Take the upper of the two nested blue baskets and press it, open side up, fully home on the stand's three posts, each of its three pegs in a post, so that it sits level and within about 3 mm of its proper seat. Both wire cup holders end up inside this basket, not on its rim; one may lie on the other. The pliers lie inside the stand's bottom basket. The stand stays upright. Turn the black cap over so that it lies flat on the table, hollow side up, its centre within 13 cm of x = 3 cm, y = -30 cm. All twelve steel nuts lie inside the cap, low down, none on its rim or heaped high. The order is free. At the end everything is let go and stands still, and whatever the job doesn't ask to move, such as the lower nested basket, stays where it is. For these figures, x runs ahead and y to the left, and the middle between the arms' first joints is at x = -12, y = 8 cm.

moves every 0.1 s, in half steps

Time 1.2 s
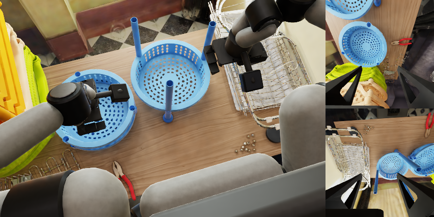C569 R542656341502600501403503474089e615592300 L451675315498600502530503405089e416589246

L503518489497516495500
L504536478496530493500
L503548463492534491500
L499550462490534491500
L502546465491536489495e504490493
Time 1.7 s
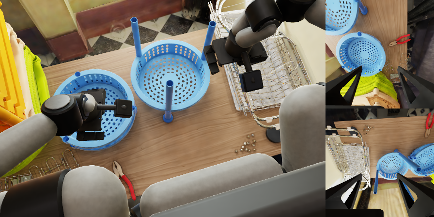C569 R542656341502600501403503474089e615592300 L454684310507600499501499400088e416589243

L500548465491534489495e505494497
L502542473495534490495
L506538481498538491500
L510544472495538490500
L508548465493536489500
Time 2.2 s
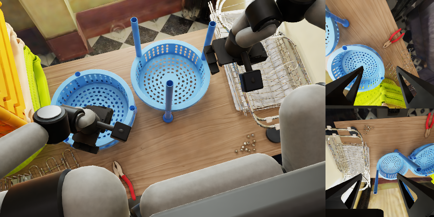C569 R542656341502600501403503474089e615592300 L455694303513599490469495405082e416590243

L512548468493536488500
L510548467493536488500
L512548468493536489494
L511546470493536489494
L513544470493538488494
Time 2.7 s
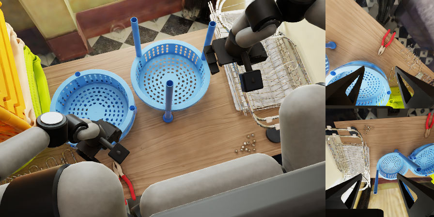C569 R542656341502600501403503474089e615592300 L458706294517596478438493421075e415597247

L510544472493536488500
L511544476495536488500
L513544477495536488500
L515544477496536486500
L513544479496536486500
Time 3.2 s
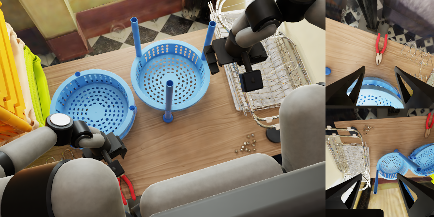C569 R542656341502600501403503474089e615592300 L459716287516593467415496447073e417607253

L513546479495532488495
L515548477497526491495
L512530487498514493500
L511526491499504496500
L506528493
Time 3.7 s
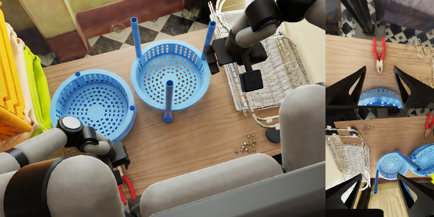C569 R542656341502600501403503474089e615592300 L461725283515592463408499461068e419615257

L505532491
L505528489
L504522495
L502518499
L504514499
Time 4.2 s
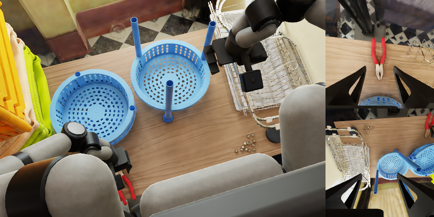C569 R542656341502600501403503474089e615592300 L462731280515591462408499461068e420619257

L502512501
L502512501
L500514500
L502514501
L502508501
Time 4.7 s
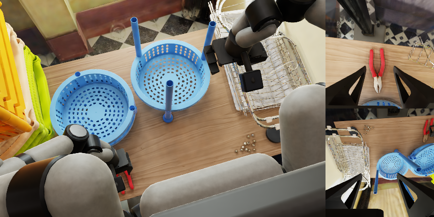C569 R542656341502600501403503474089e615592300 L463733279515591462408499461068e420620257

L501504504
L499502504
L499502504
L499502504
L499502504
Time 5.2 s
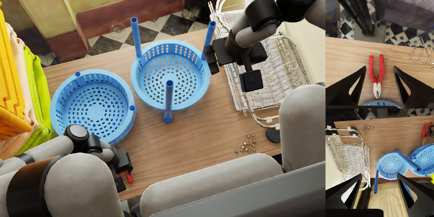C569 R542656341502600501403503474089e615592300 L463733280515592463408500461068e420621257

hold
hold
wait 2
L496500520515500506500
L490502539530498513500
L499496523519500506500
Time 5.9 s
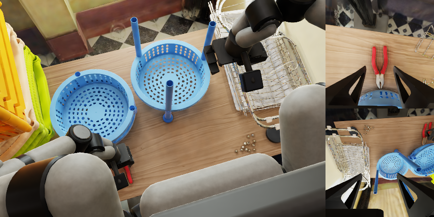C569 R542656341502600501403503474089e615592300 L463734286512596475409501460068e420620256

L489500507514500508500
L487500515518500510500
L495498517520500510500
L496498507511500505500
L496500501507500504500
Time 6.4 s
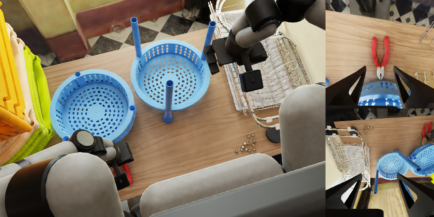C569 R542656341502600501403503474089e615592300 L461734291505599489409500459068e419618254

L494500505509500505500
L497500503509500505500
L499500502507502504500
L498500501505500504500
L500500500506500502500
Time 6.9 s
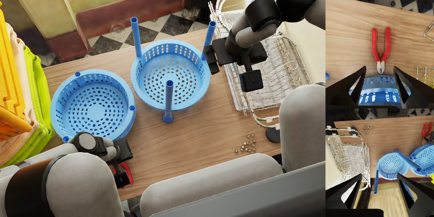C569 R542656341502600501403503474089e615592300 L459734296501600499409500459068e419618253

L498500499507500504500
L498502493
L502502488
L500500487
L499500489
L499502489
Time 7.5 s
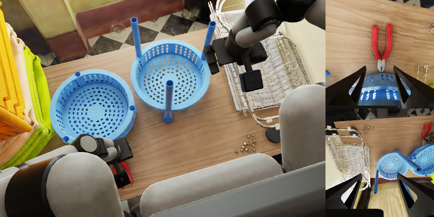C569 R542656341502600501403503474089e615592300 L460734296500600501409500459068e419618253

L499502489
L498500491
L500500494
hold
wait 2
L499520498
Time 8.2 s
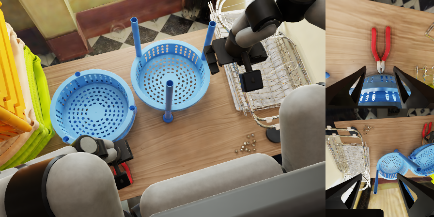C569 R542656341502600501403503474089e615592300 L459735295500600501409500459068e419618252

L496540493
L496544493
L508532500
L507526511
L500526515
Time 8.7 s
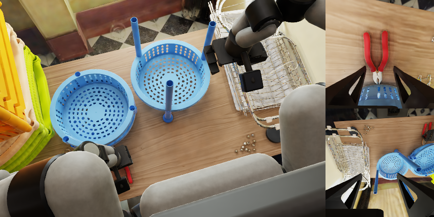C569 R542656341502600501403503474089e615592300 L458743292499600499409499459068e420623253

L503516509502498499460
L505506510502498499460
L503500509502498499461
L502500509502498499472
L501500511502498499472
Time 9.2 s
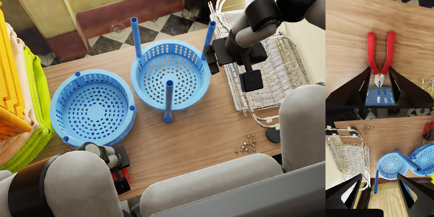C569 R542656341502600501403503474089e615592300 L458745292499600499409499459044e420623253

L501500511502498499472
L517472478
L531444445
L523412444
L488398476
L476386512500500506490
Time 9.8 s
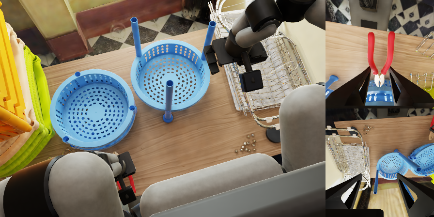C569 R542656341502600501403503474089e615592300 L465727285502600501409502458044e417612247

L482384511
L490434491
L491480489
L491502489
L498500491
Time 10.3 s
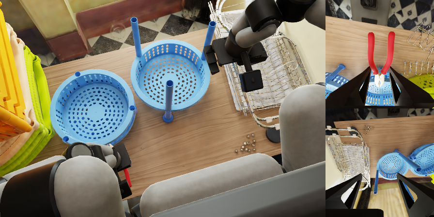C569 R542656341502600501403503474089e615592300 L463715287501600502409502458044e415601244

L498500491
L498502491
L500502494
hold
hold
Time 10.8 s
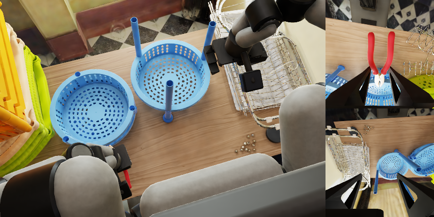C569 R542656341502600501403503474089e615592300 L463715286500600501409501459044e415601244

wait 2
L501486517499484496490
L504474537498468493490
L497468560502462494490
L499468566504462495490
L502474563500462494490
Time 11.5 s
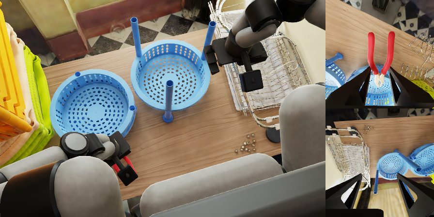C569 R542656341502600501403503474089e615592300 L464710294506600498424504435044e415601245

L505478566500462494490
L506484577502464494490
L507492575500464492490
L506496577500462492490
L509496576498462493490
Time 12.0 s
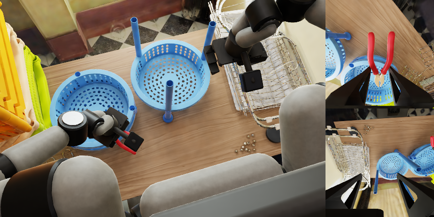C569 R542656341502600501403503474089e615592300 L464707312514599499453506412044e416606251

L510496578498464493490
L511496581500464492490
L510498578500462492490
L511498576498462491490
L511496576498462491490
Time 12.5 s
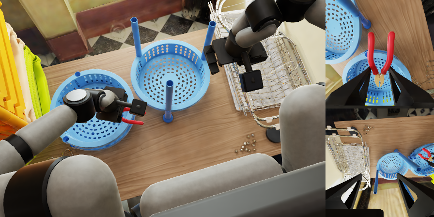C569 R542656341502600501403503474089e615592300 L465707329520598502482506402044e418614258

L512494579500462492490
L512494579500464492490
L513494577500464492490
L513494575498462491490
L515494575498462491490
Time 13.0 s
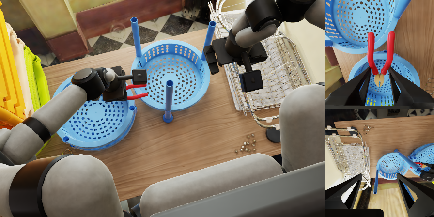C569 R542656341502600501403503474089e615592300 L467707347524597508516504401044e424623267

L518494572500462492490
L522496565500462492490
L530496559500466492490
L533496558500470494490
L550496555501482496490
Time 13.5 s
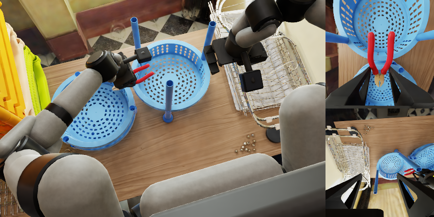C569 R542656341502600501403503474089e615592300 L473708359527596511543498410044e433631276

L564496552505494497490
L563492546
L563498535
L564506530
L573512522
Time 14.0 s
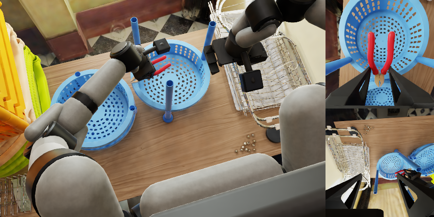C569 R542656341502600501403503474089e615592300 L488709367528595513544499410044e443635284

L559530520
L539550516
L524558509
L517540507
L515526513
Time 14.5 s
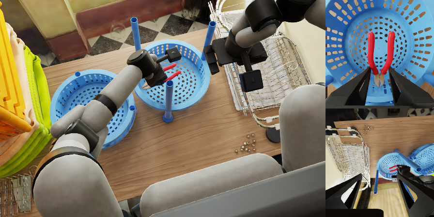C569 R542656341502600501403503474089e615592300 L496722367528595511544498410044e453641287

L507518519
L504518516
L501518511
L503512511
L502504513
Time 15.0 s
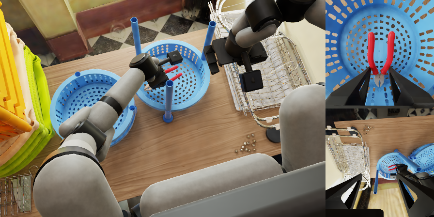C569 R542656341502600501403503474089e615592300 L497727367528595511544498410044e456642288

L500502513
L498502512
L498504512
L498506512
L500506513
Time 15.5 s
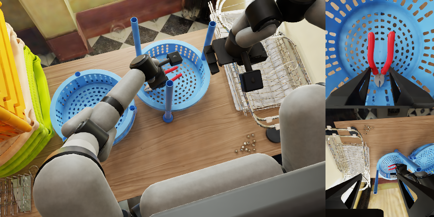C569 R542656341502600501403503474089e615592300 L497729368528595512544499410044e457643288

L500500513
L498496512
L499496510
L499496510
L497496510
L499496510
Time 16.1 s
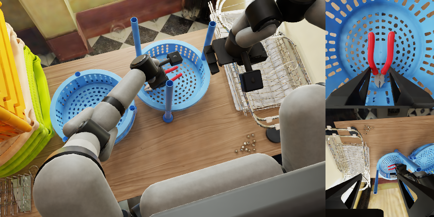C569 R542656341502600501403503474089e615592300 L497730369528595513544499410044e458643288

L500496508
L501496504
hold
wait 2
L498500501499500502514
L498500499499500502513
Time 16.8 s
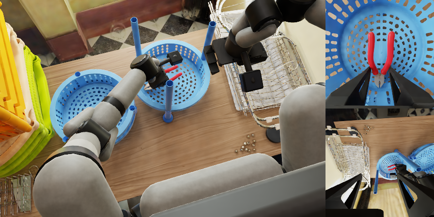C569 R542656341502600501403503474089e615592300 L497730369528595514544500410049e458643288

L500500500500500500512
hold
hold
hold
hold
L490458497
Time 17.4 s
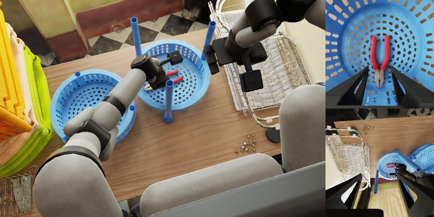C569 R542656341502600501403503474089e615592300 L497728369528595514545500410055e457642288

L481414494
L456398495
L431414486
L431452479
L447482480
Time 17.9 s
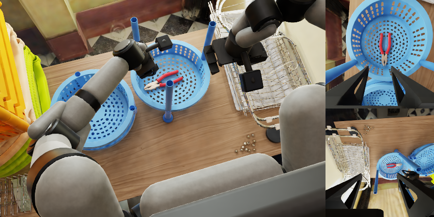C569 R542656341502600501403503474089e615592300 L487708370527595517544503410055e443635285

L467494484
L479492487
L482492490
L485492494
L487492496
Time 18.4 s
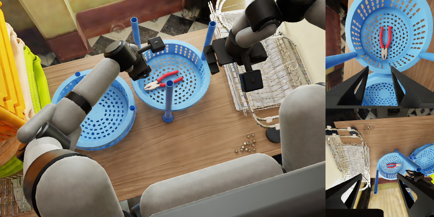C569 R542656341502600501403503474089e615592300 L481707367526595515545502411055e440633282

L489494495
L491494495
L491494495
L491494495
L495496496
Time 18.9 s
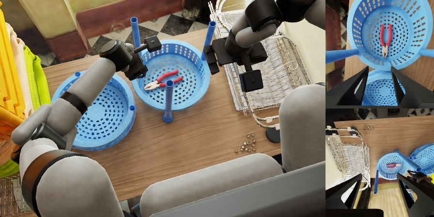C569 R542656341502600501403503474089e615592300 L479705367526595515545502411055e438632282

L499498496
L501498496
L501498496
hold
hold
hold
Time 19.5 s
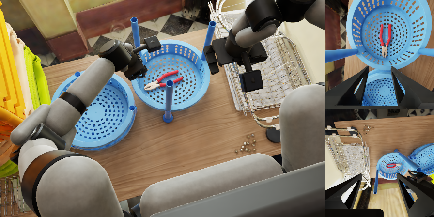C569 R542656341502600501403503474089e615591299 L479705367527595515544501410055e438632281

hold
hold
R502502499512498510500
R503502497523496520500
R515504492530498519500
R521510492528500519500
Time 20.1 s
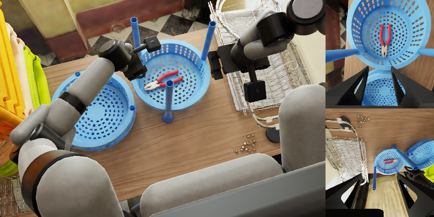C569 R542658338490599513404494473089e615577291 L479705366527595515544501410055e438632281

R510494501534496525500e493426412
R506476514542496527500e493442410
R505478512541496525500
R506486508535496523500
R506488508532496524500
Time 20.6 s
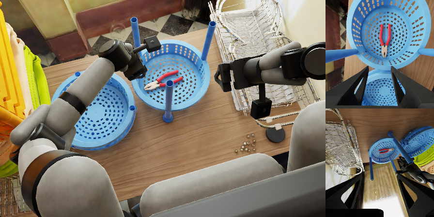C569 R543658338468586540408481466089e614567273 L479705366527595515544501410055e438632281

R507492504530498524500
R506496500519500514500
R506496500519498512500
R503492503526496518500
R507504492514498515500
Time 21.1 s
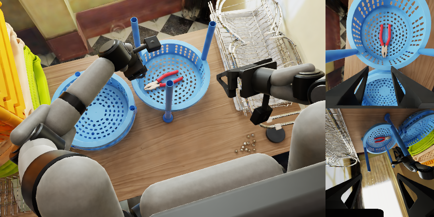C569 R544656338454570555412474459089e614565266 L479705366527595515544501410055e438632281

R509504497517500513500e503514484
R507500498524498518500e504520487
R502496501519496514500
R496482513525494516500
R498494499527494521500
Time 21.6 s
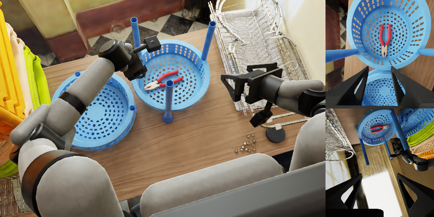C569 R546655338445551566417470453089e614568265 L479705366527595515544501410055e438632281

R505512489515496513500
R502510488515496513500
R498498493523496520500
R503510489514496515500
R499510489503496505500
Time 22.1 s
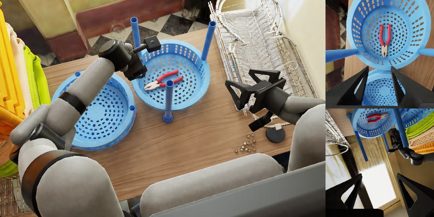C569 R548657336439535571421468448089e615573272 L479705366527595515544501410055e437631281

R495498496
R496498499
R496498499
R496498499
R496498499
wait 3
L487500473497500503500
L474500446495502509500
L461508428494502513500
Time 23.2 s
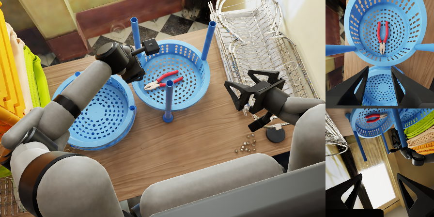C569 R547657336438535571421468447089e615573273 L477703361525596513543501410055e434630278

L470510447495500511500
L469510449495500511500
L470508441497502511500
L465506429494502513500
L466506452497498511500
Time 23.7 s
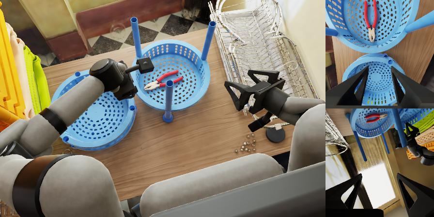C569 R547657336438535571421468447089e615573273 L470705346518598508541500409055e427626270

L470506453497500510500
L469504443497502510500
L463508426494502513500
L469508451497500511500
L471506456498500508500
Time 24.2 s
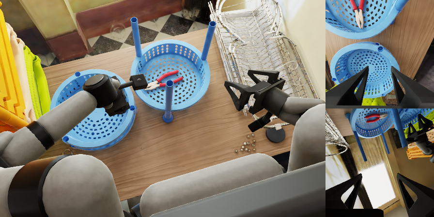C569 R547657336438535571421468447089e615573273 L464705334511599504539500408055e422621263

L466504446500500508500
L461510428497500510500
L472510448496500507500
L474510448496500507500
L472508441498502508500
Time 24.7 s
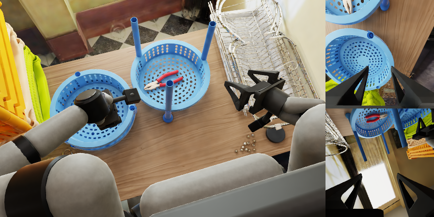C569 R547657336438535571421468447089e615573273 L457705321506600503538500407055e418616256

L466512431498502508500
L472512448498500508500
L483520466
L488526476
L490530476499502504500
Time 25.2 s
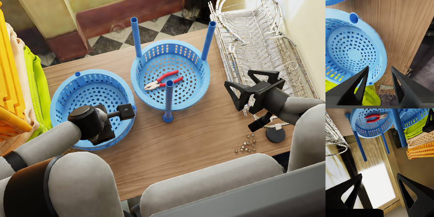C569 R547657336438535571421468447089e615573273 L453709311503600501537500407055e416613250

L490526478
L493522483
L496518486
L493518488
L493516488
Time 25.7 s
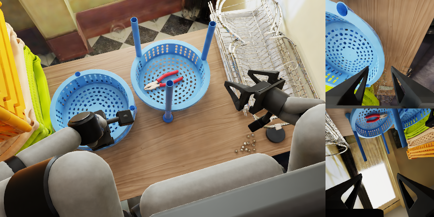C569 R547657336438535571421468447089e615573273 L452712309502600501537500407055e416614249

L495514490
L493514488
L495514488499500504500
L495512490
L497508495
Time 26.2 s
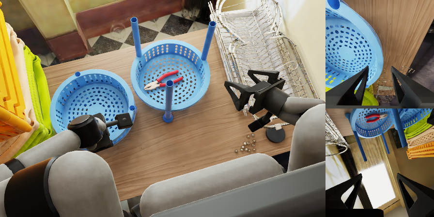C569 R547657336438535571421468447089e615573273 L450714307501600500537500407055e416614248

L497506497
L497506495
L497506497
L501504498
hold
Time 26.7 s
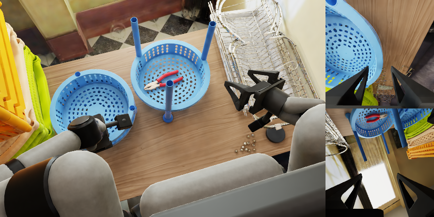C569 R547657336438535571421468447089e615573273 L450715307500600500537500407055e416614248

hold
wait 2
L501522498
L501542496
L504550495
L506540502
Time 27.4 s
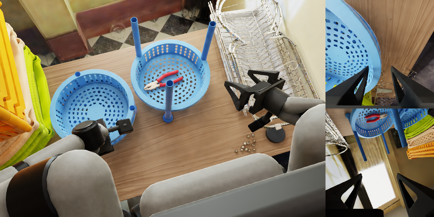C569 R547657336438535571421468447089e615573273 L450723305499600499537499407055e417619249

L504520507502502499460
L502504509502500499460
L501496511502500499460
L502496509502500499479
L501498504501500498480
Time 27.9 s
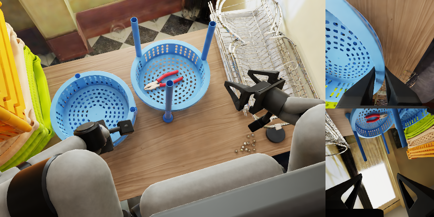C569 R547657336438535571421468447089e615573273 L450725305499600500537500407021e418620249

L501498504501500498480
L499498504500500500480
L499484502504500501490
L499470502508500502490
L500462500510500503490
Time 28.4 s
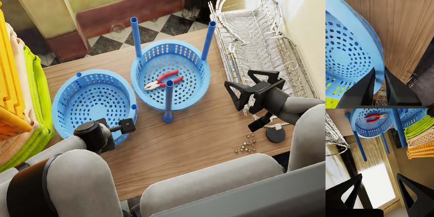C569 R547657336438535571421468447089e615573273 L452721307500600504536503407020e417619248

L491460502508500507490
L492450498505500506490
L494438498
L491418502
L490404499
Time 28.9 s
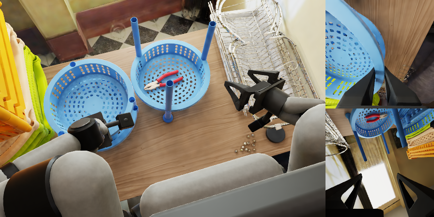C569 R547657336438535571422468447089e615573273 L451703307498600508536508407020e415609246

L492438498
L490478497
L495504490
L497504491
L497504491
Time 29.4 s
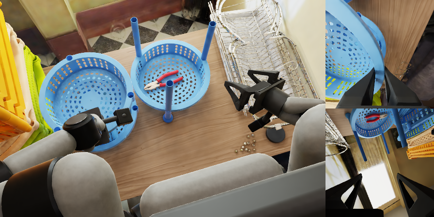C569 R547657336438535571422468447089e615573273 L451700308497600508536509407020e414605245

L495502494
L497500497
hold
hold
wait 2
L508474509500516500490
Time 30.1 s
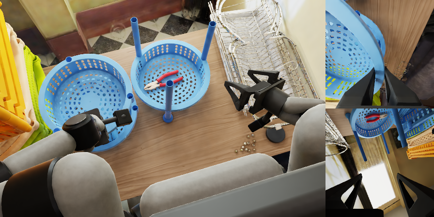C569 R547657336438535571422468447089e615573273 L451700306498600506535507407020e415603244

L514448517500532500490
L513428533504542499490
L509422540506542502490
L507414533503538503490e510426495
L512406529502536501490e514422489
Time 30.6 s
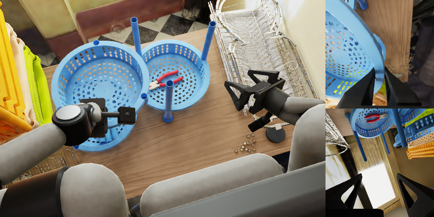C569 R547657336438535571422468447089e615573273 L455684310501600504503504400020e416590243

L502386542506536502490
L496378543506536502490
L498380541506536502490
L504384541504536501490
L510416545504536501490e514464508
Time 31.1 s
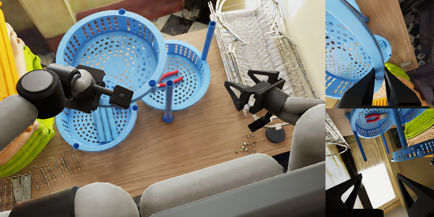C569 R547657336438535571422468447089e615573273 L456657319502600506472506404020e418576239

L512444552504536501490e510478528
L525468557502538501490
L538478561502544499490
L541488566502544499490
L536500567502542501490
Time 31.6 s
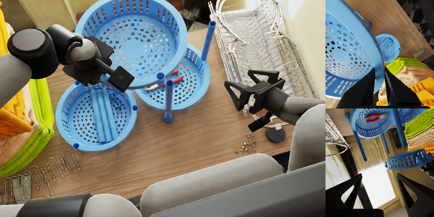C569 R547657336438535571422468447089e615573273 L460651332503600505442506419020e419577251

L540502568502544501490
L543500567502544499490
L542498569501542498490
L541500566501542498490
L531498543502528499490
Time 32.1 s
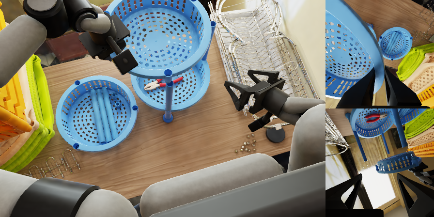C569 R547657336438535571422468447089e615573273 L468652347505600503418506443020e423586269

L530500534502524499490
L525498537502524501490
L524496545502524499490e529506548
L525498528501518498490e525496537
L518500522502512499490
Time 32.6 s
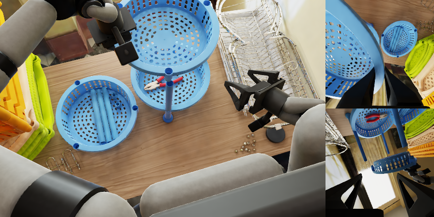C569 R547657336438535571422468447089e615573273 L470653354504600502410504456020e427589278

L521502519503510497490
L521506515503510497490
L517506513502508499490
L514502515503506497490
L514500515503506497490e513492512
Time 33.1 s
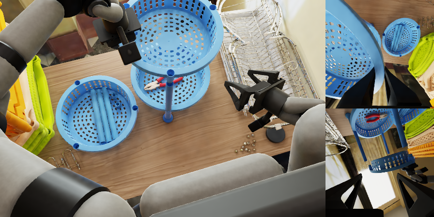C569 R547657336438535571422468447089e615573273 L472656357504600502408504460020e429591281

L514500515503506497490e513490512
L513500512502506499490
L516498509502506499490
L513496506
L511496503
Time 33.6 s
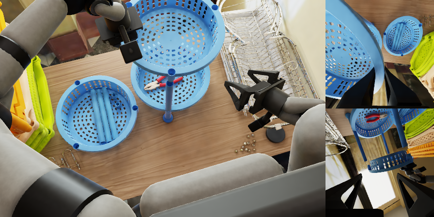C569 R547657336438535571422468447089e615573273 L473657358504600502408504462020e431590283

L508496502
L507496504
L507496504
L508496502
L504498501
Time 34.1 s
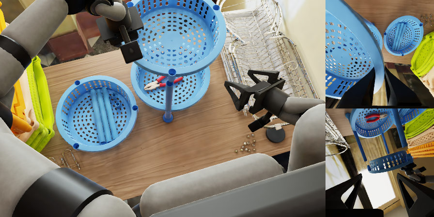C569 R547657336438535571422468447089e615573273 L474657358505600502407505463020e431590283

hold
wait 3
L499502510501504498490
L498504520501508496490
L499512518
L501522504
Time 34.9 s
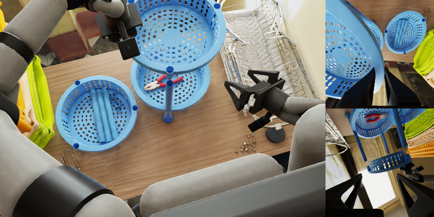C569 R547657336438535571422468447089e615573273 L474658361506600503406507467020e433592285

L501526498
L500516500
L502512501
L500512500
L501514498
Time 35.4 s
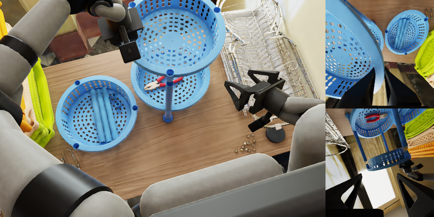C569 R547657336438535571422468447089e615573273 L474661361506600503406507467020e433594285

L501514498
L500514500
L500514500
L501510498
L499506498
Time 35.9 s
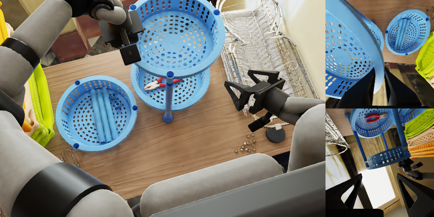C569 R547657336438535571422468447089e615573273 L474663361506600503406507467020e433595286

L498504499
L498504499
L498504499
hold
L498510499
L498516499
L499520498498498501490
L499518498
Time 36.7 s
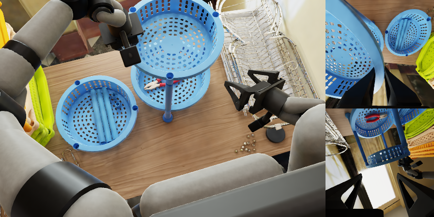C569 R547657336438535571422468447089e615573273 L474666361506600503406507467020e433596286

L496516499499500504490
L494516498496500505490
L497512497
L495512494
L494516492496500505490
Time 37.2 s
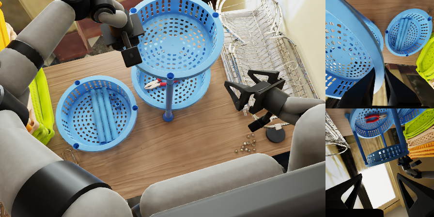C569 R547657336438535571422468447089e615573273 L474667362506600502406506467020e434597287

L494516492496500505490
L492520491496500507490
L490524491496500507490
L490524491496500507490
L491520489494500507490
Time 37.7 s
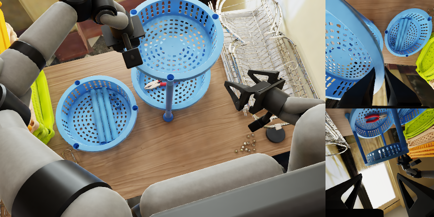C569 R547657336438535571422468447089e615573273 L474669362505600502406505467020e434598287

L490514491496500507490
L490514491496500505490
L490514491496500505490
L490514491496500505490
L490512491496500505490
L490512491
L490512491
L490512491
L492512491
L492512491
L492512491
L490512491
L492512491
L492512491
L495508494499500504529
L496504499499500502529
L498502499500500500525
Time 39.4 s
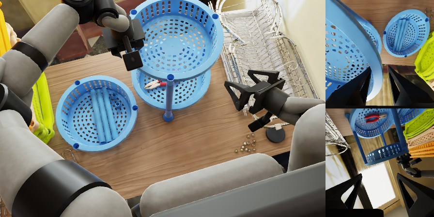C569 R547657336438535571422468447089e615573273 L474671360503600500406502467044e434598287

L501492504501500496506
L503460505
L505430506
L503408509
L499406510
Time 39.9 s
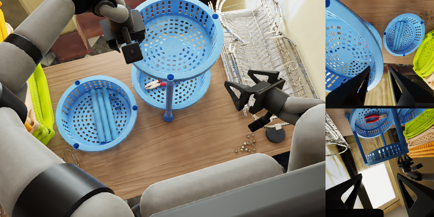C569 R547657336438535571422468447089e615573273 L474659360503600499406502467047e434593287

L500438508
L500470506e503476497
L501490502e502488499
L501492502
L505488506
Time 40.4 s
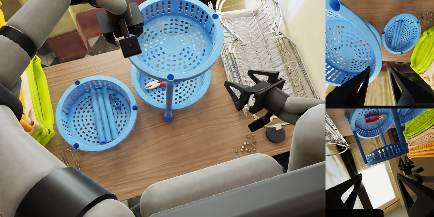C569 R547657336438535571422468447089e615573273 L473656361501600500406501467047e435589286

L505488504
L505492504
L501494504
L499496502
hold
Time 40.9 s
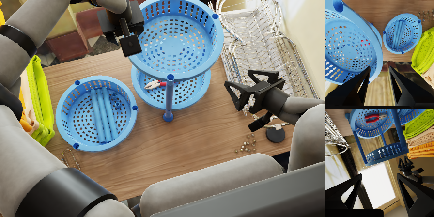C569 R547657336438535571422468447089e615573273 L474655361503600500406503467047e434589286

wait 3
L492504472500502500500
L483512445499504502500
L474518427499504504500
L478516456
L476516455499502502500
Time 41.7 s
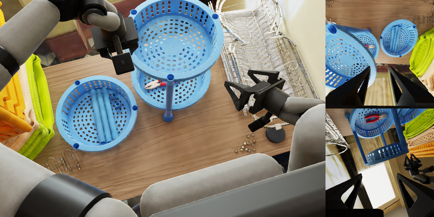C569 R547657336438535571422468447089e615573273 L471656350504600501405504470047e428586277

L475516443501504502500
L472520425499504504500
L475514457
L479512458499502502500
L479516444499504502500
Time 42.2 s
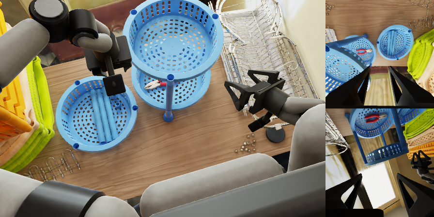C569 R547657336438535571422468447089e615573273 L467659337503600501403503474047e423583267

L472522425499506502500
L476516455
L480516454499502502500
L480520440498504501500
L475524424498506501500
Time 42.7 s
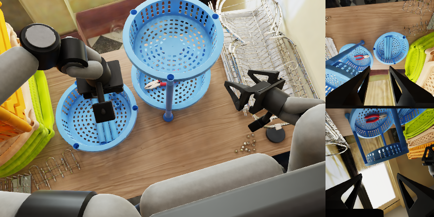C569 R547657336438535571422468447089e615573273 L462662323502600502402503478047e420580256

L478516454
L481520453498504501500
L480526442
L475534422496506501500
L481522453
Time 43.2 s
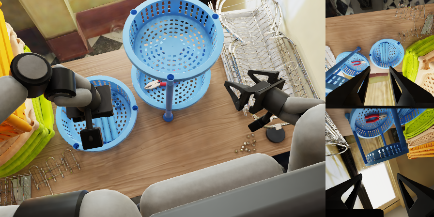C569 R547657336438535571422468447089e615573273 L457667311502600501402502482047e419578245

L482522455498504501500
L477530445
L472538425496506501500
L481526453
L483526457
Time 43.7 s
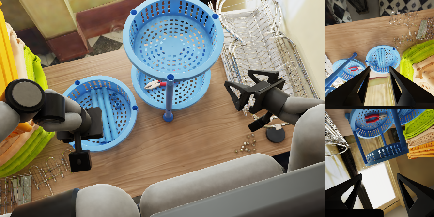C569 R547657336438535571422468447089e615573273 L451672300501600501401501485047e419576236

L480534448500504500500
L473544431498504499500
L482526457
L482526461498502501500
L478538454500506500500
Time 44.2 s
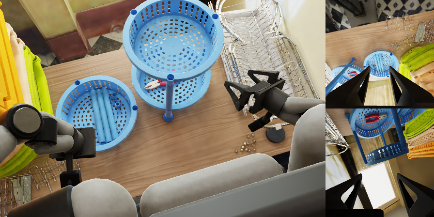C569 R547657336438535571422468447089e615573273 L446679289500600501400501490047e420575230

L472548440
L483530459
L484530464498502501500
L477540458499506502500
L472550440
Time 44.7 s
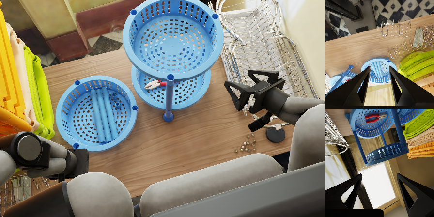C569 R547657336438535571422468447089e615573273 L440688279500600501400500494047e421576226

L480532461
L480530463500502500500
L475540457500506500500
L471550437498504501500
L483532459
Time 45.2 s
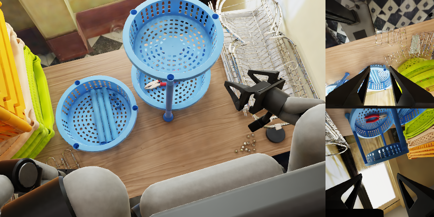C569 R547657336438535571422468447089e615573273 L434697268500600501400500497047e421577225

L486530464498504499500
L477540460
L470552441498506499500
L489534459
L487538473
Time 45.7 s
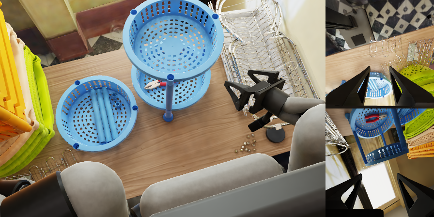C569 R547657336438535571422468447089e615573273 L427705260500600501400500499047e420579225

L480552477500504500500
L474562467
L492544479
L498538493
L496538501
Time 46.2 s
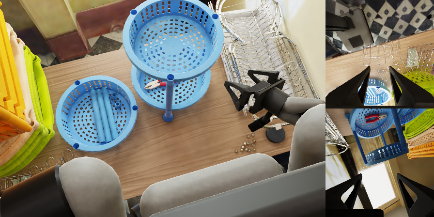C569 R547657336438535571422468447089e615573273 L422716255499600500400499500047e418585229

L496536501
L496528505
L498524506
L499522504
L501518504
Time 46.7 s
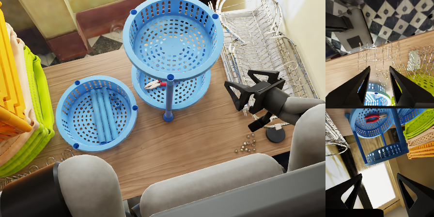C569 R547657336438535571422468447089e615573273 L420722255499600499400499501047e416590232

L501516502
L501514504
L501514504
L501514504
L503512503
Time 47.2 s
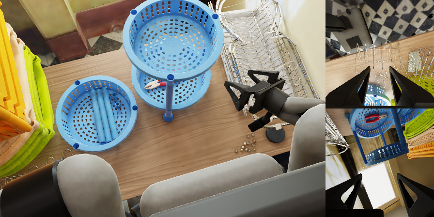C569 R547657336438535571422468447089e615573273 L419724255499600499400499501047e416592233

L505508504
L505504506
L503502505
L503504503
L503502503
hold
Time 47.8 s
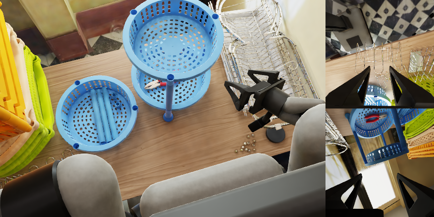C569 R547657336438535571422468447089e615573273 L419725255500600500400500501047e416594234

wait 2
L504520501500498500500
L508538502500494500500
L508544500
L507540498
L498536499
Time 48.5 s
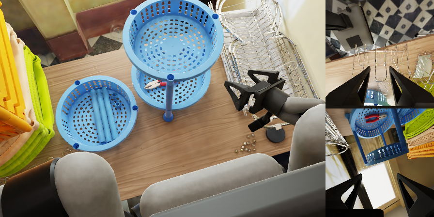C569 R547657336438535571422468447089e615573273 L421733256501600500400501499047e415600237

L498536499
L500536500
L503536497
L502522499500500500462
L501508498500500500462
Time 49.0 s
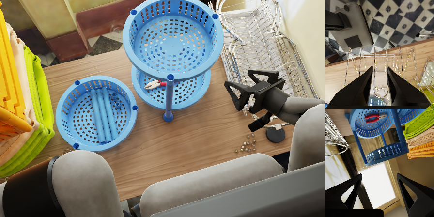C569 R547657336438535571422468447089e615573273 L421740256501600500400501499031e415606239

L496500499499500502476
L496500499499498502483
L496500499500498500483
L496500501499500502483
L496488493
L496474486
L499460475
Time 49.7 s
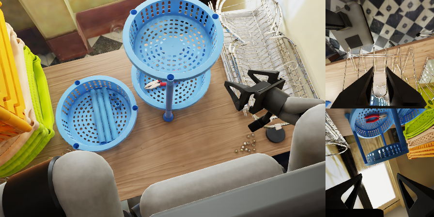C569 R547657336438535571422468447089e615573273 L422737256501600501400501499028e416604238

L494454458
L493438446
L493426439
L494450458
L493482483
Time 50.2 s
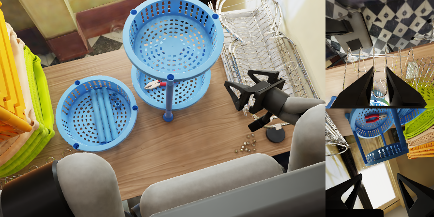C569 R547657336438535571422468447089e615573273 L420725244499600499400499498028e417591231

L504498501
L506498502
L506498500
L506498500
hold
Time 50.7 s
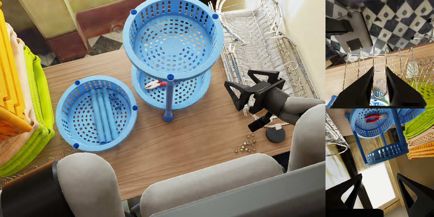C569 R547657336438535571422468447089e615573273 L420725245499600500400499499028e417590230

hold
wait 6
L523466521501496498490
L548430542501492498490
L552410555501490502490
L540410549500490506490
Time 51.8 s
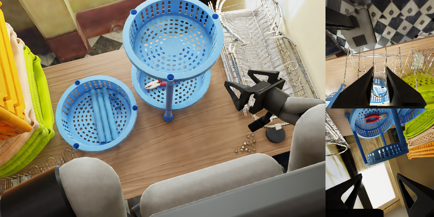C569 R547657336438535571422468447089e615573273 L432711254502600501400502495028e419582226

L542412548499490504490
L543414552499490504490
L541416558501492504490
L538416570501492504490
L535418573501490504490
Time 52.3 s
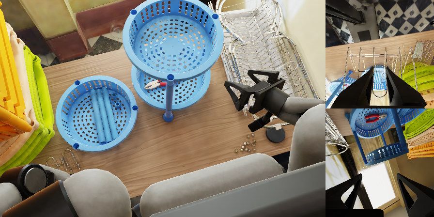C569 R547657336438535571422468447089e615573273 L445690268502600500401502487028e423573221

L536420575501490504490
L535426577499492504490
L536428584499494502490
L539428587502494501490
L539428587501494502490
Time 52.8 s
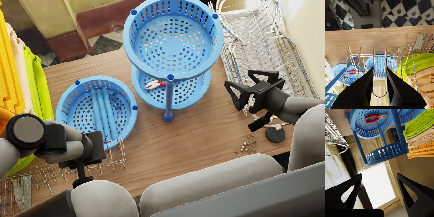C569 R547657336438535571422468447089e615573273 L456670289501600500403501476028e422572228

L539430587499494502490
L538430589499492502490e498490564
L537434592501492502490e502488570
L542432596503494505490
L544450582501494502490
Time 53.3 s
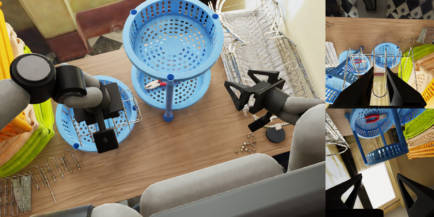C569 R547657336438535571422468447089e615573273 L466655309501600500405501469028e421572242

L538468568
L539476560499496502490
L525482543
L530488540
L537492551500496500490
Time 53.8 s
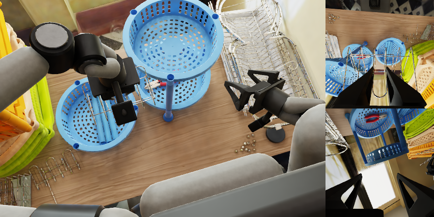C569 R547657336438535571422468447089e615573273 L473651321500600500406500466028e422573255

L548490564
L535494537
L533498537499498502490
L538498549499494502490
L553496562
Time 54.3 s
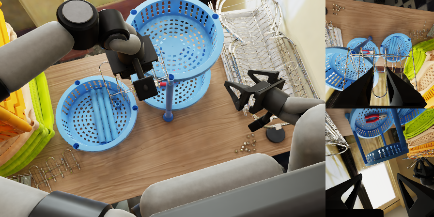C569 R547657336438535571422468447089e615573273 L483650334499600501407500463028e426577268

L539498537
L537500536498498499490
L540498547
L551496559500496500490
L540496535e534498539
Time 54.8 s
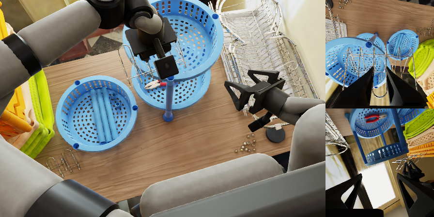C569 R547657336438535571422468447089e615573273 L493650345499600501408500461028e433581281

L537498536498498499490e537496538
L541496550498496499490
L554496558
L544494534499500498490
L538502534500498500490e543500532
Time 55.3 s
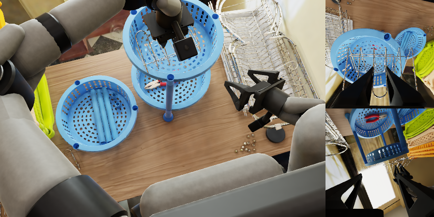C569 R547657336438535571422468447089e615573273 L502650356500600501409500458028e443583291

L540506547499496502490e555500539
L550506557500494500490
L547502531
L525528514
L508554509e519518512
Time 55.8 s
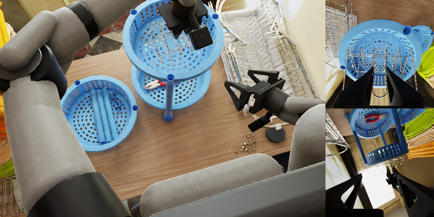C569 R547657336438535571422468447089e615573273 L509656365500600501411500455028e452586297

L502566507e517522511
L506550502
L513536500
L506532500
L500532500
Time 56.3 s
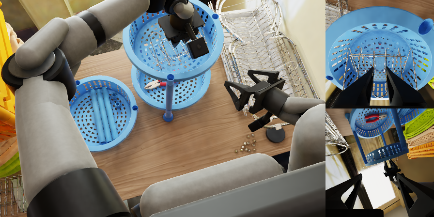C569 R547657336438535571422468447089e615573273 L510665365500600501410500456028e454589299

L500526500
L502520501
L502512501
L500512500
L502512501
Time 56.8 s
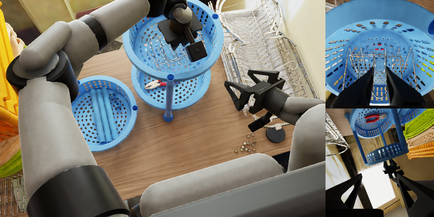C569 R547657336438535571422468447089e615573273 L510668366500600501410500455028e454591299

L502514499
L502514499
L500514500
L502510501
L502506499
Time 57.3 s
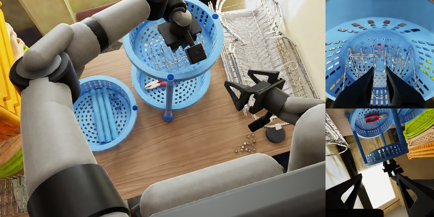C569 R547657336438535571422468447089e615573273 L510671365500600501410500455028e455593300

hold
hold
hold
L500502500498500499519
L502502501498500499519
L500500500500500500515
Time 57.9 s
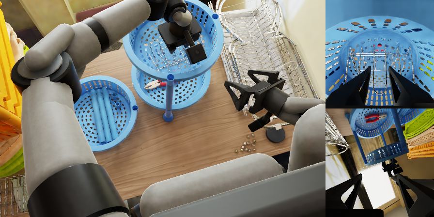C569 R547657336438535571422468447089e615573273 L510672366500600501411500455044e455593300

hold
hold
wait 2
L498454499
L498408499
L492376498
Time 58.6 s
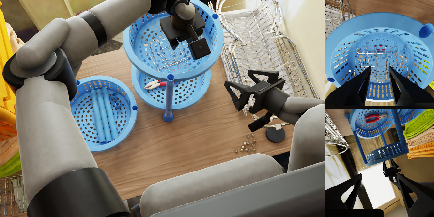C569 R547657336438535571422468447089e615573273 L511661365501600500410501456045e454589299

L482376490
L483432489
L488476498
L494502498
L495504496
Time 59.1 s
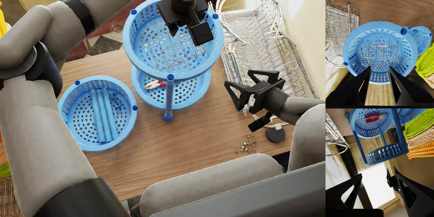C569 R547657336438535571422468447089e615573273 L510648364501600502410502456045e452581296

L495504496
L494504498
L494504498
L496502499
hold
hold
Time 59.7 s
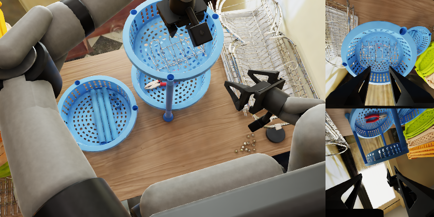C569 R547657336438535571422468447089e615573273 L509648363500600501410501456045e451581295

hold
L477506479
L456514460501500502500
L443516452504498501500
L467502478506496500500
L467500478506498500500
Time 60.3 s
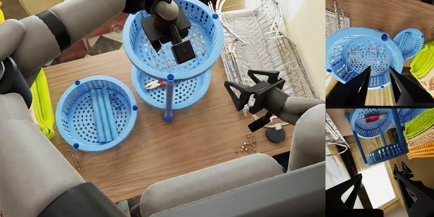C569 R547657336438535571422468447089e615573273 L499652354498600501410499456045e442578288

L460506467506498500500
L447512453506498502500
L461504476506496502500
L467502478506498500500
L462506468508500500500
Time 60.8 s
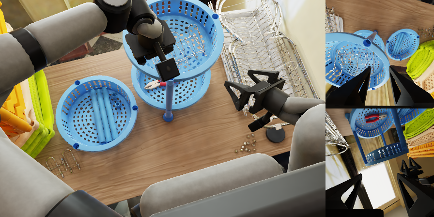C569 R547657336438535571422468447089e615573273 L490655345496600504410499456045e436574279

L449514454506500500500
L463506476504496499500
L467506478506498500500
L462510468508500500500
L449518454
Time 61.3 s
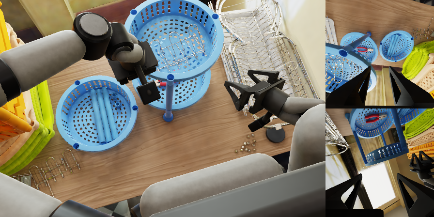C569 R547657336438535571422468447089e615573273 L479659334495600507410499456045e430572268

L465508477
L469510478506500500500
L468518467508502500500
L453526455
L467512478
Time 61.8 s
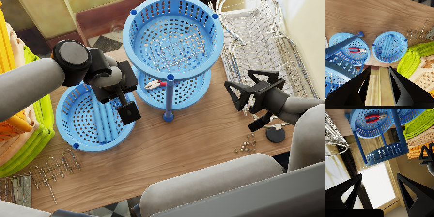C569 R547657336438535571422468447089e615573273 L467665326493599509411498454045e426570258

L473512479504500499500
L467522469506502500500
L457534456
L470518476
L475520478504500499500
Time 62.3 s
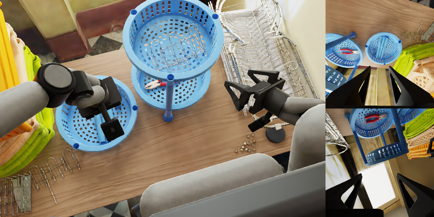C569 R547657336438535571422468447089e615573273 L458670319492599512411498454045e424570250

L471530471
L458540458
L473522479504498499500
L474524482
L468534476
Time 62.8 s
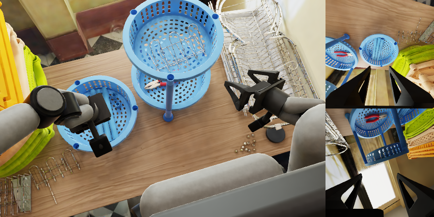C569 R547657336438535571422468447089e615573273 L450678311492599514411499455045e423571244

L459546463502498499500
L470528481
L474526484506498500500
L468534480506500500500
L456546464
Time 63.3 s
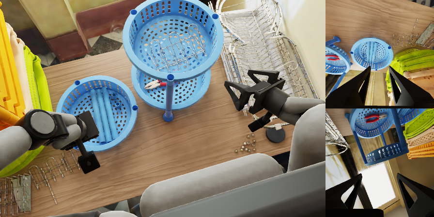C569 R547657336438535571422468447089e615573273 L441688303491598515411499455045e422574241

L473530479504500499500
L474526484
L466534480
L455546468504498501500
L473530477
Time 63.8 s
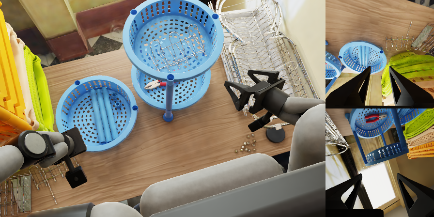C569 R547657336438535571422468447089e615573273 L432697295489598516411498454045e421577239

L477528480
L466534480506500500500
L453546467
L478532475
L476530482504500499500
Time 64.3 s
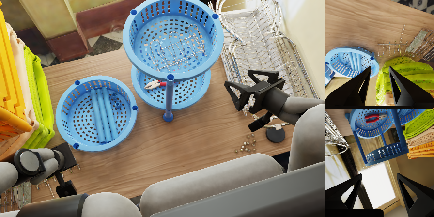C569 R547657336438535571422468447089e615573273 L423706289489598518412498453045e420580239

L470536483507500498500e490526497
L458550467504500499500e490532499
L475532478
L475534494
L469544507506502500500
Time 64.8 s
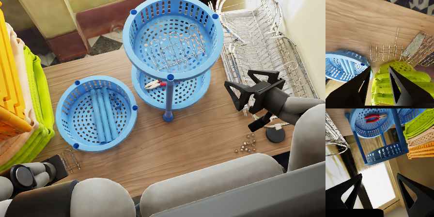C569 R547657336438535571422468447089e615573273 L414715282488597519412498452045e418586240

L461554503
L488538505
L492532519
L490530526
L491528531507500498500
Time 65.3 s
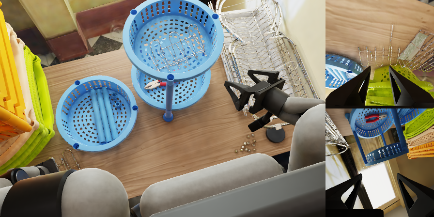C569 R547657336438535571422468447089e615573273 L407725282487597520412498453045e417595245

L499524523
L500520521
L499514523
L502510521
L502508521
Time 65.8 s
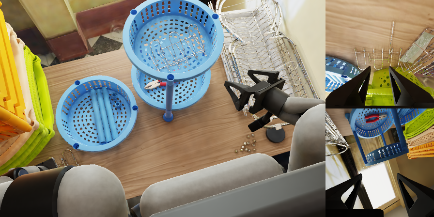C569 R547657336438535571422468447089e615573273 L405730282487597520412498453045e417599248

L502508521
L502508521
L503508520
L503506520
L507502519
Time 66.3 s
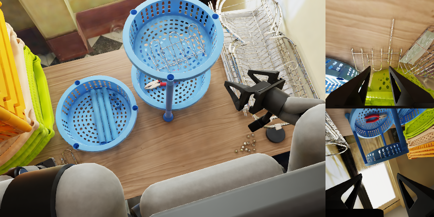C569 R547657336438535571422468447089e615573273 L404732283487597520412498453045e417601249

L507498519
L507498519
L507498517
L507498517
L504498514
L503500509
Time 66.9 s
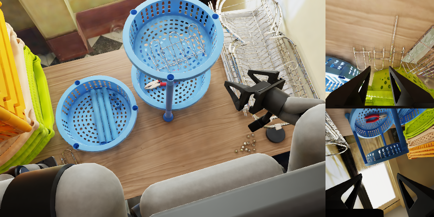C569 R547657336438535571422468447089e615573273 L405731285488597521412500453045e417601249

L503500505
hold
hold
hold
L498520506
L497540511
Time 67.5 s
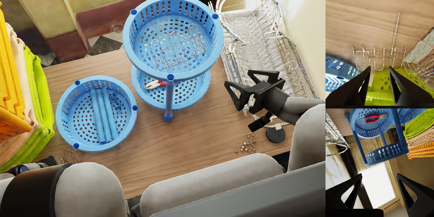C569 R547657336438535571422468447089e615573273 L404734286488597522412500453045e417604250

L499546510
L505544506
L500540506
L498540508
L501526504498502499465
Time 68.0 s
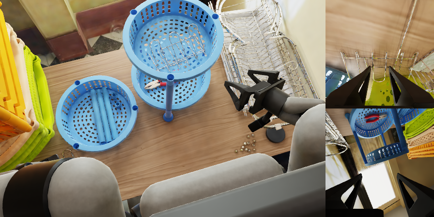C569 R547657336438535571422468447089e615573273 L403743289488597522412500453038e419613255

L504510499498502499465
L502500501500502500478
L501500498500502500483
L501500498498502499483
L501500496498502499483
L503492484
L505484468
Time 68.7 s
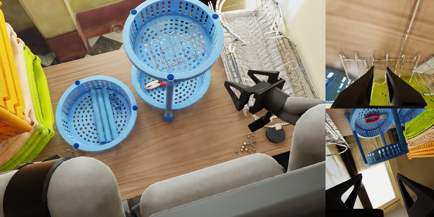C569 R547657336438535571422468447089e615573273 L405744288490597522411501454028e419613254

L505472456
L495462448
L498438443
L505418435
L492442456500498506490
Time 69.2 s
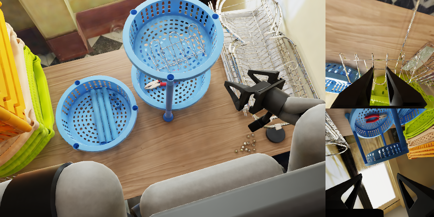C569 R547657336438535571422468447089e615573273 L410731275492597522411503454028e417601246

L480476484500496506490
L489496503
L496500501
L496500501
L495498503
L495498503
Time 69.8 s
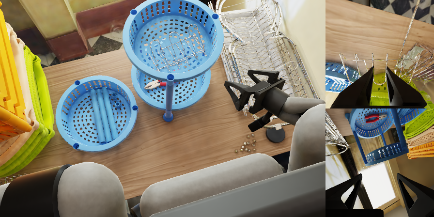C569 R547657336438535571422468447089e615573273 L408730273490597521411501454028e417597243

hold
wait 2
L526460512
L552422522
L562400525
L550402515
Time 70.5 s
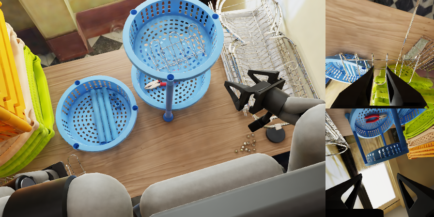C569 R547657336438535571422468447089e615573273 L419715279490597523411502454028e418586238

L551404517
L558404523
L553406531
L552408534
L553412547
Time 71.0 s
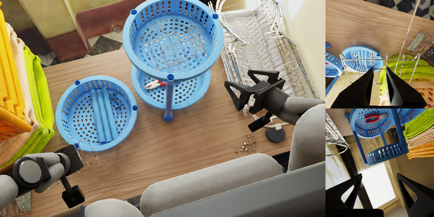C569 R547657336438535571422468447089e615573273 L433692287489597521411500454028e423573227

L551414559
L546418570
L546424568
L549426575
L554428577500506500490
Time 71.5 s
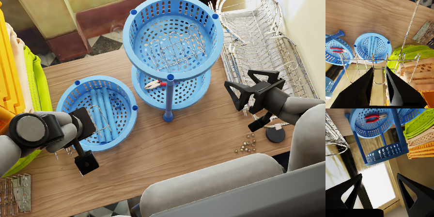C569 R547657336438535571422468447089e615573273 L444671305488597522412500452028e424569229

L554434579
L554438577
L550454569
L541470560e493510558
L540480554e494514557
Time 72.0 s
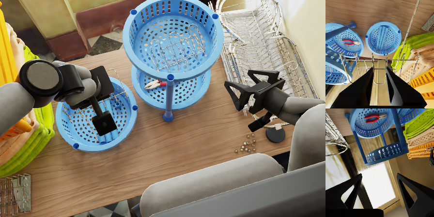C569 R547657336438535571422468447089e615573273 L457656325488596523411500454028e424568244

L528492533
L530500534
L534498548
L546494564
L537500538
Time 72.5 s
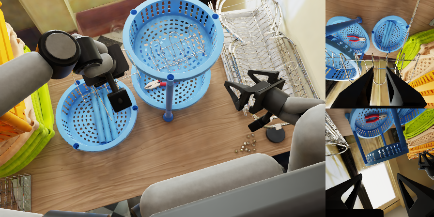C569 R547657336438535571422468447089e615573273 L464655336488597523411500455028e424571255

L533504537
L536506546
L546504564
L539506537
L535506537
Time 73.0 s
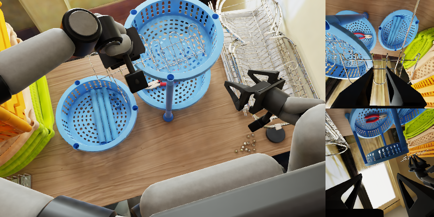C569 R547657336438535571422468447089e615573273 L472655347488597523411500455028e428575268

L538504549
L548502562
L539506537
L535508536
L536506548
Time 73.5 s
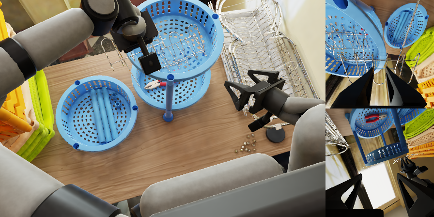C569 R547657336438535571422468447089e615573273 L479655359488597523412500453028e433579279

L547504560
L544504536
L540506535
L538506547
L547504560
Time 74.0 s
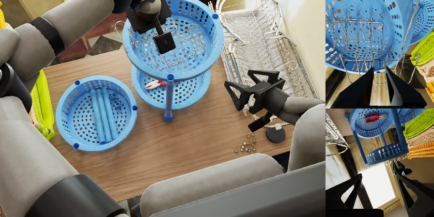C569 R547657336438535571422468447089e615573273 L488654372488597523412500453028e442584290

L542506535
L540510535
L540512547
L545514559
L543512532
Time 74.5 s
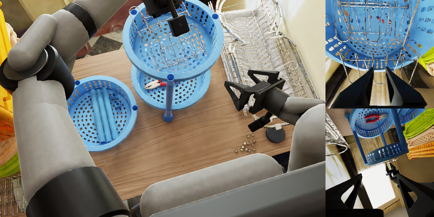C569 R547657336438535571422468447089e615573273 L497655385488597523412500453028e453590299

L526538510
L509562505
L501574504
L506560500
L514546496
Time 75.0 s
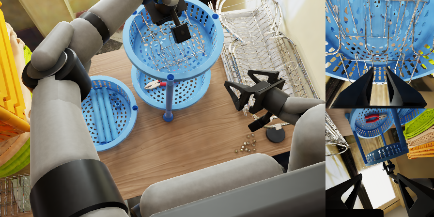C569 R547657336438535571422468447089e615573273 L498667386488597522412499453028e458596302

L511538497
L504534499
L501532498
L503528497
L505518497
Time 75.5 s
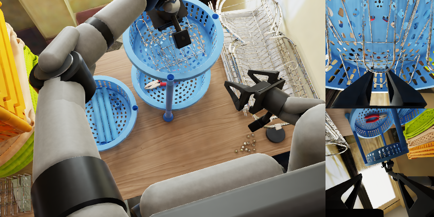C569 R547657336438535571422468447089e615573273 L498673386488597522411499454028e459599302

L504516499
L504516499
L505520497
L503520497
L502520499
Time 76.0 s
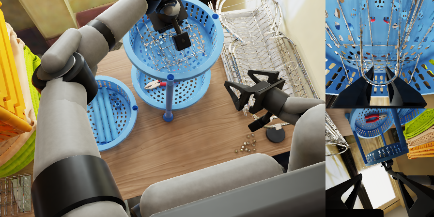C569 R547657336438535571422468447089e615573273 L499675386488597522411499454028e459600303

L502516499
L504510499
L504506499
L504506499
L502506499
L502506499
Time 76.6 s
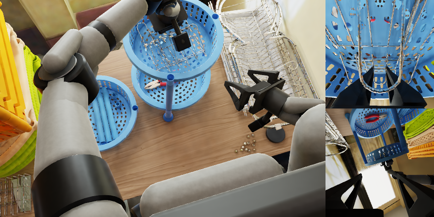C569 R547657336438535571422468447089e615573273 L499676386488597522411500454028e460600303

L501506498
L502504499
hold
hold
hold
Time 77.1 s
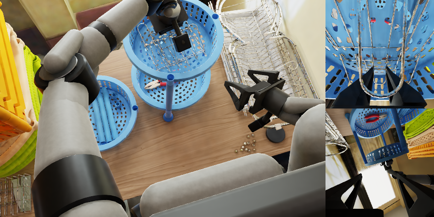C569 R547657336438535571422468447089e615573273 L499677386488597522411500454028e460600303

hold
L498500499500500500519
L500500500500500500519
L500500500500500500515
hold
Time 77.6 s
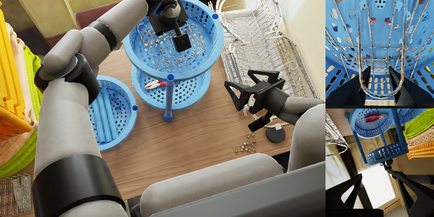C569 R547657336438535571422468447089e615573273 L499677386488597522411500454045e459600303

hold
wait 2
L498456499
L499410498
L481384486
L459386475
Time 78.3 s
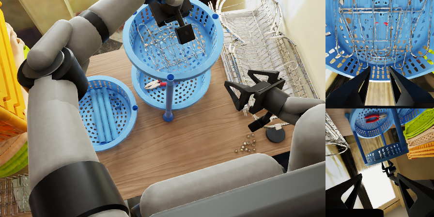C569 R547657336438535571422468447089e615573273 L500661384490597523410501456045e456593300

L438402463
L433406459
L454440474
L477476493
L494500498
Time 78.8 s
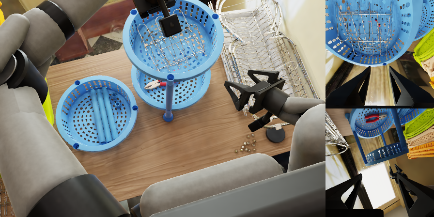C569 R547657336438535571422468447089e615573273 L491647378489597524411501455045e446583293

hold
hold
hold
hold
hold
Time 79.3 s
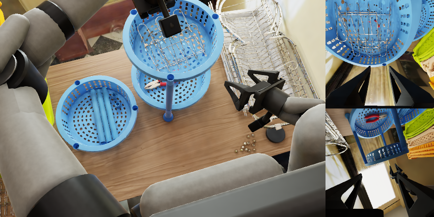C569 R547657336438535571422468447089e615573273 L490647377489597523411500454045e446583293

hold
R509516498497502497500e501502504
R533562493488510486500e502510515
R569618479476518468500e503520526
R603666456464522454500e504530535
R624686426458522444500e506540537
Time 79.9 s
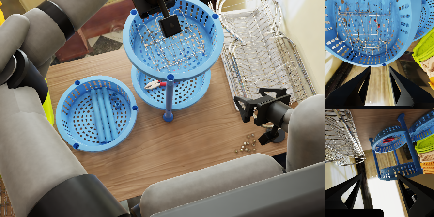C569 R562681331459559569409480463089e615577278 L490647377488597523411500454045e446583293

R639684399459520440500e506548537
R640664381461516440500e505552531
R627632383466512446500e506550523
R599590404475506457500e506542516
R561552437487502475500e504528507
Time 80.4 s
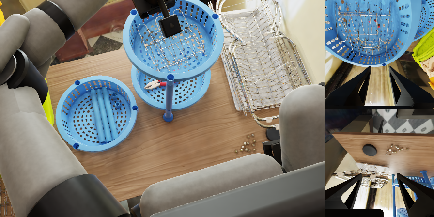C569 R592714306499586551404514475089e617588284 L490647377488597523411500454045e446583293

R526522468493500489500e501512502
R506506493
hold
R503500505
R503498505
R503498505
hold
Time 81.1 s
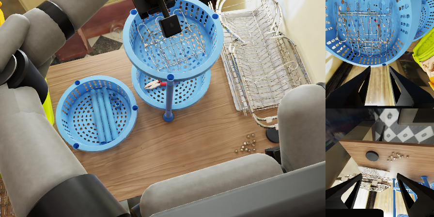C569 R594716303502587549405516474089e617590285 L490647377488597523411500454045e446583293

hold
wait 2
R503506505501498502500e501508502
R511522520506494508500e501526511
R519542533510490516500e503552518
R522556540512486522500e503574518
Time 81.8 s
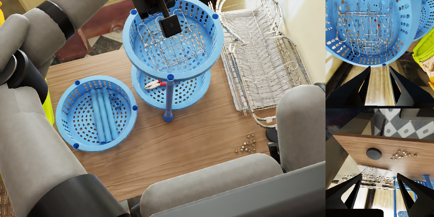C569 R598720312493583555406513470089e617596286 L490647377488597523411500454045e446583293

R521560542515484527500e502590513
R526560524515484525500e501598502
R527556506516484524500e501598490
R525544493515484521500e499588481
R523534478511488514500e498568479
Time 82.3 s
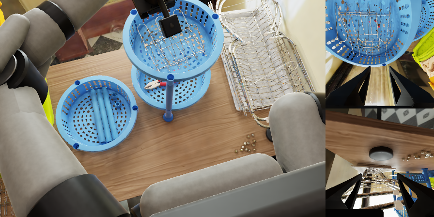C569 R606731322470568566410502457089e617616287 L490647377488597523411500454045e446583293

R514522473504494507500e499542483
R502512480e498520491
R498502493
hold
hold
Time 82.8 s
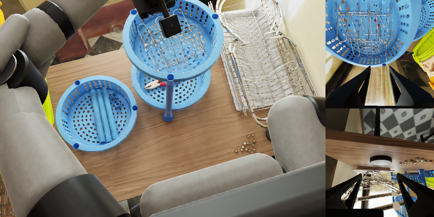C569 R607733319467568566411500455089e617621285 L490647377488597523411500454045e446583293

hold
hold
hold
hold
R495510503500500500495
R492522506500500500495
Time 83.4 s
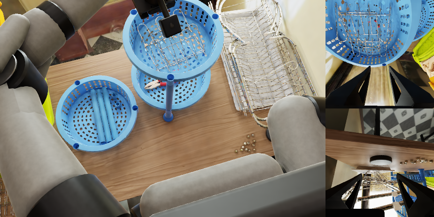C569 R606734319467567567411500455086e617621285 L490647377488597523411500454045e446583293

R488528507500500500494
R489524503
R493526496
R494528498
R493528502
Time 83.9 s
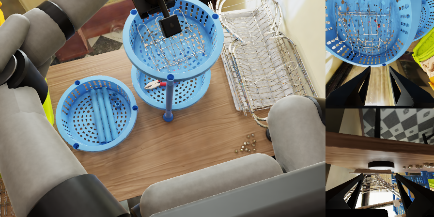C569 R605739323467566568410501456082e615627284 L490647377488597523411500454045e446583293

R491526503
R491528502
R491528502
R495520496498498501495
R497512491496498501495e490508505
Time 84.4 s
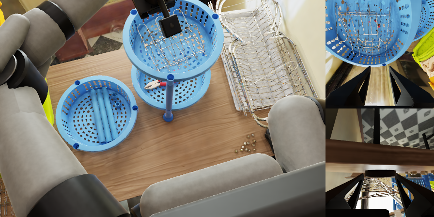C569 R603744324467567566411500455077e613631284 L490647377488597523411500454045e446583293

R502506488496500499490e494502507
R498500499500500500490
R497500503502500501490
R499500502500500500490
R501500496498500499495
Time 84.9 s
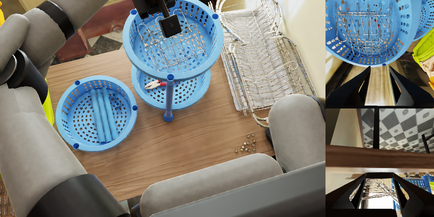C569 R603744324467567567411500455068e613631285 L490647377488597523411500454045e446583293

R501502496498500499495
R502494492500500500495
R505486489500500500505
R508484481
R511484483
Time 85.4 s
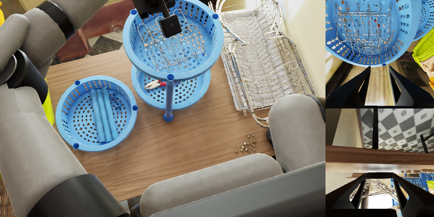C569 R604742322466567566411499455068e613630285 L490647377488597523411500454045e446583293

R510486482
R504494487
R505498485
R503498484
R504498478
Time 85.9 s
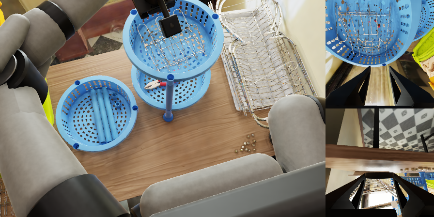C569 R605740319466567567411500455068e614628284 L490647377488597523411500454045e446583293

R504498480
R503498482
R503496484e494500505
R501498484e494500507
R506498495
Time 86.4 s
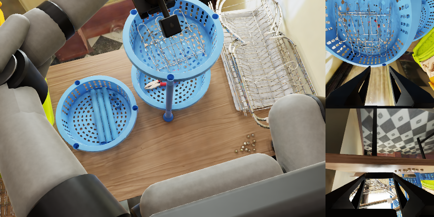C569 R606740313466568564411499454068e614628284 L490647377488597523411500454045e446583293

R502494509
R504496499
R506496493
R507496492
R505498489
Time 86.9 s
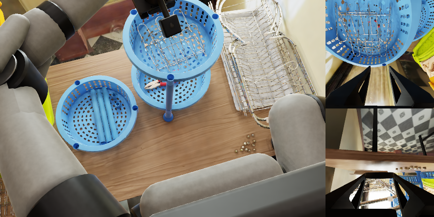C569 R605739314466566566411499455068e614628284 L490647377488597523411500454045e446583293

R505500485
R506500485
R506498487
R505498491
R504500493
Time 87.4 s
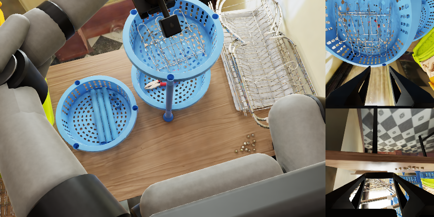C569 R606739312466567566411499455068e614628284 L490647377488597523411500454045e446583293

R502500494
R502500494
R501500496
hold
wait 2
R500498494489512503507
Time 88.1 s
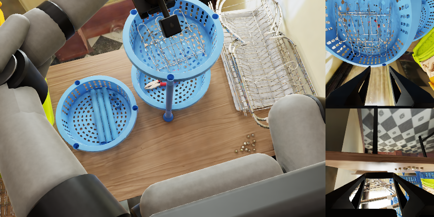C569 R607739311468568566409498458068e614626284 L490647377488597523411500454045e446583293

R497498489479524508500
R495496488474528511500
R499492498474526511500
R499492496474526511500
R498492493474528511500
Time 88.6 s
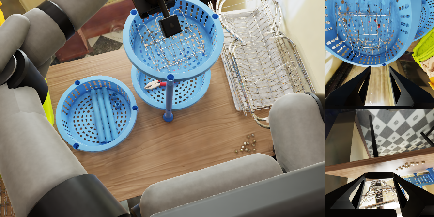C569 R606738307476579556403483481068e616619286 L490647377488597523411500454045e446583293

R494494492474528511500
R493492494473528513500
R495492494475528513500
R495492494476528512500
R493492494474528511500
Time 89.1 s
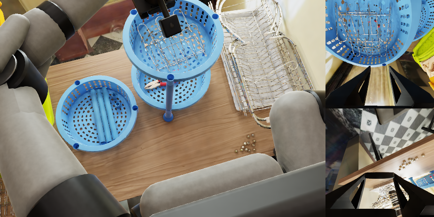C569 R605738303481589541404474512068e617612287 L490647377488597523411500454045e446583293

R490492497475528513500
R492490498475528513500
R492492498475528513500
R489490501475528513500
R491492503478528512500
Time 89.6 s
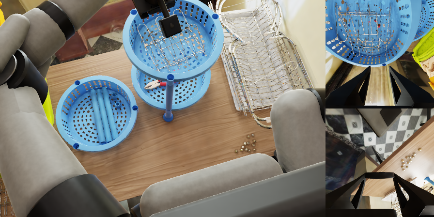C569 R604737299479595523414471542068e618606288 L490647377488597523411500454045e446583293

R491492503476528512500
R491494502476528512500
R493494502476530512500
R495494503474530511500
R498494501477528514500
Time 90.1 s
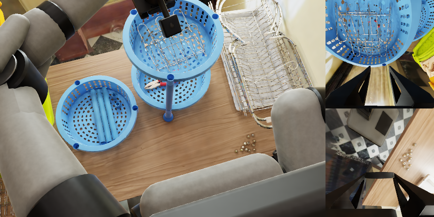C569 R602736297473596506431476568068e618605289 L490647377488597523411500454045e446583293

R496492505483530516500
R493494502488532519500
R487496502491532522500
R491498503489534522500
R485500508491534524500
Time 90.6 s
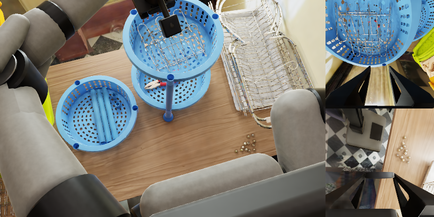C569 R602734297459591505459477588068e618607289 L490647377488597523411500454045e446583293

R484500518493534525500
R486502519491534524500
R484502520495534524500
R484502518497534524500
R485502516500534527500
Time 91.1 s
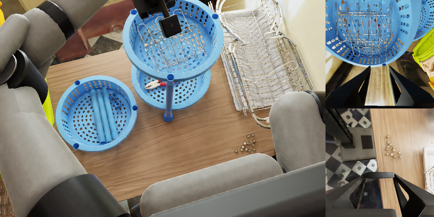C569 R600735301446583513488477596068e617614288 L490647377488597523411500454045e446583293

R488502519503534526500e506540481
R486500519503536526500e505538476
R484500506498536529500
R492504500498534527500
R491504516503534526500
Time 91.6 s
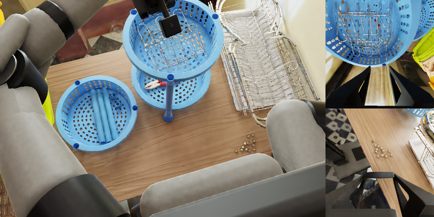C569 R599735304436570531521477595068e618623284 L490647377488597523411500454045e446583293

R483500528505536526500
R489502524503536526500
R488502519501534525500
R487502521503534526500
R487500523503534526500
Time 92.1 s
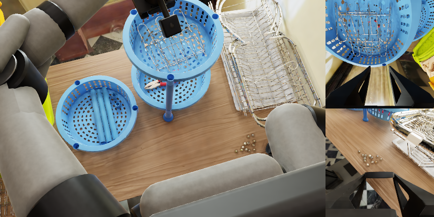C569 R596736310436554554556484582068e615634278 L490647377488597523411500454045e446583293

R489500522503534526500e495534467
R490500520503534526500e494532465
R489500516502534528500
R486504511502532528500
R489504516503534526500
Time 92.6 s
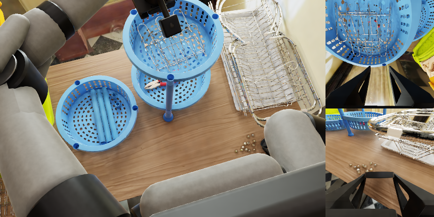C569 R594737314442542570576497565068e613640272 L490647377488597523411500454045e446583293

R497506516504522516500
R498512508503508505500
R500508506
R506504500
R510506495
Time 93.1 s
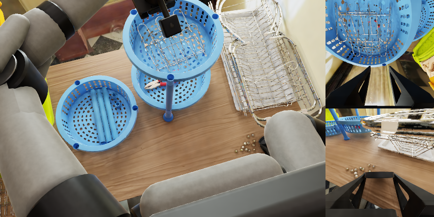C569 R594738315444538574580500561068e611644269 L490647377488597523411500454045e446583293

R511508491
R512510489e499510477
R512512489e499510475
R510514482
R503512484
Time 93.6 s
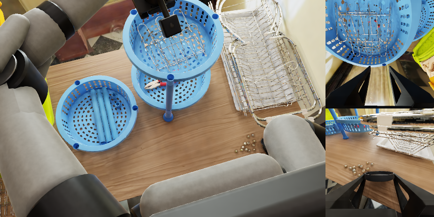C569 R596739314445538574580499560068e611646266 L490647377488597523411500454045e446583293

R503512489
R505512491
R504512493
R504510493
R502508494
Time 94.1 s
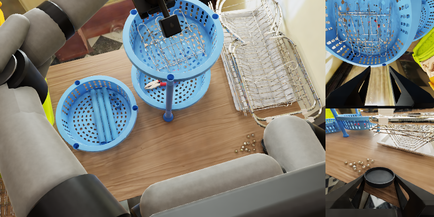C569 R597742312445538574580499560068e610648264 L490647377488597523411500454045e446583293

R502508494
R504508495
R504510495e492514477
R506510495e492514477
R500510492
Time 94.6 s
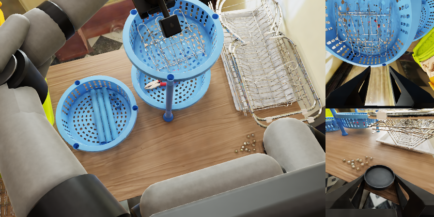C569 R598743311445538574580499560068e609650261 L490647377488597523411500454045e446583293

R495506494
R501504498
hold
hold
hold
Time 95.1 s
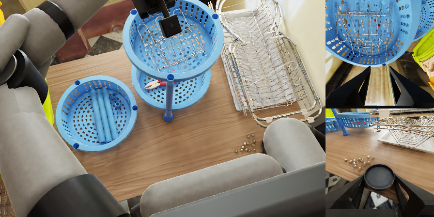C569 R597744311445538574580499560068e608651261 L490647377488597523411500454045e446583293

R502502499500500500514
R502502499500500500513
R501502498499502502509
R497502497
R497502497
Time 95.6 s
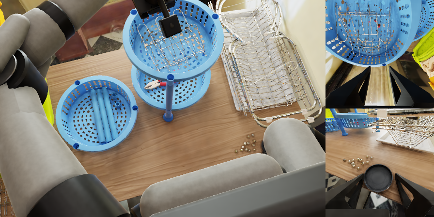C569 R598744311445538575581499559079e608651260 L490647377488597523411500454045e446583293

hold
R500490494
R503480490
R510470488
R519464499
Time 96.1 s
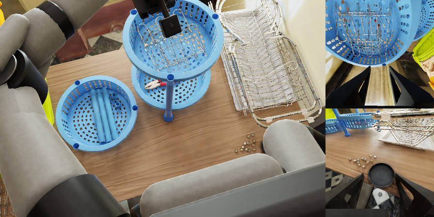C569 R598741308445539574581502559080e611648261 L490647377488597523411500454045e446583293

R516462503
R512470502
R508482502
R504488507
R502490509
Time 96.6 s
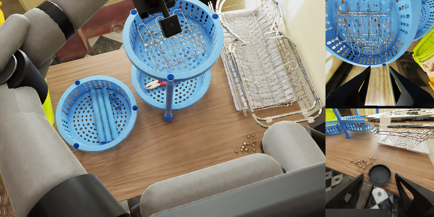C569 R600738307445539574581501559080e613644262 L490647377488597523411500454045e446583293

R502492509
R502492507
R502492507
R502494507
R503496505
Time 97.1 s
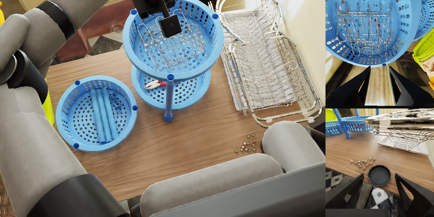C569 R600737307445538574581501559080e614643263 L490647377488597523411500454045e446583293

R501496504
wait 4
R495500494501486490494
R490500491500472479494
R494500492499468475488
R499500496498468472492
R492500493499468475489
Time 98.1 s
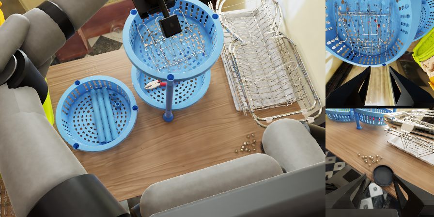C569 R597736304436548560563488576065e616638269 L490647377488597523411500454045e446583293

R492500491499468475493
R495500490497468474488
R493500489497466474492
R496498493499466475488
R495498494499468475493
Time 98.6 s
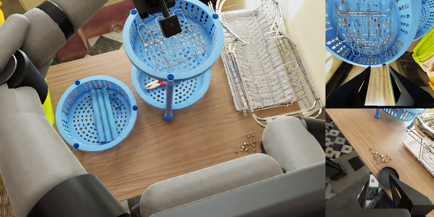C569 R594736301433563540535479591046e619628277 L490647377488597523411500454045e446583293

R495500494500468473489
R493500494502466473493
R495498496501466475488
R495498496499468475492
R495500496499468475488
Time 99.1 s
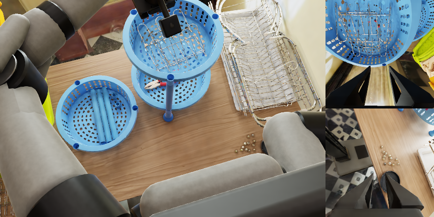C569 R590736299440578520500475597026e620617284 L490647377488597523411500454045e446583293

R495500496499466475493
R495502496501466475491
R494500498502466478494
R496500499507464483500
R500500500512462489500
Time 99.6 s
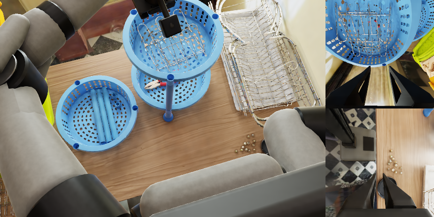C569 R588736297448585507469474591017e620612287 L490647377488597523411500454045e446583293

R500502500514462489500
R499502504516464490500
R496502505515464492500
R498502506513462491500
R498502506513462491500
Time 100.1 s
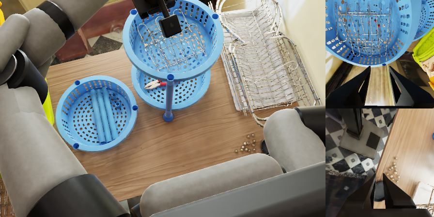C569 R586736297451587500440466572017e620611288 L490647377488597523411500454045e446583293

R499502504515464492500
R500502506515464492500
R498502506515462492500
R498502506516462490500
R497504503516464490500
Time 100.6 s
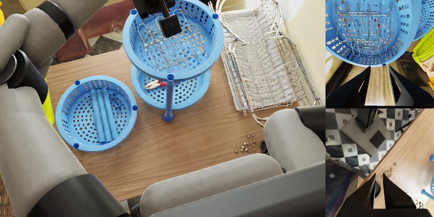C569 R584736297457590496418462543017e620609289 L490647377488597523411500454045e446583293

R497504503515464492500
R499504504515464492500
R499504504515464492500
R497504503515464492500
R496504505515464492500
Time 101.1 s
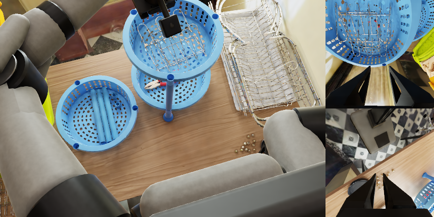C569 R583736298463593494407463509017e620609289 L490647377488597523411500454045e446583293

R496502505515464492500
R496502505515464492500
R496504505515464492500
R496504507515464492500
R494502505515464492500
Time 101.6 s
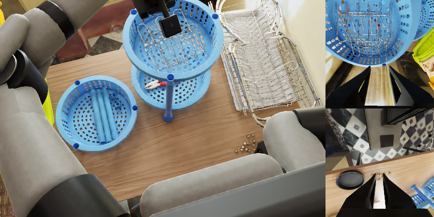C569 R581736299470595496408470474017e620609290 L490647377488597523411500454045e446583293

R496502501513464491500
R496502499512464493500
R496502501512462493500
R498504501513462491500
R495504503515464492500
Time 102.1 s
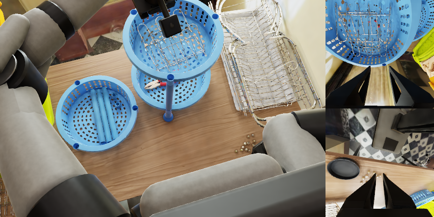C569 R579736300476597498422479441017e620609290 L490647377488597523411500454045e446583293

R496502501514464494500
R496502501512464493500
R497504503515464492500
R494504505515464492500
R496504501512464493500
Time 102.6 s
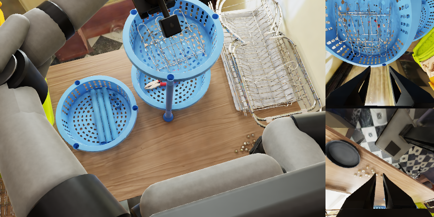C569 R577736301481598503444492417017e620610290 L490647377488597523411500454045e446583293

R497504503514466494500
R501506498512466493500
R500510487503480497500
R498512493500494500500
R496510505e490504518
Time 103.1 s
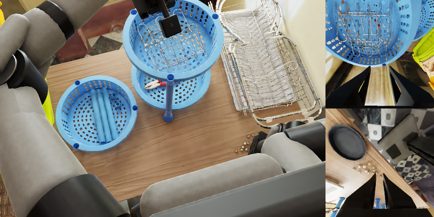C569 R576737302483598506460499408017e618610295 L490647377488597523411500454045e446583293

R498508508e487502523
R503508505
R503510503
R499510504
R502508509e489504517
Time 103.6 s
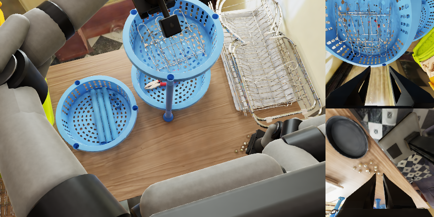C569 R575739304483598506461499408017e617611298 L490647377488597523411500454045e446583293

R501508504e485500523
R503510505
R501510511
R500510506
R500508506e489502516
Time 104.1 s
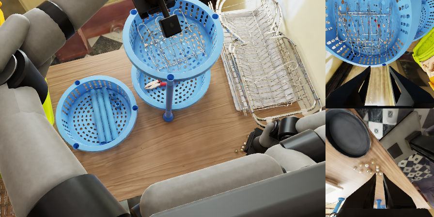C569 R574740306483598506461499408017e615612300 L490647377488597523411500454045e446583293

R502506501e485498521
R501504502
R503502505
R503502505
R502502507
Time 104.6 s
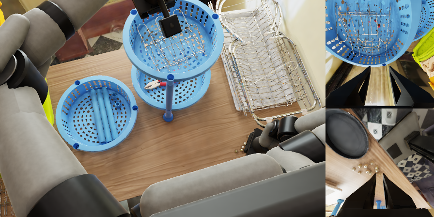C569 R574741306483598506461499408017e613612302 L490647377488597523411500454045e446583293

R502502507
R501502502
hold
hold
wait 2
R501502502
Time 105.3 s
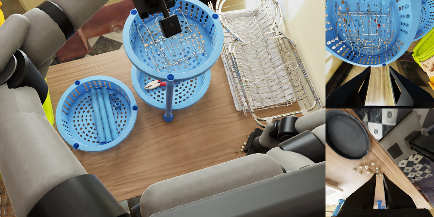C569 R575741306483598506460499408017e614612301 L490647377488597523411500454045e446583293

R503506503
R503508503e535532439
R502506499
hold
Re506506487
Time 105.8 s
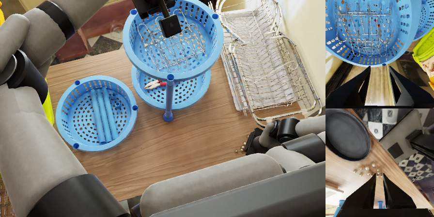C569 R575742307483598507460499408017e618616295 L490647377488597523411500454045e446583293

Re505506489
hold
hold
hold
hold
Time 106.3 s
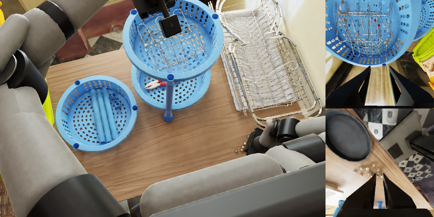C569 R575742307483598506460499408017e618617293 L490647377488597523411500454045e446583293

hold
hold
R501506498
R500506500
R498504499
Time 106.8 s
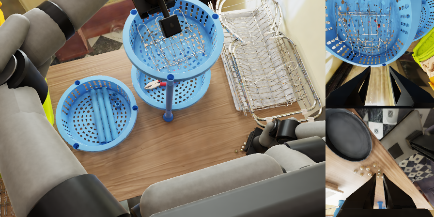C569 R575743307483598507460499408017e620620288 L490647377488597523411500454045e446583293

hold
hold
hold
hold
hold
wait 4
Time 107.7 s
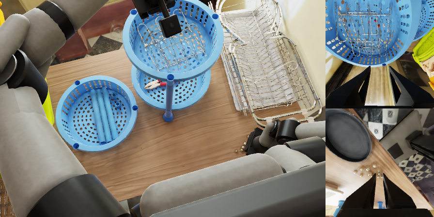C569 R575743307483598507460499408017e620619288 L490647377488597523411500454045e446583293

R502490494500500500490
R502480488500500500490
R497470497
R492464512508500502500e475442562
R496474513506500502500e475454555
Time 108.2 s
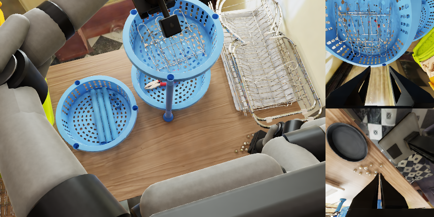C569 R577738304484598506460499408003e618611295 L490647377488597523411500454045e446583293

R499488504
R498496501
R496498501
R494498500
R493498502
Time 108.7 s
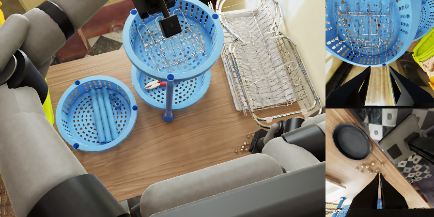C569 R577738304484598506461500408003e616609299 L490647377488597523411500454045e446583293

R496498501
hold
hold
hold
hold
R500500500502516501500
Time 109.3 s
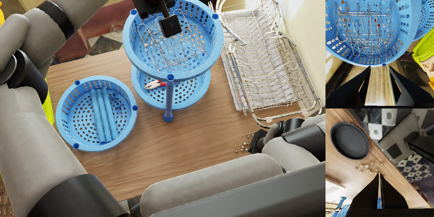C569 R577738304484598507459500409003e616609298 L490647377488597523411500454045e446583293

R501500498500530500500
R502500494500536500506
R500498500502536501506
R502498501500536500508
R499500502500536500505
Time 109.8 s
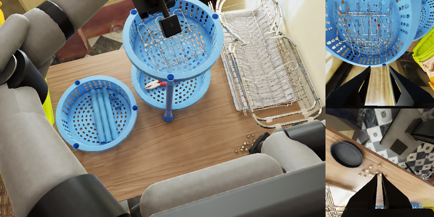C569 R578738303487599511432500426011e618609295 L490647377488597523411500454045e446583293

R499500504502536501507
R500500500502536501505
R502500499500536500506
R502500501500536500505e509504478
R502500501500536500506e509506478
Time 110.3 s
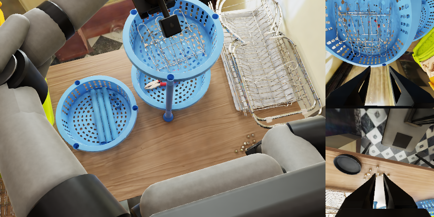C569 R578738299492599513411499455020e620609292 L490647377488597523411500454045e446583293

R500502506502536501505
R504502514504530501500
R508504502502526501500
R512508489499524498500
R506508493501526498500
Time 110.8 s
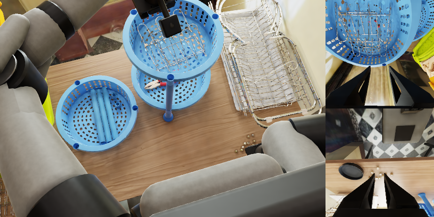C569 R578738301495598517403500476022e620610289 L490647377488597523411500454045e446583293

R507510498500530500500
R505510497500524500500
R506510500501510498500
R502510499
R505512497
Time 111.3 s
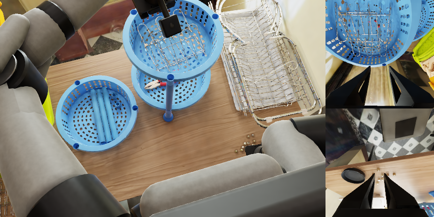C569 R578740301498598518401500489022e621612288 L490647377488597523411500454045e446583293

R505512497
R506512495
R504508493
R502506492
R502504492
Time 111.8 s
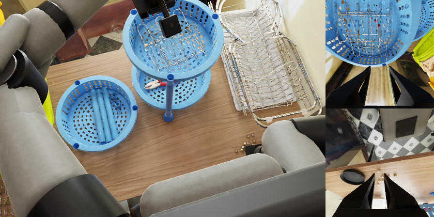C569 R579741301498598518400500490022e621614287 L490647377488597523411500454045e446583293

R504504493
R504504495
R504504495
hold
hold
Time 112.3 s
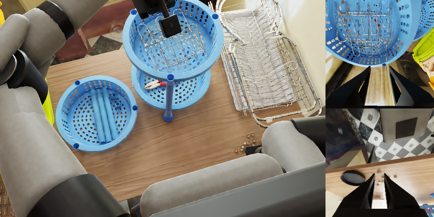C569 R579741300498598517401500489022e621615286 L490647377488597523411500454045e446583293

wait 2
R501508502
R501516504
R499520502
R496520499
R497512497
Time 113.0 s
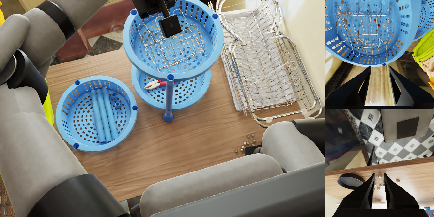C569 R580745301499598517401501489022e621618284 L490647377488597523411500454045e446583293

R500500500
R500500500500500500500
hold
R499496498
hold
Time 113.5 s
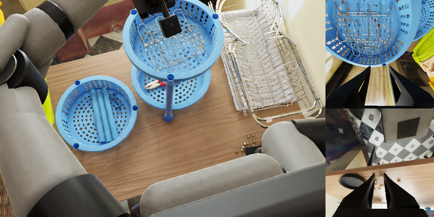C569 R580745301499598517401501488022e621617284 L490647377488597523411500454045e446583293

R496498501
R496498501
R496498501
R493500502
R493500504501500504500
R493502504
R497502503499500502484
R497500503499502502484
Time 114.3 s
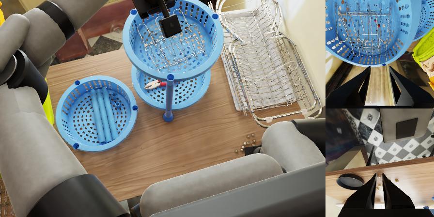C569 R579745301498599517401500488011e621617284 L490647377488597523411500454045e446583293

R499500502500500500492
hold
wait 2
R500488500
R501476502
R501468504
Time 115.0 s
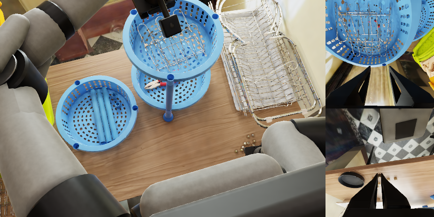C569 R579742301497599517401499488007e621615286 L490647377488597523411500454045e446583293

R502468507
R501468504
R503474503
R503486505
R501496502
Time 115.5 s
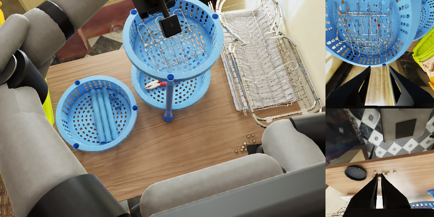C569 R579737301498599517401500488007e620609290 L490647377488597523411500454045e446583293

R498498501
hold
hold
hold
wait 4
R507502506501510502500e501500498
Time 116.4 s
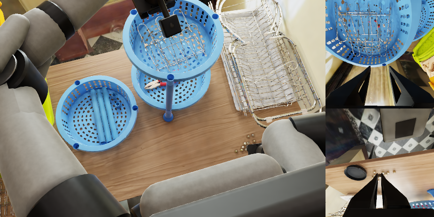C569 R579737301497598517401499489007e620609290 L490647377488597523411500454045e446583293

R523506520503534505500e502502492
R548514535507558506500e502506486
R563516548513568506500e502512486
R558512544515560505500e500512487
R541508529512538502500e498510491
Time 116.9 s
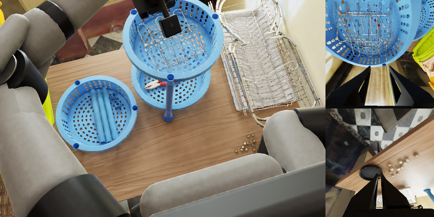C569 R592739308503597524407494535007e620610287 L490647377488597523411500454045e446583293

R517506513504516499500e499508496
R499502510
R499502504
hold
hold
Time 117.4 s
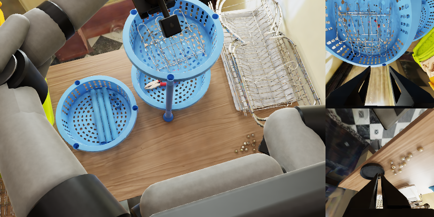C569 R592740309504597526408493539007e620610287 L490647377488597523411500454045e446583293

R502502501500500500516
R502502499500500500516
R502502499500500500511
hold
hold
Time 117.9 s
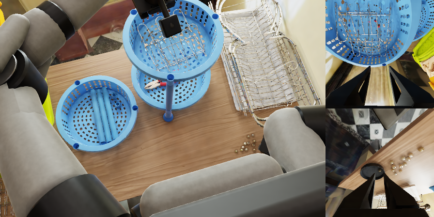C569 R593740309504597526408493539021e620611287 L490647377488597523411500454045e446583293

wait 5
R491500503500510500500e499506498
R466502511502536501500e496524493
R428502512498562499500e488544492
R385498499491570503500e477556501
R372490495486558506500e471554514
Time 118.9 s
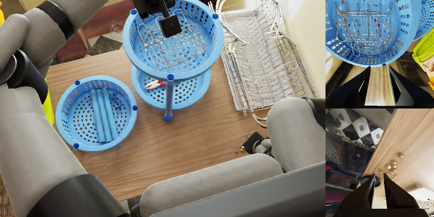C569 R576741305515598512436500577021e618619286 L490647377488597523411500454045e446583293

R405484505490534505500e476534518
R453488511497512503500e488512511
R491494510
R504500499
R505500497
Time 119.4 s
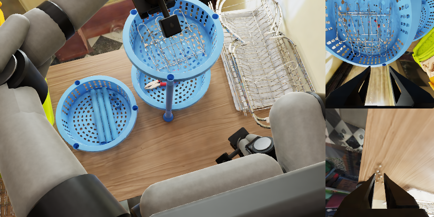C569 R570739307513599511440499580021e615623288 L490647377488597523411500454045e446583293

R505500497
R504498499
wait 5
R502504499
R501508498
R501510498
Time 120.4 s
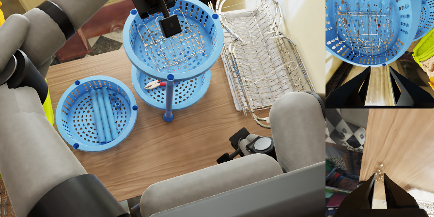C569 R571740307515598511440500580021e615623288 L490647377488597523411500454045e446583293

R501510498
R495512496
R495514496
R494512498
R494512498
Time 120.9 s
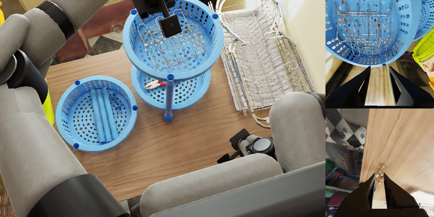C569 R572742306516598510441501580021e615624288 L490647377488597523411500454045e446583293

R494508498
R494504498
R494502500
R494502500
R494502500
R494502500
R494502498
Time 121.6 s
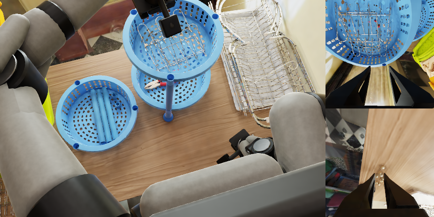C569 R571743306515598510441501580021e614625287 L490647377488597523411500454045e446583293

R497502497
hold
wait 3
R499500504
R498500508
R498500508
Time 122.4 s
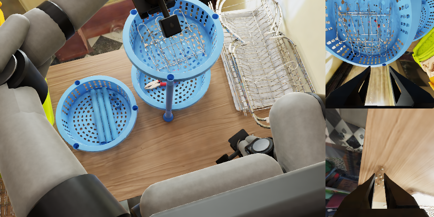C569 R571743307514598510440500580021e614625287 L490647377488597523411500454045e446583293

R499500504
hold
hold
hold
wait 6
R499506502
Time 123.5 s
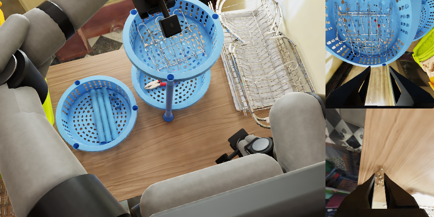C569 R571743307515598510440500580021e614626287 L490647377488597523411500454045e446583293

R499514502
R499514502
R496512499
R498508493499500502484
R498504493499500502484
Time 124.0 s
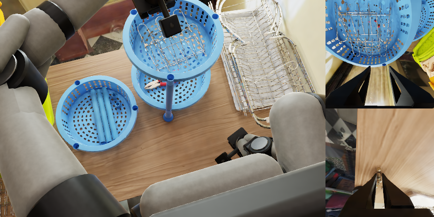C569 R571745309515598511440500580010e613627287 L490647377488597523411500454045e446583293

R499504489498500501493
R499504489
R499504489
R499504489
R501492490
R501480490
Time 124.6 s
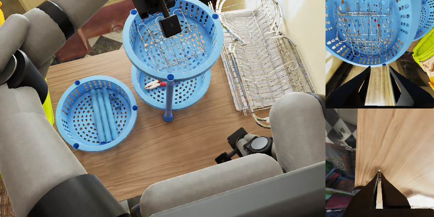C569 R570744308514598511440500580007e614627288 L490647377488597523411500454045e446583293

R497470495
R500468500
R503466505
R505472506
R503484503
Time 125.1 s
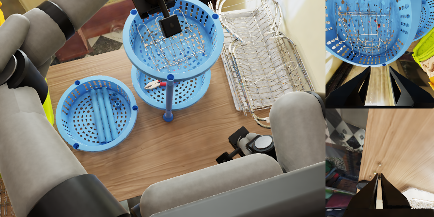C569 R570738307513599510440500580007e615622288 L490647377488597523411500454045e446583293

R503494503
R503496503
R502496501
R502496501
hold
hold
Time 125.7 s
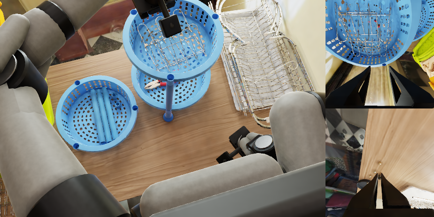C569 R570738307513599510440500580007e615621288 L490647377488597523411500454045e446583293

hold
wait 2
R509502505502494499500e502496501
R535510517509476498500e504484499
R566516524513454498500e510468501
R598518515510442495500e512456502
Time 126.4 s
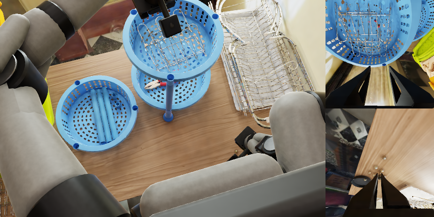C569 R578739310511598518425496566007e616617288 L490647377488597523411500454045e446583293

R606512500504440493500e510454501
R595506489498448493500e508460500
R567504485495466496500e504474499
R528502492496486499500e502490501
R503502497
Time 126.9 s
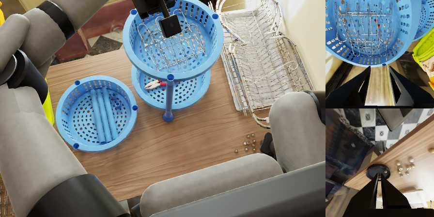C569 R596741308511597520409501541007e618610288 L490647377488597523411500454045e446583293

R492502498
R492502500
R492502500
R492502500
R494502498
hold
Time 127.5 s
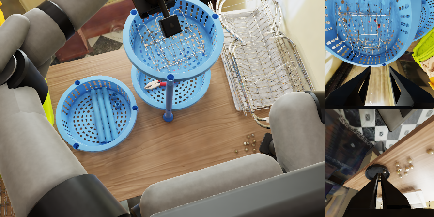C569 R595741308510598520409501541007e618610288 L490647377488597523411500454045e446583293

hold
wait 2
R500500500500500500509
R499500502500500500509
R502500501500500500507
hold
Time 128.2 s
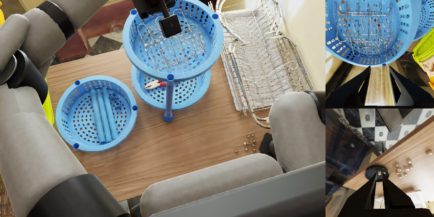C569 R595741308510598519408501540015e618610288 L490647377488597523411500454045e446583293

hold
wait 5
R491500508502504501500e500506500
R471502521508516500500e499520496
R447504532513534500500e498540491
R428504524510550501500e498556485
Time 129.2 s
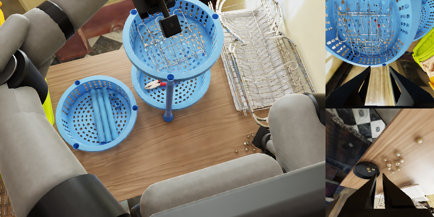C569 R588740315513596525416497554015e618615287 L490647377488597523411500454045e446583293

R428500510504562501500e498564479
R438494490496566499500e495562474
R450494471489564501500e496556472
R462496459489552503500e495546474
R481498467491534502500e497528480
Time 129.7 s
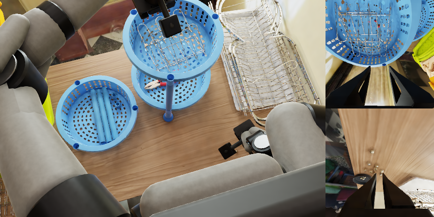C569 R575738314523596515451498587015e617627282 L490647377488597523411500454045e446583293

R492500477494516500500e498512491
R501500490496506499500
R502500494
R502500494
R502500494
R501500496
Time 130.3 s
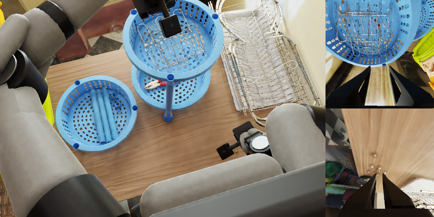C569 R575738312524596512455500589015e617629281 L490647377488597523411500454045e446583293

hold
hold
hold
R498504499
R496508499
R498510501
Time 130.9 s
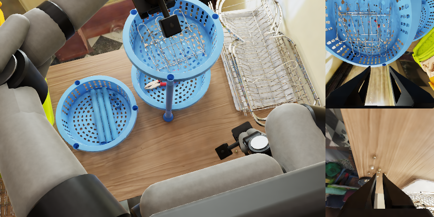C569 R574739312523597511456500590015e617630281 L490647377488597523411500454045e446583293

R502512501
R502510501
R502510501
R502512499
R502512499e494502507
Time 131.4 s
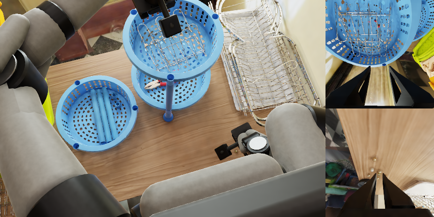C569 R574741312524596511456501590015e616631281 L490647377488597523411500454045e446583293

R500512500e493502508
R500510506
R499506510
R500502506
hold
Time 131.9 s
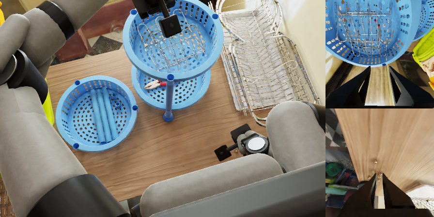C569 R574743311524596511456501590015e615632281 L490647377488597523411500454045e446583293

hold
hold
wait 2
R503508505
R503512509
R500514506
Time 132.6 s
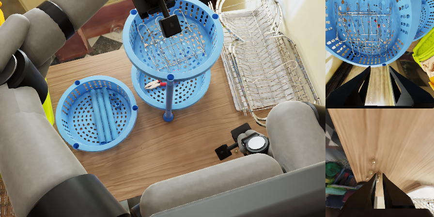C569 R575744313524596511455501590015e615633281 L490647377488597523411500454045e446583293

R496514501
R496508499499500502491
R498506499499500502491
R499506496
R500504494
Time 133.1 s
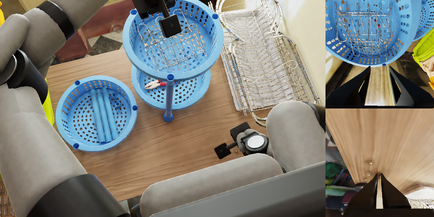C569 R574745314523596512456500590008e614633281 L490647377488597523411500454045e446583293

R502504494
R502504494
R500492494
R502480494
R500472494
R503470497
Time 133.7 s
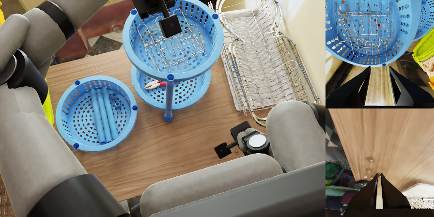C569 R574741314522597512455499589008e615631282 L490647377488597523411500454045e446583293

R503468497
R503474497
R506486495
R506496493
R502500492
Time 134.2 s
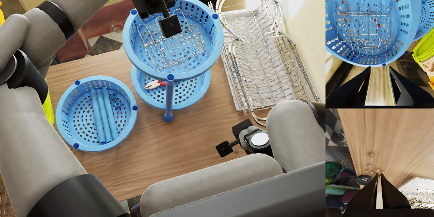C569 R574738314523597512455499589008e616627283 L490647377488597523411500454045e446583293

R502500494
R502500494
R499500496
R499500496
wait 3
R511500497501488498500
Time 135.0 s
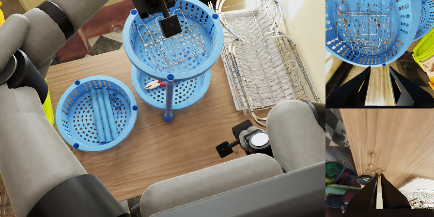C569 R575737313523597512455500589008e617627283 L490647377488597523411500454045e446583293

R523500492500478500500
R532500491500472500500
R535500494501472498500
R531502488500472500500
R533502489500472500500
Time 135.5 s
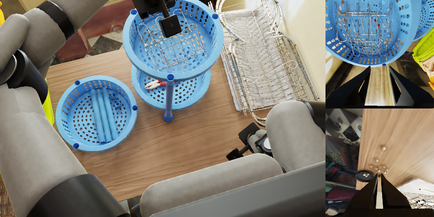C569 R580737312519597517437499577008e619619285 L490647377488597523411500454045e446583293

R537504488501472498500
R533504489501472498500
R531504486498472499500
R522504490498482499500
R521504492499486498500
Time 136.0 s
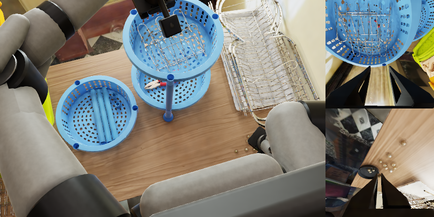C569 R587737310517596521422500563008e620613286 L490647377488597523411500454045e446583293

R517506491500484500500
R520506487499482502500
R524506488498482499500
R520506489498484499500
R512504493500490500500
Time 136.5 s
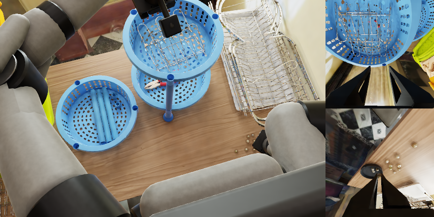C569 R590738309514596523416500554008e620611287 L490647377488597523411500454045e446583293

R512506493500492500500
R510506495500492500500
R515506492498490499500
R512506493498490501500
R512506493498492499500
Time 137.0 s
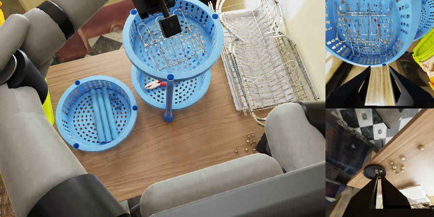C569 R593739308513597523413500549008e620611287 L490647377488597523411500454045e446583293

R512506493500492500500
R510506495500492500500
R514506494498492499500
R512504495498492499500
R511504497500492500500
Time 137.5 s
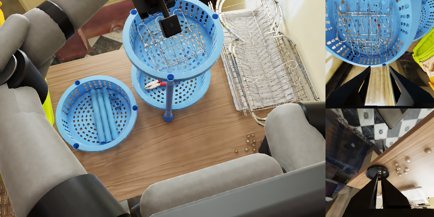C569 R595740307512597523411500545008e620611287 L490647377488597523411500454045e446583293

R511506497500492500500
R512506495500492500500
R512504495500492500500
R509504497499494502500
R507502498
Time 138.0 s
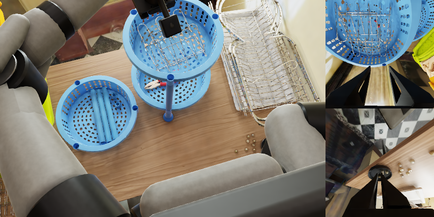C569 R597740306510596524409499541008e620611286 L490647377488597523411500454045e446583293

R504502499
R503502497
hold
hold
hold
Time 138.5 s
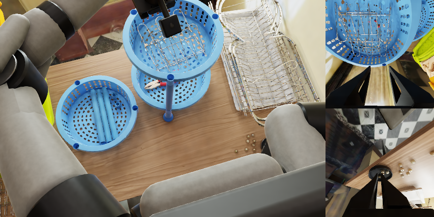C569 R597741306510597524409499541008e620611286 L490647377488597523411500454045e446583293

hold
hold
hold
R500500500500500500516
R500500500500500500516
R500500500500500500511
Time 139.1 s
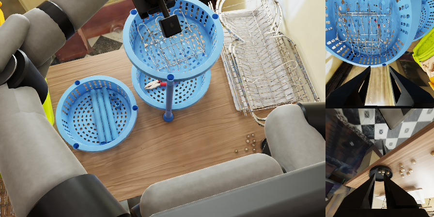C569 R597741306510597524409499540021e620611286 L490647377488597523411500454045e446583293

hold
hold
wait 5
R489500507501506498500e498506499
R463502526503522497500e497522497
R427500547504538499500e490540497
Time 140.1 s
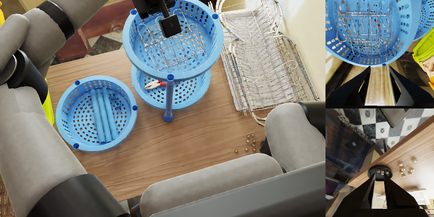C569 R595741308515596523413502548022e619613286 L490647377488597523411500454045e446583293

R395494552505546504500e485550502
R391490543501542504500e481548507
R419488532499530504500e485534508
R460490522501514504500e492514506
R492496506
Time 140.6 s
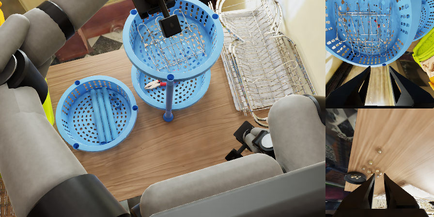C569 R576740315517597519427499568022e617621287 L490647377488597523411500454045e446583293

R505500497
hold
hold
hold
hold
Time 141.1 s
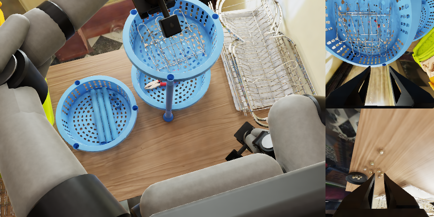C569 R577740315517597519427500569022e617621287 L490647377488597523411500454045e446583293

R501498504
hold
hold
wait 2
R499510502
R499518502
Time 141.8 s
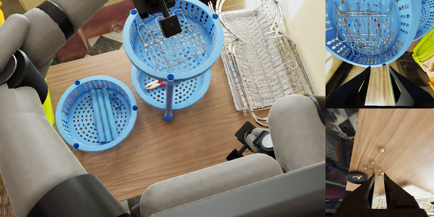C569 R579741315519596519428501569022e616622287 L490647377488597523411500454045e446583293

R498524499
R491522502
R491516495
R491512495
R492512498
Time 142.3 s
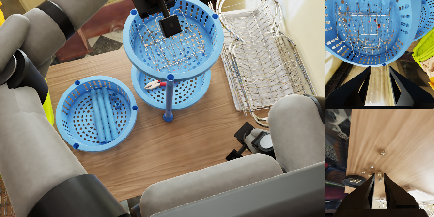C569 R578744316519596519428500570022e616625287 L490647377488597523411500454045e446583293

R494510498499498502484
R493506496499498502484
R493504494498498501492
R496504493
R495504494
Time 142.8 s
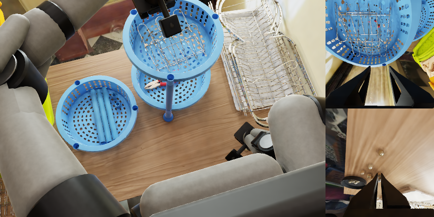C569 R578745316519596519428500569007e616625286 L490647377488597523411500454045e446583293

R495504496
R496492493
R497480491
R496470493
R502468492
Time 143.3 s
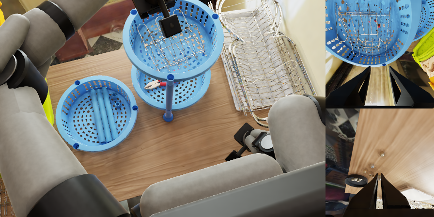C569 R577742314517597518427500569007e616623287 L490647377488597523411500454045e446583293

R504466499
R504474501
R502488499
R502496501
hold
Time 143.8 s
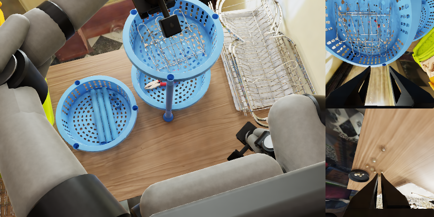C569 R578738314517597519427500569007e617619287 L490647377488597523411500454045e446583293

hold
hold
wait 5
R513498500504492499500
R523498499509484497500
R530500498511478497500
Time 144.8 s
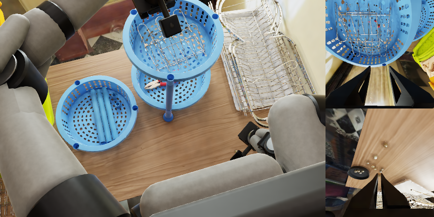C569 R580737315517596524423498564007e618617287 L490647377488597523411500454045e446583293

R525504495509482498500
R528506492507484498500
R521508492506484500500
R522508490507482498500
R520506489505484497500
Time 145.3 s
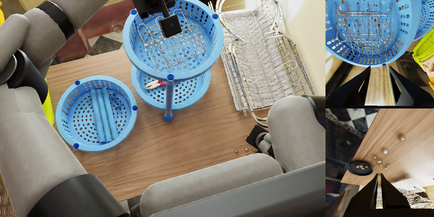C569 R586737315516593533416495554007e618615287 L490647377488597523411500454045e446583293

R516506490504486499500
R514506494504488499500
R513508491502490501500
R511508491502492501500
R511508493500492500500
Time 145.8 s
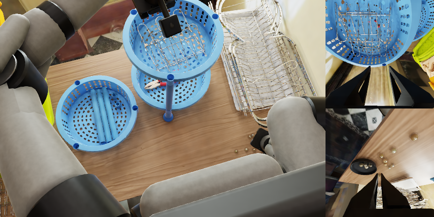C569 R589738315514592537412494548007e619615286 L490647377488597523411500454045e446583293

R508508494500494500500
R508508494502494501500
R509508492502492501500
R508508494502492501500
R509506497502494499500
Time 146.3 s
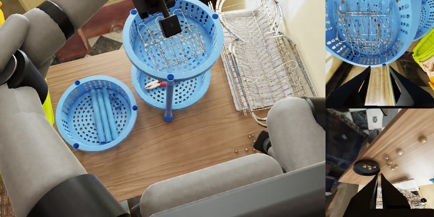C569 R591739314513591539410494544007e619615286 L490647377488597523411500454045e446583293

R510506495502494499500
R509506497502494501500
R509506497502494501500
R509506498502494499500
R507506498502494501500
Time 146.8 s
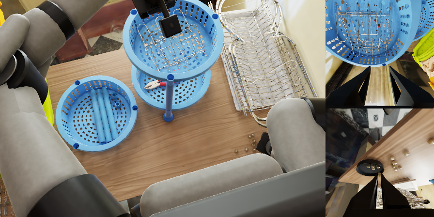C569 R594740313512591541409494541007e619615286 L490647377488597523411500454045e446583293

R502504499
hold
R499502496
R499502496
R499502496
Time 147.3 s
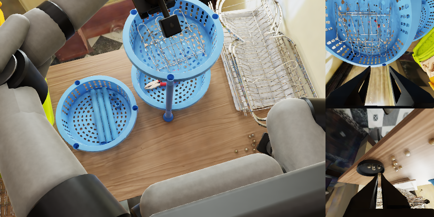C569 R594740313511591541409493540007e619615285 L490647377488597523411500454045e446583293

hold
hold
hold
hold
R500500500500500500517
R499500502500500500517
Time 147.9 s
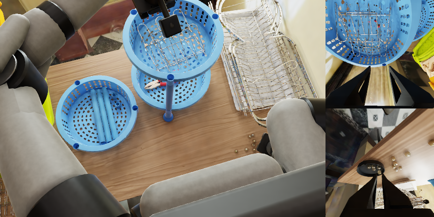C569 R594740313511590541409493540016e619616285 L490647377488597523411500454045e446583293

R500500500500500500512
hold
hold
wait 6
R494502507501506498500e498506501
R475502522502524494500e489522507
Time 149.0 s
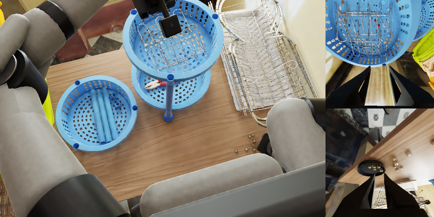C569 R594740313514590541410495543022e618617286 L490647377488597523411500454045e446583293

R450500535502544492500e476538518
R416494544501548496500e463544533
R412488543499540498500e459538540
R437486536499524498500e469522533
R468490522500510500500e484508518
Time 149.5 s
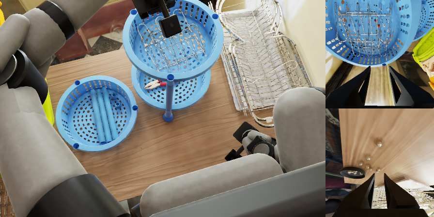C569 R578739319528590533426499567022e611624292 L490647377488597523411500454045e446583293

R496498505
R506500500
hold
hold
hold
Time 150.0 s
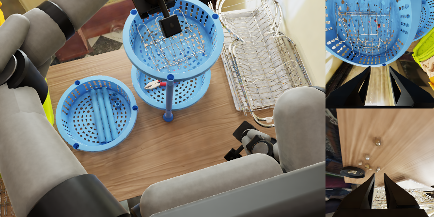C569 R579739319529590532427500568022e611624292 L490647377488597523411500454045e446583293

hold
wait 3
R502504501
R502508501
R502510501
R498508499
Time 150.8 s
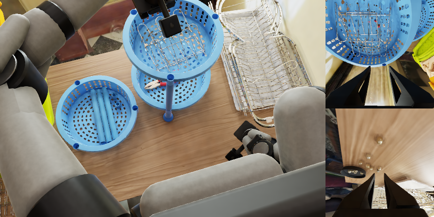C569 R580740319531590532427500569022e611625292 L490647377488597523411500454045e446583293

R496510499
R499512498
R499514498
R497510497
R494508498
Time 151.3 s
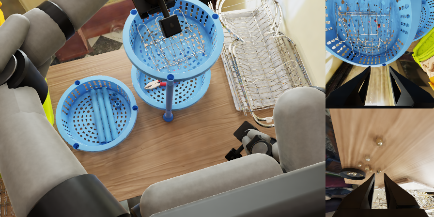C569 R580742320531590532428501569022e610626292 L490647377488597523411500454045e446583293

R494504498
R494504498
R497504497
R497504497
R497504497
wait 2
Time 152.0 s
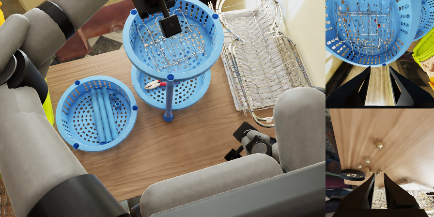C569 R580742319530590532427500569022e610626292 L490647377488597523411500454045e446583293

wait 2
R498508501
R497516503
R498512501
R498510499
R500510500
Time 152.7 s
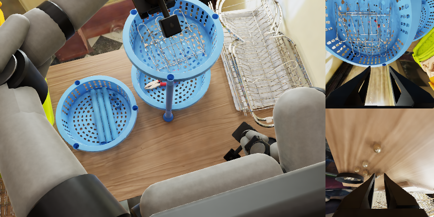C569 R580745320530590532427500569022e609628292 L490647377488597523411500454045e446583293

R500508500500500500484
R500506500500500500484
R504506493499500498492
R509506490
R509504492
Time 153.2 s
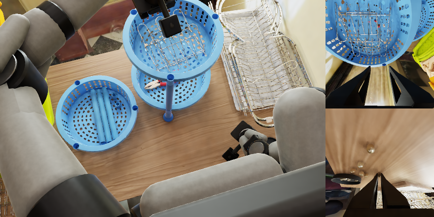C569 R578745321529590533427498568007e609629292 L490647377488597523411500454045e446583293

R511504493
R509492490
R512480489
R508472488
R508466500
R508462509
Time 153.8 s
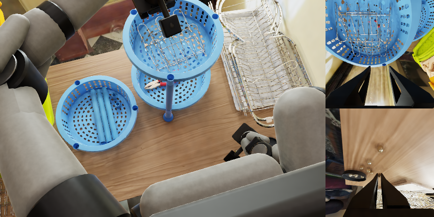C569 R579741318529591531427500568007e610626292 L490647377488597523411500454045e446583293

R507468506
R506482502
R505492506
R504494507
R502492507
R504494507
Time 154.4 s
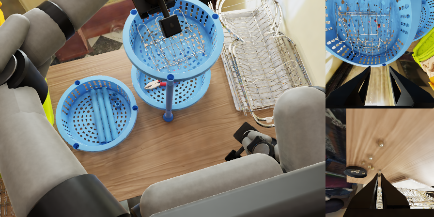C569 R579738318529590531427500568007e611623292 L490647377488597523411500454045e446583293

R502494507
R503494505
R501496502
hold
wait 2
R509502498500494500500e502494501
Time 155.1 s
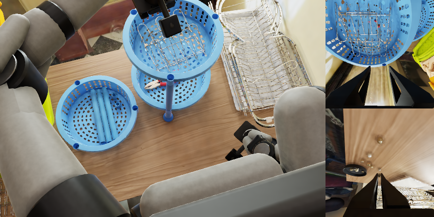C569 R580738318530590532427500568007e612622292 L490647377488597523411500454045e446583293

R531510493498480501500e506480500
R562516481495466503500e513460498
R594514463489460503500e516446496
R603508447484462506500e516440494
R591498452483472507500e512448493
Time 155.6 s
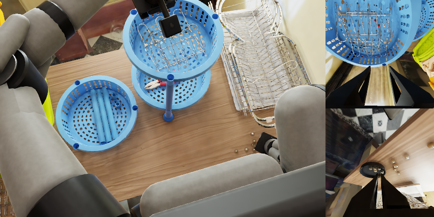C569 R596740310516594531410500544007e614613292 L490647377488597523411500454045e446583293

R562494468489486507500e507466496
R524496488495496503500e502486499
R501500496
R492502498
R496502499
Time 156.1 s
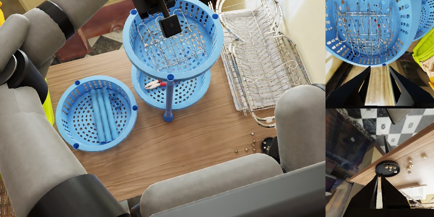C569 R602739307514595529408501540007e615609291 L490647377488597523411500454045e446583293

hold
R497502497
hold
hold
R496504499
R494506500
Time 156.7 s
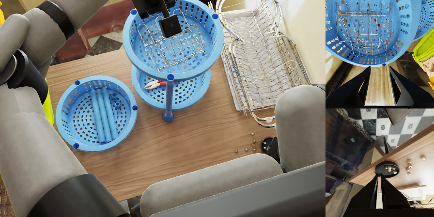C569 R601740307513595528408501540007e615609291 L490647377488597523411500454045e446583293

R494508500
R496510501
R496510499
R501508496500500500517
R504504495500500500517
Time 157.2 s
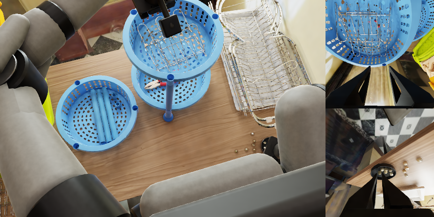C569 R599741307512595528408500540016e615611291 L490647377488597523411500454045e446583293

R505502497500500500511
R504500499
R504502499
R504502499
R503496497
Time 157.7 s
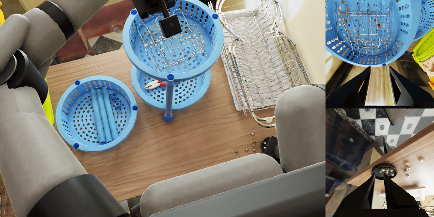C569 R600741307512595529408500539022e615611291 L490647377488597523411500454045e446583293

R500488494
R499490498
R501494498
R501496504
R499498504
R501498504
R499498502
R499498502
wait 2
R468502501495496503500e496502505
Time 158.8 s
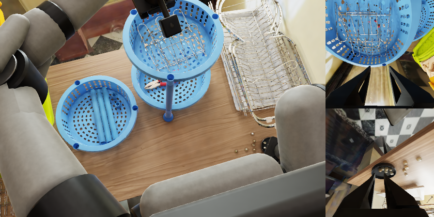C569 R599740307512595528408500540022e615610292 L490647377488597523411500454045e446583293

R401504502484482506500e490508514
R348500507477468508500e482512524
R355494511484470510500e482514524
R431492513496486505500e490506512
R494500498
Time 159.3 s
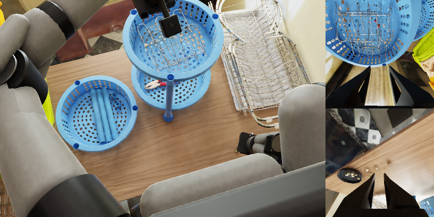C569 R574739308503598519403498524022e612612295 L490647377488597523411500454045e446583293

R511504493
R506504495
R506504495
R506504495
R503502497
R501502496
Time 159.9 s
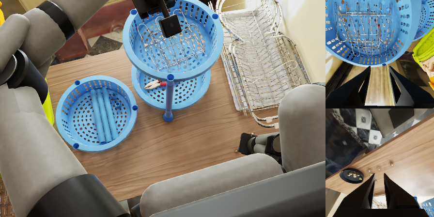C569 R575739308504598518403499524022e612611295 L490647377488597523411500454045e446583293

hold
hold
hold
hold
R500510500
R500520500
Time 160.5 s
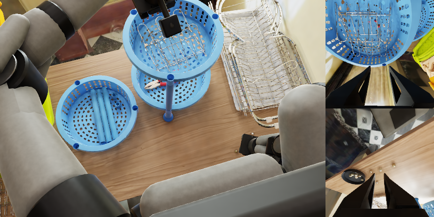C569 R577741307505598517403501524022e612612295 L490647377488597523411500454045e446583293

R499524498
R489520501
R491512502
R493508502
R492508506
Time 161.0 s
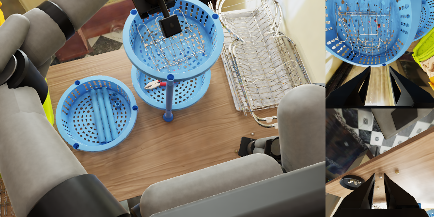C569 R577745306505599516403502523022e611616295 L490647377488597523411500454045e446583293

R494506507501500502484
R493502504501500502484
R499502504500500500493
R503502503
R503502503
R503502503
R503490503
R503478503
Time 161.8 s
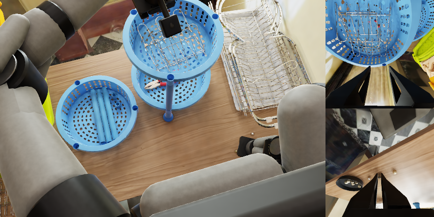C569 R576744306504599517403500523008e611616295 L490647377488597523411500454045e446583293

R501470504
R500466506
R500466506
R498472506
R498484506
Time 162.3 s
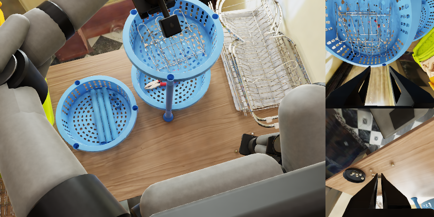C569 R576738307504599517403500523008e613610295 L490647377488597523411500454045e446583293

R499492504
R497496503
R495496503
R497496503
R495496503
R497496503
hold
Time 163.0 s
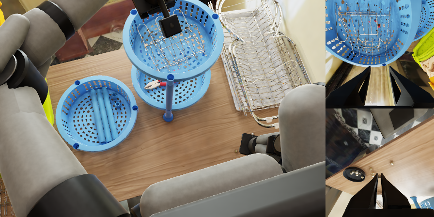C569 R576737307504598517403500523008e613609295 L490647377488597523411500454045e446583293

hold
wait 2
R532508505e503498497
R605522511e509490492
R676526513e512486487
R668514502499504496500e510484488
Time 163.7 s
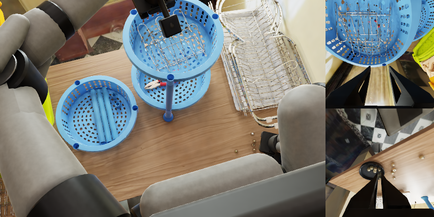C569 R598740310504598518402500522008e614607293 L490647377488597523411500454045e446583293

R580504490e506494493
R506504495
R483506493
R492504498
R494502500
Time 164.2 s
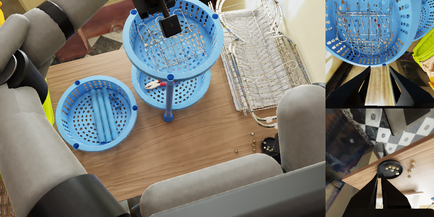C569 R604740309505598517403501523008e615606293 L490647377488597523411500454045e446583293

R494502500
R496502499
R496502499
hold
hold
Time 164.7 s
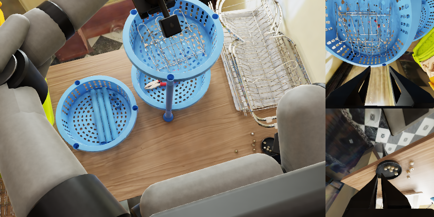C569 R603740309504598517403500523008e615607293 L490647377488597523411500454045e446583293

hold
R496502499
R494504500
R492506500
R496506501
R500502500501502498516
R504500501501502496516
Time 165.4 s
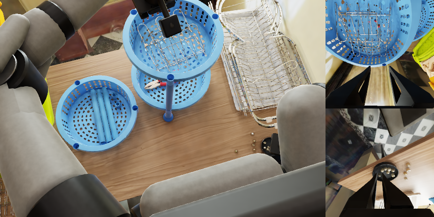C569 R601741308503599516403499523017e614608293 L490647377488597523411500454045e446583293

R506500500501500496511
R506500502
R506500502
R506500502
R504494499
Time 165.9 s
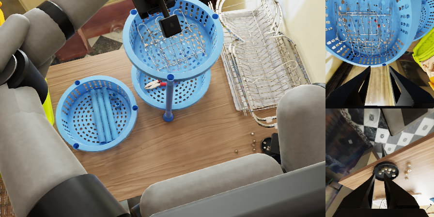C569 R602741309504598517403500523022e614607293 L490647377488597523411500454045e446583293

R502488499
R499490502
R503494503
R502496507
R502496507
R503496505
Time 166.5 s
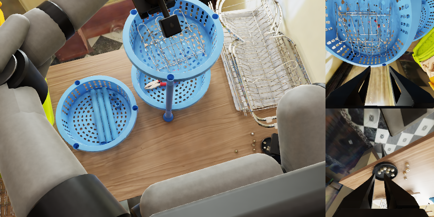C569 R601741308504599517403500523022e615607293 L490647377488597523411500454045e446583293

R501496504
hold
hold
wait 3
R477502499e498504501
R425502494e494512505
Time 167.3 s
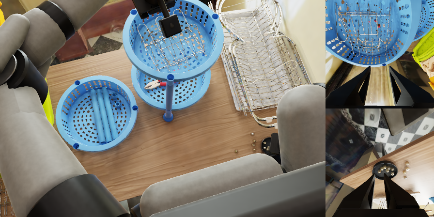C569 R600740308506598517403502524022e614607293 L490647377488597523411500454045e446583293

R381498487e491520508
R383498488500500506500e491522510
R442498497e494512505
R493500504
R508500502
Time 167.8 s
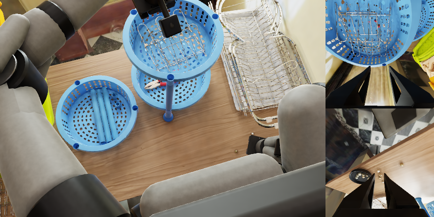C569 R582740306503599517403499524022e613610294 L490647377488597523411500454045e446583293

R504502501
R503502503
hold
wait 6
R499508502
R500518506
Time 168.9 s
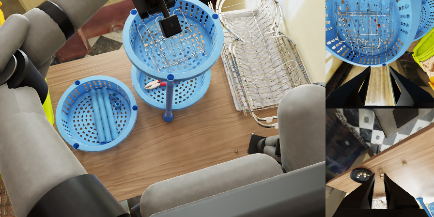C569 R584740307505598518403500524022e613610294 L490647377488597523411500454045e446583293

R499524502
R492524493
R493514489
R494510492
R495510496
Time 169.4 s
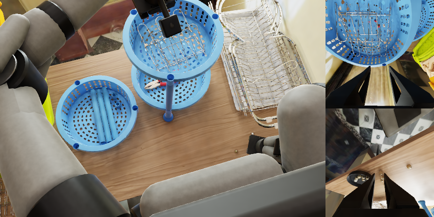C569 R584744308505598518403501523022e612613295 L490647377488597523411500454045e446583293

R495510496498500501484
R495504494498500501484
R495502494498500501492
R495502494
R495502494
R495502494
R495488494
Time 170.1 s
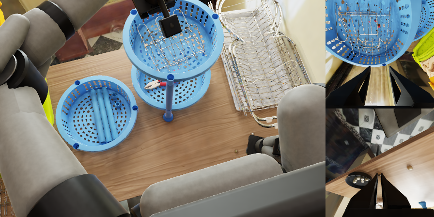C569 R583745308505598517403501523008e612614295 L490647377488597523411500454045e446583293

R497476495
R496468499
R507468504
R505466504
R503472503
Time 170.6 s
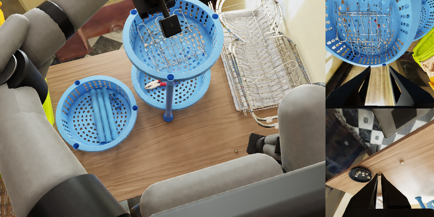C569 R582738307503599517403499523008e613609294 L490647377488597523411500454045e446583293

R503484503
R506494502
hold
hold
hold
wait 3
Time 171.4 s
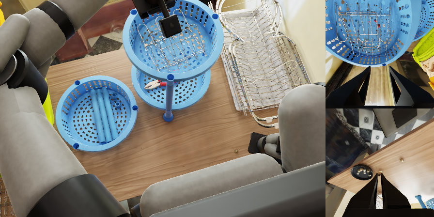C569 R583737308504598517403500524008e614607294 L490647377488597523411500454045e446583293

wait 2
R516506511508498502500e501506498
R552518536525492506500e502516494
R586524549538486507500e502524492
R580518534530486505500e502522492
R531508509511494503500e501512496
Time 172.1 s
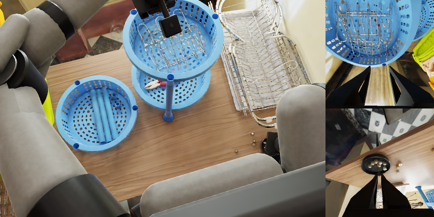C569 R597740314499594535401493514008e614610292 L490647377488597523411500454045e446583293

hold
R491500503
R493500504
R494500505
R497500503
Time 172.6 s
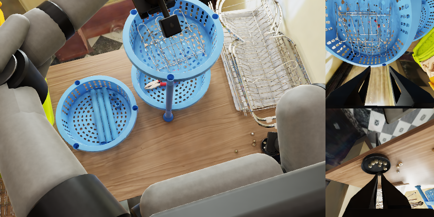C569 R597740315498593536401493514008e614610292 L490647377488597523411500454045e446583293

R496502501
hold
hold
hold
hold
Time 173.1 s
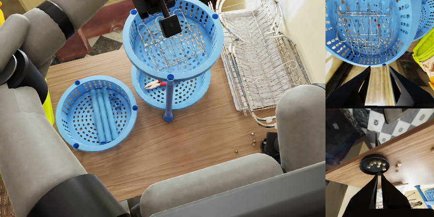C569 R596740315498593536401492514008e614610292 L490647377488597523411500454045e446583293

R502500501500500500516
R502500501500500500516
R502500501500500500511
hold
hold
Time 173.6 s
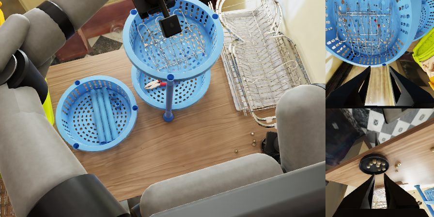C569 R596740315497593536401492514022e614611293 L490647377488597523411500454045e446583293

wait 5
R486502498498502499500e498502501
R450504491492506500500e493506508
R406504480485512500500e484510518
R369496469479510500500e477512527
R369488465478506496500e474510530
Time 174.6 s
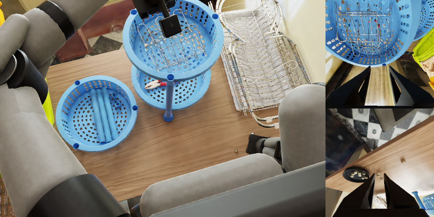C569 R579741309502597525403496522022e611612295 L490647377488597523411500454045e446583293

R394480470481504494500e475506528
R434484476487502496500e484502520
R473490492494500498500e493498508
hold
R506500502
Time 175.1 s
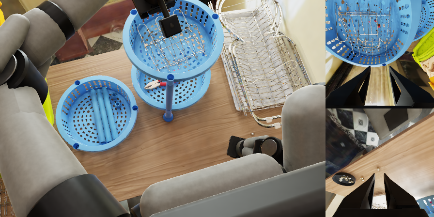C569 R565738305502598518403498524022e608613299 L490647377488597523411500454045e446583293

R506500502
R506500500
R504498501
hold
hold
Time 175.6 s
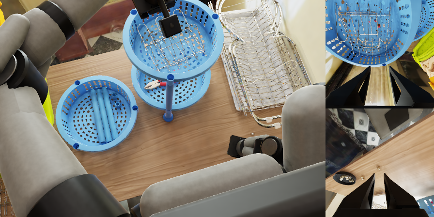C569 R566738305503598517403499524022e608613299 L490647377488597523411500454045e446583293

hold
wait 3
R500512500
R500522500
R499528498
R489526497
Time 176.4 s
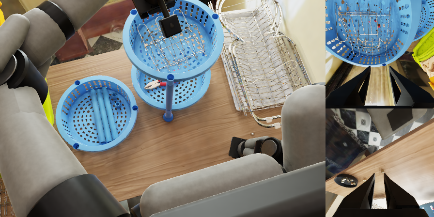C569 R568742305505598517403501524022e608615299 L490647377488597523411500454045e446583293

R488518498
R492514500
R494514500
R493510502501500502484
R493506502501500502484
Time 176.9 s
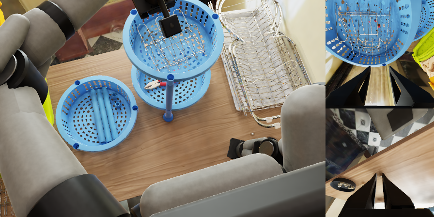C569 R568744305505598517403501523011e607618299 L490647377488597523411500454045e446583293

R491502502501500502492
R493502502
R494502500
R494502500
R494490500
R496478499
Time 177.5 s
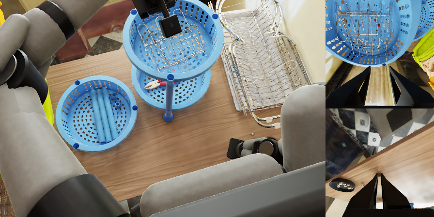C569 R566743304503599516403499523008e607617299 L490647377488597523411500454045e446583293

R496468501
R505466506
R506468508
R502472507
R503484505
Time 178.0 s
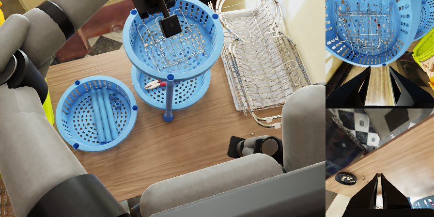C569 R566737304503599517403499524008e608612299 L490647377488597523411500454045e446583293

R503494505
R503498503
R503498505
R501496504
R501496502
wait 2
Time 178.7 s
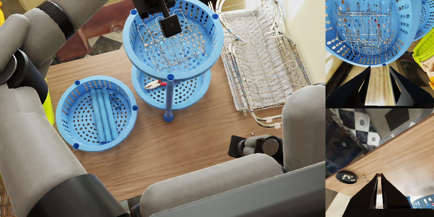C569 R566737305504598517403499524008e609612299 L490647377488597523411500454045e446583293

hold
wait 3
R510504507e503500497
R543514523507500504500e515498484
R591522538513498506500e528496471
R648526529512494502500e534488462
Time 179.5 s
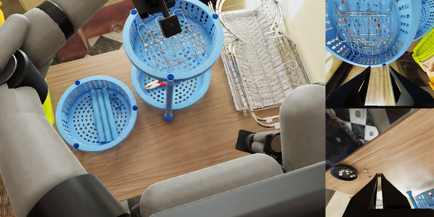C569 R576738313499597525403494521008e612611296 L490647377488597523411500454045e446583293

R673520508505490497500e534482464
R657508492501488496500e525480472
R606502481497492495500e515486484
R545502482e507496492
R502504486
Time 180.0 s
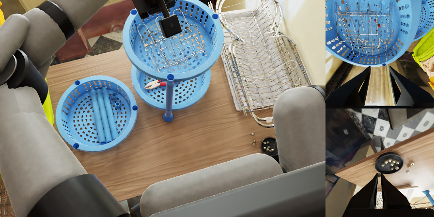C569 R604739313502596527401498515008e617607290 L490647377488597523411500454045e446583293

R491504495
R494504498
R497502497
R497502497
R499502496
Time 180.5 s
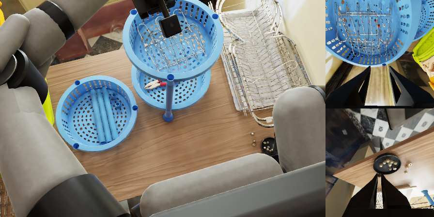C569 R603739313501596527401496515008e617607290 L490647377488597523411500454045e446583293

R498502499
hold
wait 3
R500500500500500500516
R500500500500500500516
R500500500500500500511
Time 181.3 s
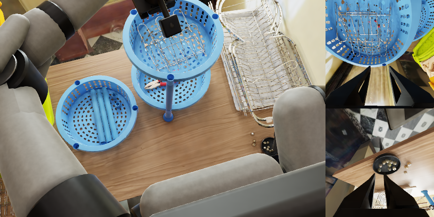C569 R603740313500596527401496515021e617607290 L490647377488597523411500454045e446583293

hold
hold
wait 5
R477502499498504499500e499504502
R422504496490512497500e494510507
R374500489482516497500e490516512
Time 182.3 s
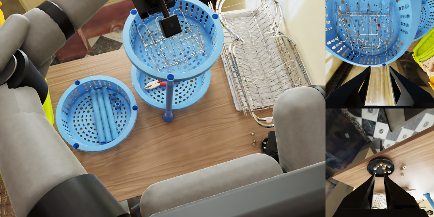C569 R595740312504597522402500520022e616608291 L490647377488597523411500454045e446583293

R376492494485510502500e490516512
R446492500494504500500e496506505
hold
R516500501
R511500499
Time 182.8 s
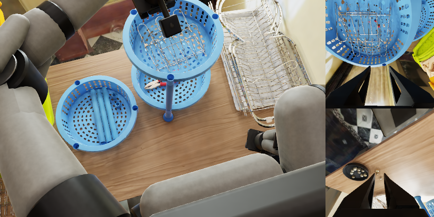C569 R581740311502598517403498523022e615610292 L490647377488597523411500454045e446583293

R509500498
R506500500
R504500501
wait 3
R502504501
R503508503
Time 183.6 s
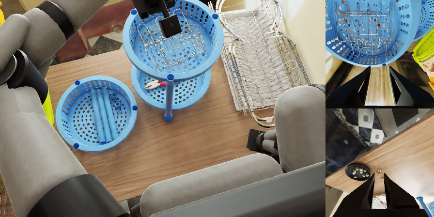C569 R583740311504598517403500523022e615610292 L490647377488597523411500454045e446583293

R499508504
R495510503
R490512499
R490512497
R493508496
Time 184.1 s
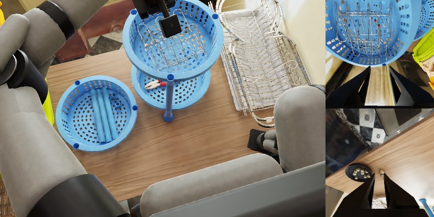C569 R584742312505598517403501523022e615612292 L490647377488597523411500454045e446583293

R492504498
R492502500
R492502500
R492502500
R494502500
hold
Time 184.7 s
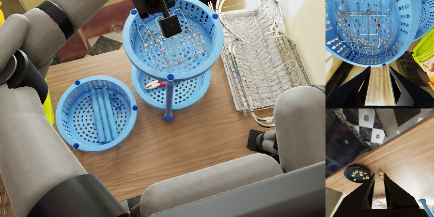C569 R584742312505598517403501523022e615613292 L490647377488597523411500454045e446583293

hold
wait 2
R496508499
R493516502
R494512500
R496508501
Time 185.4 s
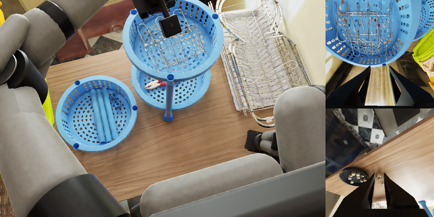C569 R583744312504599517403500523022e614615293 L490647377488597523411500454045e446583293

R500510500
R500508500500500500484
R500504500500500500484
R504504499501500498493
R511504497
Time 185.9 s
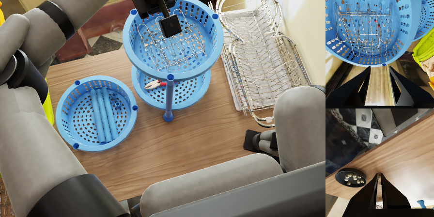C569 R581745312502599517403498523008e614615293 L490647377488597523411500454045e446583293

R511504497
R511504497
R511492493
R513480491
R510470495
R508468500
R506466508
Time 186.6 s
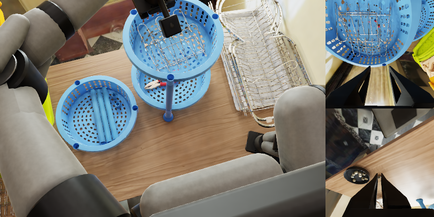C569 R582741310503599516403499523008e615612292 L490647377488597523411500454045e446583293

R507472506
R507484506
R506492508
R502494507
R502494507
R502496507
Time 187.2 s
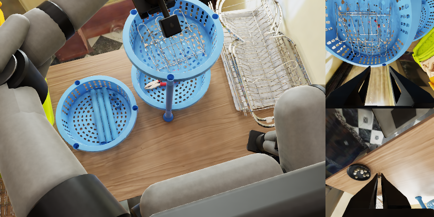C569 R582738310503599516403499523008e616609292 L490647377488597523411500454045e446583293

R504496507
R503496505
R501498502
hold
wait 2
R509504505504500499500e501502498
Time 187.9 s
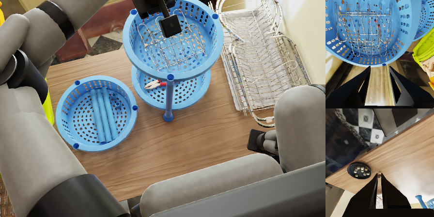C569 R583738311504598518403500523008e616609291 L490647377488597523411500454045e446583293

R535512517516500501500e502508494
R562516523530496503500e503514490
R583516516535490502500e504518487
R570506510532486503500e504516487
R542502494520488504500e503512489
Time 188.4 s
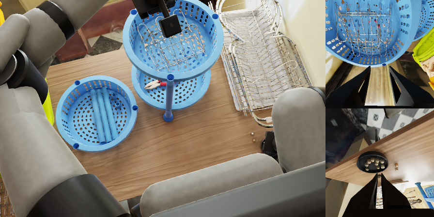C569 R596740316500591542401492515008e616612290 L490647377488597523411500454045e446583293

R516502494508494502500e502506494
hold
hold
hold
hold
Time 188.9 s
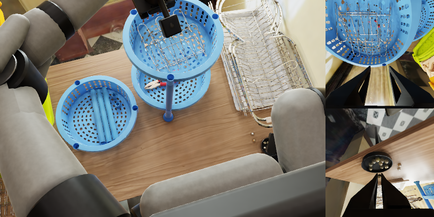C569 R598739316498590544401491514008e616612289 L490647377488597523411500454045e446583293

hold
hold
hold
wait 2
R501500498500500500516
R501500498500500500516
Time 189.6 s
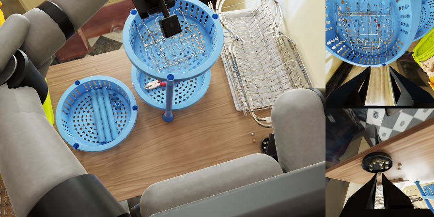C569 R598740316498590544401491514017e616612289 L490647377488597523411500454045e446583293

R500500500500500500511
hold
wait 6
R492500500498502499500e499500502
R472502502493508496500e497500503
R451502504488512492500e496500507
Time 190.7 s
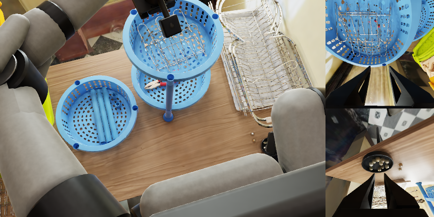C569 R596740316503591542402495517022e616612289 L490647377488597523411500454045e446583293

R423500500483514495500e493504510
R428494497485512495500e493504510
R451494496489506495500e496502507
R480498496495502496500e497500503
R495500496
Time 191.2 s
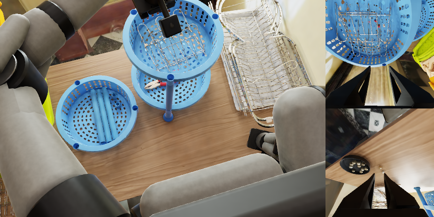C569 R584739316508594534403500523022e615613291 L490647377488597523411500454045e446583293

hold
hold
hold
hold
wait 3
R496510499
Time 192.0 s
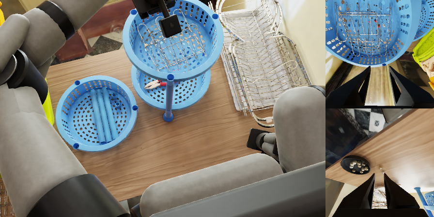C569 R584739316508594534403500523022e615613291 L490647377488597523411500454045e446583293

R492518500
R492524500
R495526496
R499518496
R497512495
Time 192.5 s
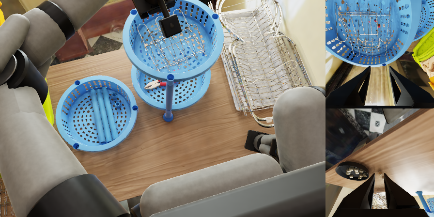C569 R584744316509594534403501523022e614617291 L490647377488597523411500454045e446583293

R496512499
R496508501499500502484
R494504498499500504484
R497500497499500502492
R497500497
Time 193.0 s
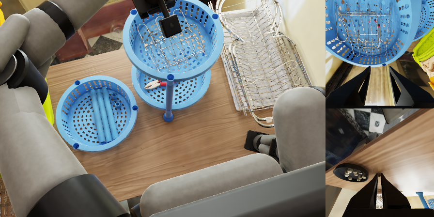C569 R584745316509594534403501523008e614618291 L490647377488597523411500454045e446583293

R497500497
hold
R497488497
R500478492
R500470494
R507468498
R505464506
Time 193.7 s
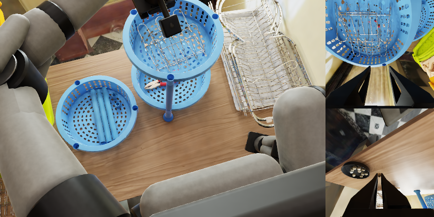C569 R583740313508594532403500523008e615614291 L490647377488597523411500454045e446583293

R504470507
R504484507
R504494507
R500496506
R500496506
R501496504
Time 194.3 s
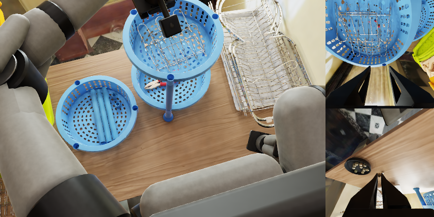C569 R583738314508594533403500523008e615611291 L490647377488597523411500454045e446583293

R500496506
R501496504
R501498502
hold
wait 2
R536510505509496498500e501504496
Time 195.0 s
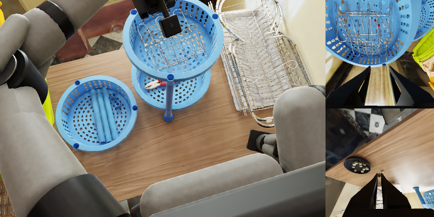C569 R584737315507593535403499523008e616611291 L490647377488597523411500454045e446583293

R598522508524486497500e503514489
R622524497525482493500e505518485
R575516481508490494500e503510490
R509506490
R485502502
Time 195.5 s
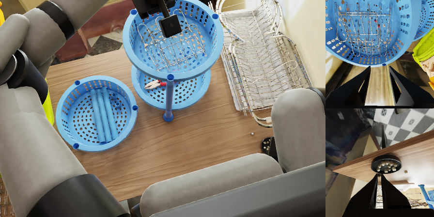C569 R602740314508588546401502515008e616613289 L490647377488597523411500454045e446583293

R490500505
R493500504
R494502505
R496502501
hold
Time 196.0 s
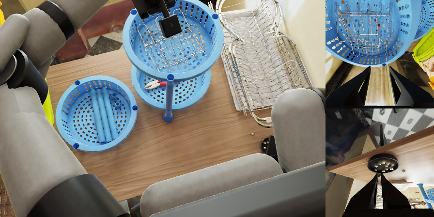C569 R600740315507588547401500514008e616613289 L490647377488597523411500454045e446583293

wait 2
R501504498
R496506499
R494506500
R498504499501502498516
R502502499501502498516
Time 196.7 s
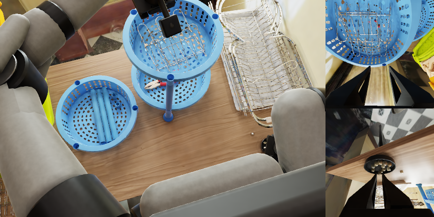C569 R599741315506588546401499514017e616614289 L490647377488597523411500454045e446583293

R505502497501500498511
R504502499
R504502499
hold
R501496496
R501488496
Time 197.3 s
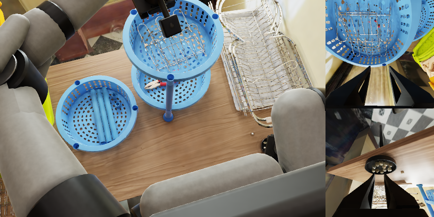C569 R599741315507588546401500515022e616614289 L490647377488597523411500454045e446583293

R501490498
R501494498
R503496503
R503496503
R501496502
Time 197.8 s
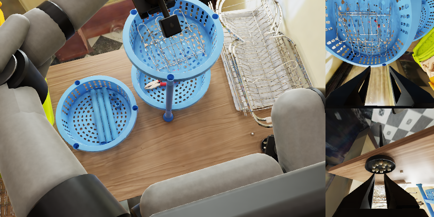C569 R599740315507588546401500515022e616614289 L490647377488597523411500454045e446583293

R499496502
hold
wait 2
R480502511504496499500e498508501
R436502531513490498500e491526503
R396498548523486499500e485542508
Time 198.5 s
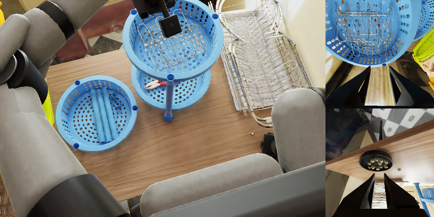C569 R594739319507585553401503510022e616615289 L490647377488597523411500454045e446583293

R393496543522488504500e483540507
R442498518509494505500e491522503
R489500503
R507502498
R504502499
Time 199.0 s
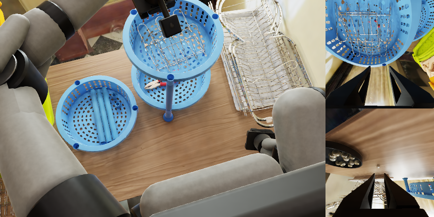C569 R582739323503581559400499506022e614620290 L490647377488597523411500454045e446583293

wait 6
R500510500
R499520504
R498524501
R489526495
R492518491
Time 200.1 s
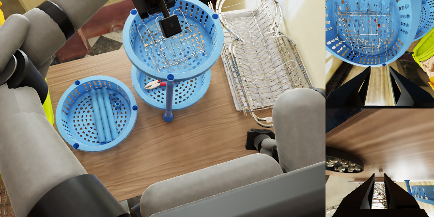C569 R584742324504581559400501506022e613623290 L490647377488597523411500454045e446583293

R493514494
R494512498
R495510496499500502484
R495506494499500502484
R495504494499500502492
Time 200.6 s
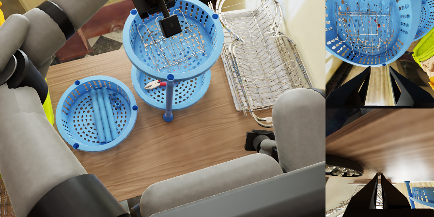C569 R583744323504581559400501506008e612624290 L490647377488597523411500454045e446583293

R495502496
R495504494
R495502496
R497492491
R497480489
R499470489
R508466494
R510462503
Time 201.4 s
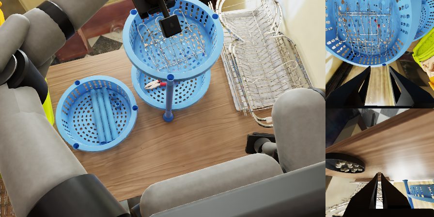C569 R583740320503582558400499506008e614621289 L490647377488597523411500454045e446583293

R507468504
R505482504
R504490507
R502492509
R500492508
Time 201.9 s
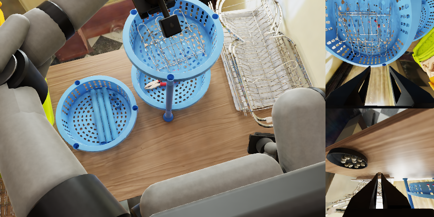C569 R583738319503581558400499506008e614619289 L490647377488597523411500454045e446583293

R502492509
R500494506
hold
hold
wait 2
R521506492e501500496
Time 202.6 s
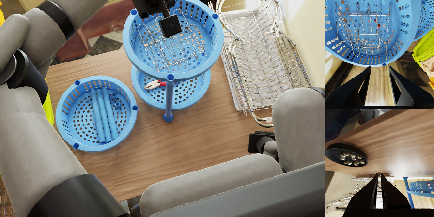C569 R583737320503581559400499506008e615618289 L490647377488597523411500454045e446583293

R566516474e505502489
R607524455e509502484
R607522449495502496500e509500484
R550510473e504500493
R506502495
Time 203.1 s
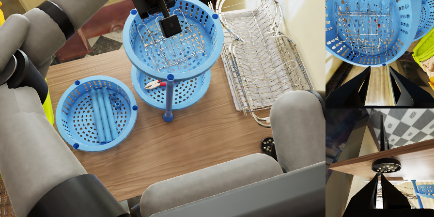C569 R601740313504581558400501506008e616618287 L490647377488597523411500454045e446583293

R493502502
R495502503
hold
hold
hold
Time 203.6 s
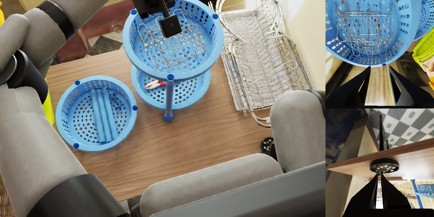C569 R601740313504581558400500506008e616618287 L490647377488597523411500454045e446583293

hold
hold
R500500500500500500514
R500500500500500500514
R500500500500500500510
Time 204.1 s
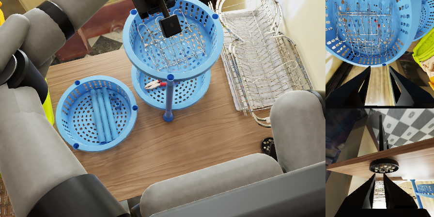C569 R600740313504581558400500506019e616618287 L490647377488597523411500454045e446583293

hold
hold
hold
R501488496500500500539
R500476492500500500539
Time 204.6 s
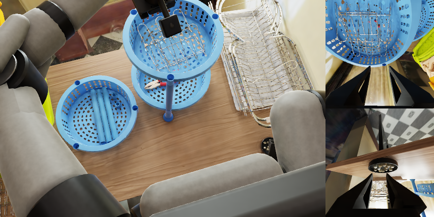C569 R599739313503581558400499506043e616617287 L490647377488597523411500454045e446583293

R500468492501500498525
R507470490501498496506
R504470493
R502470492
R502472492
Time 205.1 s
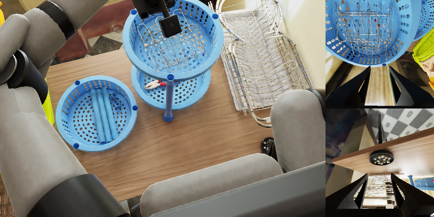C569 R599732311503581559400499506058e617612287 L490647377488597523411500454045e446583293

R506484495
R504494499
hold
hold
hold
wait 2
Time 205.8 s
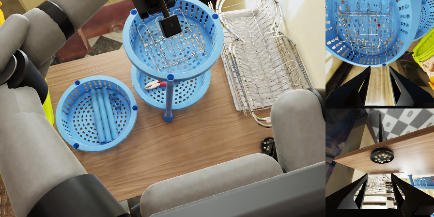C569 R600731311503581559400500506058e617610287 L490647377488597523411500454045e446583293

hold
hold
hold
hold
hold
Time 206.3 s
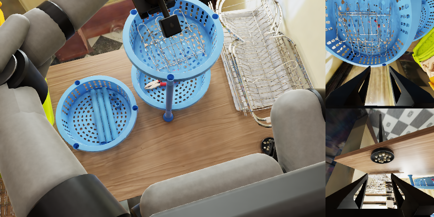C569 R600731311503581559400500506058e617610287 L490647377488597523411500454045e446583293

hold
hold
hold
hold
hold
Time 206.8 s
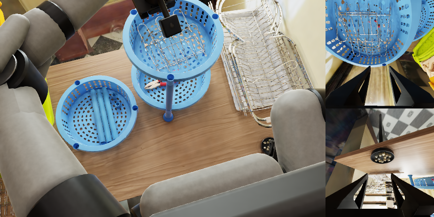C569 R600731311503581559400500506058e617610287 L490647377488597523411500454045e446583293

done
